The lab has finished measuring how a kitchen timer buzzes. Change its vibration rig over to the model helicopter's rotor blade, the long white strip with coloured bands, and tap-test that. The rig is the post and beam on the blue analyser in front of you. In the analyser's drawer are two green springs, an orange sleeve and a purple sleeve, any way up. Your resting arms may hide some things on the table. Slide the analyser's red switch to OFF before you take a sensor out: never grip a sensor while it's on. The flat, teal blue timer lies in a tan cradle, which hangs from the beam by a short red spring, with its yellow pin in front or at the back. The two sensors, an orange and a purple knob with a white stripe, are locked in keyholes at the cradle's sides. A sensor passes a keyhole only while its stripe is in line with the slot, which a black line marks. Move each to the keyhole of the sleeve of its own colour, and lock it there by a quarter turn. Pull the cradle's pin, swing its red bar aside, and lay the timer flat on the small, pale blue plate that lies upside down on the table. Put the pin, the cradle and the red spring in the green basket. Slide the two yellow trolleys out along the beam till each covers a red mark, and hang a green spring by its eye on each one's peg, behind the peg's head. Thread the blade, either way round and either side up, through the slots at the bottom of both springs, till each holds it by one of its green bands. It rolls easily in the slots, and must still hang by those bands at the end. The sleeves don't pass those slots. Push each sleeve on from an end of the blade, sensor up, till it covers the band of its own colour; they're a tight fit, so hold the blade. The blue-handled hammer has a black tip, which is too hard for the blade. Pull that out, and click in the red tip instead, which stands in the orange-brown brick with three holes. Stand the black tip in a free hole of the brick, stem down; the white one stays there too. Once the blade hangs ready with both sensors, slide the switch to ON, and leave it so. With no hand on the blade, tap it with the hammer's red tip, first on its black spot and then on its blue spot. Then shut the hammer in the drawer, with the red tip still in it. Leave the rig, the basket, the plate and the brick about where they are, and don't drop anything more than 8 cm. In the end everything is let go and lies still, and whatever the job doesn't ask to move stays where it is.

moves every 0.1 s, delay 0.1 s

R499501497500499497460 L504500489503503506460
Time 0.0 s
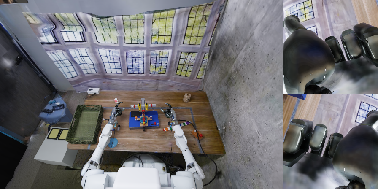C552 R544781428414492551454469417094e583764283 L447776429585472545466536587094e403763287

R499503494501499495460 L508501478507507513460
R499504492501499494460 L508503472508508516474
R497505492501498494460 L507504472507508515489
R497504492501498494466 L508504471508508515500
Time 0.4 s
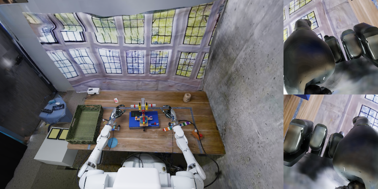C552 R544782426413497549453474416026e584763282 L450776421592483535469521593043e399762285

R498504492501498494487 L508504471508508516500
R498504492501498494500 L508504472507508516500
R498504492501499494500 L508503472508508516500
R497503492501499494500 L508504473508508515500
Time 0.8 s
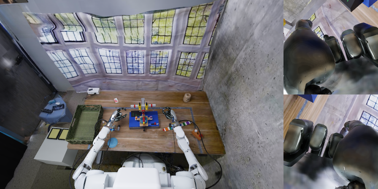C552 R543784424412504547453479414000e587762281 L454776410597501523477503597040e392759281

R497504491501498494500 L508505475508508515500
R498504492501498494500 L508504477508507515500
R498504492501498494500 L508503478509507515500
R497504492501498494500 L508504479509507516500
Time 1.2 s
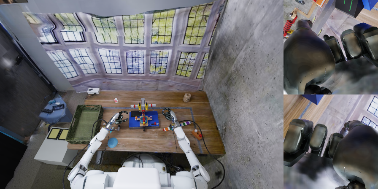C552 R543785421412512546453484413000e589761279 L458778401597519514489487599040e387755279

R497504492501499494500 L508504481509506516500
R497504492501499494500 L508504482509506515500
R497504491500498494500 L508505483509507515500
R498504491500498494500 L508505485510507515500
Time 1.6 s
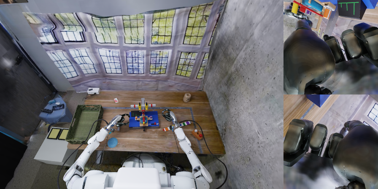C552 R542787418412519544454490412000e592760277 L462780393592539509503473596040e383751277

R498504492501498494500 L509504487510506514500
R498504492501499494500 L509504488510506514500
R498504492501499494500 L509505488510506515500
R497504491501498494500 L509505489511505515500
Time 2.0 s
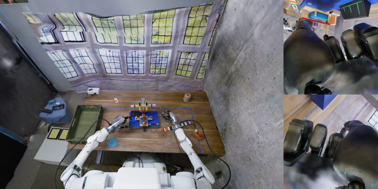C552 R541788415413526543455495411000e594758275 L466782387582557508518461590040e380748277

R497505492501498494500 L509505489511505514500
R497505492500498494500 L510506489510506514500
R498504492500498494500 L510506489510506515500
R498503492501498493500 L510505489510506514500
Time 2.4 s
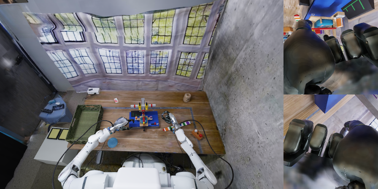C552 R540790412415533541457499410000e597756274 L470785383569571512534453582040e378745277

R498504492501499493500 L511506488510506514500
R497504491501499494500 L511507489510506515500
R496504491501498494500 L511507487510506515500
R497505491501498494500 L511506488511506514500
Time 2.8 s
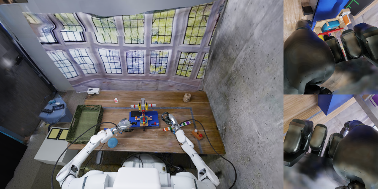C552 R540791409418540540459505409000e599754272 L474788379554582519551451570040e376743276

R498504492501498494500 L511507487510506514500
R498505492500498494500 L511508487509506514500
R498504492500499494500 L512507488510506514500
R497504492501499494500 L512506490511506514500
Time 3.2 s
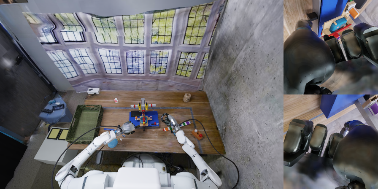C552 R539793406421547538461510408000e601752271 L478791375538588528566453558040e375742276

R497504491501498494500 L512506491511506514500
R497504491501498494500 L512507494511506514500
R498504492501498494500 L513506495511506513500
R497504492501498494500 L514506497512506512500
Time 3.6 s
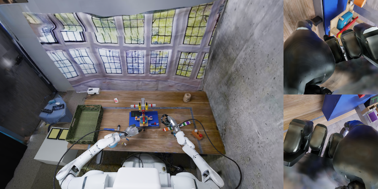C552 R538794403424554538464514408000e603750270 L482795372521589541580460545040e376743277

R498504492501499494500 L515507498512506512500
R497504491500499494500 L515509500511506513500
R497504491500498494500 L515508502512506512500
R497503492501498494500 L515508505513506511500
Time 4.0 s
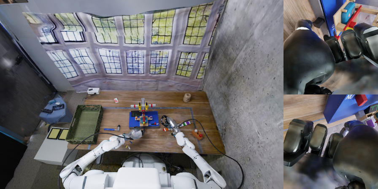C552 R538796400429560537468518407000e605748269 L486799372508583555590470532040e379746280

R497504492501498494500 L515510504512506511500
R497504491501498494500 L515511505512505512500
R497504491501499494500 L515511508513505512500
R497504492501499495500 L515511507512506510500
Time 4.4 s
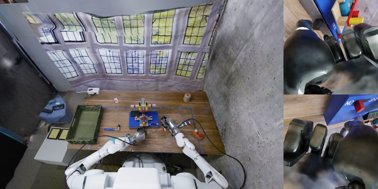C552 R537797398434565536471523407000e607746268 L490803374499572570596483520040e384751282

R497503492500498496500 L512509506509505508500
R498503494500499496500 L510508504507503507500
R499502497 L507503503504502504500
R498501497500499499500 L506503502503502503500
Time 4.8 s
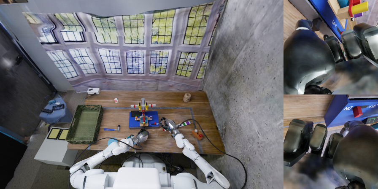C552 R536798395437569536474525407000e608745267 L494807376495562578599492513040e388754285

R499501497500499498500 L504504504505502504500
R499502496500499497500 L506506502505502504500
R498502496 L506506502505502504500
R498502496500499498500 L506505503505502504500
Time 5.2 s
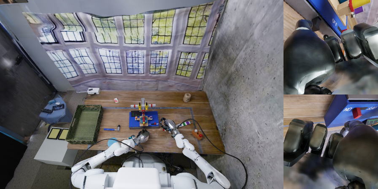C552 R536798395439571535475526407000e609744267 L496809378494556583599497510040e390755286

R499502496 L505504502503502503500
R499501498 L503501501
hold
hold
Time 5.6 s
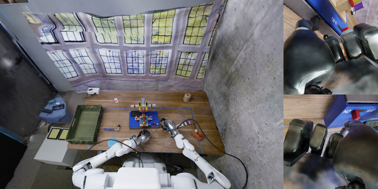C552 R536799394440572535476526406000e609744267 L497810378493553585600500508040e391756287

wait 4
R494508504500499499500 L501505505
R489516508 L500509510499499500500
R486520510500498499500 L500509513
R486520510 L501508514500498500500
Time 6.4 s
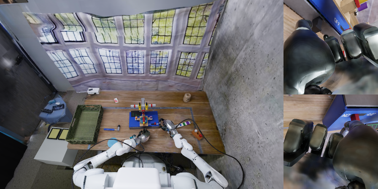C552 R533803395440572534478527406000e606747269 L497813381493554584600500508040e392757288

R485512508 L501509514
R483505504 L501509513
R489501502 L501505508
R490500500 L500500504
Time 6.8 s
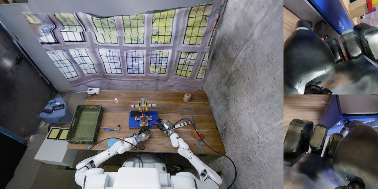C552 R527807398440573534479527406000e602752272 L497816386491554584600501510040e395758290

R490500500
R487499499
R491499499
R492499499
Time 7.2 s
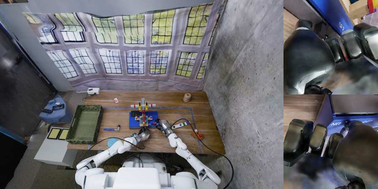C552 R524807398440573534479527406000e600753272 L497816386491553584600501510040e396758290

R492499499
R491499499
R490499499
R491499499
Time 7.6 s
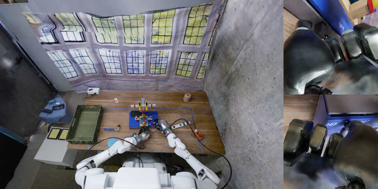C552 R521807398441573534479527406000e599754273 L497816386491553584600500510040e396758290

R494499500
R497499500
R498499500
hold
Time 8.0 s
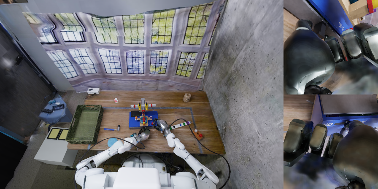C552 R520807398440573534479527406000e599754273 L497816386491553584600500510040e396758290

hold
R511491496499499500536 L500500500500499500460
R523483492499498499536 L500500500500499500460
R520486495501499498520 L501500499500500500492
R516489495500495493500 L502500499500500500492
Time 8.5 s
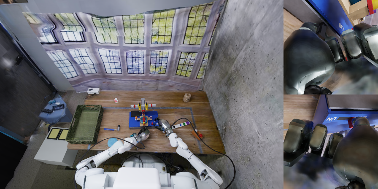C552 R524803396440573532481526405033e603750272 L497816386491553584599501510010e396758290

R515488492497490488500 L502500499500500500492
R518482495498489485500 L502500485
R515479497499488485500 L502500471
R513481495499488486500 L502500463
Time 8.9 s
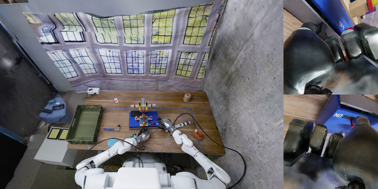C552 R530800392450584521499524403034e610740273 L497816383490553584599501511010e395758289

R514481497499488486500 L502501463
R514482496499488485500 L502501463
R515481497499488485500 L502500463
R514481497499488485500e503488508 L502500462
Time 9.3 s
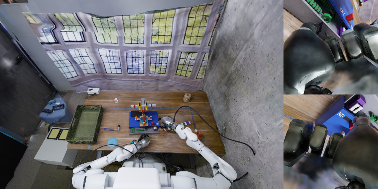C552 R535794389466593510521518404034e615729277 L497816369491553584599501511010e391758282

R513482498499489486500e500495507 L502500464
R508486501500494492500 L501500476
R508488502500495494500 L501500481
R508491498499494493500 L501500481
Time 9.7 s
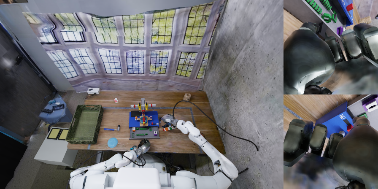C552 R538789387480598504536511407034e616726280 L497816358491553584599501510010e389757276

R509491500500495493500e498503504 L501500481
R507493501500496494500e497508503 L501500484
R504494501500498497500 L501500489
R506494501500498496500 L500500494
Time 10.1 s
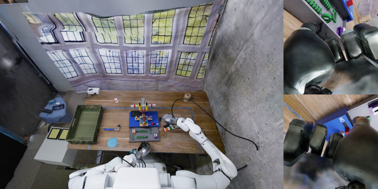C552 R541786386489599501544506410034e615727282 L498816352491553584599501510010e388757273

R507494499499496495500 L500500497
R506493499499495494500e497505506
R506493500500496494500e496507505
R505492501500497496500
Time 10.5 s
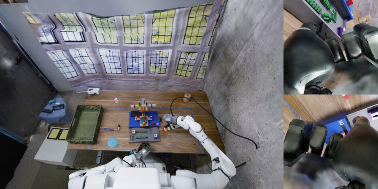C552 R543785384497600499549501413034e615727284 L498816351491553584599501510010e387756273

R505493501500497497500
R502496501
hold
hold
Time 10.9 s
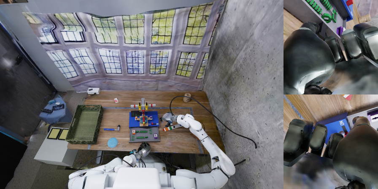C552 R544783384501600499552499415034e614727286 L498816351491553584599501510010e387756273

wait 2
R495501505501507501500 L500500499500500500525
R489501510502514502500 L500500499500500500525
R483502508503516503500 L501488491499500499516
R482502507503515503500 L500476483
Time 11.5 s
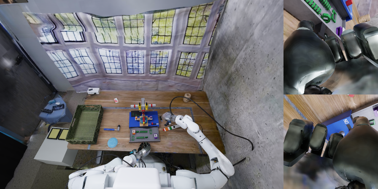C552 R542783388499600502540502408034e613730285 L498815351491553584599500510029e387756273

R488501502501508502500 L500482488
R489502501500506501500 L496481497494500498500
R491502506501510501500 L491473503490500496500
R487501506502510502500 L490462510492500495500
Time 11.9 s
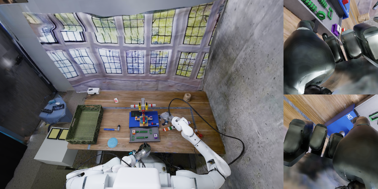C552 R538784391498600504525505403034e610736285 L498807346493560579599498510030e384753273

R486501505502510502500 L487466515491500496500
R485501506502512502500 L486467518490500495500
R486501504502509502500 L488471520493500496500
R485501505502509503500 L487477525492501496500
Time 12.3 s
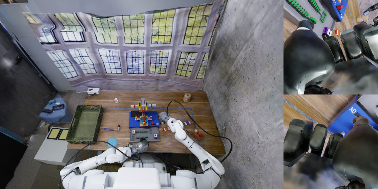C552 R534784394497600508509508401034e605743287 L494794350499573569599491511030e378744280

R486501508502513503500 L487480529488501495500
R486501504501509502500 L485484531493499497500
R485502503501508502500 L487485533493499496500
R487501508502512502500 L488488531488500494500
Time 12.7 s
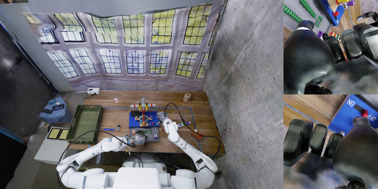C552 R530784397496599512494511401034e598749291 L491787358506582557598485511030e375737288

R487503505501509502500 L488487533492499496500
R486504505501509502500 L490486534492499496500
R488502508502512502500 L491487533488501494500
R487503505501509502500 L491487533492500495500
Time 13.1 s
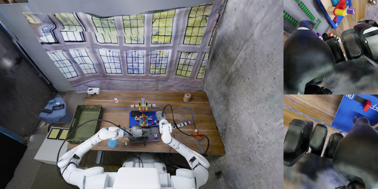C552 R526784400496599516477514404034e590754296 L486784369512590542597481514030e376734295

R488504505500508502500 L493490534492499495500
R490503507501510502500 L494495533489500494500
R489502507501510502500 L493496537490500494500
R489503506501510501500 L495498538492500495500
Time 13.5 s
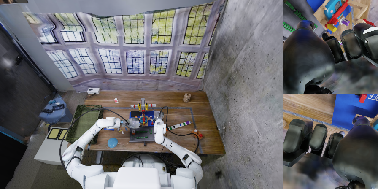C552 R521785402495598518463515408034e579758300 L482782381519594528596476517030e381733306

R489503507502510501500e462515501 L496502537491500495500
R489504507501509501500e459517495 L497503536492500495500
R494508502499507502500 L500500525495500497500
R497505502499506501500 L501499520496501497500
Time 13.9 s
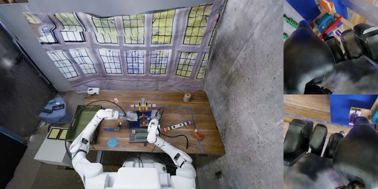C552 R517785405496598521452517414034e566762302 L480783394524595517594472521030e390731317

R498502503500506501500 L501502518496501497500
R496502504501505501500e472511488 L499503518496500498500
R497502503501504501500e470513483 L501501514496501498500e513486518
R499507499499504501500 L501500512497500499500e510485515
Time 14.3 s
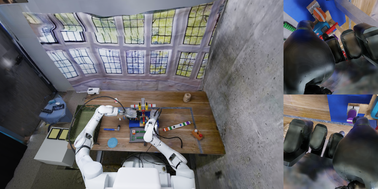C552 R515784407497597523446518418034e557764301 L479785400528595511593470521030e396728324

R502505501499504500500 L499498513
R500502501 L500497512500500499500
R500501502500502501500e478507486 L502498509499500498500
R500500502501503501500e473508482 L502499508498500499500
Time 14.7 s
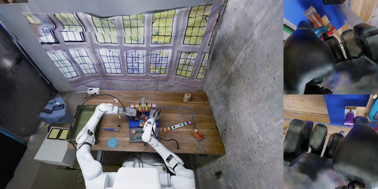C552 R514785407497597523443517420034e551766298 L478786405529595509593470522030e399724329

R500506499499503501500 L501501507498501499500e511488512
R503506499 L502500504
R502502500e494501496 L500499503
R502501500e495501496 L501498502
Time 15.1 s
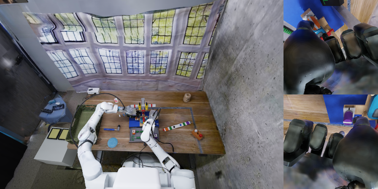C552 R514786408497597523441517421034e545768295 L478786407530595507593469522030e402721332

R502502499
R502501500
L501501499
L501501499
R502500500
R502500500
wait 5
R501505500 L500504499
R501509500 L500508499
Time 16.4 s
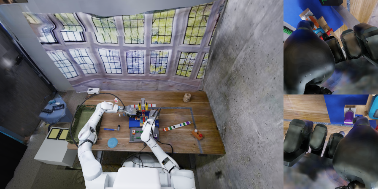C552 R514786408497597523441517421034e544768294 L478786407530595507593469522030e403721332

R500512499e490503489 L499510499
R500511499e487503488 L499510499
R500511497 L500508499
R502510498499501501500 L500507499499500499500
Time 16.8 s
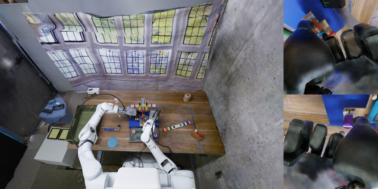C552 R514789408497597524441518421034e541769291 L478789407530595507593469522030e403722332

R500509499 L500507499
R500508500 L500507500
R500506499 L501503500
R500503499e494500497 L500502500e498496500
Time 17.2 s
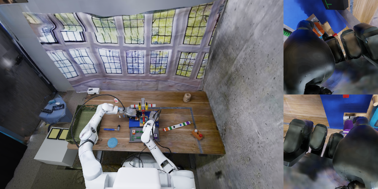C552 R514792408497597523440517422034e541770289 L478791407531595506592469522031e404722332

Re494500497 Le497496500
L497500502
L497498502
L498499501
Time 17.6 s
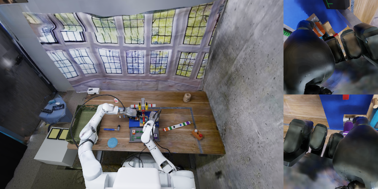C552 R515793407497597523440516422034e540770288 L479792406531595506592469522031e404721332

L498500501
hold
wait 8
R500500500500501500465 L500500500500500500468
R500500500500501500465 L500500500500500500468
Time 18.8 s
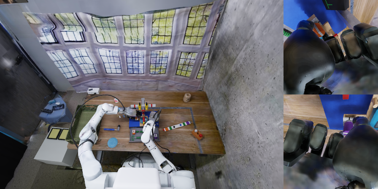C552 R515793407497597523440517422026e540770288 L478792406530595506592469522024e404721332

R499500500500500500485 L500500500500500500485
R499500500500500500485 L501499500500500500485
R499500500500500500485 L501499500500500500485
hold
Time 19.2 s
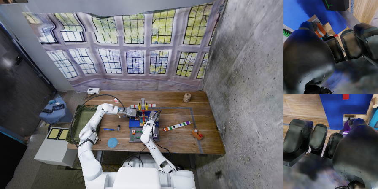C552 R515793407497597523439517422018e540770288 L478792406530595506592469522017e403721332

hold
R499500500500491500490 L500499500500492500490
R499500501500483500490 L500499500500484500490
R501499499500481500490 L501502494499481498490
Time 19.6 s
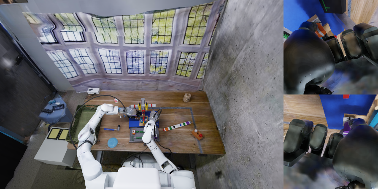C552 R514793408495597523446517417018e544770288 L478791408528596509591471530017e400724329

R501499498500481500490 L501502493499481498490
R501500498499480500490 L501502493500481498490
R502500498499480500490 L502502493500481499490
R503500499500481500490 L502503492499482499490
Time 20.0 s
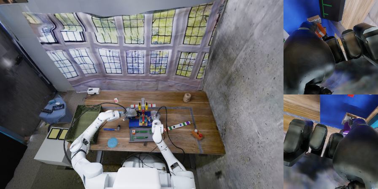C552 R514793408488597520472516405018e559771286 L477791408525595518578470555017e388732314

R504500500500481500490 L503503492499482499490
R504500500500481500490 L503503493499481499490
R505499501500481499490 L505503492499482499490
R506500502500482499490 L505503492499482499490
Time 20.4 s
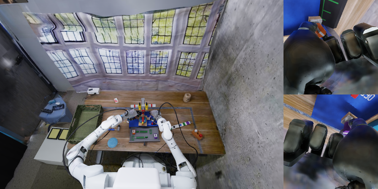C552 R513793407482597515500516401018e572767287 L477791408519595524559470575017e384738305

R506499503501482499490 L505503494499482499490
R507499504501482499490 L506503494499482499490
R507499504500481499490 L507502495500481499490
R507499505500482499490 L508503495500481499490
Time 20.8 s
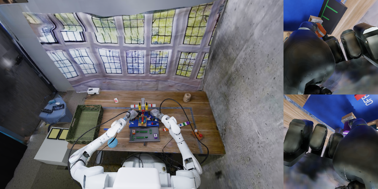C552 R512793406478597510528516405018e581761292 L476791408511595528537470588017e388746300

R508499507500482499490 L508503495499482498490
R506500506500482499490 L507502496499481498490
R506500506500482499490 L507502497499481499490
R507500505500482499490 L508501498499481499490
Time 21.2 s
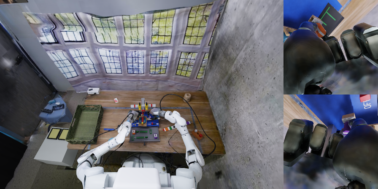C552 R512793406475597503553516417018e584752304 L476791407503595531510469595017e399754301

R507499506500481499490 L508501499499481499490
R506500506500481499490 L507501500500481499490
R506499506500482499490 L506501500500481499490
R506499505500490498490 L507501500499489499490
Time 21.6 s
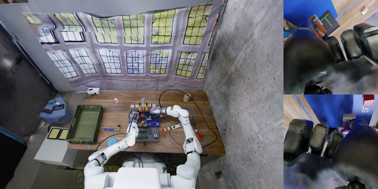C552 R512793407475597497575517436018e580740320 L476791407494595530483469594017e413760304

R507499505 L507502500499497499490
R503500502 L503500500
hold
hold
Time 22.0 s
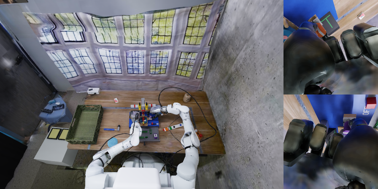C552 R514792408476597495578516440018e577733327 L478792406493595529477470593017e419761305

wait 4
R501497500 L500497500
R501494500 L500494500
R501492500 L500490501
R500491501 L499489502
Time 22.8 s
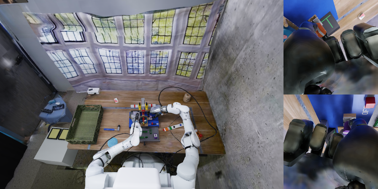C552 R514791408477597495578515440018e577733327 L478791406493596528477471593017e420761306

R499488501 L499485502
R499484500 L499482502
R499489500e508497498 L499486502e501502498
R500496500e506497499 L498493502e501503496
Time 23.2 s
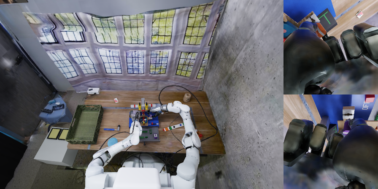C552 R514786408476597495578516440018e578733326 L478786406493595529477470593017e419760307

hold
hold
R499499501
R499499501
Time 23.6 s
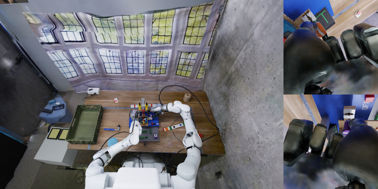C552 R515786408477597495578515440018e580732326 L478785406493595529477470593017e420761306

hold
hold
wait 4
R509501489503502502490 L497506487499501500490
R519502479507503503490 L494511473
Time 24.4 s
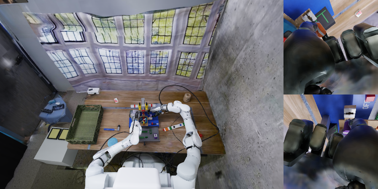C552 R515785408476597496578517440018e581733324 L478785406493595529478470593017e419761305

R526507471508504503490 L489517465498502501490
R515506479504502502490 L492515476
R515504480504502502490 L491514476e494512472
R519501478507503503490 L490514471499501501490e495514465
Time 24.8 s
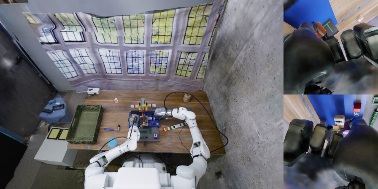C552 R522786400473596506575525438018e593741309 L475788396493596529480471593017e414763298

R526505472508504503490 L492521462496502500490
R516506479505503502490 L493517474497501501490
R517505479505503503490 L493516483
R521502476507503504490 L494519484e500507474
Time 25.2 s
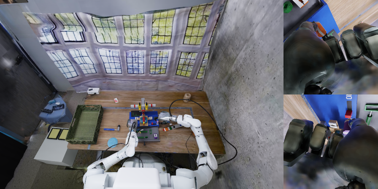C552 R530787391469594517571534438018e600745294 L473793386494596527481472594017e411767288

R525505473507504503490e519499454 L495522483e500508472
R516505481504503501490e513498469 L497518486
R513505484503502501490 L499514493
R512502486504502502490 L499511499
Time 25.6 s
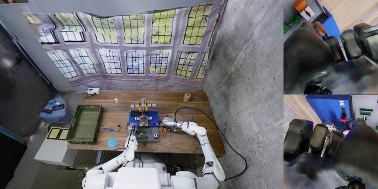C552 R537788384467591526567542439018e606745280 L472800381493596527482472594017e411769280

R513502486503502501490 L499512499
R511502488503502501490 L500509498e505504490
R509501491502502501490 L500508498e506504489
R507501493501501501490 L500507498
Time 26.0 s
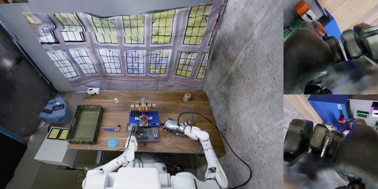C552 R541789379466589531565546439018e607745272 L472803381493596527482472594017e412770278

R506500494502501501490 L499507499
R506501494 L499505500
R505501493502501501490 L499505499
R505500494 L499505499
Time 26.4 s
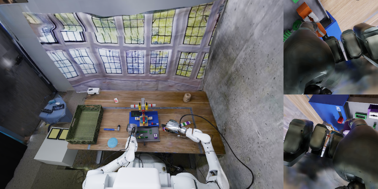C552 R543789377465587534563549440018e607746268 L472805381493596527482472594017e413770277

R503500496 L500504499
L500502499e503502495
Le503502496
hold
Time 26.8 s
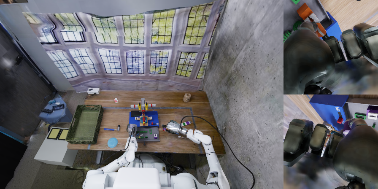C552 R544789376465587535563549440018e607746266 L471805381493596527482473594017e413770276

hold
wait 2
L500502501499500500490
L501503501498500499490
L500505501
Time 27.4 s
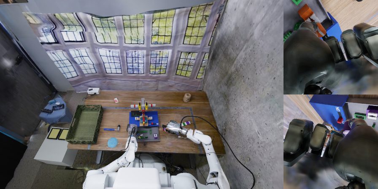C552 R544789375465587535563549440018e608746266 L472806381493596526482474595017e413771275

L499505501
L499506501
L500507500
L500509498
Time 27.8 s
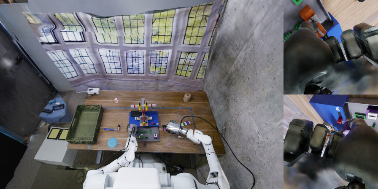C552 R544789375465587535563549440018e608746266 L472808381494597525481474595017e414771276

L501508498
L501506499
L501504499
L500503498
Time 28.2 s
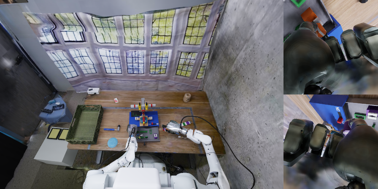C552 R544789375465587535563549440018e608746266 L472809381494596526481474595017e413771275

L500500500500500500490
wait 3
L500501500500508500490
L500501499500515500490
L493501499500518502490
L492501499500518502490
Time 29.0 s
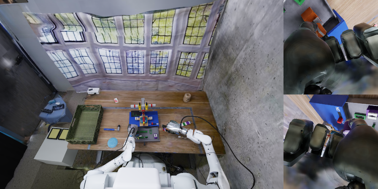C552 R544789375465587535563549440018e608746266 L474809381500597526495474596017e406768275

L491501500501518503490
L491501500501518503490
L491501500501518502490
L491501501500518502490
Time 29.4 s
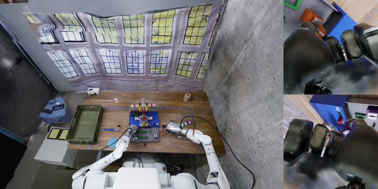C552 R544789375465587535563549440018e608746266 L474809381506596526521473594017e391759276

L490501501500518503490
L490501502501518503490
L490501503501518502490
L491501504500517502490
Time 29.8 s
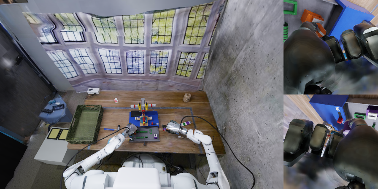C552 R544789375465587535563549440018e608746266 L474809380513596524545473585017e381748279

L490501504500517503490
L491501504501518502490
L491501504501518502490
L492501505500517502490
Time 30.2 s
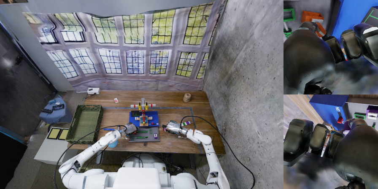C552 R544789375465587535563549440018e608746266 L473809380519596520567473569017e377741285

L493501505500517502490
L493501505501517502490
L494501505501517501490
L495501505500517501490
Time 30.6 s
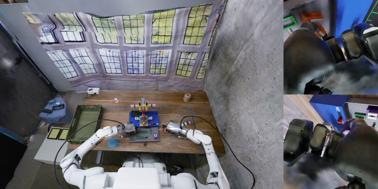C552 R544789375465587535563549440018e608746266 L472809379523596515582473550017e378738294

L496501506500518502490
L497501506500518502490
L497501506500517502490
L497501506500517501490
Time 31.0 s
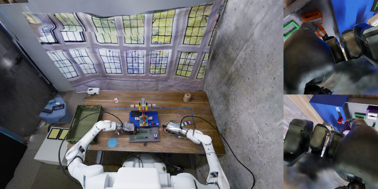C552 R544789375465587535563549440018e608746266 L472809379526596509593473526017e384736306

L497501505501518501490
L497501505501518502490
L498501505500510503490
L499501505500502502490
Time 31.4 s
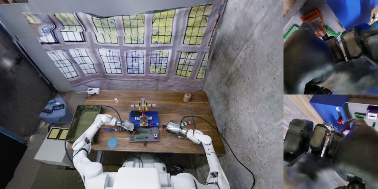C552 R544789375465587535563549440018e608746266 L471809380527596502596472503017e392732318

L499501503
L499501501
hold
hold
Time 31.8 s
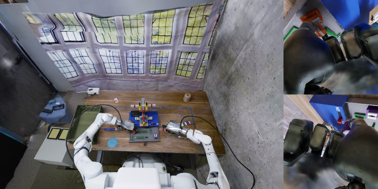C552 R544789375465587535563549440018e608746266 L471809381527596502596473502017e394732320

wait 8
L499501500500500501517
L499501500500500501517
L499501499500500500512
L502498499
L501498499
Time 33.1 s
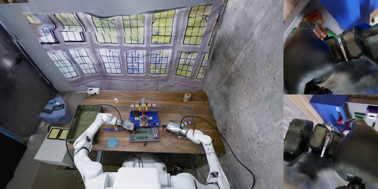C552 R544789375465587535563549440018e608746266 L471810381525597503597474502028e393732320

L501498499
L501498499
L502498499500493499500
L502498499500486498500
L499500496499484498500
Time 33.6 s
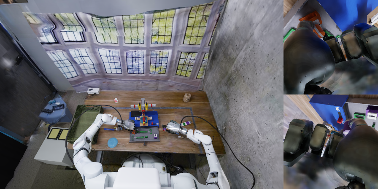C552 R544789375465587535563549440018e608746266 L472809382526596505596474508028e392733317

L497504494499483499500
L499503494499483498500
L498503492499484498500
L498504492499484498500
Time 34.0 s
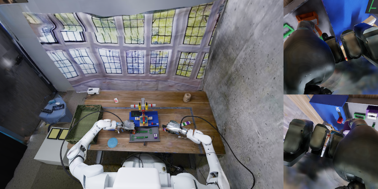C552 R544789375465587535563549440018e608746266 L472809383526596512591472532028e384737305

L499503493499484498500
L500503493499484498500
L500502493499483498500
L501502493499483498500
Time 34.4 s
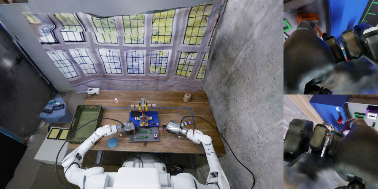C552 R544789375465587535563549440018e608746266 L472809383524595518579470553028e379740293

L502503492499484498500
L503502492499491499500
L502501493
L501498498
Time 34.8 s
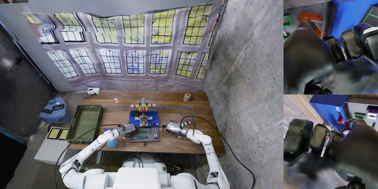C552 R544789375465587535563549440018e608746266 L472810381522595521569469566028e377742285

L500497501
L501497500
L501497500
L500497500
L501497500
L501497500
L501497500
L501497500
L501497500
L500498500
hold
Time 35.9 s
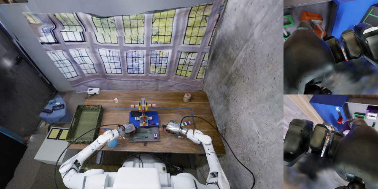C552 R544789375465587535563549440018e608746266 L472810381522595522568469566028e377742285

hold
hold
L501499500500501499470
L501499500500501499470
L499500501500500500485
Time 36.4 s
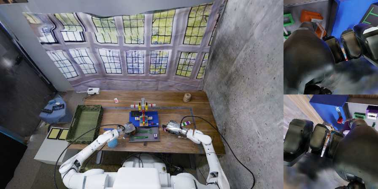C552 R544789375465587535563549440018e608746266 L472810381523595521569469566018e377742285

L499500501500499500485
L499500501500499500485
hold
hold
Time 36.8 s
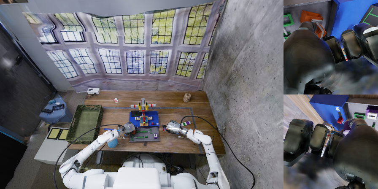C552 R544789375465587535563549440018e608746266 L472810381523595521568469566018e377741285

L500500500500507500490
L500500500500513500490
L498500504500514501490
L499501505501514501490
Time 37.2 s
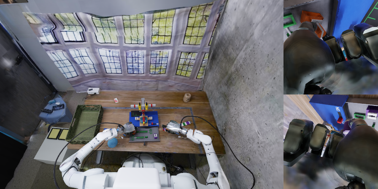C552 R544789375465587535563549440018e608746266 L472810380526595518576469557018e378740289

L499501505501515501490
L499501505500514501490
L499500505500508501490
L499500505
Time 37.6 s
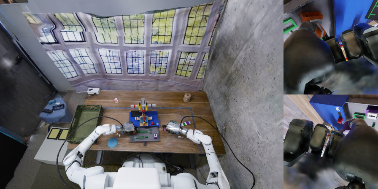C552 R544789375465587535563549440018e608746266 L472810380529595513585469541018e381739297

hold
hold
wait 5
L500490499
L500479499
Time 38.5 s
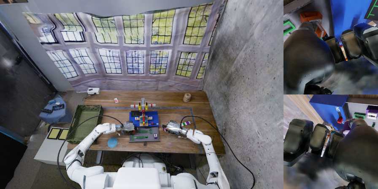C552 R544789375465587535563549440018e608746266 L472809381528595513586469540018e381739299

L487471502
L473471504
L462483504
L459494503
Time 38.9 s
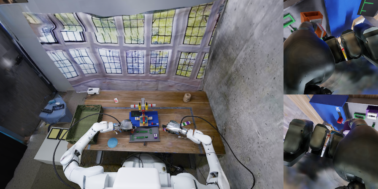C552 R544789375465587535563549440018e608746266 L467800381529595512586468540018e378734298

L459502502
L460505501
L463507501
L468508501
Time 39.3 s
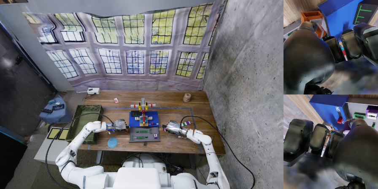C552 R544789375465587535563549440018e608746266 L453801381529595513586468539018e374730296

L482512501
L493515500
L499514500
L501512500
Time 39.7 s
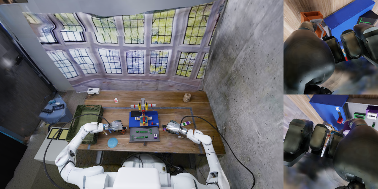C552 R544789375465587535563549440018e608746266 L446806381528595513586469540018e374730295

L501509501
L501505500
L501504501
L500506501
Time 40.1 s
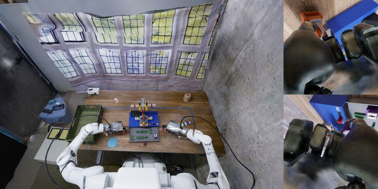C552 R544789375465587535563549440018e608746266 L446809381528595513586469540018e375731296

L501507500
L501506501
L501504501
hold
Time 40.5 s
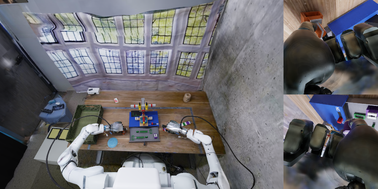C552 R544789375465587535563549440018e608746266 L446812381528595513586469540018e376732296

hold
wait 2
R488504497494497497490 L499500500500500500518
R477508494488495494490 L499500500500500500518
R471508494486493493490 L499489499500499500513
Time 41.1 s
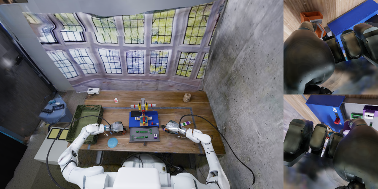C552 R542791374467590528565544438018e608745269 L446812381528595513586469540023e376732296

R470508495486492493490 L499477498
R475507497488493494490 L496468504502501502500
R479506498490495495490 L494466509504502504500
R481506498491496495490 L495461514505502504500
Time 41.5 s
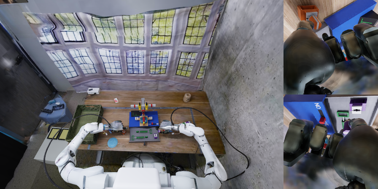C552 R531794372473596507574525438018e607743281 L446804381527595513587470540031e374729295

R484510498493496496490 L494462519506503506500
R488514499495497498490 L493464523508504507500
R491516499495498498490 L495464524509504507500
R494511500497499499490 L498472518506503505500
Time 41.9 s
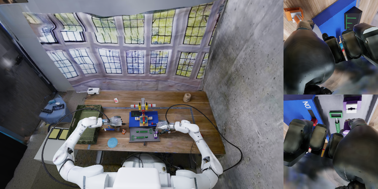C552 R526799370478597496578516439018e604744288 L443791388519596520591475534031e373724298

R496508501 L499477515505503504500
R499509501 L498480514505503503500
R500509500 L498480513504502503500
R500507499 L499483510503502502500
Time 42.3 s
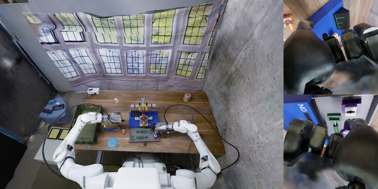C552 R525802371478597495578514440018e602745290 L442784393514596526593479528031e373721302

R500506499 L500486509503501502500
R499505499 L500489507503501502500
R499504499 L500490505
R499504499 L501490505502501501500
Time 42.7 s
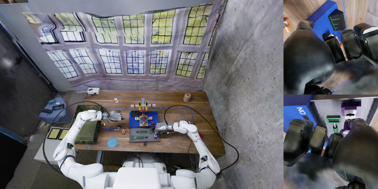C552 R525804371478597495578514439018e602746290 L442780396511595528595481526031e374720304

R500505500 L500490506
R500505500 L500490505502501501500
R500503500 L500492504
L501495502
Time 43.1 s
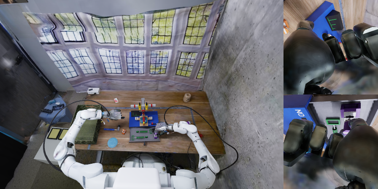C552 R525806371478597495578514439018e601746290 L441777398510595530595482525031e374719305

L501497501
L500497501
L500497500
L501498500
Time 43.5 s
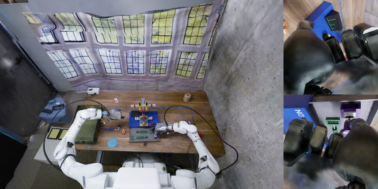C552 R525806371478597495578514439018e601746290 L441777398510595530595482525031e374719305

L501498500
L501498500
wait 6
R500501500
R501502499499500500490
R501504499
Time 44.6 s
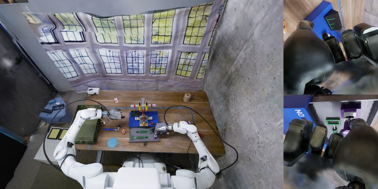C552 R525806371478597495578514439018e601746290 L442776398511595531595481525031e374719305

R500506500
R500507500
R500506500
R500506500
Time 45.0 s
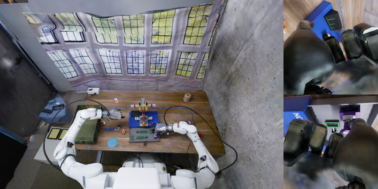C552 R525809370478597494578514439018e600747290 L442776398511595531595481525031e374719305

R500506500
R500503500
R500502499
R501502499
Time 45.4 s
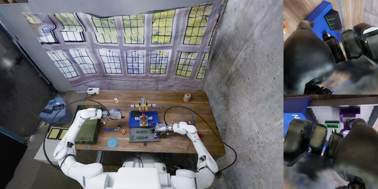C552 R525810371477597494578515439018e600748289 L442776398511595531595481525031e374719305

R501502499
R501502499
R501502499
R501502499
R501502499
R501502499499508500490
R501503499500516500490
R500503495500519500490
R500503494500519500490
R500503493499518500490
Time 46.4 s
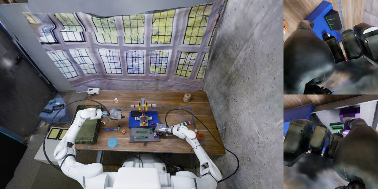C552 R525810372477597500563515424018e602750278 L442776398511595531595481525031e374719305

R500503493499518500490
R500503493499519500490
R499503493499519501490
R499503493499519501490
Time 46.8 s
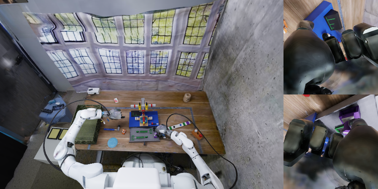C552 R525810372477597507540515410018e601753264 L442776398511595531595481525031e374719305

R499503493499519501490
R498503493499519501490
R497503493499518501490
R496503493498518501490
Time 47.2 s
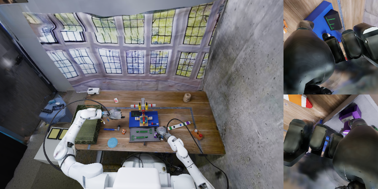C552 R526810372480597514513517402018e594759252 L442776398511595531595481525031e374719305

R495503494498519501490
R494503494499519502490
R492503494499518502490e471514491
R492504494498518502490e469514496
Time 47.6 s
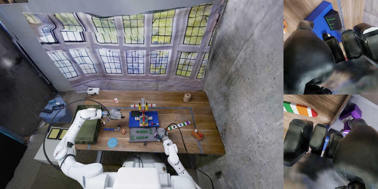C552 R527809371485597519485517403018e582766246 L442776398511595531595481525031e374719305

R491504495498518503490
R491504495499517503490
R491504496499517502490
R491504497498510502490
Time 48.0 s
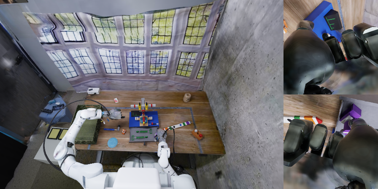C552 R527809371490597523459517410018e569771245 L442776398511595531595481525031e374719305

R491504498498502502490
R497503498
R499503498
R499504498
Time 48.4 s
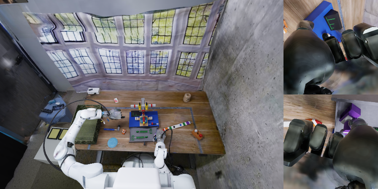C552 R525809370490597523454516413018e563772246 L442776398511595531595481525031e374719305

R499503498
R499503498
R499503498
R499504498499500500517
R499504499499500500517
R499503499499500500512
hold
R500498502
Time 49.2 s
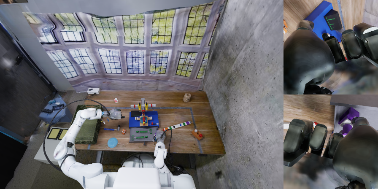C552 R524811369490597521454514412029e563772246 L442776398511595531595481525031e374719305

R500498502
R500498502
R501497502501492500500
R501497503501484500500
R507496504502481499500
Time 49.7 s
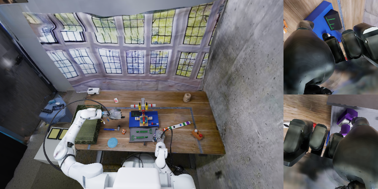C552 R523812369487597520462513409029e568771246 L442776398511595531595481525031e374719305

R507495504502481499500
R508495504502482498500
R508495505503482498500
R507496505502481498500
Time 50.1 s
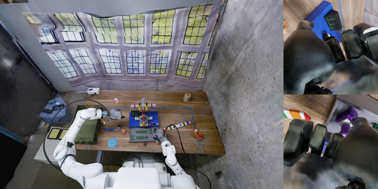C552 R522811369482597516489514402029e584765248 L442776398511595531595481525031e374719305

R508498505501481498500
R508496507502482499500
R508495508503482499500
R507497507502481499500
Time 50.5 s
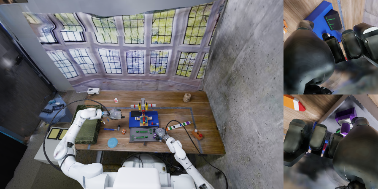C552 R523811369478597511517515403029e596757253 L442776398511595531595481525031e374719305

R506497507502481498500
R506496508502482498500
R504496507501481499500
R503497507501481500500
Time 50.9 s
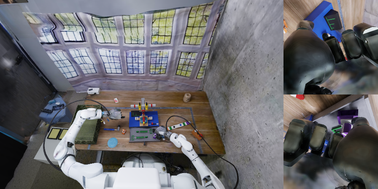C552 R524811369477597505544515411029e603751264 L442776398511595531595481525031e374719305

R503497508502481500500
R503497507502481499500
R502497507501481499500
R501496507501489500500
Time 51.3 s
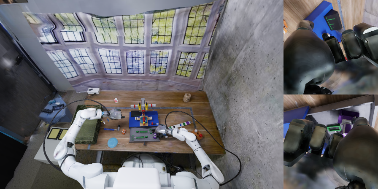C552 R524811369477597500567516427029e604748278 L442776398511595531595481525031e374719305

R500495507501497501500
R499498502
R499498501
R499498501
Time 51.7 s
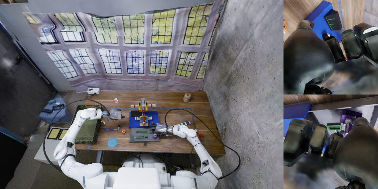C552 R525811371477597499571516432029e603747284 L442776398511595531595481525031e374719305

R499498501
R499498501
R499498501
R499498501
R499498501
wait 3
R500499500500500500470
R500499500500500500470
R500500500500500500487
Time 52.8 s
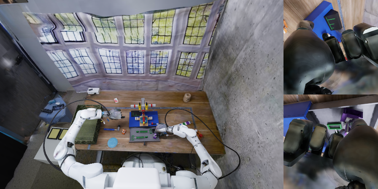C552 R524810371476597499571517432016e603747284 L442776398511595531595481525031e374719305

R500500501500500500487
R500500501500500500487
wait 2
R501501499500508499490
R501502499500515499490
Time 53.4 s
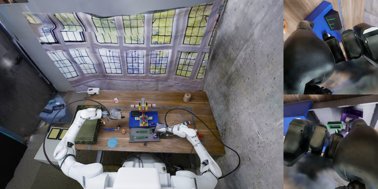C552 R525810372476597500570517430016e603747282 L442776398511595531595481525031e374719305

R500502494500517500490
R499503494500518500490
R499502494500518500490
R498501494499518501490
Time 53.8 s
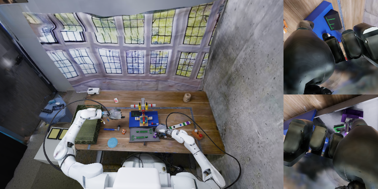C552 R525810372478597506550517415016e604749270 L442776398511595531595481525031e374719305

R499501494499518501490
R499501494500518501490
R498501494499518501490
R498501494499518501490
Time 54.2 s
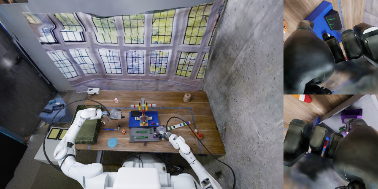C552 R525810372480597512526517405016e600754258 L442776398511595531595481525031e374719305

R497501495499517500490
R495501494499517501490
R495501495499518501490
R494501495499518502490
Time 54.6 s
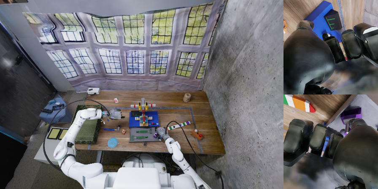C552 R526810372485597517500517402016e592761251 L442776398511595531595481525031e374719305

R493501495499510502490
R493502495
R499501498
hold
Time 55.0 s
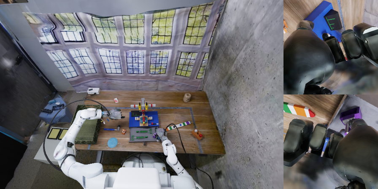C552 R525810371485597519488517402016e585765248 L442776398511595531595481525031e374719305

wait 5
R500497499
R500494499
R500494503501493500490
R501496506501487500490
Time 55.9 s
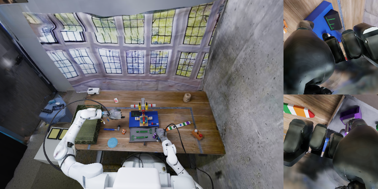C552 R524810370484597517490516402016e586764249 L442776398511595531595481525031e374719305

R507496510501485499490
R508496512502485499490
R508496513502485498490
R507497512501486499490
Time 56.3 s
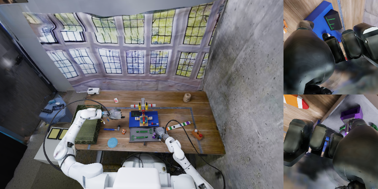C552 R523809371480597513512515402016e595759254 L442776398511595531595481525031e374719305

R506498511502492499490
R506502508
R501504503
R500502502
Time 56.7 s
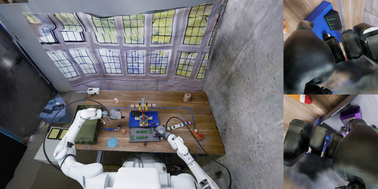C552 R525810373480597512522516404016e598756258 L442776398511595531595481525031e374719305

hold
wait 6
R501500500500500500529 L514499495502502502491
R501500500500500500529 L528498490504503504491
R500500500500500500520 L533497488505504503500
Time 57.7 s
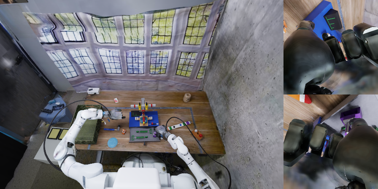C552 R525810374480597512522516404028e598756258 L445776397509594533596483523026e374719305

R500491500 L532499487505504503500
R500483500 L533499487505504504500
R500478502 L533498487504504503500
R498476507500500501500 L535497488505504502500
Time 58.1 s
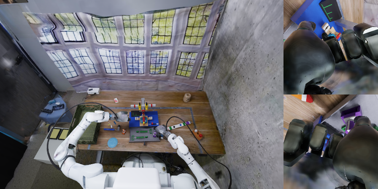C552 R525807374480597511522516404039e599756259 L457775393505592539598487518024e374721304

R497474512499501502500 L537498487505504503500
R497472516500502502500 L536498486504504503500
R496478522499503503500 L537497486504505503500
R493484526498504504500 L538496487505505503500
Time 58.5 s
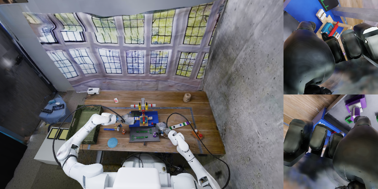C552 R525800378479597509519513403039e598756263 L469775388502589545599491513024e377724305

R494488527498504503500 L537495488505505502500
R493488526497503504500 L537495488505504502500
R493488528497504504500 L538495488506504503500
R494488527498504503500 L538495487505505502500
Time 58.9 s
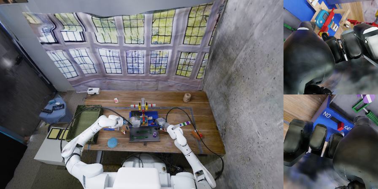C552 R523796387474597506513509401039e594759273 L482774384500586551600496508024e381728309

R493488528498504503500 L535500491504504502500
R494489528497504504500 L530504497504503502500
R494489525497503504500 L527505497504504501500
R497492515 L517502498502503500500
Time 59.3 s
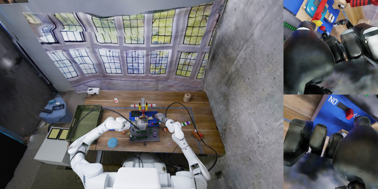C552 R521794398470596503507505400040e589760283 L494775381499583556600499503024e387732314

R497493512499501501500 L508504501
R496494512499502502500 L503506506
R496493513 L502508506
R497494510499501502500 L502507503
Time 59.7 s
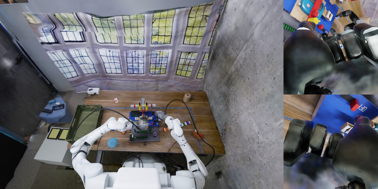C552 R520792403469595502505503400040e587760288 L496777383500582557600499502024e389734315

R497495508 L502506502
R497495508499501501500 L502506502
R497495508 L502506503
R497494508500501501500 L502506503
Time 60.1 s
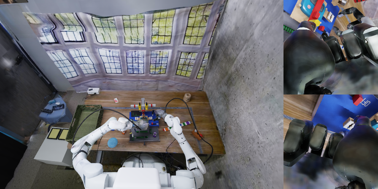C552 R519791406467595500503501400040e585759291 L496779384500582557600499502024e390734315

R498495506 L502504502
R499497503 L502502500
R499498501 L502501499
R499498501 L502500499
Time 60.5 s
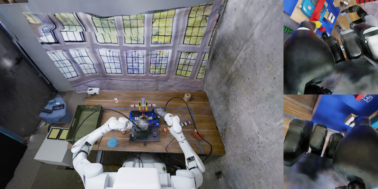C552 R519790408467594500502501400040e585759293 L496781385500582557600499502024e390735315

R499498500 L502500499
R499497500 L502500499
R499497500 L502500499
R499497500 L502500499
R499497500
R499497500
R500498501
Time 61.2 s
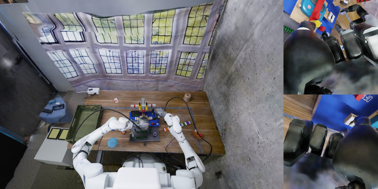C552 R519790408467594500502501400040e584759293 L497781385500582557600499501024e391735315

hold
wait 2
R497506500 L500505504
R494512499 L500509506500499501500
R494514498 L500509505
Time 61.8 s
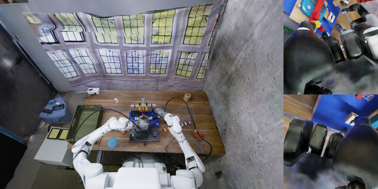C552 R519791408467594501502502400040e584759293 L497782386500582557600499502024e391735315

R495513497 L501507504
R496511499 L500506504
R495511498 L500506504
R496508498 L500505503
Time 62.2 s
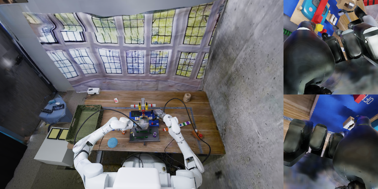C552 R517795408467594501502502400040e583760292 L497785387499582557600500502024e392736316

R497508498 L500505503
R497508499 L500505503
R497510498 L500505503
R497508498 L500504502
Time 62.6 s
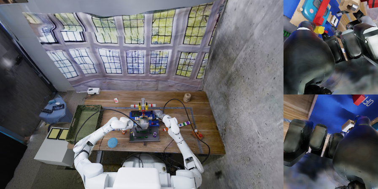C552 R516797408467594501502502400040e582761292 L497787389499582557600500502024e393736316

R498505499 L500502501
R499502499
hold
hold
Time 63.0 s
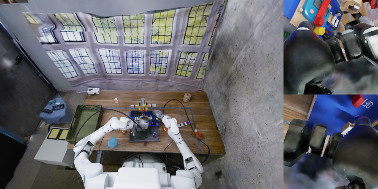C552 R515799408467594500502501400040e582761292 L497787389499582557600500502024e393736316

hold
R499501499499500500460 L500500500500500500477
R499501500499500500460 L500500500500500500477
R499500500500500500480 L499500501500500500490
R499500500500500500480 L499501500500500500490
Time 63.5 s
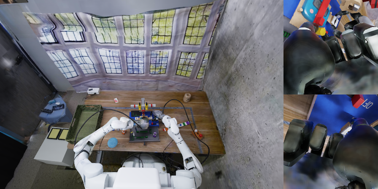C552 R515799408467594500502501400023e582761292 L497787389499582557600500502013e393736316

R499500500500500500480 L499501500500500500490
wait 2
L499494500
L499488500
L500483501
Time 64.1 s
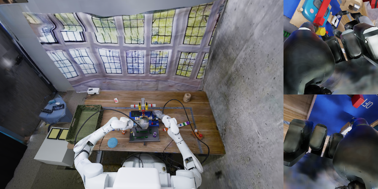C552 R515799408467594500502501400023e582761292 L497787389499583556600500502013e393736316

L501481501
L500488501
L500494501
L494495495
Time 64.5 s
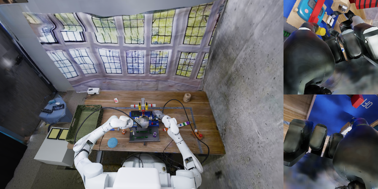C552 R515799408467594500502501400023e582761292 L497782389499583557600500502013e392734317

L490493490
L489494490
L492498495
L493498496
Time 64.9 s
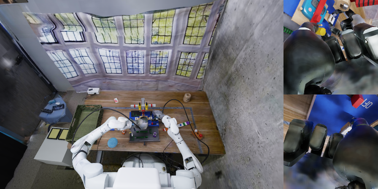C552 R515799408467594500502501400023e582761292 L495780385499582557600500502013e390734315

L493497495
L493496495
L494497496
L494497496
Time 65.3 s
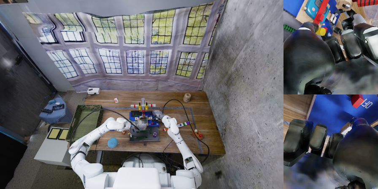C552 R515799408467594500502501400023e582761292 L493779383499582557600500502013e387733313

L494497495
L495497496
L497498499
L498499501
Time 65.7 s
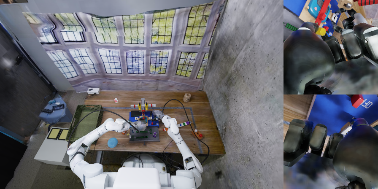C552 R515799408467594500502501400023e582761292 L491779381499582557600500502013e385732311

L498499501
L499499501
L499498501
L499498501
L499498501
L500498501
L500498501
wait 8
L485500499498495499490
L470500498497490497490
L460503498497488497490
L458507495495488498490
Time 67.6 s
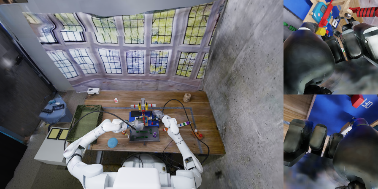C552 R515799408467594500502501400023e582761292 L485777382497583555599496511013e381730307

L459507495495488498490
L459506496496488498490
L459506495495488497490
L458506495495488497490
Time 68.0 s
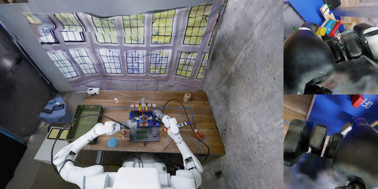C552 R515799408467594500502501400023e582761292 L470777381493587549596492527013e372724296

L458506495496488498490e486481470
L458507494495488498490e488480471
L461510491494488497490
L459511492494488498490
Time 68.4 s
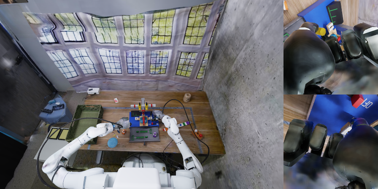C552 R515799408467594500502501400023e582761292 L455776381491590544589488543013e366715285

L458509493495488499490
L459512490494488498490
L461518485492488496490e501528468
L458517486491487496490e503544466
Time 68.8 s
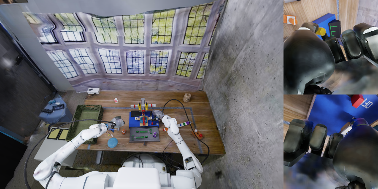C552 R515799408467594500502501400023e582761292 L441774381487591539581487557013e364710275

L460513489493486494490
L466505495496487493490
L464504495495487494490
L463505494495487495490e506521482
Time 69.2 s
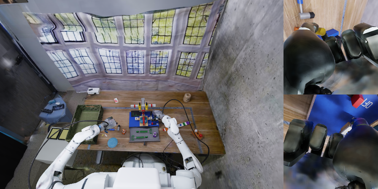C552 R515799408467594500502501400023e582761292 L425777378487595529569487571013e366722265

L463504496496488496490e506519484
L465503496496488495490
L463502497496487495490
L463503496496488496490
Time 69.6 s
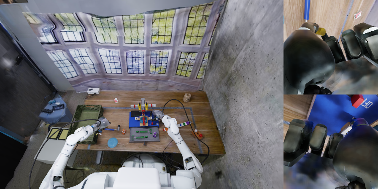C552 R515799408467594500502501400023e582761292 L410777377488597522555488583013e367728259

L463503496496488496490
L463503496495488495490
L463503496496487495490
L462503497496487496490
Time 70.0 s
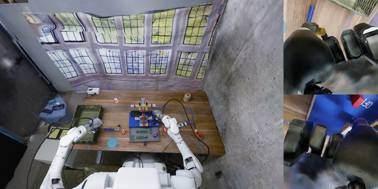C552 R515799408467594500502501400023e582761292 L396777376491599514540491591013e368729256

L462503496496488496490
L462502496496488496490
L463503496496488496490
L463505497496488496490
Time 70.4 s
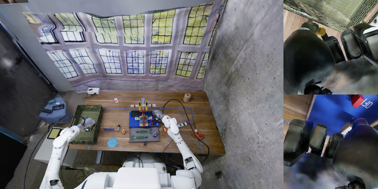C552 R515799408467594500502501400023e582761292 L381777375495600508523494597013e368729254

L463505497496488496490
L468514498496489497490
L473523499497491498490
L478528498497493498490
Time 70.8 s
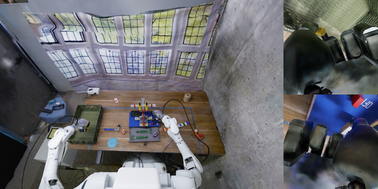C552 R515799408467594500502501400023e582761292 L368781375499600502508498600013e368729254

L487532498499496498490
L494536499
L499538497
L500534498
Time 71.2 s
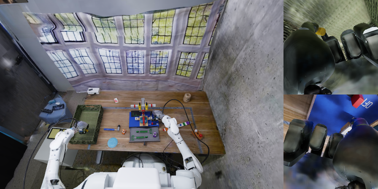C552 R515799408467594500502501400023e582761292 L363794375500600501503499600013e369731255

L500529499
L500525499
L500520499
L500515499
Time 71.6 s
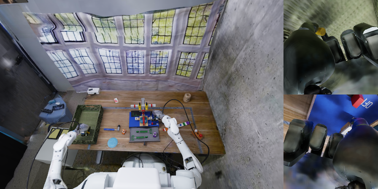C552 R515799408467594500502501400023e582761292 L363804374500600501503499600013e370734256

L500512500
L500511500
L500510499
L500510499
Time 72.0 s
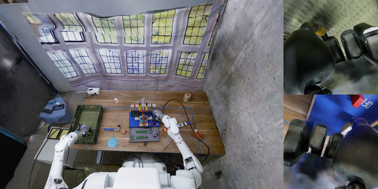C552 R515799408467594500502501400023e582761292 L363808374500600501503499600013e370735257

L500510499
L500510499
L500508499
L501505499
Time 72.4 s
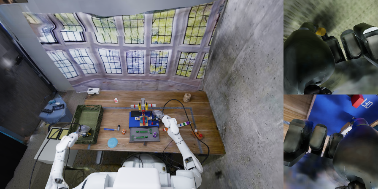C552 R515799408467594500502501400023e582761292 L363811374500600501503499600013e371736257

L500503499
L500502499
L501502499
L501503499
L501502499
L501502499
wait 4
R500500500500500500540 L500501500499499500532
R500500500500500500540 L500501500499499500532
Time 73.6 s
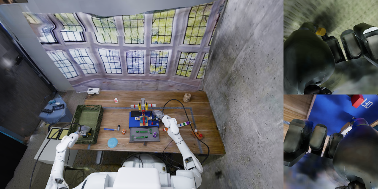C552 R515799408467594500502501400026e582761292 L363812374500600500503500600016e371736257

R500500500500500500530 L501500500500500500520
R500500500500500500505
hold
hold
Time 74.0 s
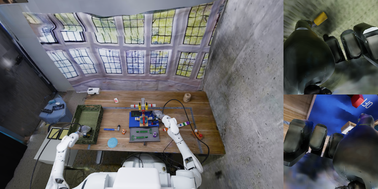C552 R515799408467594500502501400057e582761292 L363813374500600500502500600039e371736257

hold
R503494500 L499485500
R505488500 L499470500
R506483500 L499461501
R503488500 L499477500
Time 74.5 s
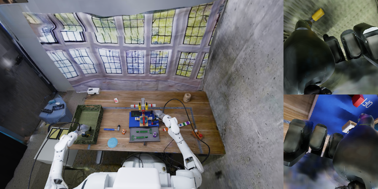C552 R516796407467594500502500400057e583761292 L363805374501600500502500600039e370734256

R502487499501500500500 L500478500
R503484496502499499500 L501471498
R504481496502499499500 L501461502
R503489497 L500477501
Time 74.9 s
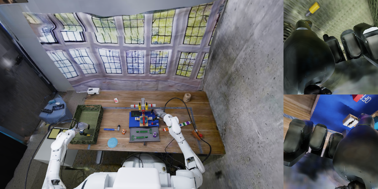C552 R518791407468595501503502400057e584760292 L363794374501600500502500600039e369732255

R498495493503498498500 L507480503
R495497488505496496500 L515475504499500499500
R493498486505495496500 L516471507
R492498485505495495500 L522481509501500498500
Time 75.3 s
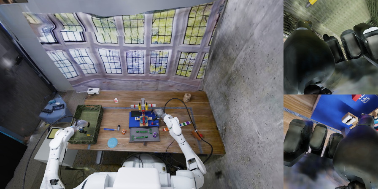C552 R518788404471596505506507400057e586759290 L367784375502600499502501600039e368730255

R492498483506495494500 L530490510
R492499485505496496500 L526495508500501498500
R492500485505495497500 L527498508500501498500
R492498484506495495500 L531500511500500498500
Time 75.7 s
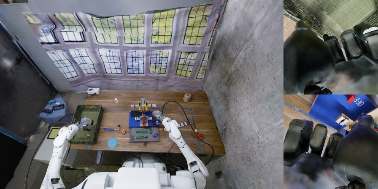C552 R516786400478597512512515402058e588759286 L377781378505600500501500600039e368730257

R494499486504496496500 L527501508
R492499486504496497500 L526501508500500498500
R493499485506495495500 L530501510500500497500
R492499486504495496500 L526501508
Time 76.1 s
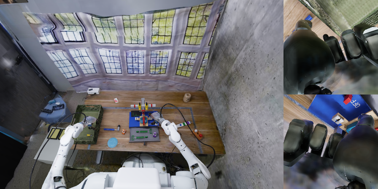C552 R514785395483597518519521404058e591759282 L388782381508600500501500600039e369731259

R492500487504496496500 L525499510501500498500
R493499487506495495500 L531500512501499497500
R492500487504496497500 L526500508
R493501488504496496500 L526499509500501498500
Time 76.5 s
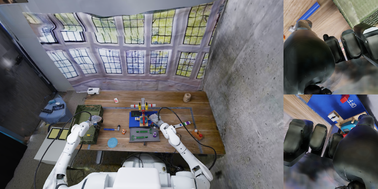C552 R512784391488596525526527407058e593758279 L399783384512599500500500600039e369732263

R493500489506495495500 L531500511
R493501489505495496500 L526499509501501499500
R493501489504496496500 L525498510501500498500
R492501490506495495500 L529500512500499497500
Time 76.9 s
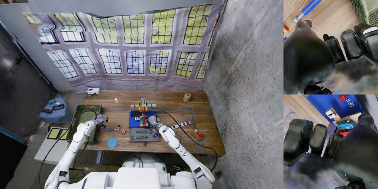C552 R510784388493595531533532411058e595758277 L409784387515599500500500600039e370733267

R492501491504496497500 L526500509
R493503491504496496500 L526497510501501498500
R493501492506495495500 L531499512501500497500
R493502491504496496500 L526499509
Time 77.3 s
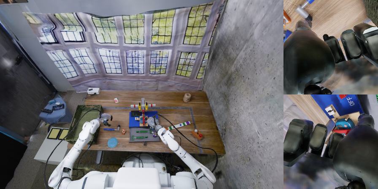C552 R508784386497592539539537416058e596757276 L420785391518598500500500600039e371736273

R493503492504496496500 L527498510501500498500
R492502493505495495500e505495500 L531499512501500497500
R493502493504496496500 L528499508500501497500
R493501495505496496500 L527498510501500497500
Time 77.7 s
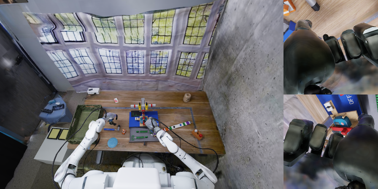C552 R506784384501589545547539421058e597756275 L431786394521598500500500600039e375740279

R493501495506495496500 L531499512501499497500
R493503495504495497500 L528500508e509507516
R494503494504496496500 L528498509500500497500e510506517
R494503495506495494500 L531499512501500497500
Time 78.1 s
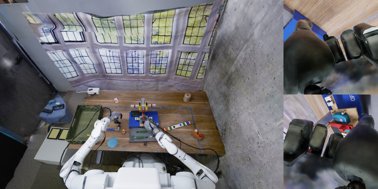C552 R504784383504585552553543427058e598755275 L442787397525597500499500600039e379745284

R493503494504496496500 L527499509
R493503496504496497500 L527500509500500497500
R492502499505495496500 L530501511500499497500
R495504499504497496500 L527501508
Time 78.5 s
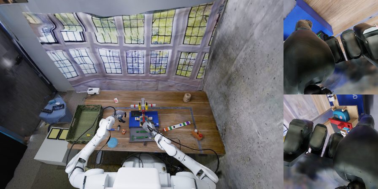C552 R502785382506581559560544433058e599755275 L452787400528596501499499600039e385748290

R497505506502498498500 L527499508500501497500
R497506510 L526500510
R499505512501500499500 L526501508500500498500
R498502506 L517499505
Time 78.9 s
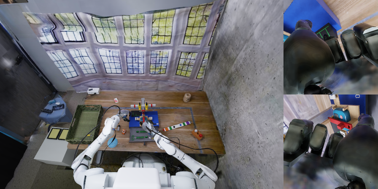C552 R501786385507579561563545436058e598755276 L463788403530595501499500600039e391752295

R498503504 L513500505500500498500
R499503505 L512501505
R499502505 L513501504
R498502504 L511500503
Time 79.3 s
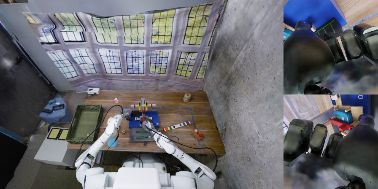C552 R501787387507578562563545436058e597756278 L468788405532595501499499600039e394753298

R498502503 L509501503500500499500
R499502502 L507501503
R498502502 L507501503
R498502502 L507501503500500499500
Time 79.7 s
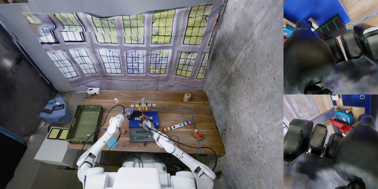C552 R501788389507578562563545436058e596756279 L472788406533594501499499600039e397754300

R498501502 L507501502
L504501501
hold
R499501499
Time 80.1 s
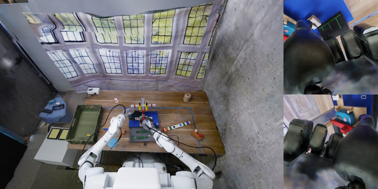C552 R501788390507578562563545436058e596756279 L474788406534594501499499600039e398754300

R499501499
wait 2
R499503499 L502507499499499499500
R498506499 L505513499
R499505499 L505514498
R500505499500500501500 L504512498
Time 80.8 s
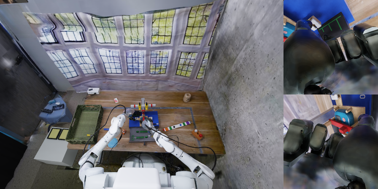C552 R500789389507578562563545437058e595756279 L475791407535594501498500600039e399755300

R500505500 L503510499
R501506500 L504510498
R500504500 L504508498
R500503499 L503507498
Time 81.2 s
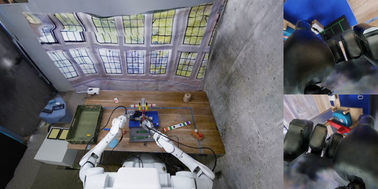C552 R500791389506578562563545437058e595757279 L476795407535594501498500600039e400756300

R500504499 L503508499
R500505499 L503509499
R500505500 L502507499
R500503500 L501504499
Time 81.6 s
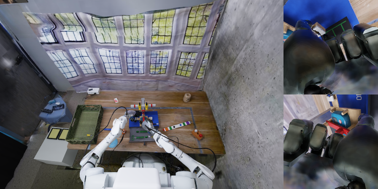C552 R500792389506578562563545437058e595757278 L477797407535594501498500600039e401757299

L501502499
L501501499
hold
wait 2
L500501499500500500460
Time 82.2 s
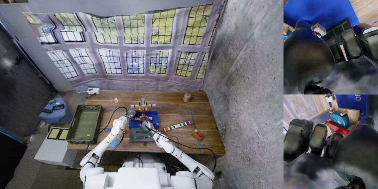C552 R500793389506578562563545437058e595757278 L477798406535594501498500600039e401757299

L500500499500500500460
L500500500500500500481
L500500500500500500481
L500500500500500500481
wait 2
R509499499
R519499498
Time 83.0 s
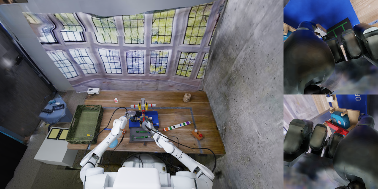C552 R500793389506578562563545437058e595757278 L477798406535594501498500600022e401757299

R525499502
R526499504
R525499508
R525500510
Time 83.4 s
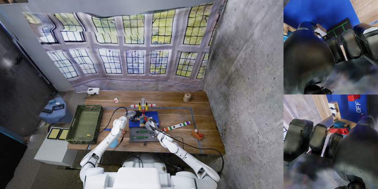C552 R509792390506578562563546437058e601752276 L477798406535594501498500600022e401757299

R523500514
R522500516
R519499520
R518499522
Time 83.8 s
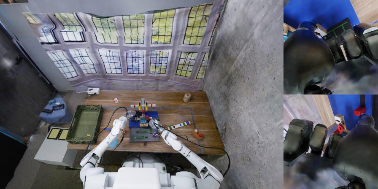C552 R517793394506578562563545437058e604749276 L477798406535594501498500600022e401757299

R511498515
R508498514
R506499515
R506499516
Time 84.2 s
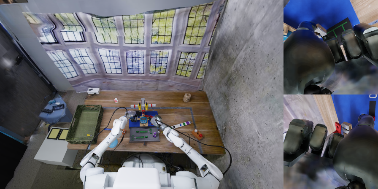C552 R521793400506578562563545437058e604748279 L477798406535594501498500600022e401757299

R504499510
R502499508
R501499508
R501499508
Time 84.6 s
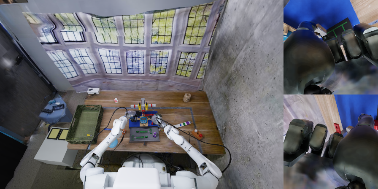C552 R522793404506578562563545437058e603748282 L477798406535594501498500600022e401757299

R501499508
R501499508
R501499509
R501499506
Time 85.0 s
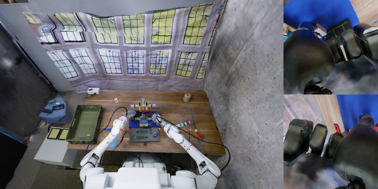C552 R522793407506578562563545437058e602748284 L477798406535594501498500600022e401757299

R501499503
R501499502
R501499502
R501499501
R502499501
R502499501
R501499501
R501499501
R501499501
R501499501
R501499501
R501499501
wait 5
R505493499 L500500500500500500540
R508486496 L500500500500500500540
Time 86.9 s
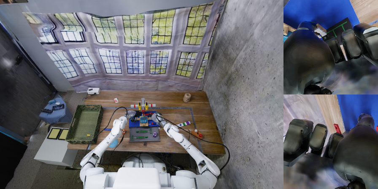C552 R523793408506578562563545436058e602748284 L477798406535594501498500600025e401757299

R512476494498502503500 L497496501501499500540
R513473492495503507500 L495491502501499500523
R510479496497502505500 L495492502500499500513
R512480495496503507500 L494491503
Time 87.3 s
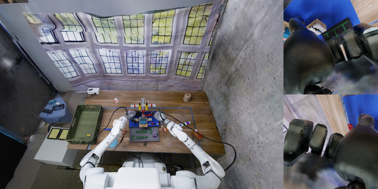C552 R528783407504581559558546433058e606743282 L477797405535594500498500600074e401757299

R515477490492505511500 L494489503
R513482494495504507500 L494490504
R513481494496503507500 L498491502
R514478490492504511500 L501490500501499499500
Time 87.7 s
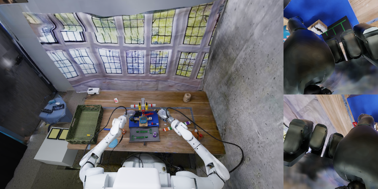C552 R533775405497585552547547426058e610739279 L476794405535594500498501600075e400756299

R513482494495504507500 L501491501
R513481495496504507500 L503494500501500498500
R514478490492505511500 L506495498
R513482494495504507500 L505496498
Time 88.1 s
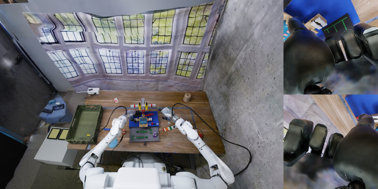C552 R539767402488589544536545418058e613735276 L478792405537593500498500600075e400756299

R514481494495504507500 L507496498500499498500
R515477490492505512500 L509496497500499497500
R513481496496504508500 L507497497
R512483496496504506500 L506497497
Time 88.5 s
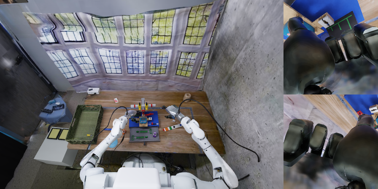C552 R545757400478590537524542412058e615732272 L481790403539592500498500600075e401757299

R511484493494504508500 L506497498500500498500
R513481495495504508500 L508496498
R507490496497502505500 L504497500
R506492497498502504500 L503497500
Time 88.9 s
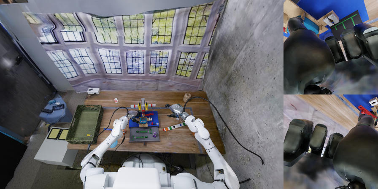C552 R550751398471590532515538409058e615732269 L483790402540591500499501600075e402758299

R505493496497502505500 L503497500501499499500
R506492497497502504500 L503497500
R504493497497501503500 L503498500
R503494497498501503500 L502498500500500499500
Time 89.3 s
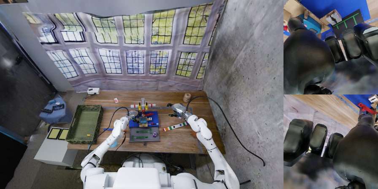C552 R552747397467590530511535407058e615733268 L484789401541591500498500600076e403758298

R503495498499501503500 L502498500
R503496498498501503500 L501498501
R503496497498501503500 L501498501501499499500
R502497498 L501498501
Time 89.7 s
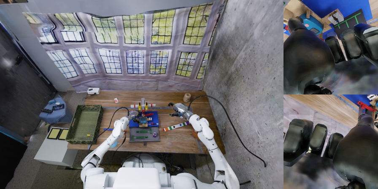C552 R554745396464589528508533406058e615733268 L485789400542591500499501600076e403758298

hold
R498502498 L500498502
R498502498 L499498502
R498502498 L499498502
R498501499 L499498502
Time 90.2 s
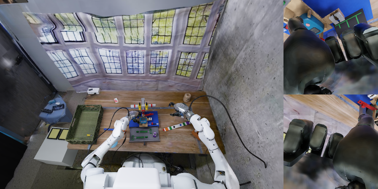C552 R555744396463589528507533406058e615733268 L486789400542591500498500600076e403759298

L499499502
L499499502
L499499502
L499499501
L499499501
hold
L499499502
L499499502
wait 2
L501504499498499501500
L502508497497499502500
L503506497
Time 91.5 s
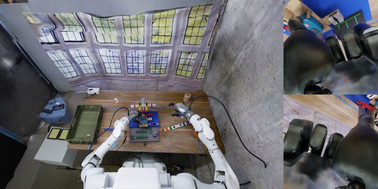C552 R554744396463589528507532406058e615733268 L485790400541591500497502600076e404759298

L503505499498500501500
L503507499498499502500
L504507498
L503504498
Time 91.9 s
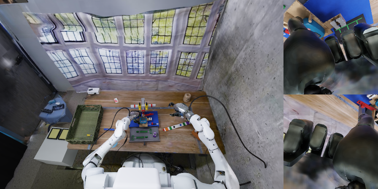C552 R554744396463589528507532406058e615733268 L486792400539592498496504600076e405759299

L502505499
L503507499
L504509498
L503506498
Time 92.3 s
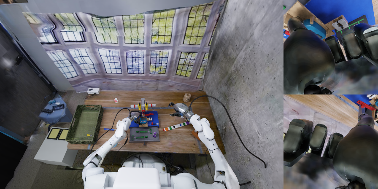C552 R554744396463589528507532406058e615733268 L487794400539592498496504600076e406759299

L501503499
hold
hold
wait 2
L501501499499500500460
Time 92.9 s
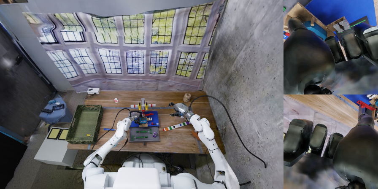C552 R554744396463589528507532406058e615733268 L488795399539592498496504600076e406760299

L501501499499500500460
L500500500500500500460
L500500500500500500460
L500501500500500500460
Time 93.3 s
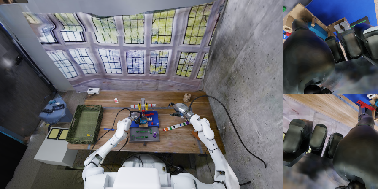C552 R554744396463589528507532406058e615733268 L488795399539592497496505600059e406760299

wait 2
L500495499
L500490499
L500485501
L499483502
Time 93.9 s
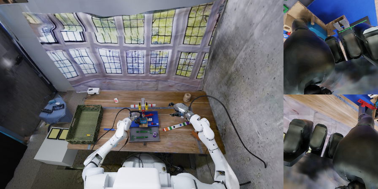C552 R554744396463589528507532406058e615733268 L488793399539592496496506600059e406759300

L498488502
L498494503
L488496502
L478494501
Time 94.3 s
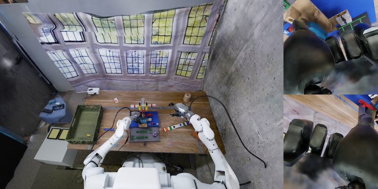C552 R554744396463589528507532406058e615733268 L488790399540592497497505600059e405759300

L471493501
L470494499
L472494499
L475495499
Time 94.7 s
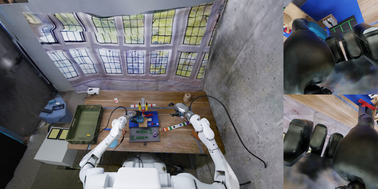C552 R554744396463589528507532406058e615733268 L479787399540592497496505600059e400757298

L479496499
L487498499
L490498500
L490497499
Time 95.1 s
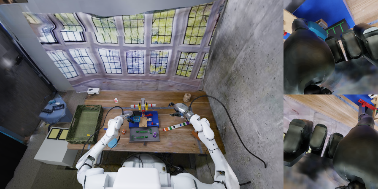C552 R554744396463589528507532406058e615733268 L472786399540592497496505600058e395755296

L489497500
L490498500
L491498500
L491497501
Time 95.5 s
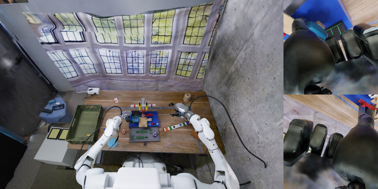C552 R554744396463589528507532406058e615733268 L469785398540592497496505600058e394754294

L491497500
L494497500
L497498500
L499499500
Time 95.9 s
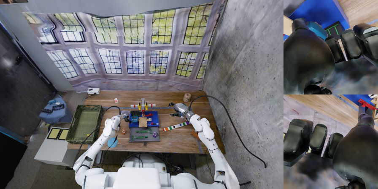C552 R554744396463589528507532406058e615733268 L467785399540592497496505600058e392754293

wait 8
L488504491
L477507482
L470513477
L470515475
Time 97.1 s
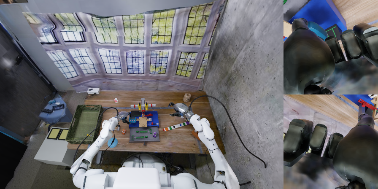C552 R554744396463589528507532406058e615733268 L461785395540592498496504600058e388753288

L470516474
L471515475500500500490
L471516474
L470517472
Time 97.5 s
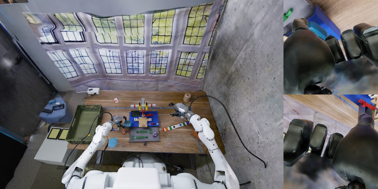C552 R554744396463589528507532406058e615733268 L450788387541591499496502600058e381750274

L471517472
L472516473
L472516473
L471516473499500500490
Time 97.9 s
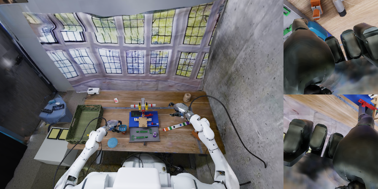C552 R554744396463589528507532406058e615733268 L439792378540592500497502600058e377745261

L470517473
L470517472
L472516473
L472516474499499499490
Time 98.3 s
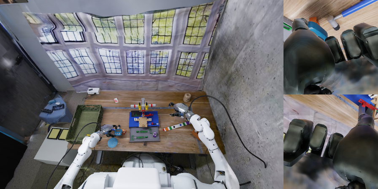C552 R554744396463589528507532406058e615733268 L428796369540592500498501600058e375741248

L471515474
L471515474
L475522478
L481527483
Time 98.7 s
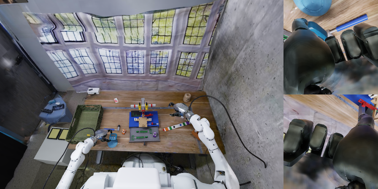C552 R554744396463589528507532406058e615733268 L417801360540591500498501600058e376739239

L486524487499499499490
L494521493
L498520496
L500517498
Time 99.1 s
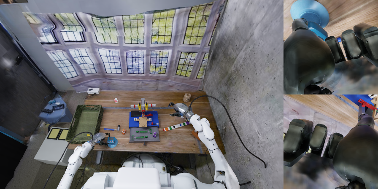C552 R554744396463589528507532406058e615733268 L412809356541591500497502600058e377739236

L500512500
L500510501
L500508501
L500507501e498499502
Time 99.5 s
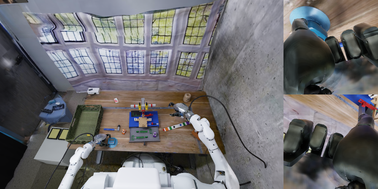C552 R554744396463589528507532406058e615733268 L412814356541591500497502600058e378740237

L500507500
L500508499
L500509499
L500505500
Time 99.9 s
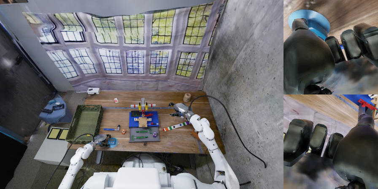C552 R554744396463589528507532406058e615733268 L412817356541591500497502600058e378740237

L499502500
L499502500
L499502500
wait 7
L500501499500500500525
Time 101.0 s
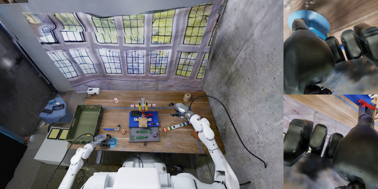C552 R554744396463589528507532406058e615733268 L412817357541591500497501600058e378740238

L500501499500500500525
L500501499500500500519
hold
hold
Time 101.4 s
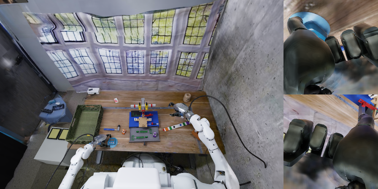C552 R554744396463589528507532406058e615733268 L412818356541591500497502600077e378740238

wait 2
L501492500
L501485500
L500481501
L500482500
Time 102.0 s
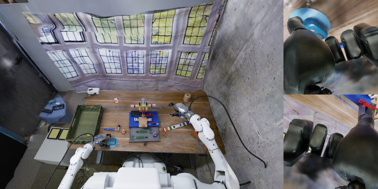C552 R554744396463589528507532406058e615733268 L412814356541591500497502600077e377739237

L504476502502502502500
L509470504504504504500
L516476507506507507500
L519486509507508509500
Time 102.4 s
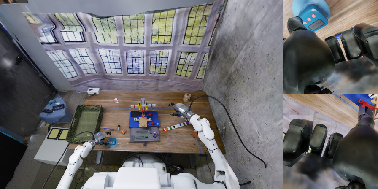C552 R554744396463589528507532406058e615733268 L415805357538593502501498600077e376737236

L522490509508509509500
L523488510508509508500
L523488510508509508500
L522488511508509508500
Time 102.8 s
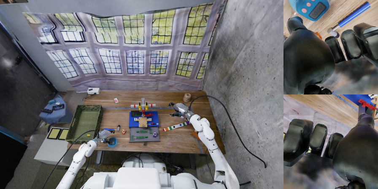C552 R554744396463589528507532406058e615733268 L423801361526596508513488598077e375737238

L522489510508509508500
L522489511508509509500
L522488510508510509500
L522487511509510509500
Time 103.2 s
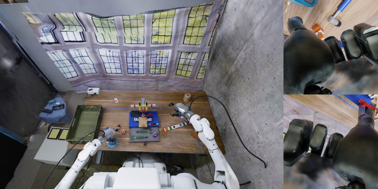C552 R554744396463589528507532406058e615733268 L431798364515597516527480594077e374736242

L522488511509509509500
L523488510508509508500
L523488510508510508500
L522487511508509509500
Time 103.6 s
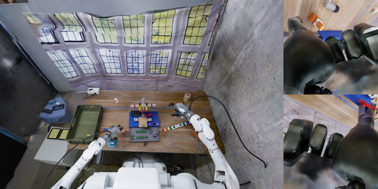C552 R554744396463589528507532406058e615733268 L439794368506596526542474587077e372736248

L521487511508509509500
L522487512509510508500
L521488512509509509500
L521487511509509509500
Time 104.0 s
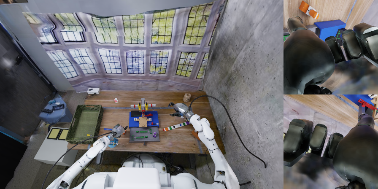C552 R554744396463589528507532406058e615733268 L447791371498593536556471578077e371735256

L522486511509509508500
L521486512508509509500
L521487512508509509500
L521484514509509509500
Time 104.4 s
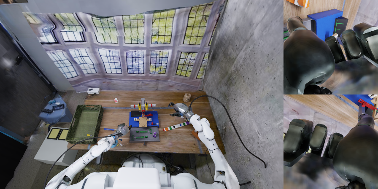C552 R554744396463589528507532406058e615733268 L455788374492588547569471567077e371736263

L521485512509509508500
L522484513509509508500
L522485512509509508500
L523484513509509508500
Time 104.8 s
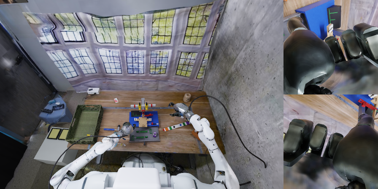C552 R554744396463589528507532406058e615733268 L463784378487581557580474554077e372738271

L522485513509509508500
L522484513509509508500
L522484512509509507500
L522485512509509507500
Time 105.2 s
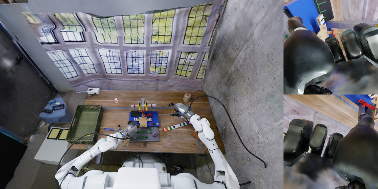C552 R554744396463589528507532406058e615733268 L471780382486572568589479540077e376741279

L522486512508509508500
L522486512508509508500
L523484513509509508500
L523485512509508508500
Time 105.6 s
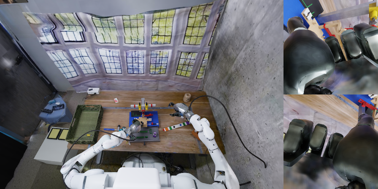C552 R554744396463589528507532406058e615733268 L479777385487562577596487526077e379744287

L523485512509509507500
L523485511509509507500
L519487511508508508500
L518488509506507506500
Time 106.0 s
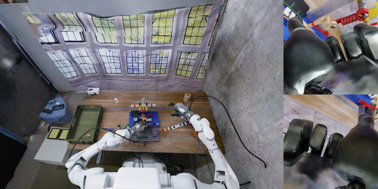C552 R554744396463589528507532406058e615733268 L487773389490551585599496513077e384745295

L515488508505505504500
L509492505503503502500
L508494504503503502500
L507495504503503503500
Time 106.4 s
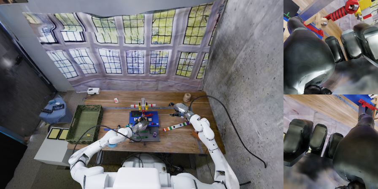C552 R554744396463589528507532406058e615733268 L492771391493546589600502507077e387745300

L508495503503503503500
L508494504503503502500
L508494504503503502500
L507494504503503503500
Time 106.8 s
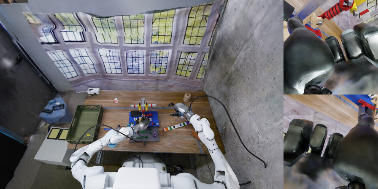C552 R554744396463589528507532406058e615733268 L495770392495542591600505503077e388744302

L505496503
L503497502
L501498501
hold
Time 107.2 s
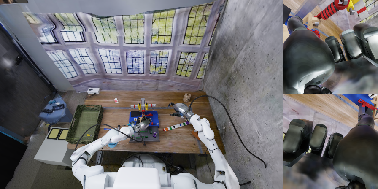C552 R554744396463589528507532406058e615733268 L496769393496540592600508501077e389744304

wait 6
L500502506500500500467
L500505511500500500467
L499504509500499500489
L500504507
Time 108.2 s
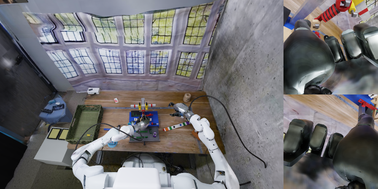C552 R554744396463589528507532406058e615733268 L496770396496540592600508501045e389744305

L500504507
L499504508
L500502506
L500502506
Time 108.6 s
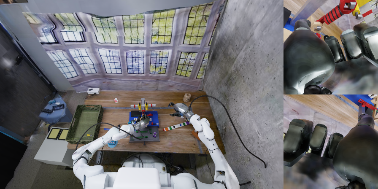C552 R554744396463589528507532406058e615733268 L496771398496540591600508501045e390744306

L500502506
L499503507
L500502505
hold
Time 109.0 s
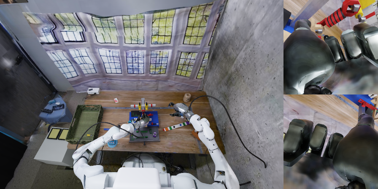C552 R554744396463589528507532406058e615733268 L496772400496540591600508501045e391744306

hold
hold
hold
L500500500500500500460
L500500500500500500460
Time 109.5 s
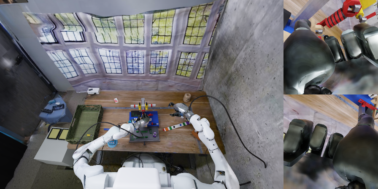C552 R554744396463589528507532406058e615733268 L496772401496540591600508501034e391744307

L500500500500500500479
L500500500500500500479
L500500500500500500479
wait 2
L500499499501500500490
L500498498502500499490
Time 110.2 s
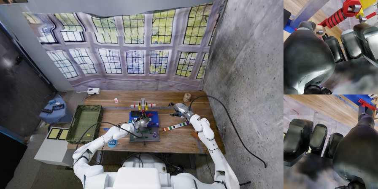C552 R554744396463589528507532406058e615733268 L496772401496540592600508501024e391744306

L500498497503500498490
L499500496503500498490
L499501495502500498490
L499501496502500498490
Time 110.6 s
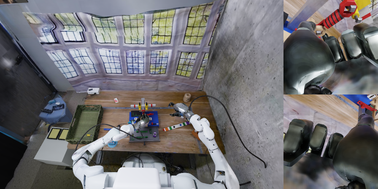C552 R554744396463589528507532406058e615733268 L497771400497536593600505502024e390745304

L499500496502500498490
L499500496502500498490
L499500496502500498490
L499500496502499498490
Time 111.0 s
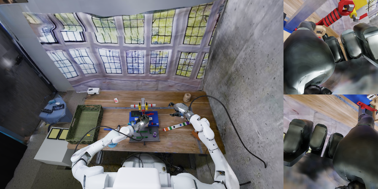C552 R554744396463589528507532406058e615733268 L497770399498533594600501502024e389746302

L500501497
L500501498
hold
hold
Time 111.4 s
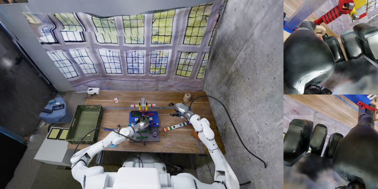C552 R554744396463589528507532406058e615733268 L497770398498532595600500502024e388746300

hold
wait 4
L499502491
L499504481
L498505470
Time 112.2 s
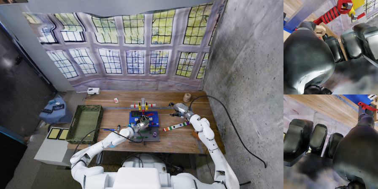C552 R554744396463589528507532406058e615733268 L497770396497532595600500503024e387746299

L496504464
L496504469
L483503483499498501490
L468500495500495500490
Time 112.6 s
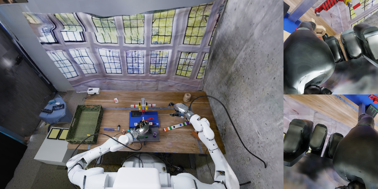C552 R554744396463589528507532406058e615733268 L495771385497532595600500503024e383745292

L461499500501494500490
L460502500499494501490
L460502501499494501490
L461499503500494501490
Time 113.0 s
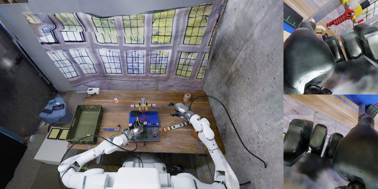C552 R554744396463589528507532406058e615733268 L481769385490531594599498511024e375738286

L475503500499496502490
L475503501499496502490
L469499502500496500490
L461498504501495500490
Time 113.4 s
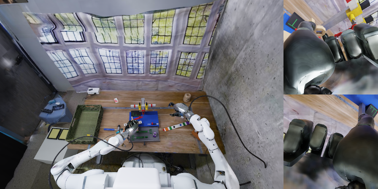C552 R554744396463589528507532406058e615733268 L470768386484531594598498517024e370730282

L473504501499496502490
L473505500498496502490
L468500502500495500490e493476488
L461499504501494501490e493470486
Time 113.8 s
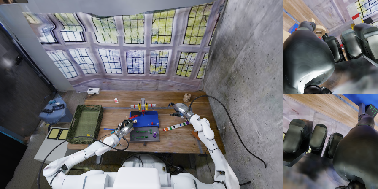C552 R554744396463589528507532406058e615733268 L458766388478531593597498523024e366720278

L475508498498497501490
L475509497497497502490
L468503500498495501490
L461507499498494500490e500506470
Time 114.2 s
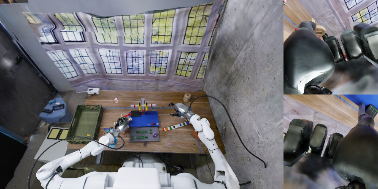C552 R554744396463589528507533406058e615733268 L447762390473529592596498529024e364713273

L476517493496497500490e501517474
L472515495496495499490
L467503500499494499490
L459499504500493499490e506525469
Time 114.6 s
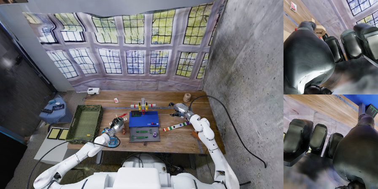C552 R554744396463589528507533406058e615733268 L436764390468530590594499534024e365717264

L474505500498495499490e506525477
L472500502499494498490
L468493504501495499490
L460496504501494500490
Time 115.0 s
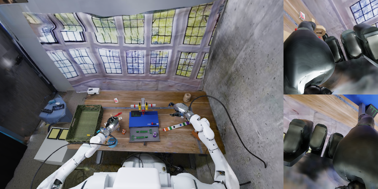C552 R554744396463589528507533406058e615733268 L424763391462531587592499540024e366724255

L474503501499495499490
L474502501499495499490e504508490
L468499502500495500490e504508489
L460496504501493499490
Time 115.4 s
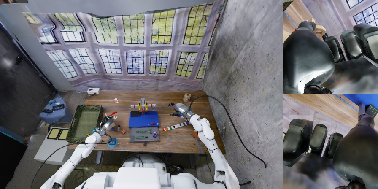C552 R554744396463589528507533406058e615733268 L413763392457531585589498546024e367725251

L474499502500496499490
L475501502499496499490
L468500502499495500490
L460498503500493500490
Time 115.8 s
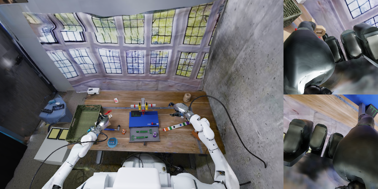C552 R554744396463589528507533406058e615733268 L401761394452531582586498551024e368726248

L475499502500496499490
L475500502500496499490
L468499502500495500490
L460497503500494500490
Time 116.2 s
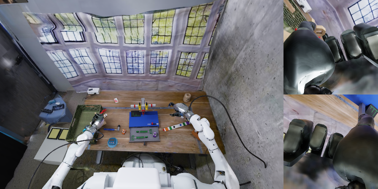C552 R554744396463589528507533406058e615733268 L390760395447530579582497557024e368727247

L475499502500496499490
L475499502500496499490
L469497503500495499490
L460495504500493500490
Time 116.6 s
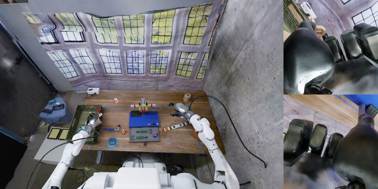C552 R554744396463589528507533406058e615733268 L378760396442531576579497561024e368727246

L475497503500496500490
L476500503500496500490
L469502504500495499490
L462502504500494499490
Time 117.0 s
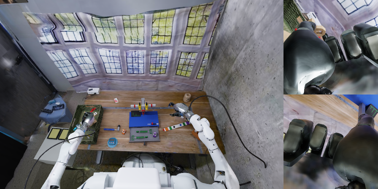C552 R554744396463589528507533406058e615733268 L366759398437531571574497567024e368727247

L469513504500496500490
L476524504501497500490
L482529502500497499490
L489531501
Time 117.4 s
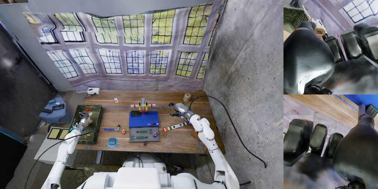C552 R554744396463589528507533406058e615733268 L355765399433531568570497571024e369729249

L495533501
L498535500
L499532500
L499527501
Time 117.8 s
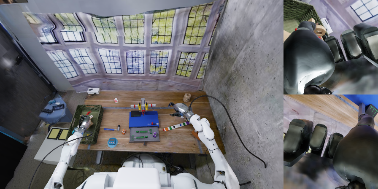C552 R554744396463589528507533406058e615733268 L353778399432531567570497572024e370732251

L499523501
L499518501
L500512501
L500510500
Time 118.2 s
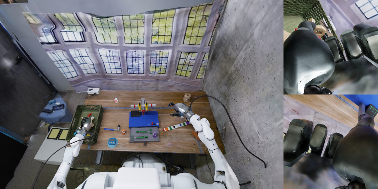C552 R554744396463589528507533406058e615733268 L353787399432531567569497572024e371736253

L500509500
L500510500
L500509500
L500508500
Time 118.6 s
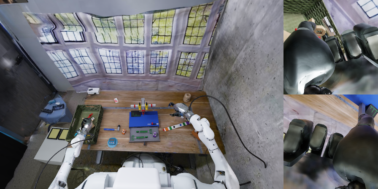C552 R554744396463589528507533406058e615733268 L353790399432531567569496572024e372738253

L500508500
L500508501e500500503
L500505501e499498503
L499501501
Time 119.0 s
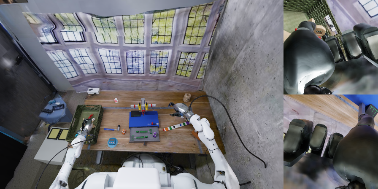C552 R554744396463589528507533406058e615733268 L353793399432531567569496572024e373739254

hold
hold
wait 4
L500500500500500500526
L500500500500500500526
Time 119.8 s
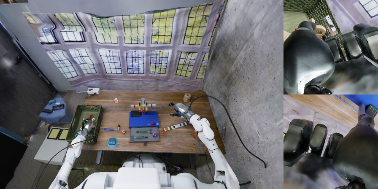C552 R554744396463589528507533406059e615733268 L353793399432531567569496572025e372738255

L500500500500500500518
hold
hold
hold
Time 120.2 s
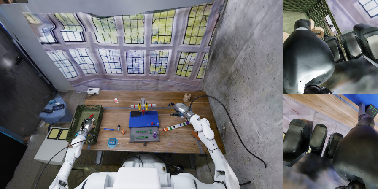C552 R554744396463589528507533406059e615733268 L353793399432531567569496572044e372738254

hold
L505488494
L510475488
L507458488
L500452488
L501448490
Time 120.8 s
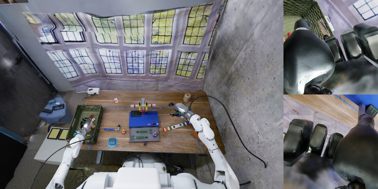C552 R554744396463589528507533406059e615733268 L354780397432531567569495572044e370732249

L507450490499502501500
L520466492499504501500
L528479494500505501500
L527491495500504500500
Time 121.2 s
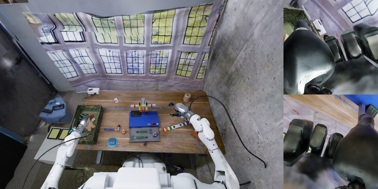C552 R554744396463589528507533406059e615733268 L359761394434530569572496570044e368725244

L528495497501504500500
L533499498500505501500
L528502498500505500500
L528502499500505500500
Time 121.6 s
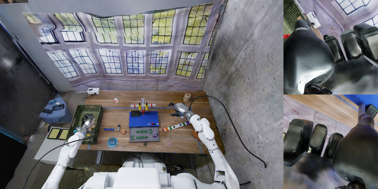C552 R554744396463589528507533406059e615733268 L370759393439529573576496565044e368725243

L533502500500505501500
L530501500500504501500
L530501500501505500500
L534500500501506500500
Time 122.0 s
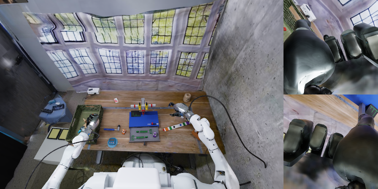C552 R554744396463589528507533406059e615733268 L382759393443528577580496560044e368724243

L529501500500505501500
L530499500501505501500
L534499500501505501500
L530500500501505500500
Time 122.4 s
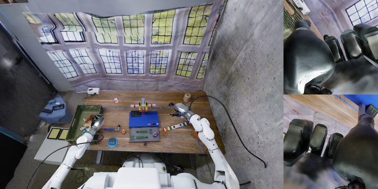C552 R554744396463589528507533406059e615733268 L393760393448527581583497555044e368724245

L530499501501505500500
L534499501501505501500e497495511
L530498501501505501500
L531499501501505501500
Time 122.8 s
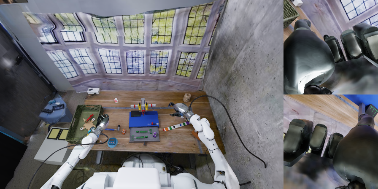C552 R554744396463589528507533406059e615733268 L405760393453526584587496550044e367723248

L534500500501505501500
L531498500501505500500
L530497501501505500500
L534498501501506501500e501507513
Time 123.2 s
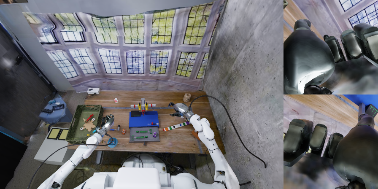C552 R554744396463589528507533406059e615733268 L417760393458525587590497544044e366722253

L530498501501506501500e503511509
L529495502501505500500
L533495502502505500500
L530497501501505501500e503510512
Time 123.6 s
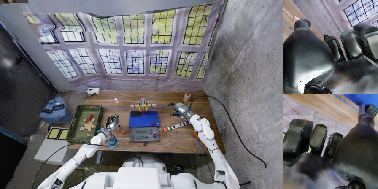C552 R554744396463589528507533406059e615733268 L429760393464524590593497538044e367725257

L530496501501505501500e505516512
L534494503502505499500
L528493503502504499500
L528493503502504500500
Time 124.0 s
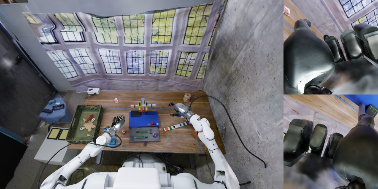C552 R554744396463589528507533406059e615733268 L441761392470524592595498531044e368729263

L534495502502505501500e509520515
L530495502502505501500e509521511
L530492503502505499500
L534494503502505499500
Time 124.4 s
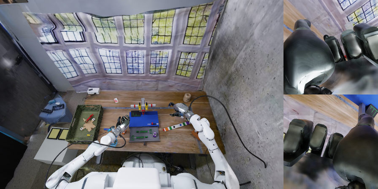C552 R554744396463589528507533406059e615733268 L452761393475522594597499525044e370734268

L530495501501504499500
L530492502502504499500
L534493503502505500500
L530495501501505499500
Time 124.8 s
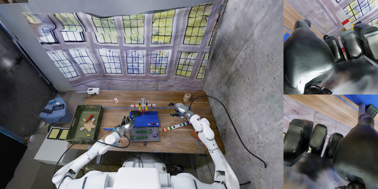C552 R554744396463589528507533406059e615733268 L464761393481521596598500520044e374740274

L531493502502505499500
L535495502502505500500
L531497501501505500500
L530494502501505499500
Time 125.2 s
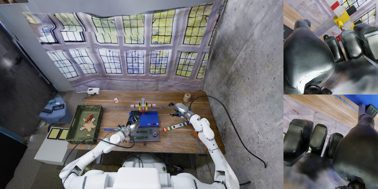C552 R554744396463589528507533406059e615733268 L476761393487520597599500513044e379746280

L530496502501504500500
L530496501501504499500
L518495501501503499500
L514497501501502499500
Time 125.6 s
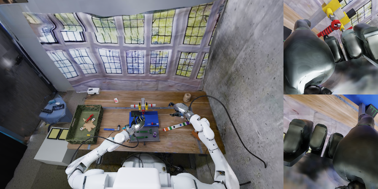C552 R554744396463589528507533406059e615733268 L487760393493519598600500507044e384750286

L514499501501502500500
L516499499e506502510
L513498500500502500500
L511498501
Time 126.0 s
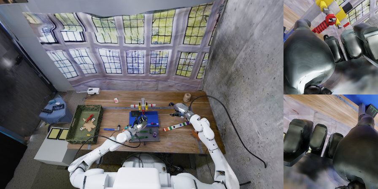C552 R554744396463589528507533406059e615733268 L491760393495519598600500505044e386751289

L509498501500502500500
L509498500
L509498501
L509499500501501499500
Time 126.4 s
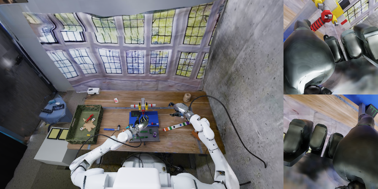C552 R554744396463589528507533406059e615733268 L495760393497519598600501503044e388751291

L506499500
L503500499
hold
hold
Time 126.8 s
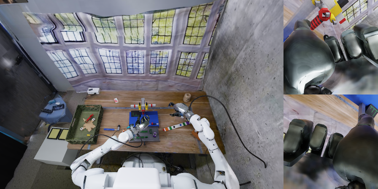C552 R554744396463589528507533406059e615733268 L496759393498518598600500502044e389752292

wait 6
L500502507500500500490
L500503513499500500490
L498501512
L499499510
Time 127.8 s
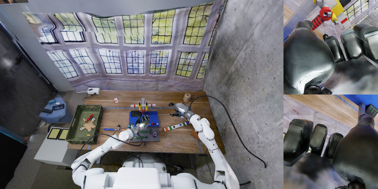C552 R554744396463589528507533406059e615733268 L497761395498519598600500502036e390752293

L499500510
L499500510
L499500508
L499500508
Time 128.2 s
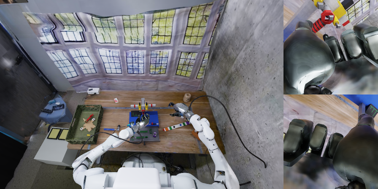C552 R554744396463589528507533406059e615733268 L497761398498519598600500502036e391752294

L499500508
L499500509
L499500507
L499500504
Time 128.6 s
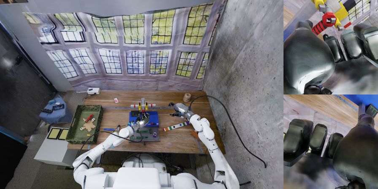C552 R554744396463589528507533406059e615733268 L496761401498519598600500502036e391752296

hold
hold
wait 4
L500500500500500500464
L500500500500500500464
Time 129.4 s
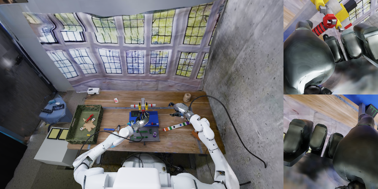C552 R554744396463589528507533406059e615733268 L496761402498519598600500502026e392752296

L500500499500501500487
L500500500500500500487
L499501500500500501487
hold
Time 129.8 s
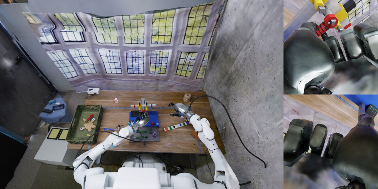C552 R554744396463589528507533406059e615733268 L496761402498518598600500502015e391752296

hold
L500497500
L500493500
L500494500
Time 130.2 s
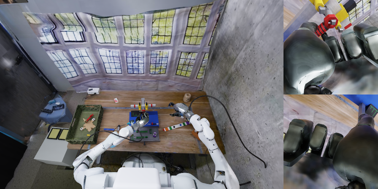C552 R554744396463589528507533406059e615733268 L496761402498519598600501502015e391752296

L499495501
L499497496
L499497492
L500498487
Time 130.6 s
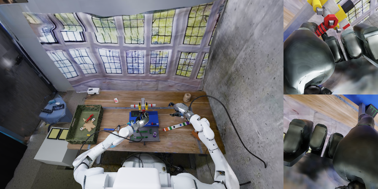C552 R554744396463589528507533406059e615733268 L496760401498519598600501502015e391752296

L501499485
L501499489
L498500492
L497500493
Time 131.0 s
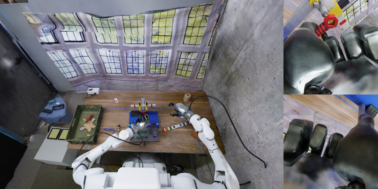C552 R554744396463589528507533406059e615733268 L497759396499518598600500501015e390752294

L498501492
L498501493
L498501493
L498500493
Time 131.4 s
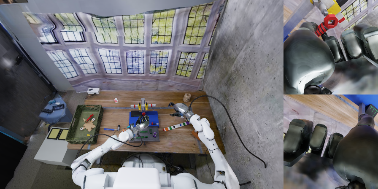C552 R554744396463589528507533406059e615733268 L497759393499518598600500501015e389752292

L498501496
L498500499
hold
hold
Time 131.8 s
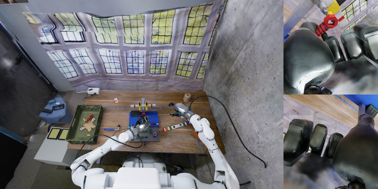C552 R554744396463589528507533406059e615733268 L497759392499519598600500501015e389752291

hold
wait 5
L485502498498496498490
L471503496496492496490
L464505495496491496490
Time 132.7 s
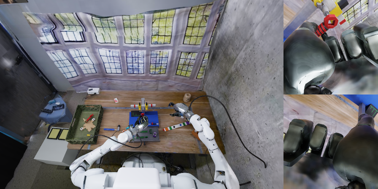C552 R554744396463589528507533406059e615733268 L493759392495520598600498506015e387751289

L476506495497494498490
L475507495497494498490
L470505495496492496490
L463506495495490496490
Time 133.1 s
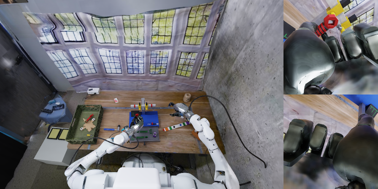C552 R554744396463589528507533406059e615733268 L481760390486525596598494516015e383750282

L476506495496494497490
L476505495497494497490e488489486
L469505495496492496490e486486483
L463506495496491497490
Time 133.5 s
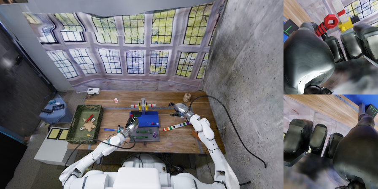C552 R554744396463589528507533406059e615733268 L470761389477531592596489527015e379746276

L476506495497494498490
L476506494496494498490
L469505495495492496490
L463505495496491496490
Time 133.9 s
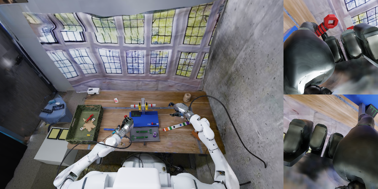C552 R554744396463589528507533406059e615733268 L458762388469537588592487538015e375742269

L476506495497494498490
L476508495496494498490
L469506495496492496490
L462505495496490495490
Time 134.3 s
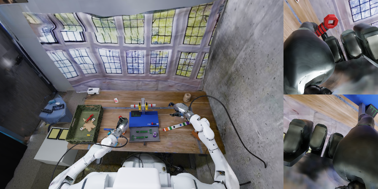C552 R554744396463589528507533406059e615733268 L446763386462542582587485548015e373739263

L475508495496494497490
L475507495496494497490e498495487
L469506495495491496490
L462505496495489496490
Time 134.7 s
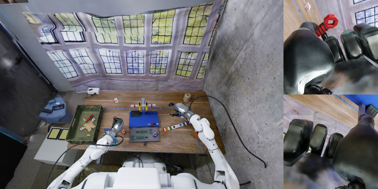C552 R554744396463589528507533406059e615733268 L435764385457549576580483557015e372737257

L475505497497494497490
L474504496497494497490
L468506495496491495490
L461505496496489495490
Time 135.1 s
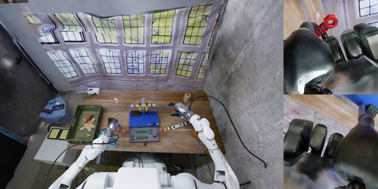C552 R554744396463589528507533406059e615733268 L423765384452555568573482566015e372736252

L474505496497493497490
L474504496497493497490
L468505496496492496490
L460504496495490495490
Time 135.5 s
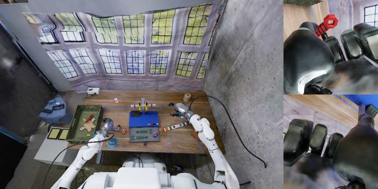C552 R554744396463589528507533406059e615733268 L412766382447560560565482574015e373737248

L473503497497493497490
L473502497498493497490
L468504496496491496490
L460504496495489496490
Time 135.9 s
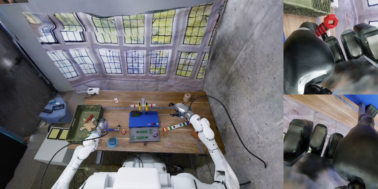C552 R554744396463589528507533406059e615733268 L400768381445566551555484582015e373737245

L475502498498494497490
L474501499498494497490
L468504496496492495490
L460502496496489496490
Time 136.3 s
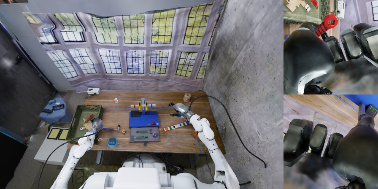C552 R554744396463589528507533406059e615733268 L389769380444572541546486588015e373737245

L474500498498493497490
L475501499498494497490
L468503497497492496490
L460502497496489496490
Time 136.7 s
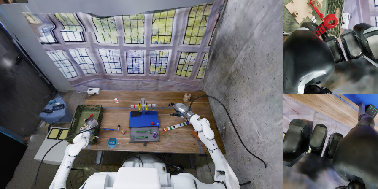C552 R554744396463589528507533406059e615733268 L377770378443576531535488593015e373736245

L474500499497493497490
L475499500498494497490
L469501498497492496490
L461501497496490496490
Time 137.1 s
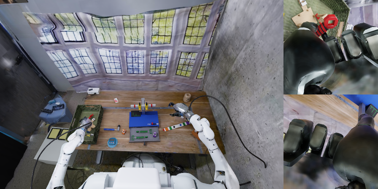C552 R554744396463589528507533406059e615733268 L365771377445581521524491597015e372735247

L474499499498494498490
L475502499498494498490
L470509498497492496490
L463510497496490496490
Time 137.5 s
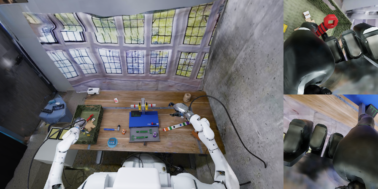C552 R554744396463589528507533406059e615733268 L353773376447584512514495599015e371734250

L478506499498494498490
L485514500499496499490
L486527500498497498490
L484532498497496497490
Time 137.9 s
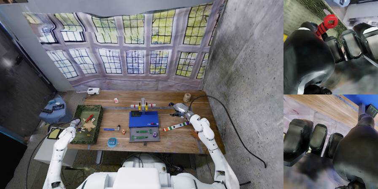C552 R554744396463589528507533406059e615733268 L344778375449586504505498600015e370733252

L490532499499497498490
L496534501
L500537499
L500535498
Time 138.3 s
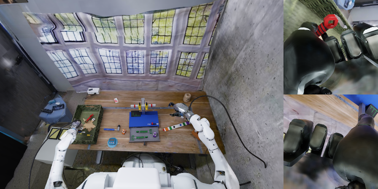C552 R554744396463589528507533406059e615733268 L341791375450587502503499600015e371736253

L500530499
L501525500
L501520500
L500514500
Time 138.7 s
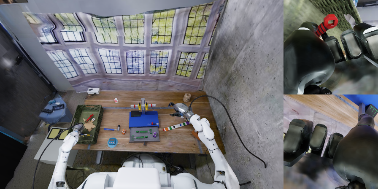C552 R554744396463589528507533406059e615733268 L341802375450587501502500600015e373739253

L500512500
L500511500
L501510500
L500509500
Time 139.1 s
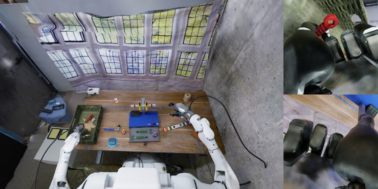C552 R554744396463589528507533406059e615733268 L341806375450587501502500600015e374740253

L500509501
L500509500
L501508500
L500505500
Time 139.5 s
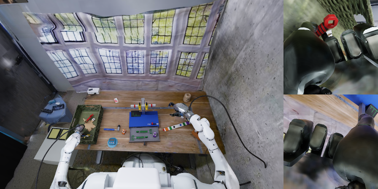C552 R554744396463589528507533406059e615733268 L341809375450587501502500600015e374741253

L500503501
hold
hold
hold
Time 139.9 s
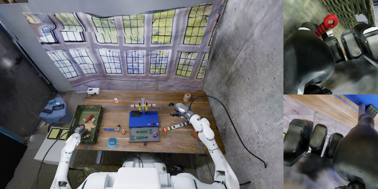C552 R554744396463589528507533406059e615733268 L341810375450587501502500600015e374741254

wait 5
R496499501499500501479 L500500500500500500525
R491498503498500501479 L500500500500500500525
R490498503498500501493 L500485500500500500517
R490498502 L500470500
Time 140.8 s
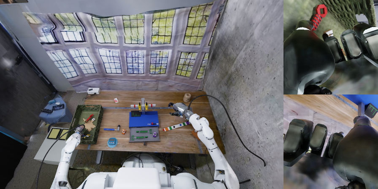C552 R552744397462589526506531405038e615732269 L341810375451587501502500600034e374741254

R491499502498500500500 L499460501
R494499501 L499473500
R494498502 L500474500
R493498502499500501500 L501469499
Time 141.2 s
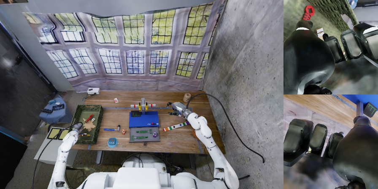C552 R550743397462589525506529405038e615732272 L341798375451587501502499600035e372738253

R492498502 L500460502
R494499501 L500473501
R493499501499500500500 L505475502500501500500
R492498502498500501500 L510471502499500498500
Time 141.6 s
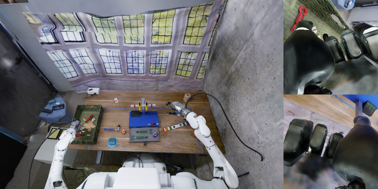C552 R548743398461589524505528404038e615731274 L341786375451587501502500600035e371735253

R492497502 L511464505500500498500
R492498503498500500500 L518467508501501497500
R490498503 L525473509501501495500
R491497502499499501500 L523479509501500495500
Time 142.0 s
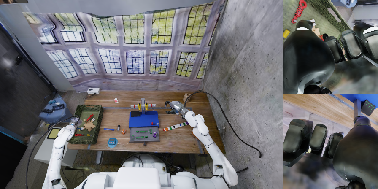C552 R545742399461589522505525403038e615730277 L348775376457590500501500600035e369732256

R491498502499499501500 L525483510501500495500
R491499503498500501500 L531487510500501494500
R492498503 L525489508500501495500
R491497502499500501500 L525489509501500495500
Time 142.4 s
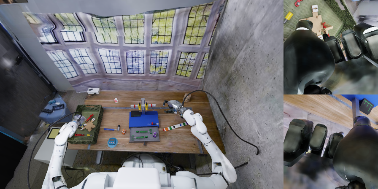C552 R542742400460589520505524403038e614730280 L358770379465594500501500600035e369732259

R490498502498500501500 L530489509501500493500
R491498502 L527491508500501495500
R491497502 L525490508500500495500e496491508
R490498503498500501500 L531489509500500493500e496489509
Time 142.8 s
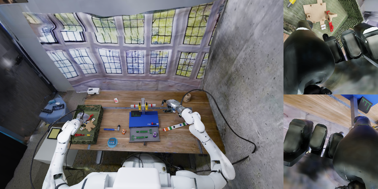C552 R539741401459589518504522402038e614730283 L369767382474596501500500600035e368731263

R492499502 L525490507500501496500
R492497502 L525490508501501496500
R491498503498500501500 L530490509501500493500
R491498502 L526491507500501494500
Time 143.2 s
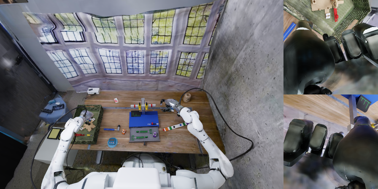C552 R536741402458589516504519402038e613730286 L380764385483599501500499600035e368728266

R492497503 L526490508500501495500e497490510
R491498503499500500500 L530488509500500494500e497489512
R492498502 L525490507500500496500
R491498502498500501500 L525490508501500495500
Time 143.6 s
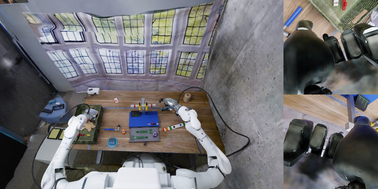C552 R533740403458589514504518402038e611730290 L391761387492600500500500600035e367726270

R491498503 L531489509501501493500
R492498503 L526490508501501495500
R492498503499500501500 L525489508501500495500
R491498503498500501500 L531488509500500493500
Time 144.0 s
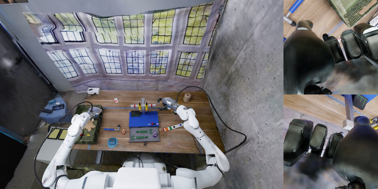C552 R530739404457589513503516401038e610731293 L402758390501600501500499600035e367725275

R493498503 L526489508501501495500
R493498503499500500500 L525487509502501495500
R492498503498500501500 L531488509501500493500
R493498503 L526490507500500494500
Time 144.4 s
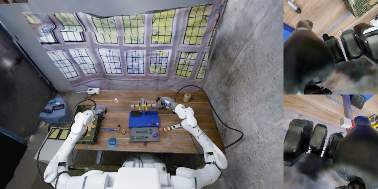C552 R526739405456589511503514401038e608731297 L413755393510599501499500600035e368725280

R493498503498500501500 L527488508501501494500
R492499503 L531488509501500493500
R493498503 L528490507501501494500
R493498503499500500500 L528489508501501494500
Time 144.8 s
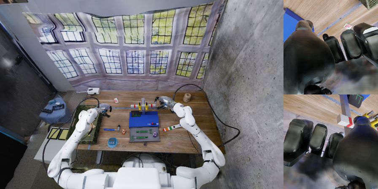C552 R523738406455589509503511401038e607731300 L424752396519598501499500600035e370727286

R492499504498501501500 L532489509500500492500
R492498503 L528490507501500493500
R492499503498500500500 L528488507501501494500e504498514
R491498503 L533489508501501493500e505498517
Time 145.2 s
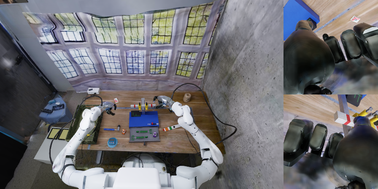C552 R521738407454589507502509400038e605731303 L435749399529596501499500600035e373729292

R493498503499500501500 L526489507501500495500
R493498503 L527488507501500494500
R492499503498500501500 L532489508500500492500
R493498503 L528491506500501493500
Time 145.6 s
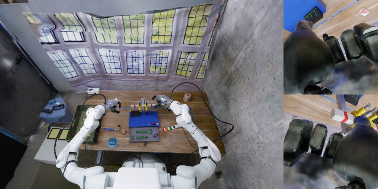C552 R518737409454588506502508400038e603731306 L446746402537593501498500600035e376730298

R493498503498500500500 L528490507501501493500
R492498504498501501500 L532489509501500492500e511503517
R492498503 L528492506500501494500e509501515
R493499503499500500500 L527490506500501494500
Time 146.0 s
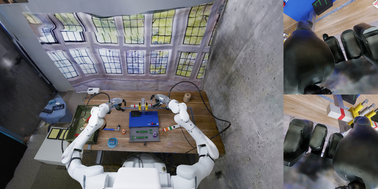C552 R515736410453588504502505400038e600731310 L457743405546589501498500600035e380733304

R492498503498500500500 L531489509500500492500
R493498503 L528492507500500494500
R493498503499500501500 L528491506501500494500
R493499503 L528490507501500493500
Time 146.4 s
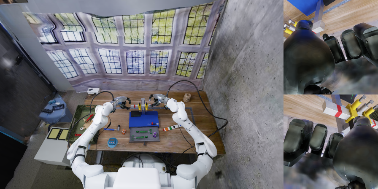C552 R512736411452588502502503400038e598730312 L468740408553585501498500600035e386735310

R493499503498500501500 L528492505500501493500
R496499502 L517495503500501496500
R497499502 L513496503500500497500
R496500501 L513496504500500497500
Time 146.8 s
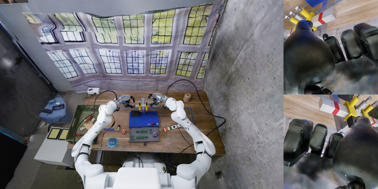C552 R510735412451587500502502400038e597730314 L476737409560580502498500600035e391737313

R496500501 L514496503
R497500501e500495504 L511496502500500498500
R498500501499500500500 L509497502500500497500
R498500501 L508498501
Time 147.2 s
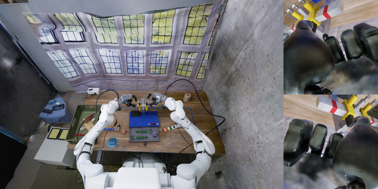C552 R508735412451587500502501400038e596729315 L481736411562578502498500600035e394738316

R498499501 L508499501500500498500
R498500501 L508498501
R498500501 L507498501500500498500
L504499501
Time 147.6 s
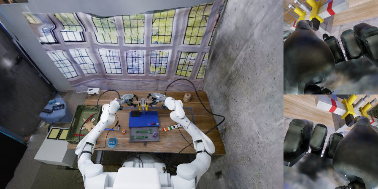C552 R508735412451587500502501400038e596729316 L483735411564577502498499600035e395738317

hold
hold
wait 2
R498504500 L503504499
R495508500 L506507500
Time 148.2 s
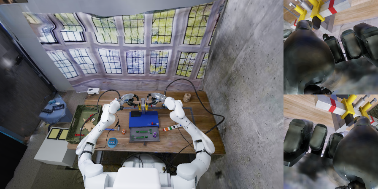C552 R507735412451587500502501400038e596729316 L484735412565576502497499600035e396739317

R496508499 L506506499
R496508498 L505506499
R496507499 L504506500
R495508498 L505508500
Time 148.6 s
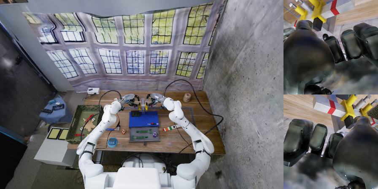C552 R506737412451587500502501400038e595730316 L486737412565576502498499600035e397740317

R496508498 L505508500
R496507499 L505507499
R495507499 L506507499
R496506499 L504505500
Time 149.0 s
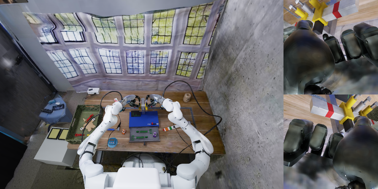C552 R504740412451587500502501400038e595731316 L488739412565576502498499600035e398741317

R498504499 L502503500
hold
hold
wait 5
R500500499500500500462 L500500500500500500463
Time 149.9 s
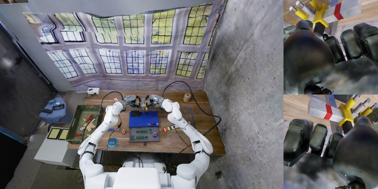C552 R504741412451587499502501400038e594732316 L489740412565576502498500600035e398741317

R500500500500500500462 L500500500500500500463
R500500500500500500487 L500500500501500500486
R500500500500500500487 L500500500501500500486
R500500500500500500487 L499500500500500500486
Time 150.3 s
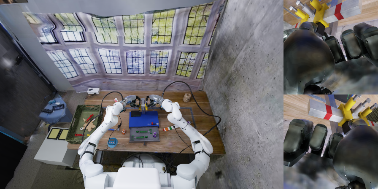C552 R504741412451587500502501400017e594732316 L489740412565576502498499600017e398741316

hold
hold
R508500500 L492500500
R515500500 L484500500
R512500500 L487500500
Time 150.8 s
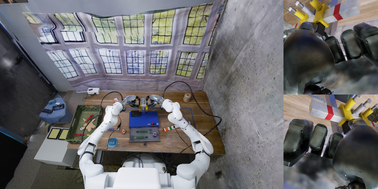C552 R505741412451587500502501400017e595732315 L487740412565576502498499600017e398741316

R511500500 L487500500
R513500500 L486500500
R513500500 L486500500
R508500500 L491500500
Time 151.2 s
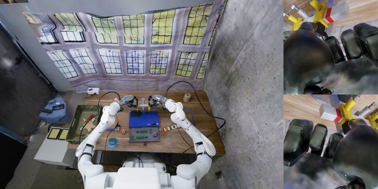C552 R510741412451587500502501400017e597731313 L483740412565576502498499600017e395741314

R506500500 L492500500
R507500500 L491500500
R509500500 L490500500
R509500500 L490500500
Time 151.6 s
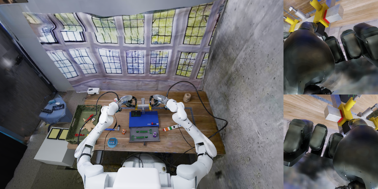C552 R512741412451587500502501400017e599731312 L480740411565576502498499600017e394741312

R509500500 L490500500
R506500500 L493500500
R503500500 L496500500
L498500500
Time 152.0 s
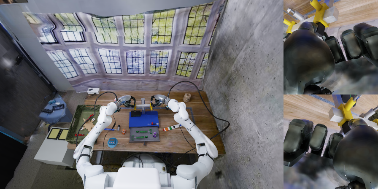C552 R515741412451587500502501400017e600731310 L478740411565576502498499600017e392741311

L498500500
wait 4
R500500500499500500523 L499500500500500500522
R500500500499500500523 L500500500500500500522
R500500500500500500516 L500500500500500500515
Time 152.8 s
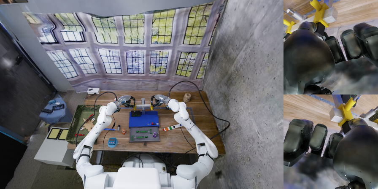C552 R515741412451587499502500400025e600731310 L477740411565576502498499600025e392741311

hold
hold
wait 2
R504490500 L495492500
R509482500 L488485499
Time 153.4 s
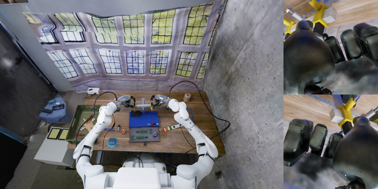C552 R515741412451587499502500400034e600730310 L477740411565576502498500600034e392741311

R509478489502500498500 L479481499
R506481476503500497500 L476483497501499501500
R497495468503500496500 L479497492501499502500
R491509467503500495500 L484509488500500503500
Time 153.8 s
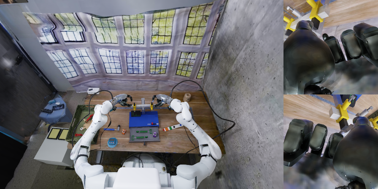C552 R518734406454589501502502400034e603728308 L470734410565576502497499600034e388738309

R487515465502500495500 L486517486499500503500
R491510478 L491511492
R491516482501499498500 L491512492500500502500
R491524482503500496500 L489513489500501503500
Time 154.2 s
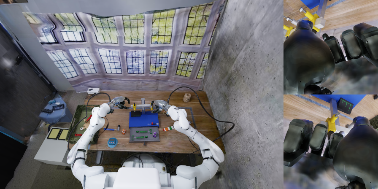C552 R515738396459591504501505400034e606729303 L465738406562578502497499600034e384739304

R487532475502500495500 L486516486
R490521483 L491511491
R491522486500500497500 L491512491499499502500
R492527488502501496500 L489513489500500503500
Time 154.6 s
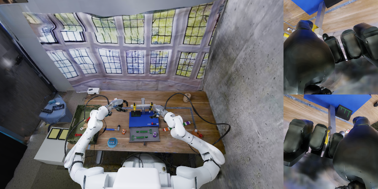C552 R511747389464593508501509400034e606731300 L461743402560580502498499600034e382740298

R487537482501499496500 L486515488
R491526487 L491512492
R492526487499500498500 L491513491499500502500
R492528489502501496500 L489513488500500503500
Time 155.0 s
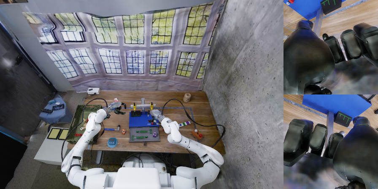C552 R508757385468594510501511401034e606734298 L456747399558582502498499600034e379740292

R487537482501500496500 L486516486500500503500
R486539483500499496500 L486519485499500503500
R488540485500499496500 L485520485499500503500
R490537488500500497500 L487518486499500503500
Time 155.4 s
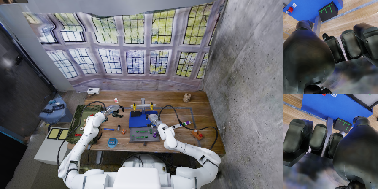C552 R505769381474595515501515401034e603739297 L451752394554584502498499600034e376740285

R491538490500500497500 L486519485499499503500
R491539492500500496500 L485519484499500503500
R493535493500500497500 L487517486
R493535495500500497500 L486519485499500503500
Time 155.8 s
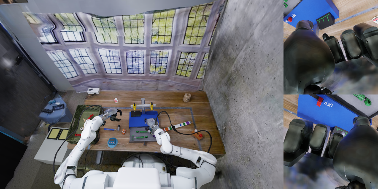C552 R501782379478596517501517402034e600744296 L445758388551586502498499600034e375740276

R493537498501500497500 L483521484500499504500
R494531498e488517492 L488517486
R496530498499500497500e488516491 L489517485499500502500
R496529502500501497500 L488516486e498497480
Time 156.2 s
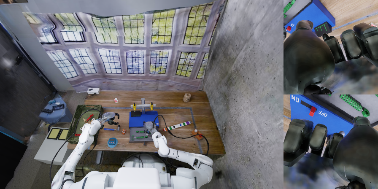C552 R499794379481596518502519402034e596750294 L439764384547588502498499600034e374740268

R495529501 L488516487499500502500e498497481
R498518499 L492513491
R499514499500501499500 L494509493
R498513501 L493508493
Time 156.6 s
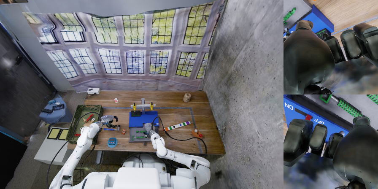C552 R497802379483597519502519402034e593754292 L436769380545589502498499600034e373740262

R497515500500500499500 L493508494499500501500
R498513500 L494507495
R498510500501500499500 L495505496
R499509500 L495505496
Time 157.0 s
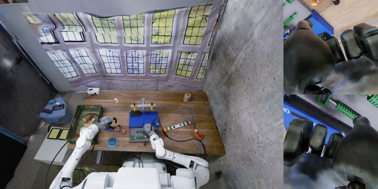C552 R497807380484597520501520402034e591755292 L434771377544590501499500600034e373740260

R498509499 L496505496500499501500
R498510499 L496505497
R498508499500500499500 L498503497
R499505499 L499502498
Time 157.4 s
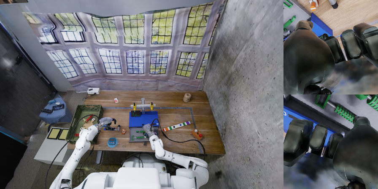C552 R496810380485597521501521402034e590756291 L432773376543590501498500600034e373740258

R500502500
hold
hold
hold
R500506502499500499490
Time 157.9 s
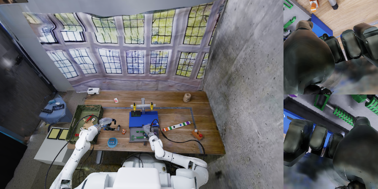C552 R496811379486597520502521402034e589757291 L432774376543590501498500600034e373740257

R499511503499500499490
R499509501
R499508500
R498509500
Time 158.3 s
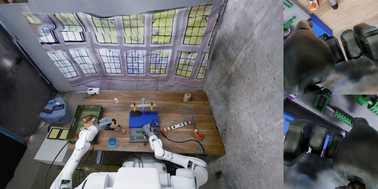C552 R496813381487597520502520402026e588757291 L432774376543590501498500600034e373740257

R498510500
R499507500
R499507500
R498507501
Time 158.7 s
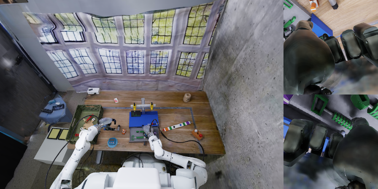C552 R496816381487597520502520402026e587758291 L432774376543590501498500600034e373740257

R498507500
R499504500
R500504499
R500503499
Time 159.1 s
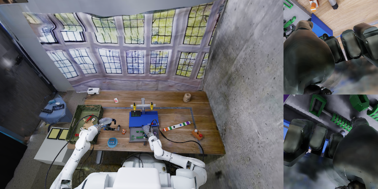C552 R495817381486597520502521402026e587759291 L432774376543590501498500600034e373740257

R500503499
R501503499
R501503499
R501503499
R500502500
hold
R501502500500500500475 L507504500499500500490
R501502500500500500475 L513509499499501500490
R500500499500500500489 L517511498498501501500
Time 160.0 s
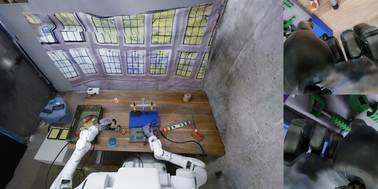C552 R495818381486597520502520402014e587759291 L433775376543590501498500600028e374741257

R500500499499500500489 L517511498
R500491499499500500489 L518510499498501501500
R500482499 L518511498
R499475502 L516510499498501501500
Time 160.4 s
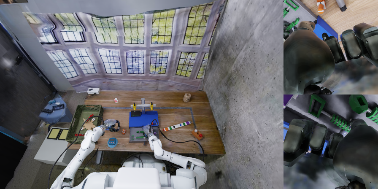C552 R495817381487597518502519402014e587758291 L440780375542591498498503600026e374741260

R498474502 L517510499
R501469502501500505490 L517510500498501501500
R503462502501500510490 L517510499498501501500
R504474503501500507490 L510505500
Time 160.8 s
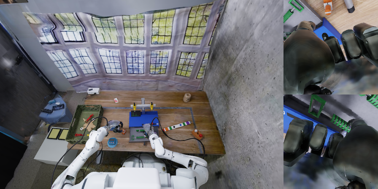C552 R496807381482597518501519402014e590756292 L447784374542591495499506600026e375742264

R505481503501500511490 L510505500499501500500
R507485501500500517490 L513509499498501501500
R514482505501502519490 L516511499
R515481505500502519490 L517509499498501500500
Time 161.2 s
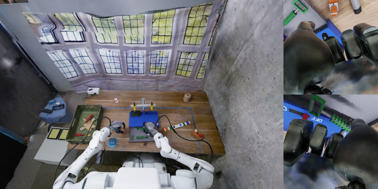C552 R497799381463591518498518402014e597753285 L451788373541591493500508600026e376744267

R515482504500501519490 L518509499498501500500
R516483506501502518490 L517510500498500500500
R516485505500502518490 L517510500498500500500
R515486504499501518490 L517510500498501500500
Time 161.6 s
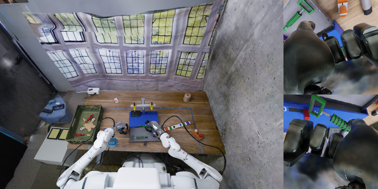C552 R501791382439577518492516402014e603750274 L458792372540591490500511599026e378747271

R516486504500501518490 L517510500498501500500
R515486504500501518490 L517510500498500501500
R514488503499501519490 L518510499497500501500
R514487504499501519490 L518510499
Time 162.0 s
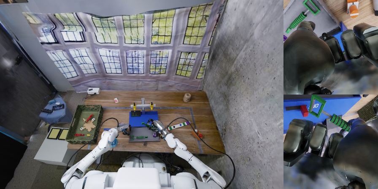C552 R506785383420557518487513402014e605749268 L465797371539591487501514599026e382750275

R513488504500501518490 L517510500498501500500
R513487504500501518490 L518511499
R512487503499501519490 L518511500498500500500
R511487503499501519490 L518511499497500500500
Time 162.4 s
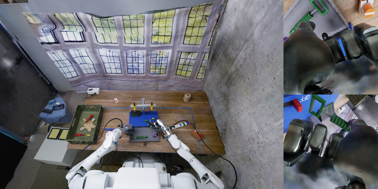C552 R510778385407533518483508402014e602752266 L471802371538591484501517599026e386754279

R511487502499501519490 L518511499
R510487502499500519490 L518510500498501500500
R509487505499500519490 L518511499e510505512
R508487508500500517490 L516510500498501500500
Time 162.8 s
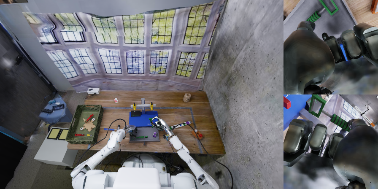C552 R515772386402505519481502402014e596758265 L478806370538590481502520598026e391757282

R504491506500500510490 L509506500
R501495509500500503490 L506503501
R499495511 L505504500499500501500
R499495511 L505505499
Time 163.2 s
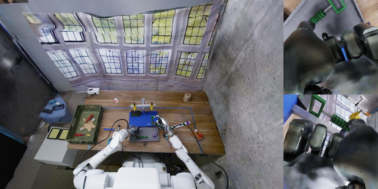C552 R517769389402494519481499402014e592761267 L482809370538590479503521598026e393758284

R498496509 L505503500
R498497508 L504503500
R498497508 L503503500
R499497507500500501490 L503503500499500500500
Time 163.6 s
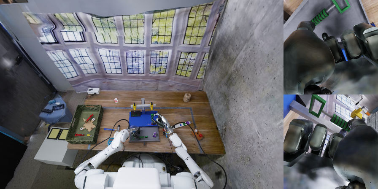C552 R517768392402494519481499402014e591761270 L484810369537590479503522598026e395759285

R499496507 L503503501
R498498505 L502502500
R498498502
hold
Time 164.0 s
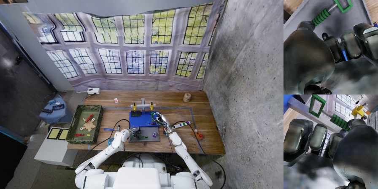C552 R517767395402493519481499402014e591762272 L485811369537590478503522597026e395759286

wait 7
R500498505500501500490 L501503500
R499497509498501499490 L502505500
R499497506 L503506499
R501497502 L503506499
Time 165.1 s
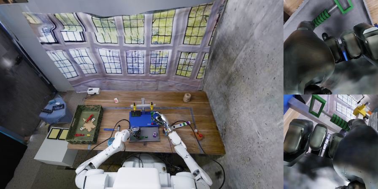C552 R516766396402494520480497402014e591761273 L485812369537590478503523597026e396760286

R502499505 L503507498
R502499509 L503507498
R501500511 L503507497
R501501511 L503506497
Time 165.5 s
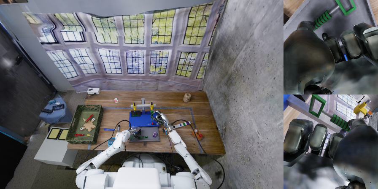C552 R516766399402494520480498402014e590761274 L486814369537590478503522597026e397760285

R501501510 L503506497
R501500510 L503505498
R501500507 L502504499
R501500504 L502503499
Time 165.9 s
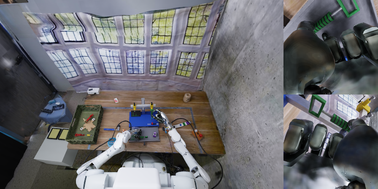C552 R516766402402494520480498402014e589762277 L487816369537590478503523597026e397761285

L502504498
R501503501 L502504498
R501506500 L502505497
R500505500 L501503498
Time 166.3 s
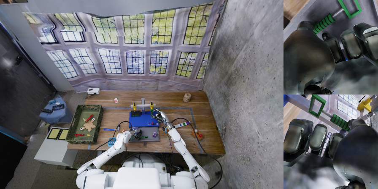C552 R516766403402494520480497402014e588762278 L488817368537590478503522597026e398761285

R500503500 L501502498
hold
hold
R500500500501500500527 L500501500500499500475
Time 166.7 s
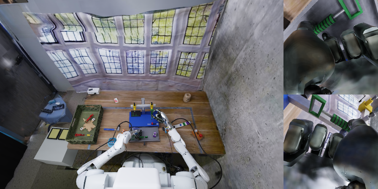C552 R516767403402494520480497402014e588762278 L488818368537590478503523597026e398762285

R500500499501500500527 L500500500500499500475
R500501500500500500518 L500500499500500500489
L500500499500500500489
L500500499500500500489
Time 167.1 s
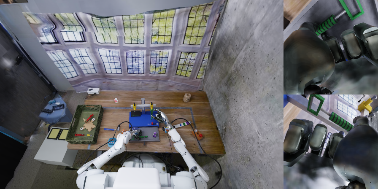C552 R516767403402493520480498402035e588762278 L488818368537590478502522597013e398762284

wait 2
R508502498
R516502496
R519502497 L500491500
R516502498 L500482500
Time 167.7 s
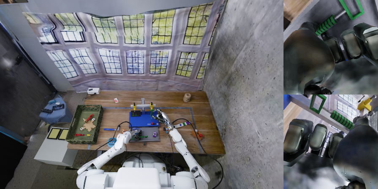C552 R519767402402493520481498402035e589762277 L488818368537590478502523597013e398762284

R515502497 L500476503
R515503496 L499475504
R515504496 L497469506501500495490
R514505495 L496463508501500490490
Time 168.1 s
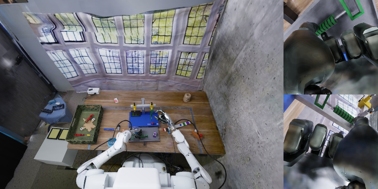C552 R525768400402493520481498402035e591761276 L489809367539589477503524597013e397761286

R509503497 L493476508501499494490
R509504496 L493487506501500491490
R512505495 L495487505501500484490
R514507494 L488487509501499482490
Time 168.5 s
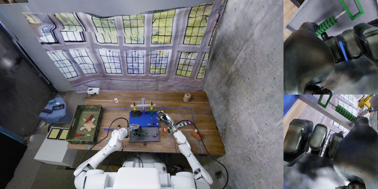C552 R528769399402493519481498402035e592760274 L488798370552582478507521597013e394759283

R514507494 L488490507499499481490
R514506494 L489490508499499481490
R514506494 L490489508500499481490
R514506494 L491488508500499481490
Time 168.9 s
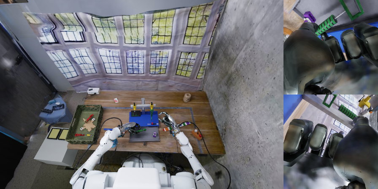C552 R533772396402493520481498402035e593760273 L486792373573565478513518597013e391759274

R514507493 L491488509500499481490
R514507493 L492487510500499481490
R514507494 L492486510500499481490
R514506494 L493485511500499480490
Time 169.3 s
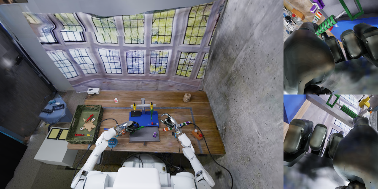C552 R538774394402493519481498402035e593760271 L483786376588543478518514597013e394762271

R514506494 L493484511501499480490
R514506494 L493484511501499480490
R514507494 L494483512501499480490
R514506494 L494483512501500480490
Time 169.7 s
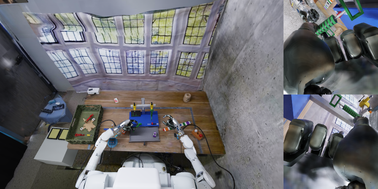C552 R542776391402493519481498402035e594760270 L481780379596516478521508598013e400765272

R513506494 L495482512501500480490
R513506494 L496482512501499480490
R514507493 L496482512501500480490
R514507494 L497482514501500481490
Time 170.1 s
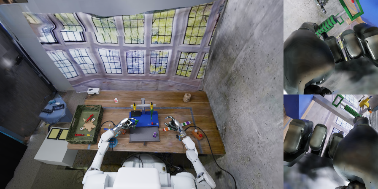C552 R547778389402493519481498402035e594760269 L478774382597489478522501597013e408768278

R513506494 L497482517501499483490
R509503496 L499486513501500489490
R506503497 L501491513500500495490
R505502498 L501493514
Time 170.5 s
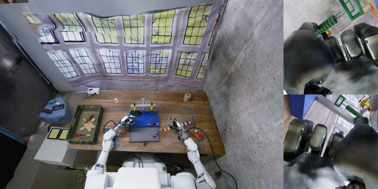C552 R551780387402494520481498402035e594760269 L477769387593470478522497597013e416769285

R506502498 L500493513
R505501499 L500494510
R504501499 L500495509
R503501499 L500495508
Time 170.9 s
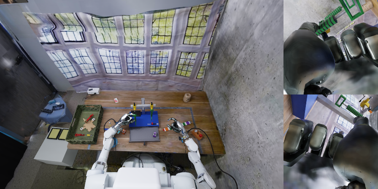C552 R552781386402494520481498402035e594760269 L477767391593470478522497598013e417768289

R504500499 L500495509
R504500499 L500495509
R503500499 L500496506501500499490
R502500499 L500497503
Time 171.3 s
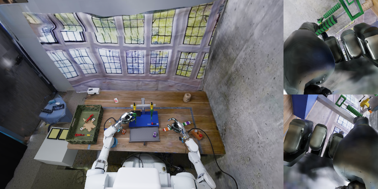C552 R553781386402494520480498402035e594760269 L477766394593470478522497598013e417767292

L500498501
L500498501
L500498501
L500498501
L500498501
L500498501
hold
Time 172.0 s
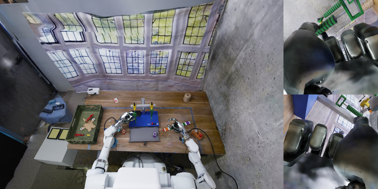C552 R553781386402494520480498402035e594760269 L477766394593469478522497598013e418767293

hold
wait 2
L499499504500499500490
L498499508500497500490
L498499506
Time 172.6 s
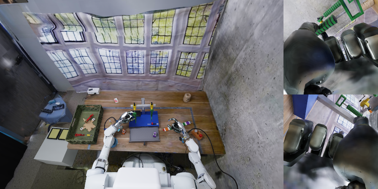C552 R553781386402494520480498402035e594760269 L477766395593469479521496598013e418767293

L499500502
L500500504
L500500508
L500499511
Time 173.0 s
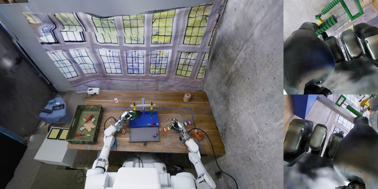C552 R553781386402494520480498402035e594760269 L476766397593469481519497598013e419766294

L500499511
L500499507
L500499506
L500499506
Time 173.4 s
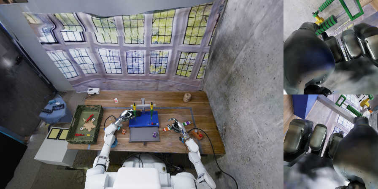C552 R553781386402494520480498402035e594760269 L476766400593469481519496598013e420765299

L500499507
L500499504
L501499502
L500502500
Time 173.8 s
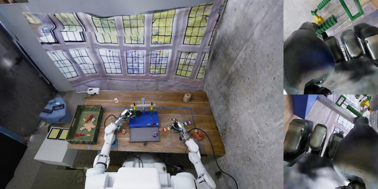C552 R553781386402494520480498402035e594760269 L476766402593469480519496598013e421764301

L500505500
L500504500
hold
hold
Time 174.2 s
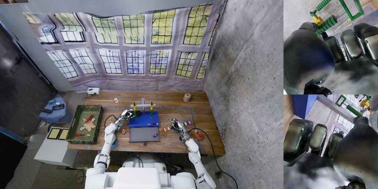C552 R553781386402494520480498402035e594759269 L476767402593469480519496598013e421763302

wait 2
R508504502500499494508 L500500500500500500540
R515508505500498488508 L500500500500500500540
R520508508500498485500 L493503502500500500528
R519508509500498486500 L485505503500500500507
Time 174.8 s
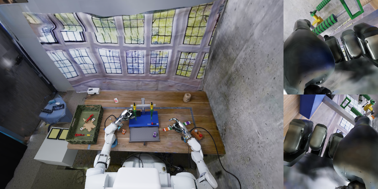C552 R557784386402504518482500402042e596757270 L476767402593469480520496598047e421763302

R519509508500497486500 L476503505501500504500
R519509508500497485500 L471499504502500508500
R520508509500498485500 L473491500504501512500
R519508508500497486500 L481487494505502516500
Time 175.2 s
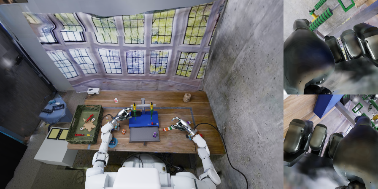C552 R564787389404525514486503401042e601752275 L468767403595476479521496598051e417761305

R519509507500497486500 L486488491505501518500
R519509508500498486500 L486492489505502518500
R519508508500498486500 L486498488505502517500
R518508508500497486500 L486500491505501517500
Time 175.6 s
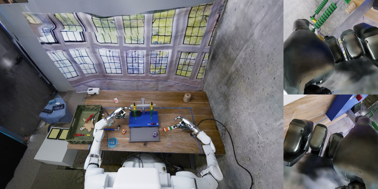C552 R572792391411544510491504400042e603748280 L463762400597500475525493597051e405759299

R519508508500497485500 L487506491504501517500
R519507509500497485500 L487509491504502518500e474487493
R519507509500498486500 L486513491505502518500e477486494
R518507509500498486500 L487516491505502518500
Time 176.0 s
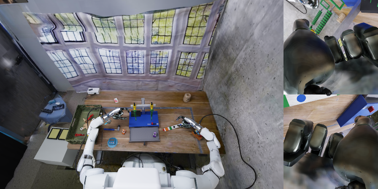C552 R579796393421562506497505400042e605743286 L459764397593524474529493596051e396755295

R519508508500497486500 L488517491505502517500
R519507508500497486500 L488517490505502517500
R519506509500498486500 L488517490505502517500
R519506509500498486500 L487516491504502516500
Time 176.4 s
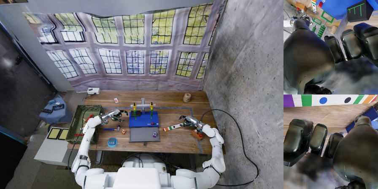C552 R586800396436577502502504400042e606739291 L454771394584548474533493594051e389751293

R518507508500497486500 L488517491504501516500
R518507508500497486500 L488517492505501516500
R518506509500498487500 L489521490505502516500
R518507509500498486500 L489524491504502515500
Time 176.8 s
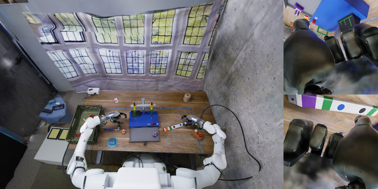C552 R594804398453588499507503400042e607735294 L450777391570567477537494593051e385748290

R518507508500497486500 L490527491504502514500
R517506508500497486500 L491529491504502514500
R517506509500497486500 L492532491503501513500
R517507508500497486500 L492534491503501512500
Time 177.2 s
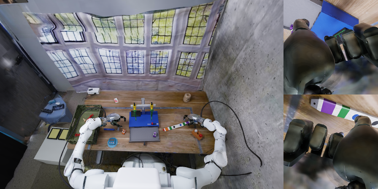C552 R601807400472596497512500401042e608731297 L446788388555581480540495591051e382747287

R514506508500497488500 L493533491502502511500
R512505507500498490500 L495528491502502510500
R510504506501499491500 L496522494502501508500
R505502503500499495500 L497514495501500504500
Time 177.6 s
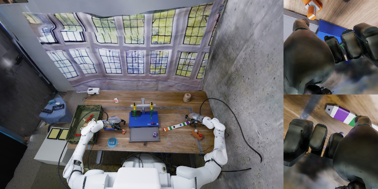C552 R607810403489599496515498401042e608729299 L444800386542589483542497591051e382747284

R504503501500499496500 L498512496500500503500
R505504502500499495500 L497512497501501504500e496496498
R505503502500499496500 L498512497501501504500e496496498
R504503501499499497500 L496510497500500504500
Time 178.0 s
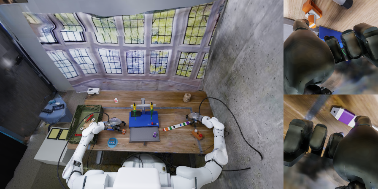C552 R610811404495600496516497401042e608729299 L443804385537591484543498590051e381747283

R504502502500499497500 L497508497501500503500
R504502502500499497500 L498509497501501503500
R504502502500500497500 L498509497500501503500
R504502502500500497500 L498508497500500503500
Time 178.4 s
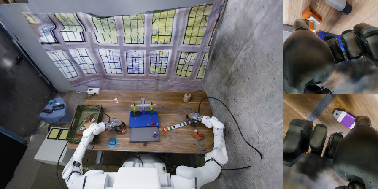C552 R611812404499600496517496402042e608728300 L442808384533593485543499590051e381747282

R502502500 L498505499
L500503498
hold
hold
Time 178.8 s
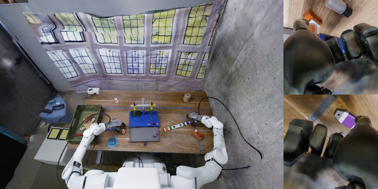C552 R612812404501600496517496402042e608728300 L442809384531594485543500590051e381747282

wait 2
R500508502 L502509498
R500514503499500499500 L504515497
R498511502 L505514496
R499507502 L505511496
R500507502 L504510498
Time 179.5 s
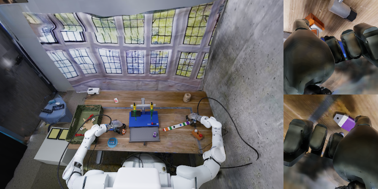C552 R612817405502600495517495402042e606729302 L443813383531594486543500590051e382749282

R499508500 L504511498
R499506501 L504509498
R500503501 L503505499
R500502501 L503505499
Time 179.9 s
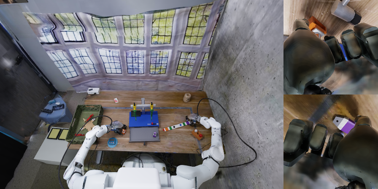C552 R612820405502600495517494402042e605730304 L444817383531594485543500590051e383750281

R500503501 L503506498
R499505500 L504507498
R499504500 L503506498
R499503500 L502504499
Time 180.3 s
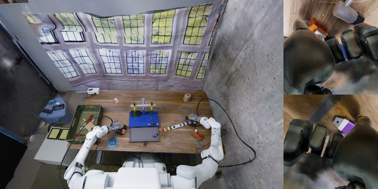C552 R612820405502600495517495402042e604730305 L445819382531594485543500590051e383750281

R499503499
R499503499
R499503499
R499503499
R499503499
R499503498
R499503498
R499503498500500500460 L500499500500500499460
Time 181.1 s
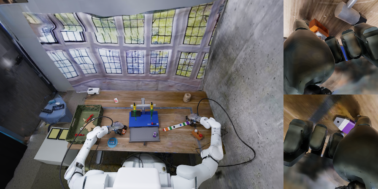C552 R612820406502600496517495402042e604730305 L445820382531594485543500590051e384751281

R499503498500500500460 L500500500500500499460
R499502499500500500473 L500500500500500500462
R499502499499499500473 L500500501500500500462
R499502499499499500473 L500500500500500500462
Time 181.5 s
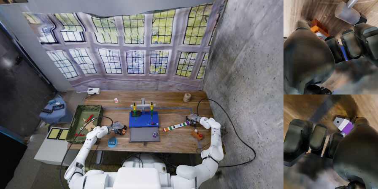C552 R612821406502600496517495402030e604730305 L445820382532594485543499590042e384751281

R499502499
R499502499
R499496499 L500490500
R499490499 L500480500
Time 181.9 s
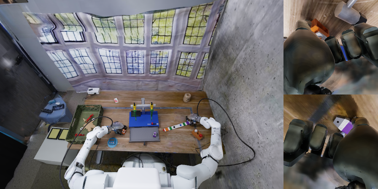C552 R612821405502600495518495402030e604730305 L445819382532594485543500590042e383751281

R499480500 L498474501
R499474501 L497474501
R496469501501502500490 L495470504500497501490
R492466501501504500490 L494464508500494501490
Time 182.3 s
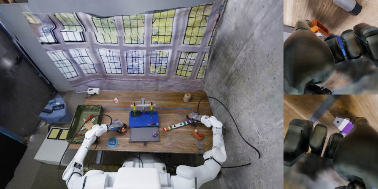C552 R612813405502600494517494402030e608728301 L446809382532593485543500590042e381749280

R486466499501506500490 L492470513501491501490
R481468497501508500490 L491478515501489500490
R483478496500506500490 L493488510499491500490
R482478496500506500490 L495487511499491500490
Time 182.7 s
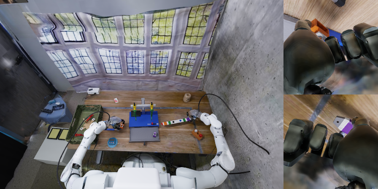C552 R608799405502600495506495400030e614724290 L442798388533594490530500595042e380747279

R481473497500508500490 L495483514500490500490
R483475498501506500490e503501487 L496484513501492500490
R479478498501505500490e500508490 L495483514501491500490
R475478498501507501490 L492479518500487500490
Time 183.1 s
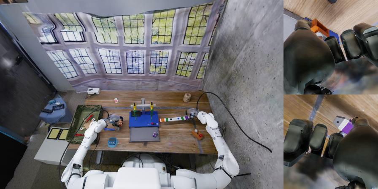C552 R601790404502600494496495400030e616722284 L440793393534594494518500598042e381748279

R478482501501504501490 L494480516501489499490
R485493500 L498485511501494499490
R491498500e496512500 L498491506500496500490
R492499501e495514500 L498492506500497500490
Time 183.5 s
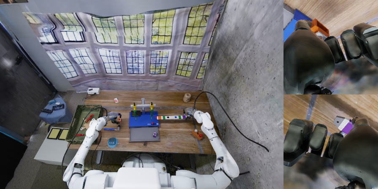C552 R595786403501600495491495401030e616724283 L437788398535594498505500600042e382749281

R491499501 L499493505500497500490
R493497501 L499494506501497500490
R494498500 L500493505501497500490
R495499501 L500495503
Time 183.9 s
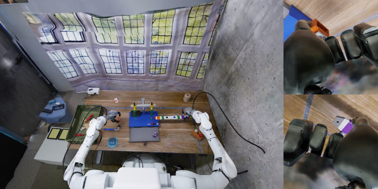C552 R592786403501600495491495401030e615727283 L436785400535594500500500600042e383750282

R498499501e497507500 L501497502
Re498506500
R499498501
hold
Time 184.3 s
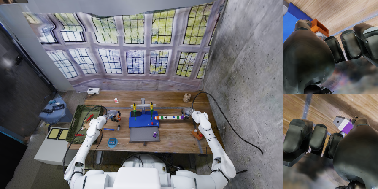C552 R591785403501600495491495401030e614729283 L437784401535594501499499600042e383750282

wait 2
R498498502
R496497503501500500490
R497497502
R498498501
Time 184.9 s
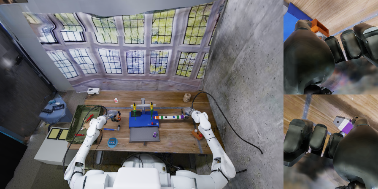C552 R590785404501600495491495401030e614729283 L437784401535594501499500600042e383750282

R494499500
R490499500
R486500500
R485500500
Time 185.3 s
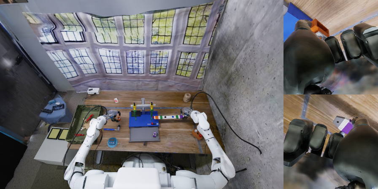C552 R588785404501600496490496401030e614729284 L437784401535594501499500600042e383750282

R485499501
R485499500
R486499500
R485499500
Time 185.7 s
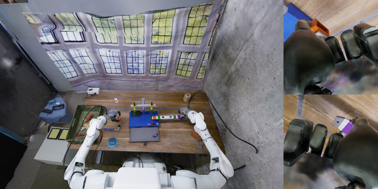C552 R582785404501600496490496401030e613731285 L437784401535594501499500600042e383750282

R483499501
R480499500
R478500500
R477500499
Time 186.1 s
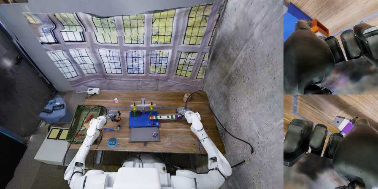C552 R576784404501600496490496401030e611733286 L437784401535594501499500600042e383750282

R476500499
R476500499
R476500499
R476500499
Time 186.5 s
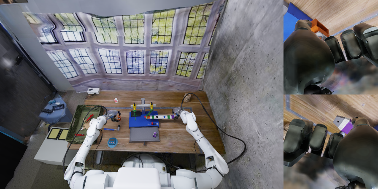C552 R567785404501600496490496401030e609736289 L437784401535594501499500600042e383750282

R485500500
R486499500
R487499501
R484499500
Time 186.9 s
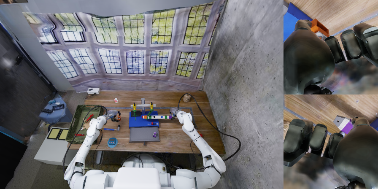C552 R561785403501600495490496401030e607738291 L437784401535594501499500600041e383750282

R491499500
R493499501
R493499501
R491499500
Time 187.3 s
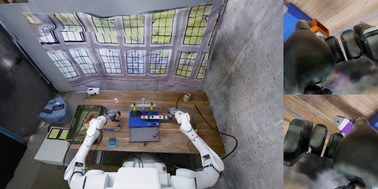C552 R558785403501600495491496401030e606739292 L437784401535594501499500600041e383750282

R491499500
R491499501
R492499501
R495499501
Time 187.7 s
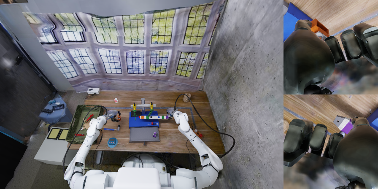C552 R555785403501600495491496401030e605740293 L437784401535594501499500600041e383750282

R498499501
hold
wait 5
R500500499
R500500499499499499490
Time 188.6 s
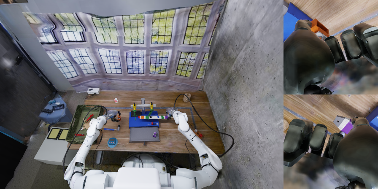C552 R554785404501600496491496401030e604740294 L437784401535594501499500600041e383750282

R501500499499499498490
R501500500499499498490
R501501500499499498490
hold
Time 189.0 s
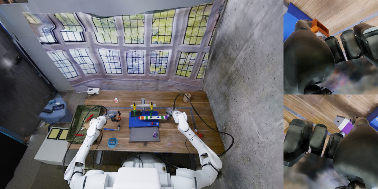C552 R554785403503600494492495400030e604739295 L437784401535594501499500600041e383750282

hold
hold
hold
hold
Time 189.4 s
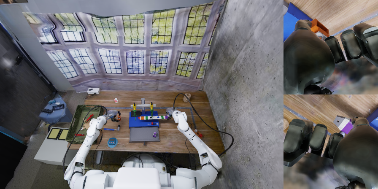C552 R554785403504600494492495400030e604739295 L437784401535594501499500600041e383750282

hold
R498500500 L502500500
R495500500 L505500500
R490500500 L508499499
R487500499 L509499499500499500490
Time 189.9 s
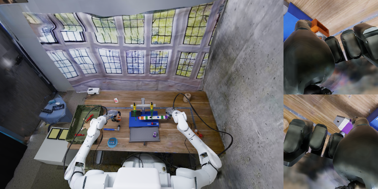C552 R553785404504600494492494400030e604739296 L437785401535594501499500600041e383750283

R484499499 L508499500
R484499499e498497507 L509499500
R484499499e499496508 L509498500
R485499500 L509498500
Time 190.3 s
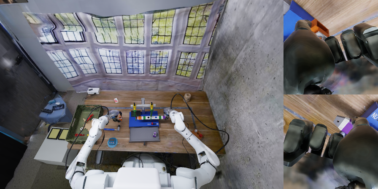C552 R547785403504600494492494400030e602740298 L440785401535594501497500600041e385751283

R485499500 L508499500
R484499499 L508499500501500500490
R483499499 L508499499
R482499499e496497509 L509499499
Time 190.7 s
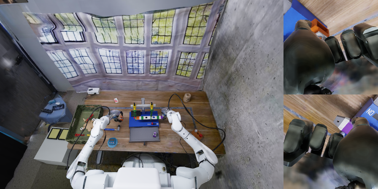C552 R542785403504600494492494400030e600740301 L443785401534594501497500600041e386752284

R480499499e496496511 L508499500
R480499500 L509499500
R486499500 L506498500
R488499499 L505499500
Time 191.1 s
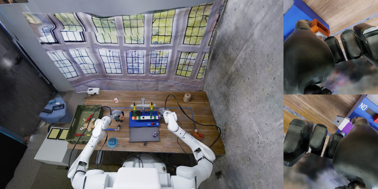C552 R535785403504600494492494400029e597740305 L446785400534594502497499600041e387753285

R489499500 L505499500501500500490
R487499500e499494508 L506499499
R493499500e502491506 L504499499
R495499500 L503500500
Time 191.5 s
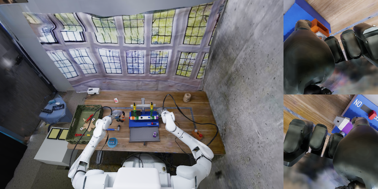C552 R532785403504600494492494400029e596740307 L447784400534594502497499600041e387753285

R492499500 L503500500
R490499499 L504499500
R491499500 L504499500
R492499500e500493506 L504499500
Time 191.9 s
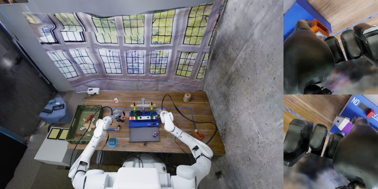C552 R529785403504600494492494400029e595739309 L448785400534594502497499600041e388753285

R495499500e502493505 L503499499
hold
hold
hold
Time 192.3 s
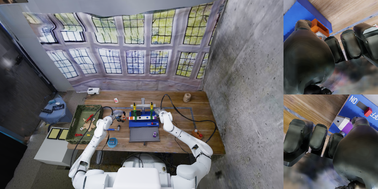C552 R528785403504600494492494400029e595737310 L449784400534594502497499600041e388754285

hold
hold
hold
hold
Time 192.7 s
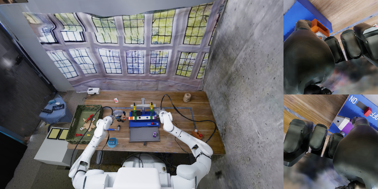C552 R527784403504600494492494400029e595737310 L449784400534594502497498600041e388754285

hold
hold
hold
hold
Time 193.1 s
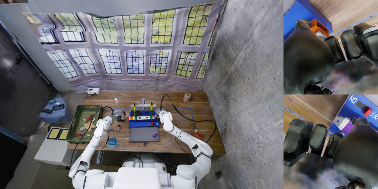C552 R527784403504600494492494400029e595737310 L449784400534594502497499600041e388754285

hold
L503500501
L506500502501499500490
L505499502
L503498501
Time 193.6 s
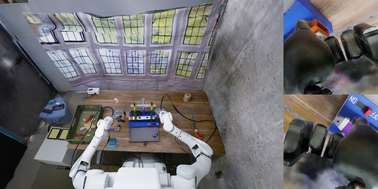C552 R527784403504600494492494400029e595737310 L450785400534594503497498600041e389754285

L504498501
L508498502
L511498501
L511498501
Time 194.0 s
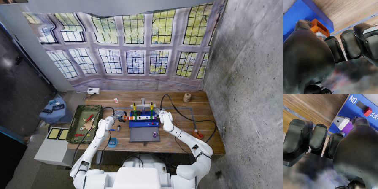C552 R527784403504600494492494400029e595737310 L452785400534594503496498600041e390755286

L511498501
L511498502
L511498502
L511498502
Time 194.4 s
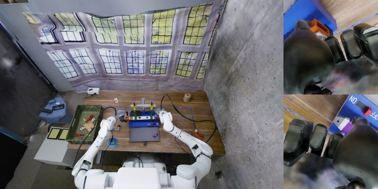C552 R527784403504600494492494400029e595737310 L456785400534594503496498600041e391756288

L511498501
L512498501
L513498501
L512498501
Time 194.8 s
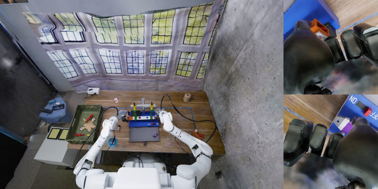C552 R527784403504600494492494400029e595737310 L460785401534594503496498600041e394757289

L510498501
L510498500
L510499500
L511499500
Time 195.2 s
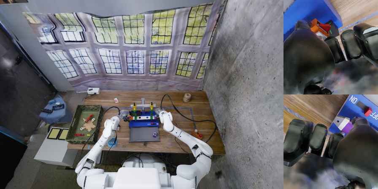C552 R527784403504600494492494400029e595737310 L463785401534594504496498600041e395757291

L509499500
L506498500
L503499500
L502499500
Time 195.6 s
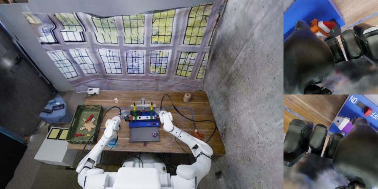C552 R527784403504600494492494400029e595737310 L465785401534594503496498600041e397758292

L502499500
L502499500
L502499500
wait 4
L500500500500500500514
L500500500500500500514
L500500500500500500511
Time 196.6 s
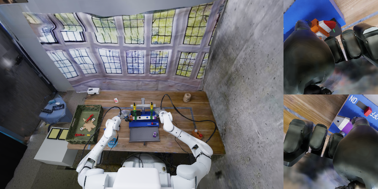C552 R527784403504600494492494400029e595737310 L466784401534594503496498600044e397758292

hold
hold
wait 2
L495501501
L491502501499501500500
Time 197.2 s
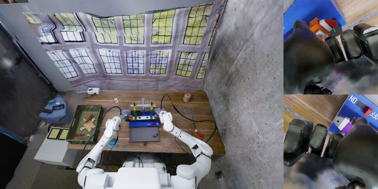C552 R527784403504600494492494400029e595737310 L466784401535594503497498600049e397758292

L489504501
L491503501
L493503500
L492504500
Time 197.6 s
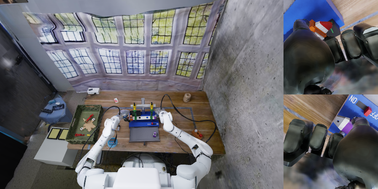C552 R527784403504600494492494400029e595737310 L464784401535594502498498600049e395757291

L490504500
L490504500499500500500
L494503500
L496503500
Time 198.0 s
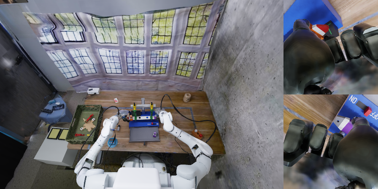C552 R527784403504600494492494400029e595737310 L461785401535594502498499600049e394757290

L498502499
L498502499
L498502500
L498501500
L498501500
L498501500
L498501500
L498501500
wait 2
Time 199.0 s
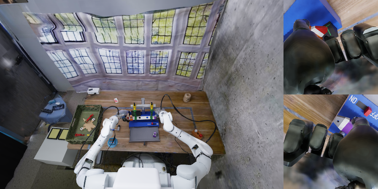C552 R527784403504600494492494400029e595737310 L461786402535594502498499600049e394757290

hold
hold
R500500500500500501528 L500500499500500500460
R500500500500500501528 L500500499500500500460
R500500500500500500521 L500500500500500500475
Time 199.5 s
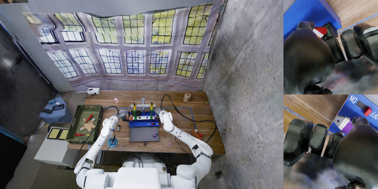C552 R527784403503600494492494400040e595737310 L461786402535594502498499600028e394757290

L501500500500501500475
L501500500500501500475
hold
hold
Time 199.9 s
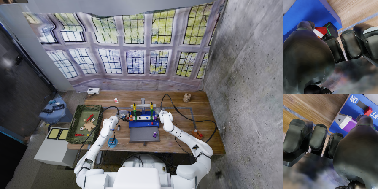C552 R528784403503600494492495400051e595737310 L461786401535594501499499600028e394756290

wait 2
R500491500
R500482501
R499478489502502503500
R500480476502503505500
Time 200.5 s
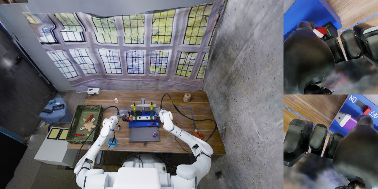C552 R527780402503600494492494400051e596736311 L461786402535594501498499600028e394756290

R499491478501502503500e514489492
R499504477501502504500e514493488
R500511471502503505500
R499518463501503506500
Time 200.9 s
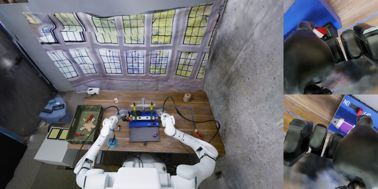C552 R527777394496600498488497401051e601734306 L461786402535594501499499600028e394756290

R499514473500502504500
R500518476501503505500
R500522476503504507500
R500531467500505508500
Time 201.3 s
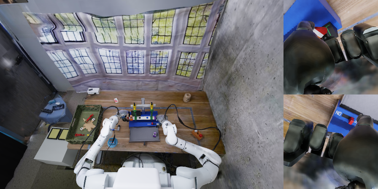C552 R527783384489599502484500401051e604738296 L461786402535594501499499600028e394756290

R501523475499504505500
R502525480500504506500e499519463
R501526484502504507500e497521456
R502533479500504507500
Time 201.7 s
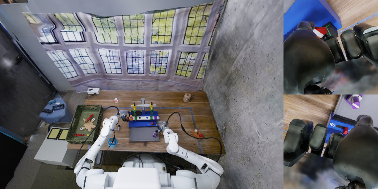C552 R527792376480598505478501402051e605745282 L461786402535594501499499600028e394756290

R503524484500504505500
R504520491500503504500
R502517497500502503500
R503517499500503502500
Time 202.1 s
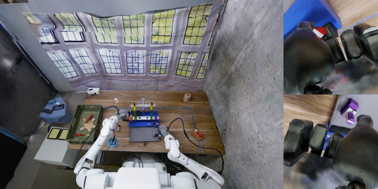C552 R527801372473596508474500403051e604750270 L461786402535594501499499600028e394756290

R502513499500502502500
R501511498500501502500
R502509500
R501509499500501502500
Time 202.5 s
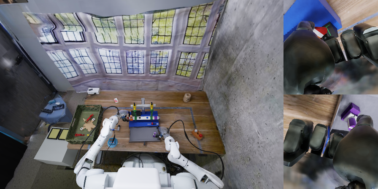C552 R527805372471595509472501404051e603752266 L461786402535594501499499600028e394756290

R501509499
R502509499500502502500
R502506500
R501504499
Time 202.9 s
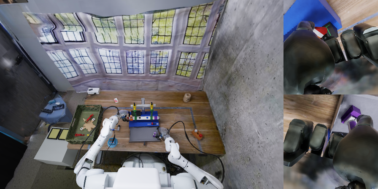C552 R527808372468594510471500404051e602753264 L461786402535594501499499600028e394756290

hold
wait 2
R498508501
R495515501499499500500
R496513500
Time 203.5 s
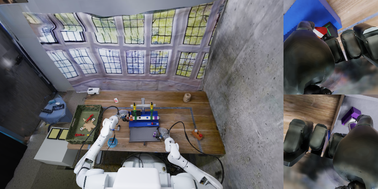C552 R527810372468594510470500404051e601754264 L461786402535594501499499600028e394756290

R497510501
R496509501
R496509501
R497508501
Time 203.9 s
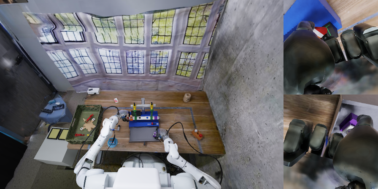C552 R525815372468594509471499404051e599755264 L461786402535594501499499600028e394756290

R499504501
R499504501
R498505502
R497507501
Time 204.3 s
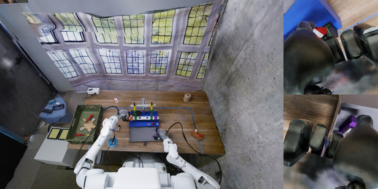C552 R525817372468594509471499404051e598756264 L461786402535594501499499600028e394756290

R498505501
R499502500
hold
hold
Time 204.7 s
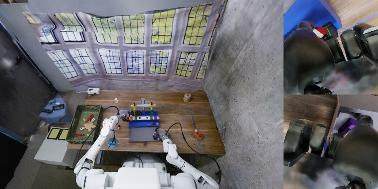C552 R524819372468594509471499404051e597757264 L461786402535594501499499600028e394756290

hold
R500499501501500500460
R500500501501500500460
R500501500500500500461
R500501499499500500461
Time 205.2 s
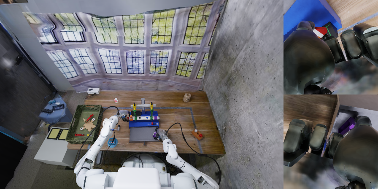C552 R524818373468594510471500404042e597757264 L461786402535594501499499600028e394756290

R500500499500500500461
hold
hold
R500490500
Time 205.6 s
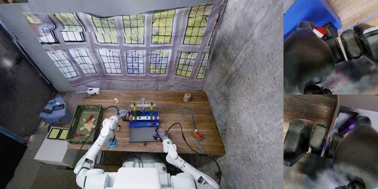C552 R524819373468594510471500404042e597757264 L461786402535594501499499600028e394756290

R500480500
R501473502
R500472503
R504464507501499500490
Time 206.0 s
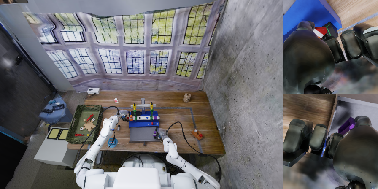C552 R524812372468594509471499404042e599755266 L461786402535594501499499600028e394756290

R508455510501497500490
R516452521502495500490
R522454527502494500490
R530460534503493499490
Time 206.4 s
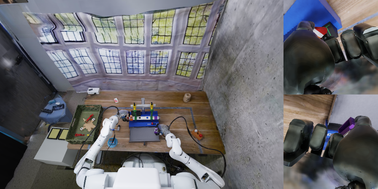C552 R527797375467594506477498403042e605749270 L461786402535594501499499600028e394756290

R535465538503492499490
R535474536502493499490
R534479534502494498490
R528484528502495499490
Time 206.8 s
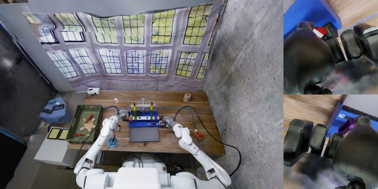C552 R538786387466594503490499401042e610740274 L461786402535594501499499600028e394756290

R525493527502495499490
R522501523501495500490
R519505519500496500490
R516504516500496500490
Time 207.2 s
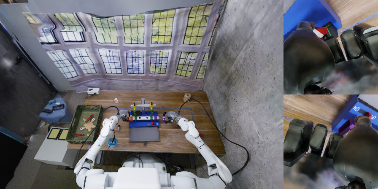C552 R546784396467594502498502400042e611737278 L461786402535594501499499600028e394756290

R511502512
R502501508
R493501503500499500490
R491501502
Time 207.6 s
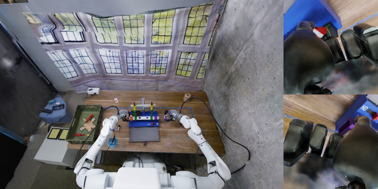C552 R549785400467594501501502400042e611737281 L461786402535594501499499600028e394756290

R492501502
R493501502
R492500501
R493500502
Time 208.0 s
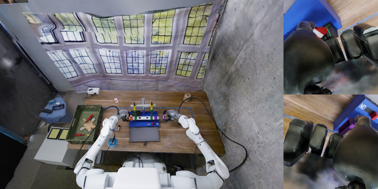C552 R546786401467594501502502400042e609738283 L461786402535594501499499600028e394756290

R495499501
hold
hold
hold
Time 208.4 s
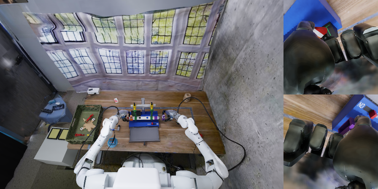C552 R545786401467594501502502400042e609739283 L461786402535594501499499600028e394756290

hold
R495500501
R489501501499501500490
R490500500
R495499500
R496499501
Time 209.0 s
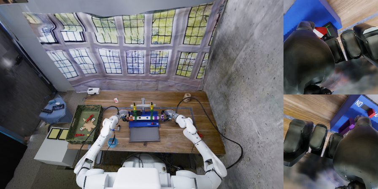C552 R542786402467594500501501400042e608740285 L461786402535594501499499600028e394756290

R492500500
R489500500
R489500500
R490499500
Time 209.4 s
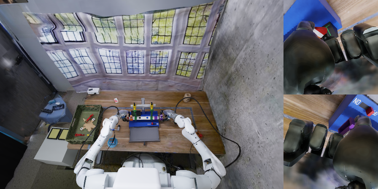C552 R539786402467594501501501400042e607741286 L461786402535594501499499600028e394756290

R490499499
R489500499
R489500500
R488500500
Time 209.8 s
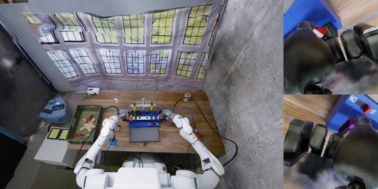C552 R535786402467594501501501400042e605742287 L461786402535594501499499600028e394756290

R488499500
R488500499
R489500500
R490499499
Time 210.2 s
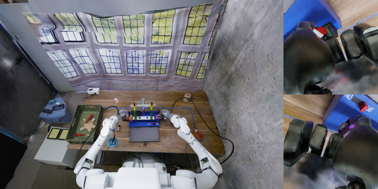C552 R531786402467594501500501400042e604744289 L460786402535594502498499600028e394756290

R489499498
R490500499
R490500499
R492500499
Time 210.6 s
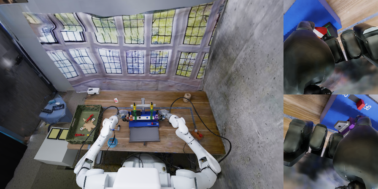C552 R528786402467594501500501400042e603745290 L460786402535594501498499600028e394756290

R495500499
R497500499
R498500499
R498500499
R498500499
R498500499
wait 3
R500500500500500500517 L500500500500500500517
R500500500500500500517 L500500500500500500517
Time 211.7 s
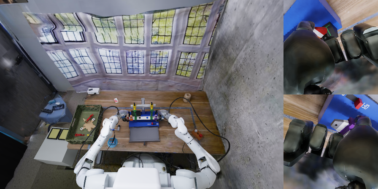C552 R527786402467594501501501400042e602745290 L461786402535594501499499600028e394756290

R500500500500500500515 L500500500500500500514
hold
hold
hold
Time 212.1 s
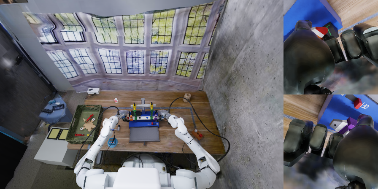C552 R526786402467594501501501400054e602745290 L461786401535594501499499600039e393756290

hold
R504490500 L496491500
R507481500 L493483500
R513471496504500497500 L488480501
R516468490506500495500 L485483500501500502500
R513474488505500495500 L486488499
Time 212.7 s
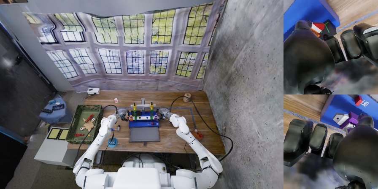C552 R530778400469595503501503400054e605742289 L458780401535594501499499600039e392755291

R512480482508499492500 L485499497501500502500
R514481475511499489500 L482510495501500503500
R510487476508499492500 L485515493499501503500
R510488475508498491500 L485516493499501503500
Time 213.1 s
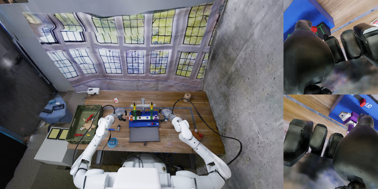C552 R535769393480597514503515401054e612735281 L453780400532595502499498600039e389753288

R514485473511499488500 L480517494500500504500
R509489478508499492500 L484514494500500503500
R503497479508498492500e503498478 L484516493500501503500
R504498480511499488500e502502476 L480518493500501504500
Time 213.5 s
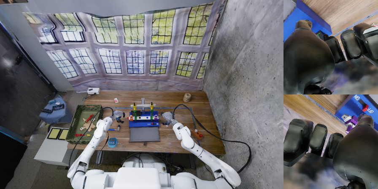C552 R539763385493596527507528404054e616728272 L447785398529596503501497600039e386752284

R495507478510498488500 L476522492499500505500
R490515482510498488500 L476522491500501504500
R482527489510498489500e490525502 L476522491500501504500
R474536493509498490500e479546503 L475523490499500505500
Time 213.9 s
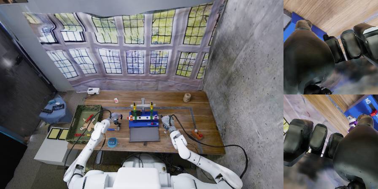C552 R539763381511588546515544412054e616730267 L439792396524597504502495600039e383751278

R471542497505498492500 L479520491500501504500
R472541501504498493500 L481518493500501503500
R478533503504499494500 L483516493499500503500
R479533504503499494500 L484515493500500503500
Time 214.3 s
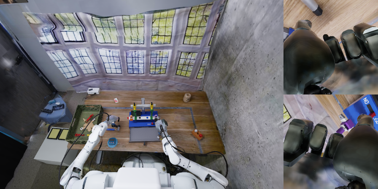C552 R529776381521580556523552418054e606747268 L432799394519598504504495600039e380749274

R479533506505499494500 L483514494500501503500
R480530505505499494500 L483515493499501503500e493492494
R480532504504499494500 L483514494500500503500
R480530506505499494500 L484514494500500504500
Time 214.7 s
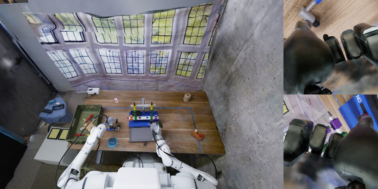C552 R521786384527573563528556423054e596758268 L426804392516599505505494600039e378747271

R482529505504500494500 L485514494500501503500
R490519503502500496500 L491509496
R491515503502500497500 L491508496499500502500
R492512504503500497500 L492507497
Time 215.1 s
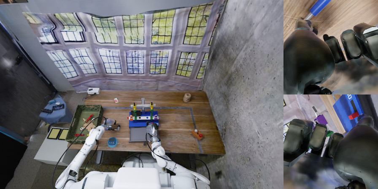C552 R515795386531567567533559426054e588764269 L422808390513599505506494600039e377745269

R491514502502499498500 L492507497
R493511503502500498500 L493506497500500501500
R495509503502500498500 L494505498
R495508502501500498500 L494504498
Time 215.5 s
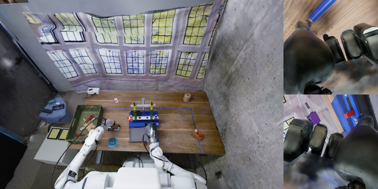C552 R512799387533564569535560428054e583766269 L420810390512599505506494600039e376745268

R497507501501500498500 L494503498500500502500
R496506501502500498500 L495503498
R496506502 L496503498
R496506501 L497503499
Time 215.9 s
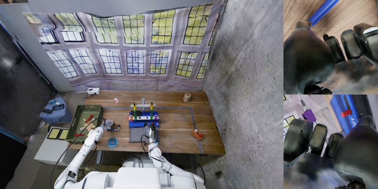C552 R510802388534562571537561429054e581768269 L418811389510599505506494600039e376745268

R499502501 L497502499
hold
hold
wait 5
R500500500501500499460 L501507499500500500493
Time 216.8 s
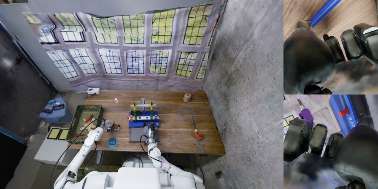C552 R510803388535562571537561429054e580768270 L417811389510599505506494600039e376744267

R500500500501500499460 L501514498500500500493
R499501499500500500472 L502518497
R499500500499500501487 L502518499
R500502509 L502514500
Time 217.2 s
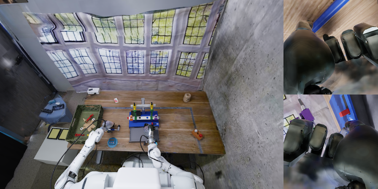C552 R510803388535561571537561430000e579768270 L417816388510599505506494600035e377745267

R502504518501501501500 L502511501
R504505523 L502506501
R504507521 L502502500
R504506521
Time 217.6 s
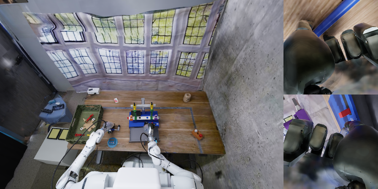C552 R510805394535561571536562430000e577769273 L417820388510599505506494600035e378747267

R503506520
R507503513
R511501505
R512500501
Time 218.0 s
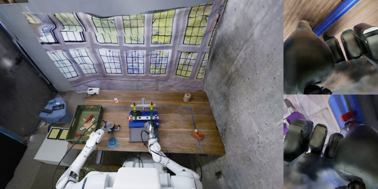C552 R512806400535561572536562430000e576769276 L417820388510599505506494600035e378747267

R512500500
R512500500
R511500500
R509500500
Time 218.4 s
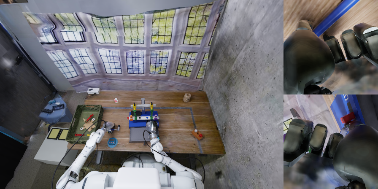C552 R516806401535560572536562430000e579768275 L417820388510599505506494600035e378747267

R508500500
R509501500
R509501500
R507501500
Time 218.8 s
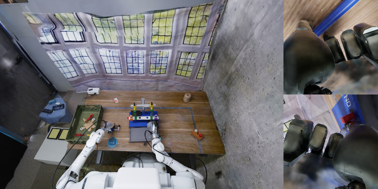C552 R519806401535560572536562430000e581767275 L417820388510599505506494600035e378747267

R504501500
R504501501
R504501501
R504501501
R504501501
R504501501
R504501500
R504501500
R500500498 L500500500500500500466
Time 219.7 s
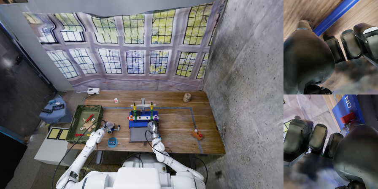C552 R519806400534560572536562430000e582767274 L417820388510599505506494600035e378747267

R497499496 L500500500500500500466
R497496482 L500500500500500500487
R496492469 L500500500500500500487
R495492462 L500500500500500500487
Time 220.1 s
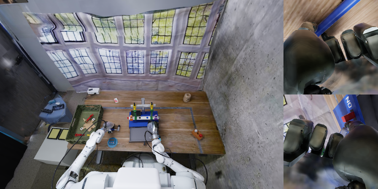C552 R519805397536560571536562430000e582766273 L418820388510599505506494600016e378747267

R494496474
R497493476496498505500 L500488500
R502487472493498509500 L500475500
R504484479492498511500 L503466501502501500490
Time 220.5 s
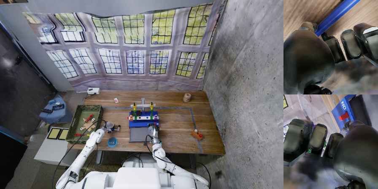C552 R519802386533565569533560428000e588764267 L418817388511599504506495600016e377746267

R504486489492498512500 L507466499503503500490
R506484496493498512500 L519476493505506500490
R506484497493498511500 L527484490508507500490
R503488498496499507500 L521494490505505500490
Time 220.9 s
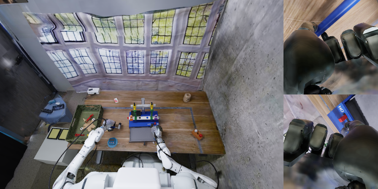C552 R522798381519578560525555420000e597757264 L423805388511599511511488599016e375743265

R503488498496499507500 L521494490504505499490
R504491495493498510500 L527489492507507499490
R504489499496499507500 L522492493505505499490
R504488499496499507500 L522493491505505499490
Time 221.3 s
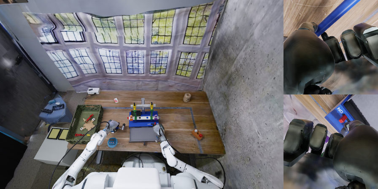C552 R525795380509584553519551416000e603751265 L433802384513598518519480596016e375744261

R504490496493498510500 L528490490507507500490
R504489498496499506500 L523493491505506499490
R505487499496499507500 L523493491504505499490
R504490495493498511500 L527490492507506499490
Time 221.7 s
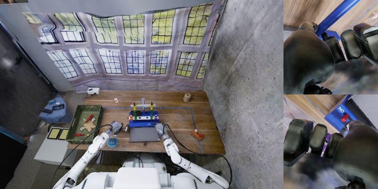C552 R527792379498589546514545412000e608745265 L442798381515596524526472592016e376744259

R506489500497499506500 L524492493505506499490
R506489499496499506500 L523494492504506499490
R505491495493498510500 L528489493507507499490
R505489500497499506500 L523491494505505499490
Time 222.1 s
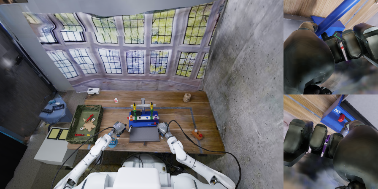C552 R529790378485592536510538408000e613738263 L452795379519593531534464587016e376745258

R507490500496499506500e502495489 L523493494505505499490
R506492496492498510500e502495486 L528490494507507499490
R508493500496500506500 L522492495505505499490
R509491501496500506500 L521491497505505499490
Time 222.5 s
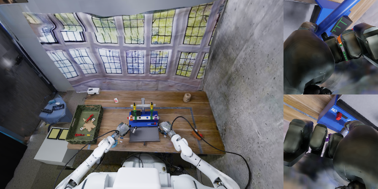C552 R531786377475592529508532405000e615734260 L462792376522590537540457581016e378746258

R507492495492499511500 L528488498507507499490
R512489498492499512500 L535487496509508499490
R513490499492499511500e498504489 L535487497509508498490
R513489499492499511500e497506491 L535487498508508498490
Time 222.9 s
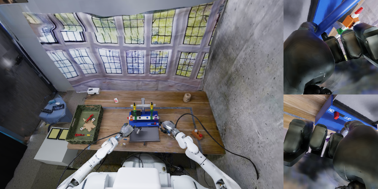C552 R533783375460590518505522403000e615732257 L473788374527586543547449572016e380749259

R511489498492500512500 L533488500508508499490
R512489499492500512500 L532488501508508499490
R511490498491499512500 L532488502508507498490
R511490499491499511500 L532488503508507498490
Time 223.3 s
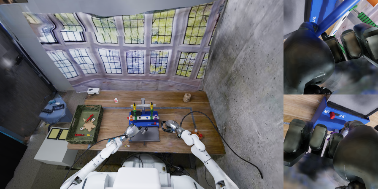C552 R537779374444583505504509400000e614734255 L487784373533581549554441560016e383753263

R511489500492499511500 L533489503508507498490
R511489499492499512500 L532489504508508499490
R511490499492500512500 L532489504508508499490
R510490499492500512500 L531488505508507498490
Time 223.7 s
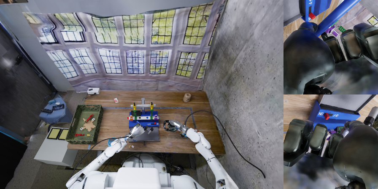C552 R541775372430572494505496400000e614735256 L500781373540575553559435547016e388758268

R510490499491499512500 L532489504508507498490
R509492499492499510500 L530490503508507499490
R507494499494499508500 L525491503506506499490
R505495498495499507500 L520492504505504499490
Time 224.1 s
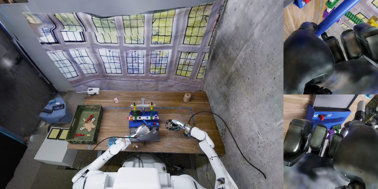C552 R545771371420558485508485401000e613737257 L512778374546568557562429534016e394761274

R503497500497500504500 L511494503503502499490
R502498500498500504500 L510495502502502499490
R501497499497499505500 L510496502503503499490
R501498499497499504500 L510496501503503499490
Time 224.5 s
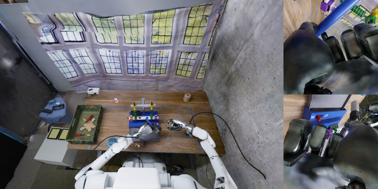C552 R546769371416551482510481402000e613737258 L517776374549565558563427528016e397762278

R501498499498500503500 L508497501
R501498499498500503500 L507497501502502500490
R501499499498500503500 L507497501
R501499500498500503500 L507497502502502500490
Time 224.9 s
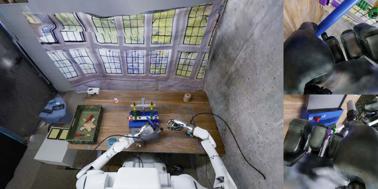C552 R547768370414547480511478403000e613738259 L520775374551563558563427524016e398763280

R500499499 L506498501
L503499501
hold
hold
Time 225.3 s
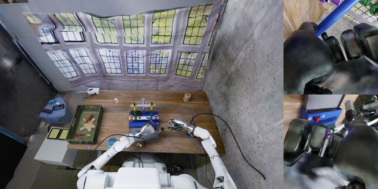C552 R548768370413545479512477403000e612738259 L522775375552563558564426522016e399763281

hold
R499500499500500501538
R499500499500500501538
R500501500500499500521
hold
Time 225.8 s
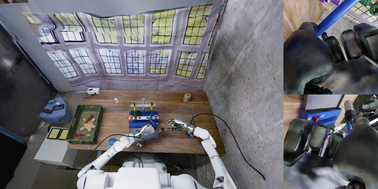C552 R547768370413544479512477403034e612738259 L522775375552562558564426522016e399763281

hold
hold
hold
R495503498499501501500
R490505497498501502500
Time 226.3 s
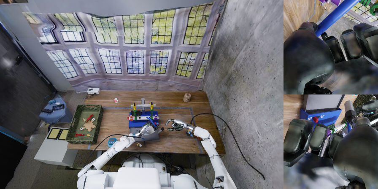C552 R547768370413544479512477403036e612739260 L522775375552562558564426522016e399763281

R487507495498500502500
R487507496498500502500
R492505497
R493505497
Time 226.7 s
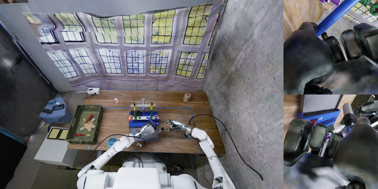C552 R543770369412541478512475404036e611740259 L522775375552562558564426522016e399763281

R492505498
R491505497
R494503498
R495503498
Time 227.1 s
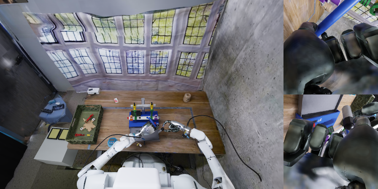C552 R541771369412541478512475404036e611741258 L522775375552562558564426522016e399763281

R494504498
R493504497
R493504498
R496502498
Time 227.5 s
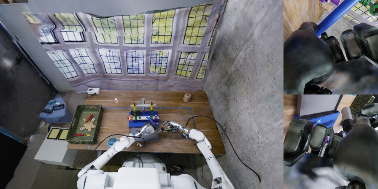C552 R539772368412541478512475404036e611741258 L522775375552562558564426522016e399763281

R498501499
hold
hold
R499500500500501500463
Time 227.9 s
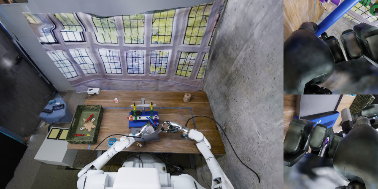C552 R538772368412541478512475404036e611741258 L522775375552562558564426522016e399763281

R499500500500501500463
R500501499500500500480
R500501500500500500480
R500501500500500500480
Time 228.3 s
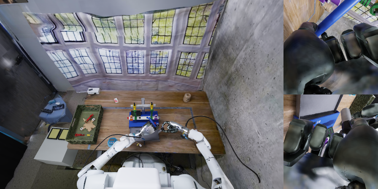C552 R538772368411541479512475404023e611741258 L522775375552562558564426522016e399763281

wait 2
R503498501
R506495502
R508492503
R510491505
R510491505
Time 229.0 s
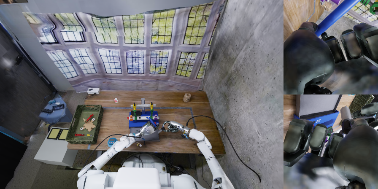C552 R539771368411541478512475404023e611741258 L522774374553562558563426522015e399763281

R510491504
R519493505500503497490
R528494506500505495490
R534501504499508492490
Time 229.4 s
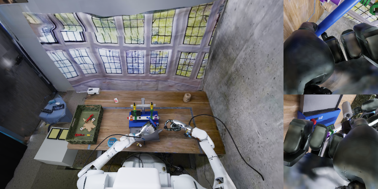C552 R545768370412543480509474404023e612738257 L522774375552562558564426522015e399763281

R536508502499510490490
R528509499499509492490
R527509499499509492490
R531510500499510491490
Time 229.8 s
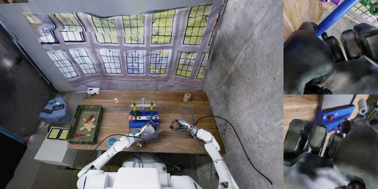C552 R558771371416553491493473404023e614734251 L522774375552562558564426522015e399763281

R527508500499508493490
R527508499499508492490
R531510500499510490490
R526508500500509492490
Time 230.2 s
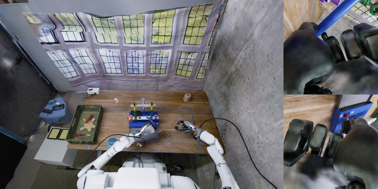C552 R570775371423564500478473406023e614732246 L522774375552562558564426522015e399763281

R526508499500509493490
R530510500499510491490
R527508500499508492490
R526507500499508492490
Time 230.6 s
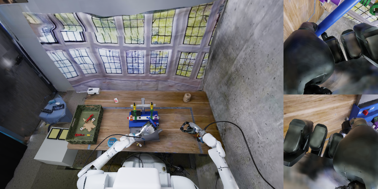C552 R582779372432572510462476411023e614730241 L522774375552562558564426522015e399763281

R531510500499510491490
R525509500499508493490
R525509500499508493490
R530510501499510491490
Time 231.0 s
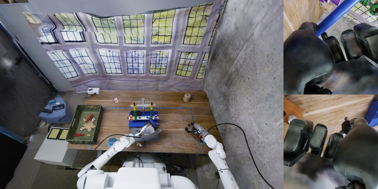C552 R593783372442580516449480416023e614729238 L522774375552562558564426522015e399763281

R526508500499508492490
R525509500499508492490
R530510501500510490490
R524510500499508492490
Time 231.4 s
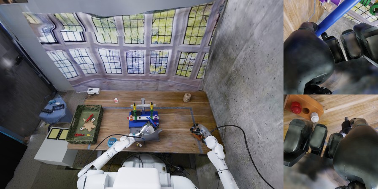C552 R606787372456587523436487425023e614729237 L522774375552562558564426522015e399763281

R522511499499508493490
R528511501499509491490
R524509501499508493490
R520510502499507493490
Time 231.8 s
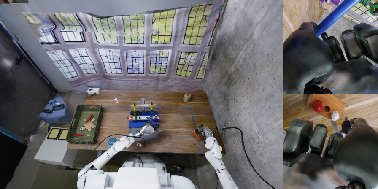C552 R617791372469592526425494434023e614729238 L522774375552562558564426522015e399763281

R521513501499507493490
R518513501499505495490
R513510500499504496490
R507510501500502498490
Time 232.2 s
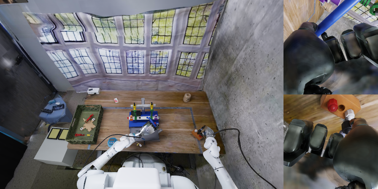C552 R625796372479594527420500440023e614730241 L522774375552562558564426522015e399763281

R501510501
R501510500
R501508500
R501508500
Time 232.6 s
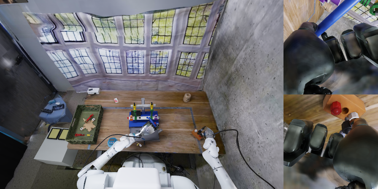C552 R626800372481594527419500441023e614731242 L522774375552562558564426522015e399763281

R501508500
R501507500
R501505501500501499490
R500502501
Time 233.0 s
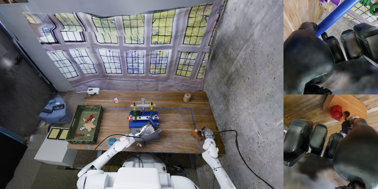C552 R626803372481594527419500441023e614732242 L522774375552562558564426522015e399763281

hold
hold
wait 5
R500502500501501501490
R500503501501503501490
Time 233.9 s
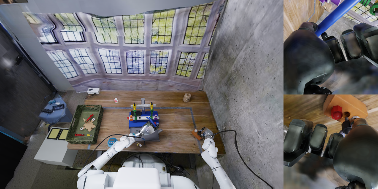C552 R626803373482594528418501442023e613732242 L522774375552562558564426522015e399763281

R499505500501504502490
R497504501501504502490
R498505501501504502490
R497504501501504502490
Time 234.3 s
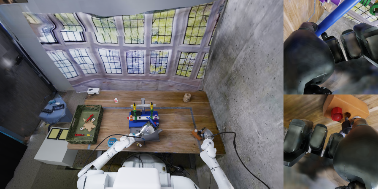C552 R627804373482594530415501447023e612735243 L522774375552562558564426522015e399763281

R498508500
R498509500
R500510499
R500506499
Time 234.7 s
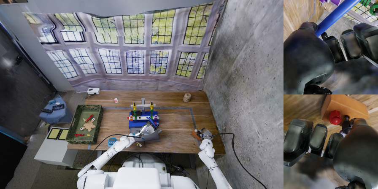C552 R626807373481593531414500449023e611737243 L522774375552562558564426522015e399763281

R500506499
R501507500
R501509499
R500508499
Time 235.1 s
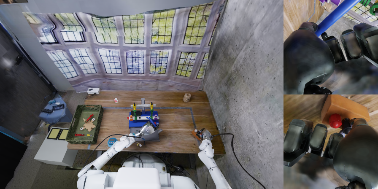C552 R626809373481593531414500449023e611738244 L522774375552562558564426522015e399763281

R500505499
R500503500
hold
hold
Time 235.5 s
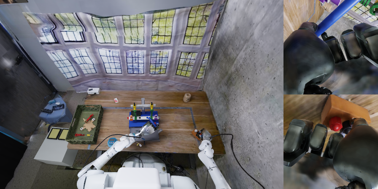C552 R626811373481593531414500449023e610738244 L522774375552562558564426522015e399763281

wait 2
R501500499500500500523
R500500500500500500523
R501500499500500500517
R500500499
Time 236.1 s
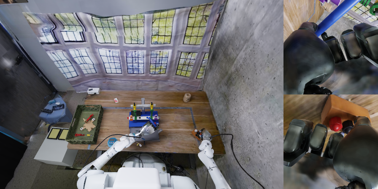C552 R626811373481593531414500449039e610738244 L522774375552562558564426522015e399763281

R500501499
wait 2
R503499495
R506498491499499499500
R505498493
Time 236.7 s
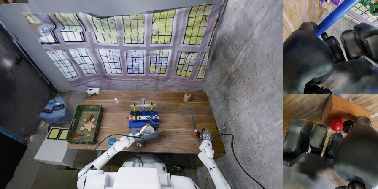C552 R627811372481593531414500449040e610738243 L522774375552562558564426522015e399763281

R504500494
R504500494499499499500
R504501493
R505501494499499499500
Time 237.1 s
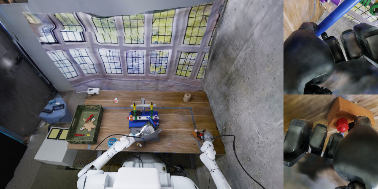C552 R628810370482594530415501448040e611736241 L522774375552562558564426522015e399763281

R504501494
R505502493498499499500
R504501495
R503500497
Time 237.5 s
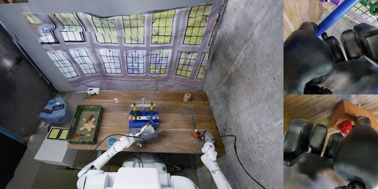C552 R630811368483594528415501447040e611735240 L522774375552562558564426522015e399763281

hold
hold
hold
hold
R500500500500500500460
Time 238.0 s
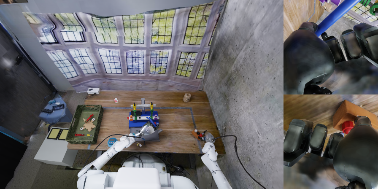C552 R630811367483594528416501446040e611735239 L522774375552562558564426522015e399763281

R500500500500500500460
R500500500500500500481
R500500500500500500481
R500500500500500500481
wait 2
R500493500
R500486500
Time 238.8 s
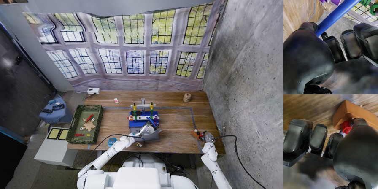C552 R630811367483594528416501447022e611734239 L522774375552562558564426522015e399763281

R500481501
R499481501
R488473501501497504490
R477464502501494507490
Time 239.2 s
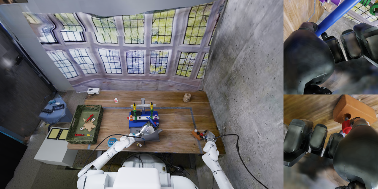C552 R629804367482594528416500446022e612732238 L522774375552562558564426522015e399763281

R472468503502491508490
R469477503502490508490
R471486500501491508490
R471485501501491509490
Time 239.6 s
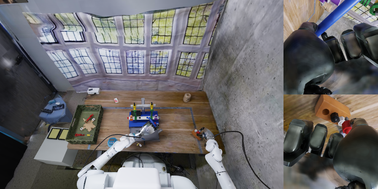C552 R618794368467591526424491436022e613729235 L522774375552562558564426522015e399763281

R469484501501491510490
R472485502502492508490
R472485502502491508490
R468484502501490510490
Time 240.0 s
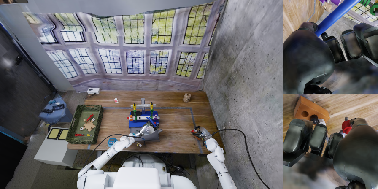C552 R605788368453585522435483426022e612729234 L522774375552562558564426522015e399763281

R472485503501492509490
R472485504502492508490
R469484503502490509490
R470486503501491509490
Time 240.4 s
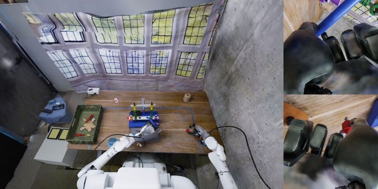C552 R592782368439578516448476418022e613730235 L522774375552562558564426522015e399763281

R471486503501491509490
R468485503501490509490
R470486503501491508490
R470486503501491509490
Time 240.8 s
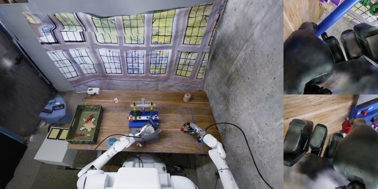C552 R580777369428569508463471412022e613731239 L522774375552562558564426522015e399763281

R468486503501490510490
R470487503502491508490
R470487503502491508490
R467486502501490510490
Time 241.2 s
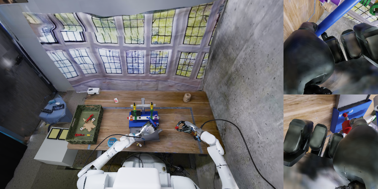C552 R567771370419559499479469407022e614733245 L522774375552562558564426522015e399763281

R469487503501491509490
R471488503501492508490
R472489502501492508490
R476491502500493507490
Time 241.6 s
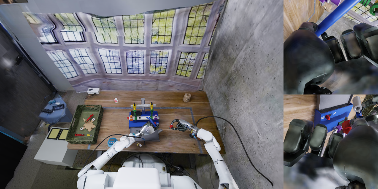C552 R555766370413549489495469405022e614734251 L522774375552562558564426522015e399763281

R481493502500494505490
R488495501501496503490
R490500500
R491504499
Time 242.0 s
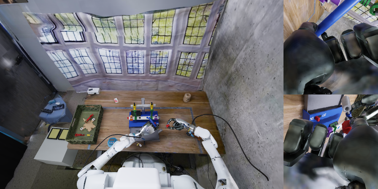C552 R548764371412544483503469405022e613736256 L522774375552562558564426522015e399763281

R490505497
R491504497
R492504497
R493504498499499501490
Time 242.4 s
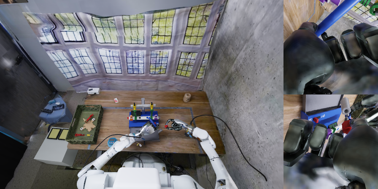C552 R545766370411543483503470405022e613737256 L522774375552562558564426522015e399763281

R493505498
R495503499
R497501500
R498499500
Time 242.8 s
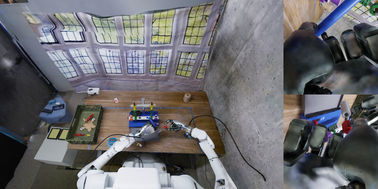C552 R544767370411542482504469405022e613737256 L522774375552562558564426522015e399763281

R498499500
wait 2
R496502499501501501490
R494504497
R492507495
R492507496
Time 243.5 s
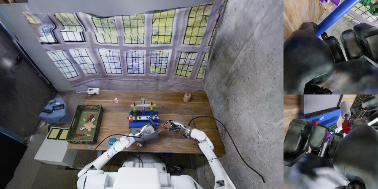C552 R542768369411542483503470405022e612738255 L522774375552562558564426522015e399763281

R495504497
R495504498
R495505498
R494504498
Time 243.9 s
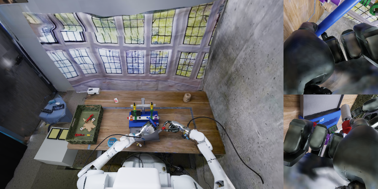C552 R540770368411542483504470405022e612739254 L522775375552562558564426522015e399763281

R495504498
R494505498
R494505497
R496503497
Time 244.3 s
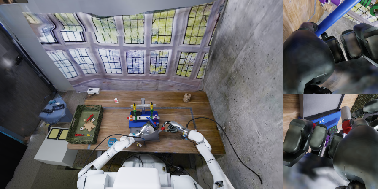C552 R539772368411542484503470405022e611740254 L522775375552563558564426522015e399763281

R498501498 L501498500
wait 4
R499500499500501500525
R499500499500501500525
R499500499500500500519
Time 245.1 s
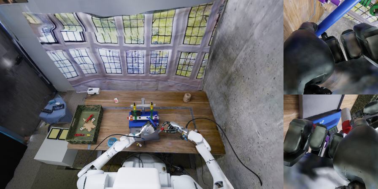C552 R538772367411542484503470405031e611740253 L522775375552562558564426522015e399763281

hold
R501500502
R501500502
R502500501
R509493504
R516486506
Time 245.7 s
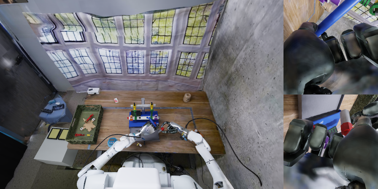C552 R538772367411542483504470405042e611740253 L522774375552562558564426522015e399763281

R521487506503501498500 L490501488495501497490
R523490504506501495500 L480502477490502494490
R520494502505501495500 L476507476490502495490
R517501498507502494500 L475510474489503496490
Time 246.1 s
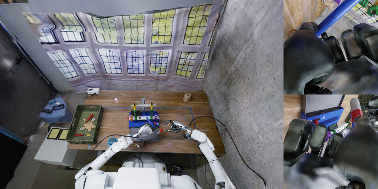C552 R544768368412546485502474403042e612738252 L518773370558563552559424527015e395761277

R515509494510502492500 L474508472488503495490
R511510491508502493500 L476508475490502496490
R510510491509502493500 L476509474489503496490
R512511491511501491500 L475508471487504495490
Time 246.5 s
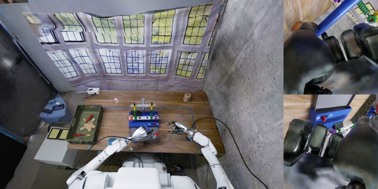C552 R550771366418556494498486401042e611738246 L509774360565565539554424537015e386756270

R510510492508501493500 L478507477489502497490
R511510491509502493500 L480507478488502496490
R514513489512502490500 L479504475485504493490
R515515487513502489500 L480503478483504493490
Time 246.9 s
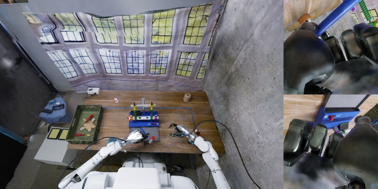C552 R554776362426567504496502400042e608739238 L501774351573564525549427548015e379749265

R515514487513502489500 L482503483483503494490
R515514487513502489500 L486500487483503493490
R516515487513502489500 L487500489483503493490
R516515487513502490500 L490498492484503493490
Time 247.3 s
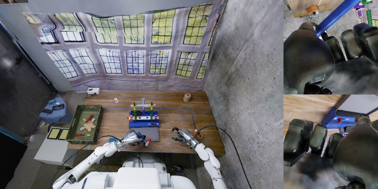C552 R560782357439577520496522403042e604740229 L495772344581559505543435563015e375743264

R517515488513502490500 L492497494484502493490
R511509493508502494500 L495496499484502492490
R505502498 L497495501484502492490
R503499501 L499493506484501492490
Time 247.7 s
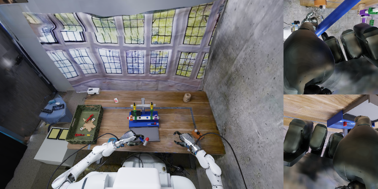C552 R564787353448579532497536407042e599742222 L493770342587548490538447576015e374742265

R502499501 L502491508484500492490
R502499501 L503491509484500492490
R502499501 L503491509484500492490
L504492512484499492490
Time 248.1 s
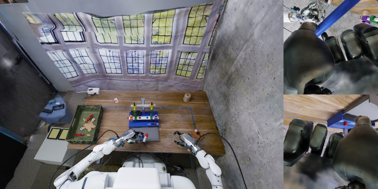C552 R564787353448579532497536407042e599742222 L494766345592533479533463587015e375744268

L505493513484499492490
L505493514483498492490
L505493516483497492490
L506493515484498493490
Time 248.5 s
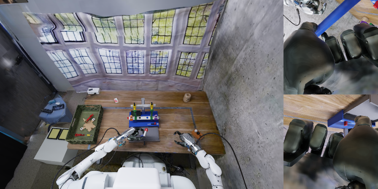C552 R564787353448579533497536407042e599742222 L495763351596516476527483595015e377746269

L507492515484498493490
L506492516484497493490
L506493515483497493490
L504495515483497494490
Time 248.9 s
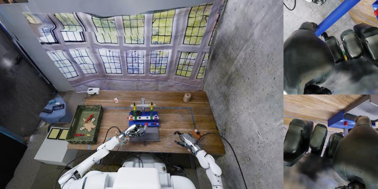C552 R565787353448579533497536407042e599742222 L497760358598501478522505598015e379748271

L503496515483497495490
L501497516483496496490
L500497516483496497490
L500497516483496497490e497495509
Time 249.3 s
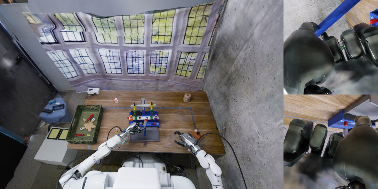C552 R565787353448579533497536407042e599742222 L498760365598489485517529594015e379748272

L500497516484496497490
L499499515484497498490
L497500515484497499490
L495499514486498500490
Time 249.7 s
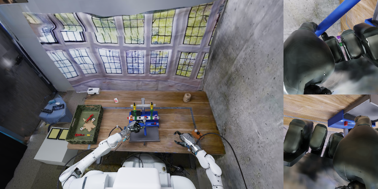C552 R565787353448579533497536407042e599742222 L498760371598482495514552584015e379747275

L494500513487498500490
L493502512488498501490
L492502510489499502490
L491502509489500502490
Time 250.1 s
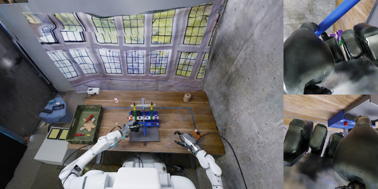C552 R565787353448579533497536407042e599742222 L497762375598482501512569572015e378745279

L490503510490500502490
L489505511490499503490
L489504511490499503490
L489503511490500502490
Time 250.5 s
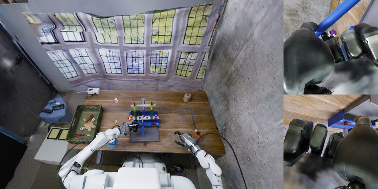C552 R565787353448579533497536407042e599742222 L494764378599485504510580559015e378743284

L489503512490500502490
L489504512490499503490
L490504511490499502490
L494501508494500501490
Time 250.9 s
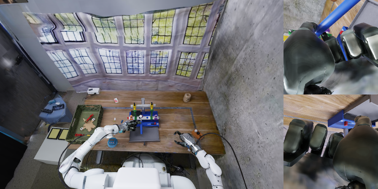C552 R565787353448579533497536407042e599742222 L490767381599489506507589545015e378740289

L495501507495500501490
L495502506493499501490
L494502507493499501490
L494501507494500501490
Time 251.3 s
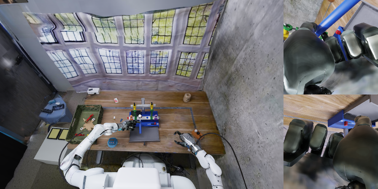C552 R565787353448579533497536407042e599742222 L488768382599491507506593536015e379739293

L494502507494500501490
L494502508494499501490
L496501507496499501490
L498499504
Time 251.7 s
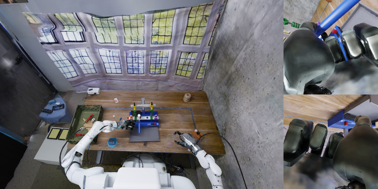C552 R565787353448579533497536407042e599742222 L486769384599494508504596527015e380738297

L500499502
hold
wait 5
L499515501501499501490
L499530502501498503490
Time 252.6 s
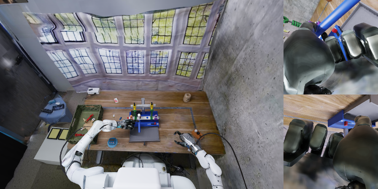C552 R565787353448579533497536407042e599742222 L486770385599494509503596528015e380738297

L500530498500499503490
L502497497
L500471498
L514474500
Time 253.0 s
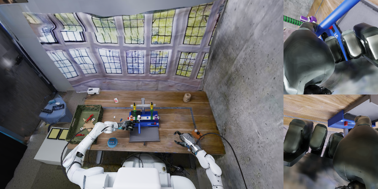C552 R565787353448579533497536407042e599742222 L486774385599497510500596527015e381740297

L528488503
L532497498
L534496498
L536496501
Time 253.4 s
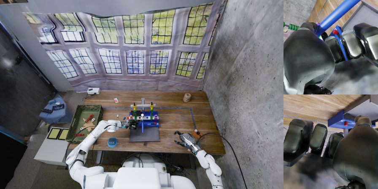C552 R565787353448579533497536407042e599742222 L495770386599498510499596528015e385741301

L533496499
L518495499
L505497501
L500514501
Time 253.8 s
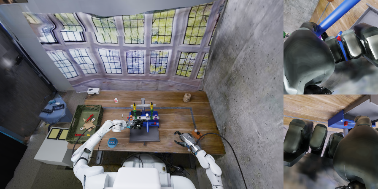C552 R565787353448579533497536407042e599742222 L504770385600497510500596529015e390745305

L500527500
L501530497
L501496497
L500466498
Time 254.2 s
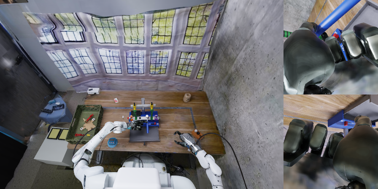C552 R565787353448579533497536407042e599742222 L504776386599497510500596528015e391746304

L499469501
L498487504
hold
hold
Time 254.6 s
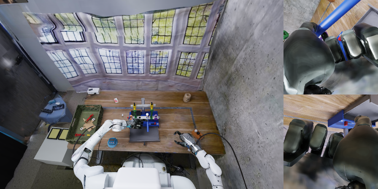C552 R565787353448579533497536407042e599742222 L504768386599497510500596529015e390744305

hold
hold
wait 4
R497502500500500500460 L497501485502501498490
R494504499500500500460 L493503471504502497490
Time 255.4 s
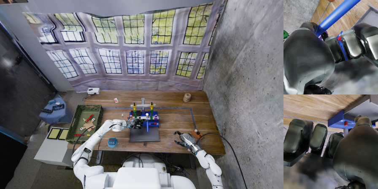C552 R565787353449579533497536407028e599742222 L504768385599496509501596530015e389744304

R491504499500499500488 L491509463504502497490
R491503499 L487518466505502497490
R491503500 L484524468507503495490
R491503499 L481529469507503495490
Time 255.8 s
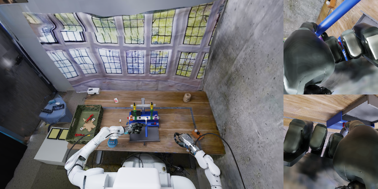C552 R562789353449580532498536407000e598743222 L501770374599489505508592539015e382745291

R493501499 L486524476503502497490
R494501500 L487522476503502497490
R493503500 L486519476508503495490
R492503499 L483526471508504495490
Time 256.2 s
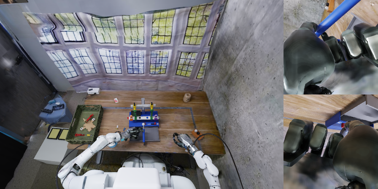C552 R560790353449579532498536407000e597743222 L495777365598483499516586548015e377743279

R493501499 L487523477503502497490
R493502500 L487522478504502497490
R492503499 L486520475509505495490
R491503499 L484524473508505495490
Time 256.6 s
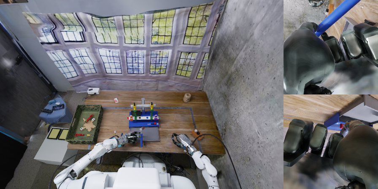C552 R558791353449580532498536407000e597744221 L490783356597477491524579556015e375742270

R490503499 L485522473510505495490
R488504499 L486518473514507495490
R487505499 L488514475515508495490
R487505499 L490510480515508496490
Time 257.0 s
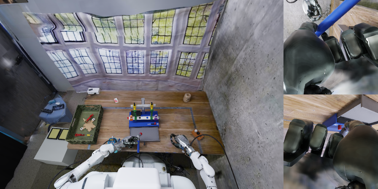C552 R554793352449580532498536407000e595745221 L483791345593474476536566567015e376745265

R487505499 L492506484515509497490
R487504499 L493504485516509497490
R487504499 L493502488517508497490
R487504499 L494502488516509497490
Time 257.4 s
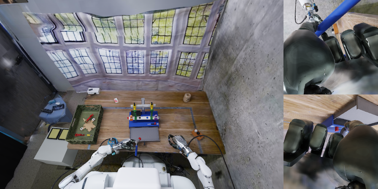C552 R550795352449580532498536407000e593747220 L479794337588478457548548574015e381750265

R487504499 L497500491516510499490
R487504499 L499497495516509500490
R487504499 L500493498516509502490
R487504499 L501492499516510503490
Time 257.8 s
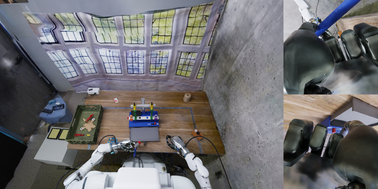C552 R546798351449580532498536407000e592748220 L477794332580489441559531574015e384754269

R487504499 L501490500517511503490
R487505500 L502490501517510504490
R487504500 L502489501516510504490
R487504499 L502488500516510504490
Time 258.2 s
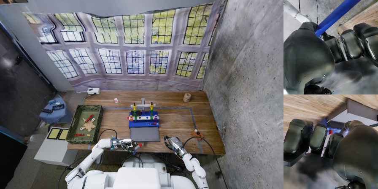C552 R541800351449580532498536407000e590749220 L478792330570509429569518570015e385754275

R487504499 L502489503516510506490
R487504499 L503488504516509507490
R487504499 L504487508516508509490
R487504499 L505487510515508510490
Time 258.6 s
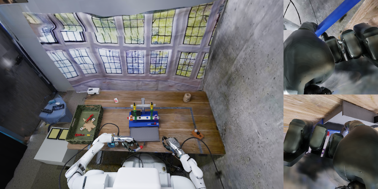C552 R537802350449580532498536407000e588751220 L479789330557531424577511562015e384751281

R487504499 L506486511515507510490
R487504500 L507487511516507511490
R487504499 L507487512515506511490
R487504499 L507487512515505511490
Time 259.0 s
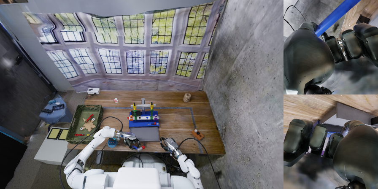C552 R533805350449580532498536407000e586752219 L481786333542555428582512557015e382747287

R487504499 L507489514515503512490
R487504500 L508491515515502513490
R487504500 L509494518514499513490
R487505499 L510496519513496513490
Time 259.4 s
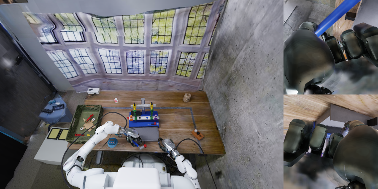C552 R528807349449580532498536407000e584753219 L483784339527575440581516557015e381744292

R487505499 L510498518513495513490
R487505499 L511499518513495512490
R488505499 L512500518512494511490
R488505499 L512502518511492510490e506500512
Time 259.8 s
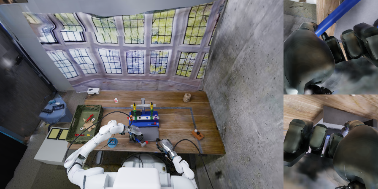C552 R524809349449579532498536407000e582755220 L486785347515589457572520567015e382743295

R488505499 L511505517511491507490e505501507
R488505499 L509508517511490505490
R488506499 L508512515509488503490
R488506499 L509515511507487501490
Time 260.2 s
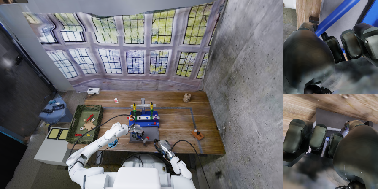C552 R520811348449579532498536407000e580756220 L488789356510596474558516580015e385744297

R487505499 L509517510506487500490
R487505499 L509518510506487500490
R487505499 L509518510507487500490
R488505499 L509518509507488500490
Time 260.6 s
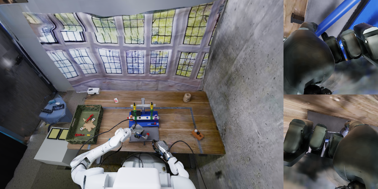C552 R515814347449579532498536407000e578757220 L489796364511599488540507591015e389751294

R489505500 L509517508505489500490e518516496
R490504500 L508515507504490500490e517514498
R492503500 L507510508504492500490
R495501500 L507505504502496499490
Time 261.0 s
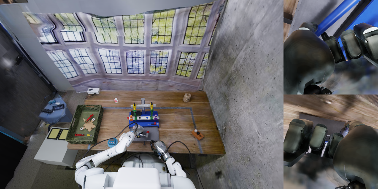C552 R511816347448579532498536407000e576758220 L490802368510599498524500597015e395757292

R496501500 L506505502502497499490
R495501500 L504505504503496500490
R495501500 L504506503502496500490
R495501501 L505506503501496500490
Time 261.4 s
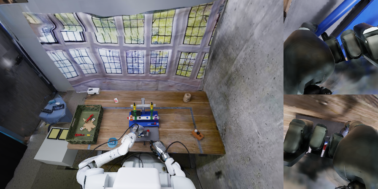C552 R510816347448579532498536407000e575759220 L491804370510599502519496598015e399759291

R496502501 L504506503502496500490
R496501500 L505505503502496500490
R497501500 L504504501501497499490
R498500501 L504501500
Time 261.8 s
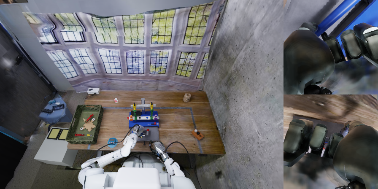C552 R509817347448579532498536407000e574759221 L491806372509599505513493599015e402762291

L503500500
L502499500
L502499500
L502499500
hold
L502499500
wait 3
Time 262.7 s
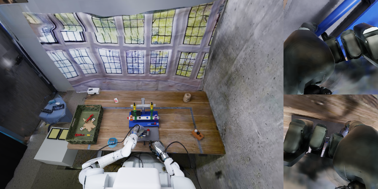C552 R508817347448579532498536407000e574759221 L492807372509599505512493599015e402762290

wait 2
L500508498500504500490
L500515497500507500490
L495515497499504501490
L494513499499503501490
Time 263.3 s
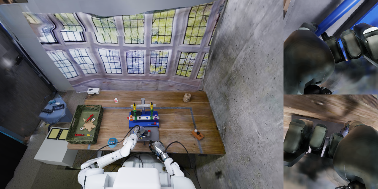C552 R508817347448579532498536407000e574760221 L493809371511599505518493598015e401761289

L497512499499504501490
L495512499499503501490
L496510499500502501490
L496507500
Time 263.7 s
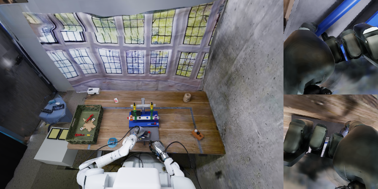C552 R508817347448579532498536407000e574760221 L493813371511599504522494597015e399761289

L497507499
L498508499
L499510498499501500490
L499509498
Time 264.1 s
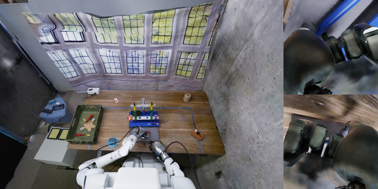C552 R508817347448579532498536407000e574760221 L492816371511599504523493597015e398761288

L497505499
L497503500
L498502500
L498501500
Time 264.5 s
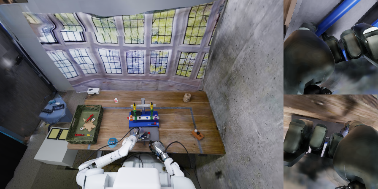C552 R508817347448579532498536407000e574760221 L492817370511599503524494597015e398761288

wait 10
L500500500500500500519
L500500500500500500519
L500500500500500500514
hold
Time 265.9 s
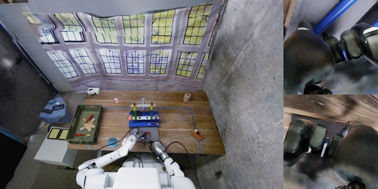C552 R508817347448579532498536407000e574760221 L492817371511599503524494597028e398760288

hold
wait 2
L500489500
L500478500
L500470503
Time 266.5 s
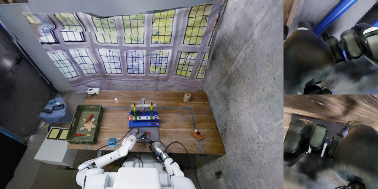C552 R508817347448579532498536407000e574760221 L492815370510599502524495597030e398760288

L500469503
L493468500502499499500
L486467498503499497500
L485476497502499498500
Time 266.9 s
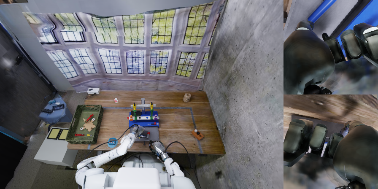C552 R508817347448579532498536407000e574760221 L491802370512599504523493597030e395758290

R500500505500501501500 L477485493502498497500
R501500510 L471487489503497495500
R501499511 L466490487504497496500
R500499517 L466492485503497497500
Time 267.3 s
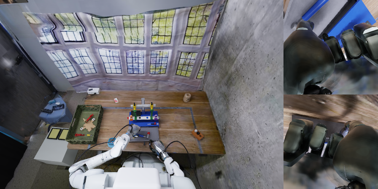C552 R509817349448579533497536407000e574761223 L482794368519598510520486597030e385751284

R499500523 L464491485503497497500
R500499526 L466491486503497497500
R500499526 L465493484502497497500
R500499527 L465492483502498496500
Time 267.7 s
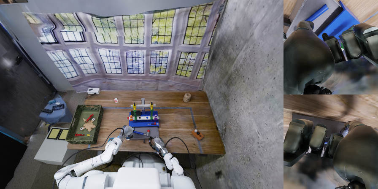C552 R508817357448579532497536407000e573764229 L470787364526595516514479597030e373737273

R500499526 L465493484503498498500e477435478
R500499526 L465496481502498499500e488455460
R500499527 L468500475500498497500
R500499526 L463499475500497495500e506500416
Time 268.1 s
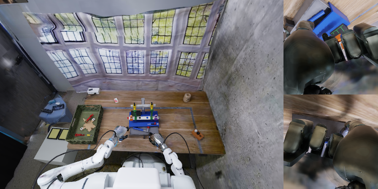C552 R508817367448579532497536407000e573768237 L460780362530592524511472595030e365719263

R500499525 L455496476501495494500e511504407
R500499522 L451500478500493494500e514500416
R500499519 L459505482498493496500
R500499516 L474501488499496497500
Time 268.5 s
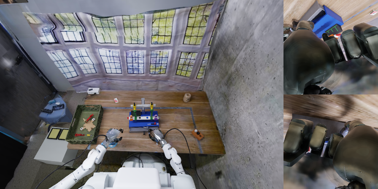C552 R508817376448579532497536407000e572770245 L448776356536589528507468594030e368719238

R501499512 L483498493501497498500
R501499511 L490500497
R501499511 L495502498
R500499510 L498501500
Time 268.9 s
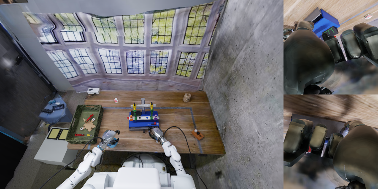C552 R508817380448579532497536407000e572771249 L442776354538588530503467594030e370718230

R500499509 L498501500
R501499507 L498501500
R501499507
R500499508
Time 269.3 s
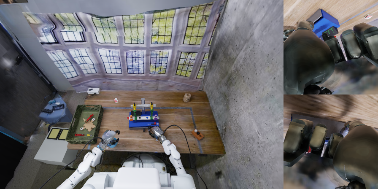C552 R508817383448579532497536407000e571771252 L442776354538588530503467594030e370718230

R500499508
R501499505
R501499503
R501499502
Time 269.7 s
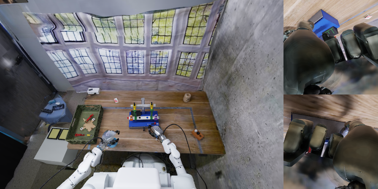C552 R508817385448579532497536407000e572771253 L442776354537588530503467594030e370718229

R501499502
R501499502
R501499502
R501499502
R501499502
R501499490
R502499477
R508496468
R515492467
R513492479
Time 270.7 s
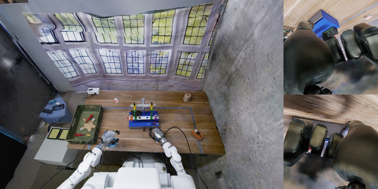C552 R509816377448579533497537407000e574770246 L442776354537588530503467594030e370718229

R520485486
R530474488
R539468489
R539469489
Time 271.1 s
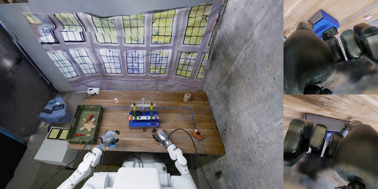C552 R518808371447579532497536407000e580765239 L442776354537588530503467594030e370718229

R539470489
R539470488
R539469488
R538469488
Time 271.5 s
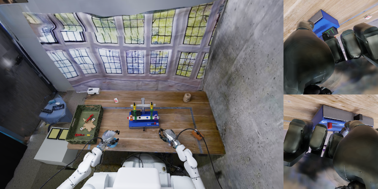C552 R533796366447578532496536407000e587758232 L442776354537588530503467594030e370718229

R524482493
R510495497
hold
hold
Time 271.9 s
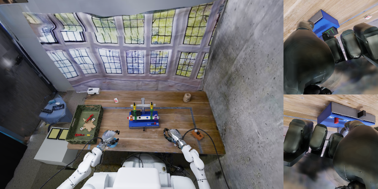C552 R541790364448579533496536407000e591754229 L442776354537588530503467594030e370718229

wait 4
R499499500500500500538
R499499500500500500538
R500500500500500500520
hold
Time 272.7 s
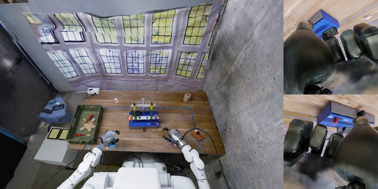C552 R541789364448579533497537407034e591754229 L442776354537588530503467594030e370718229

hold
hold
hold
hold
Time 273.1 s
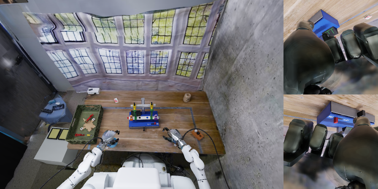C552 R541789364448579533497537407035e591754229 L442776354537588530503467594030e370718229

hold
hold
hold
hold
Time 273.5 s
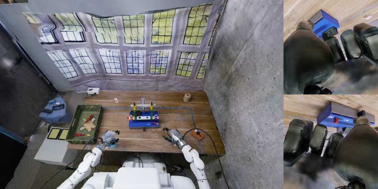C552 R541790364448579533497536407035e591754229 L442776354537588530503467594030e370718229

hold
hold
hold
hold
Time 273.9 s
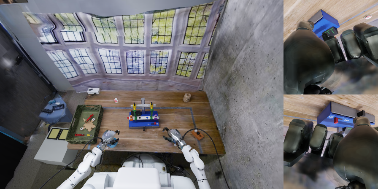C552 R541790364448579533497536407035e591754229 L442776354537588530503467594030e370718229

done
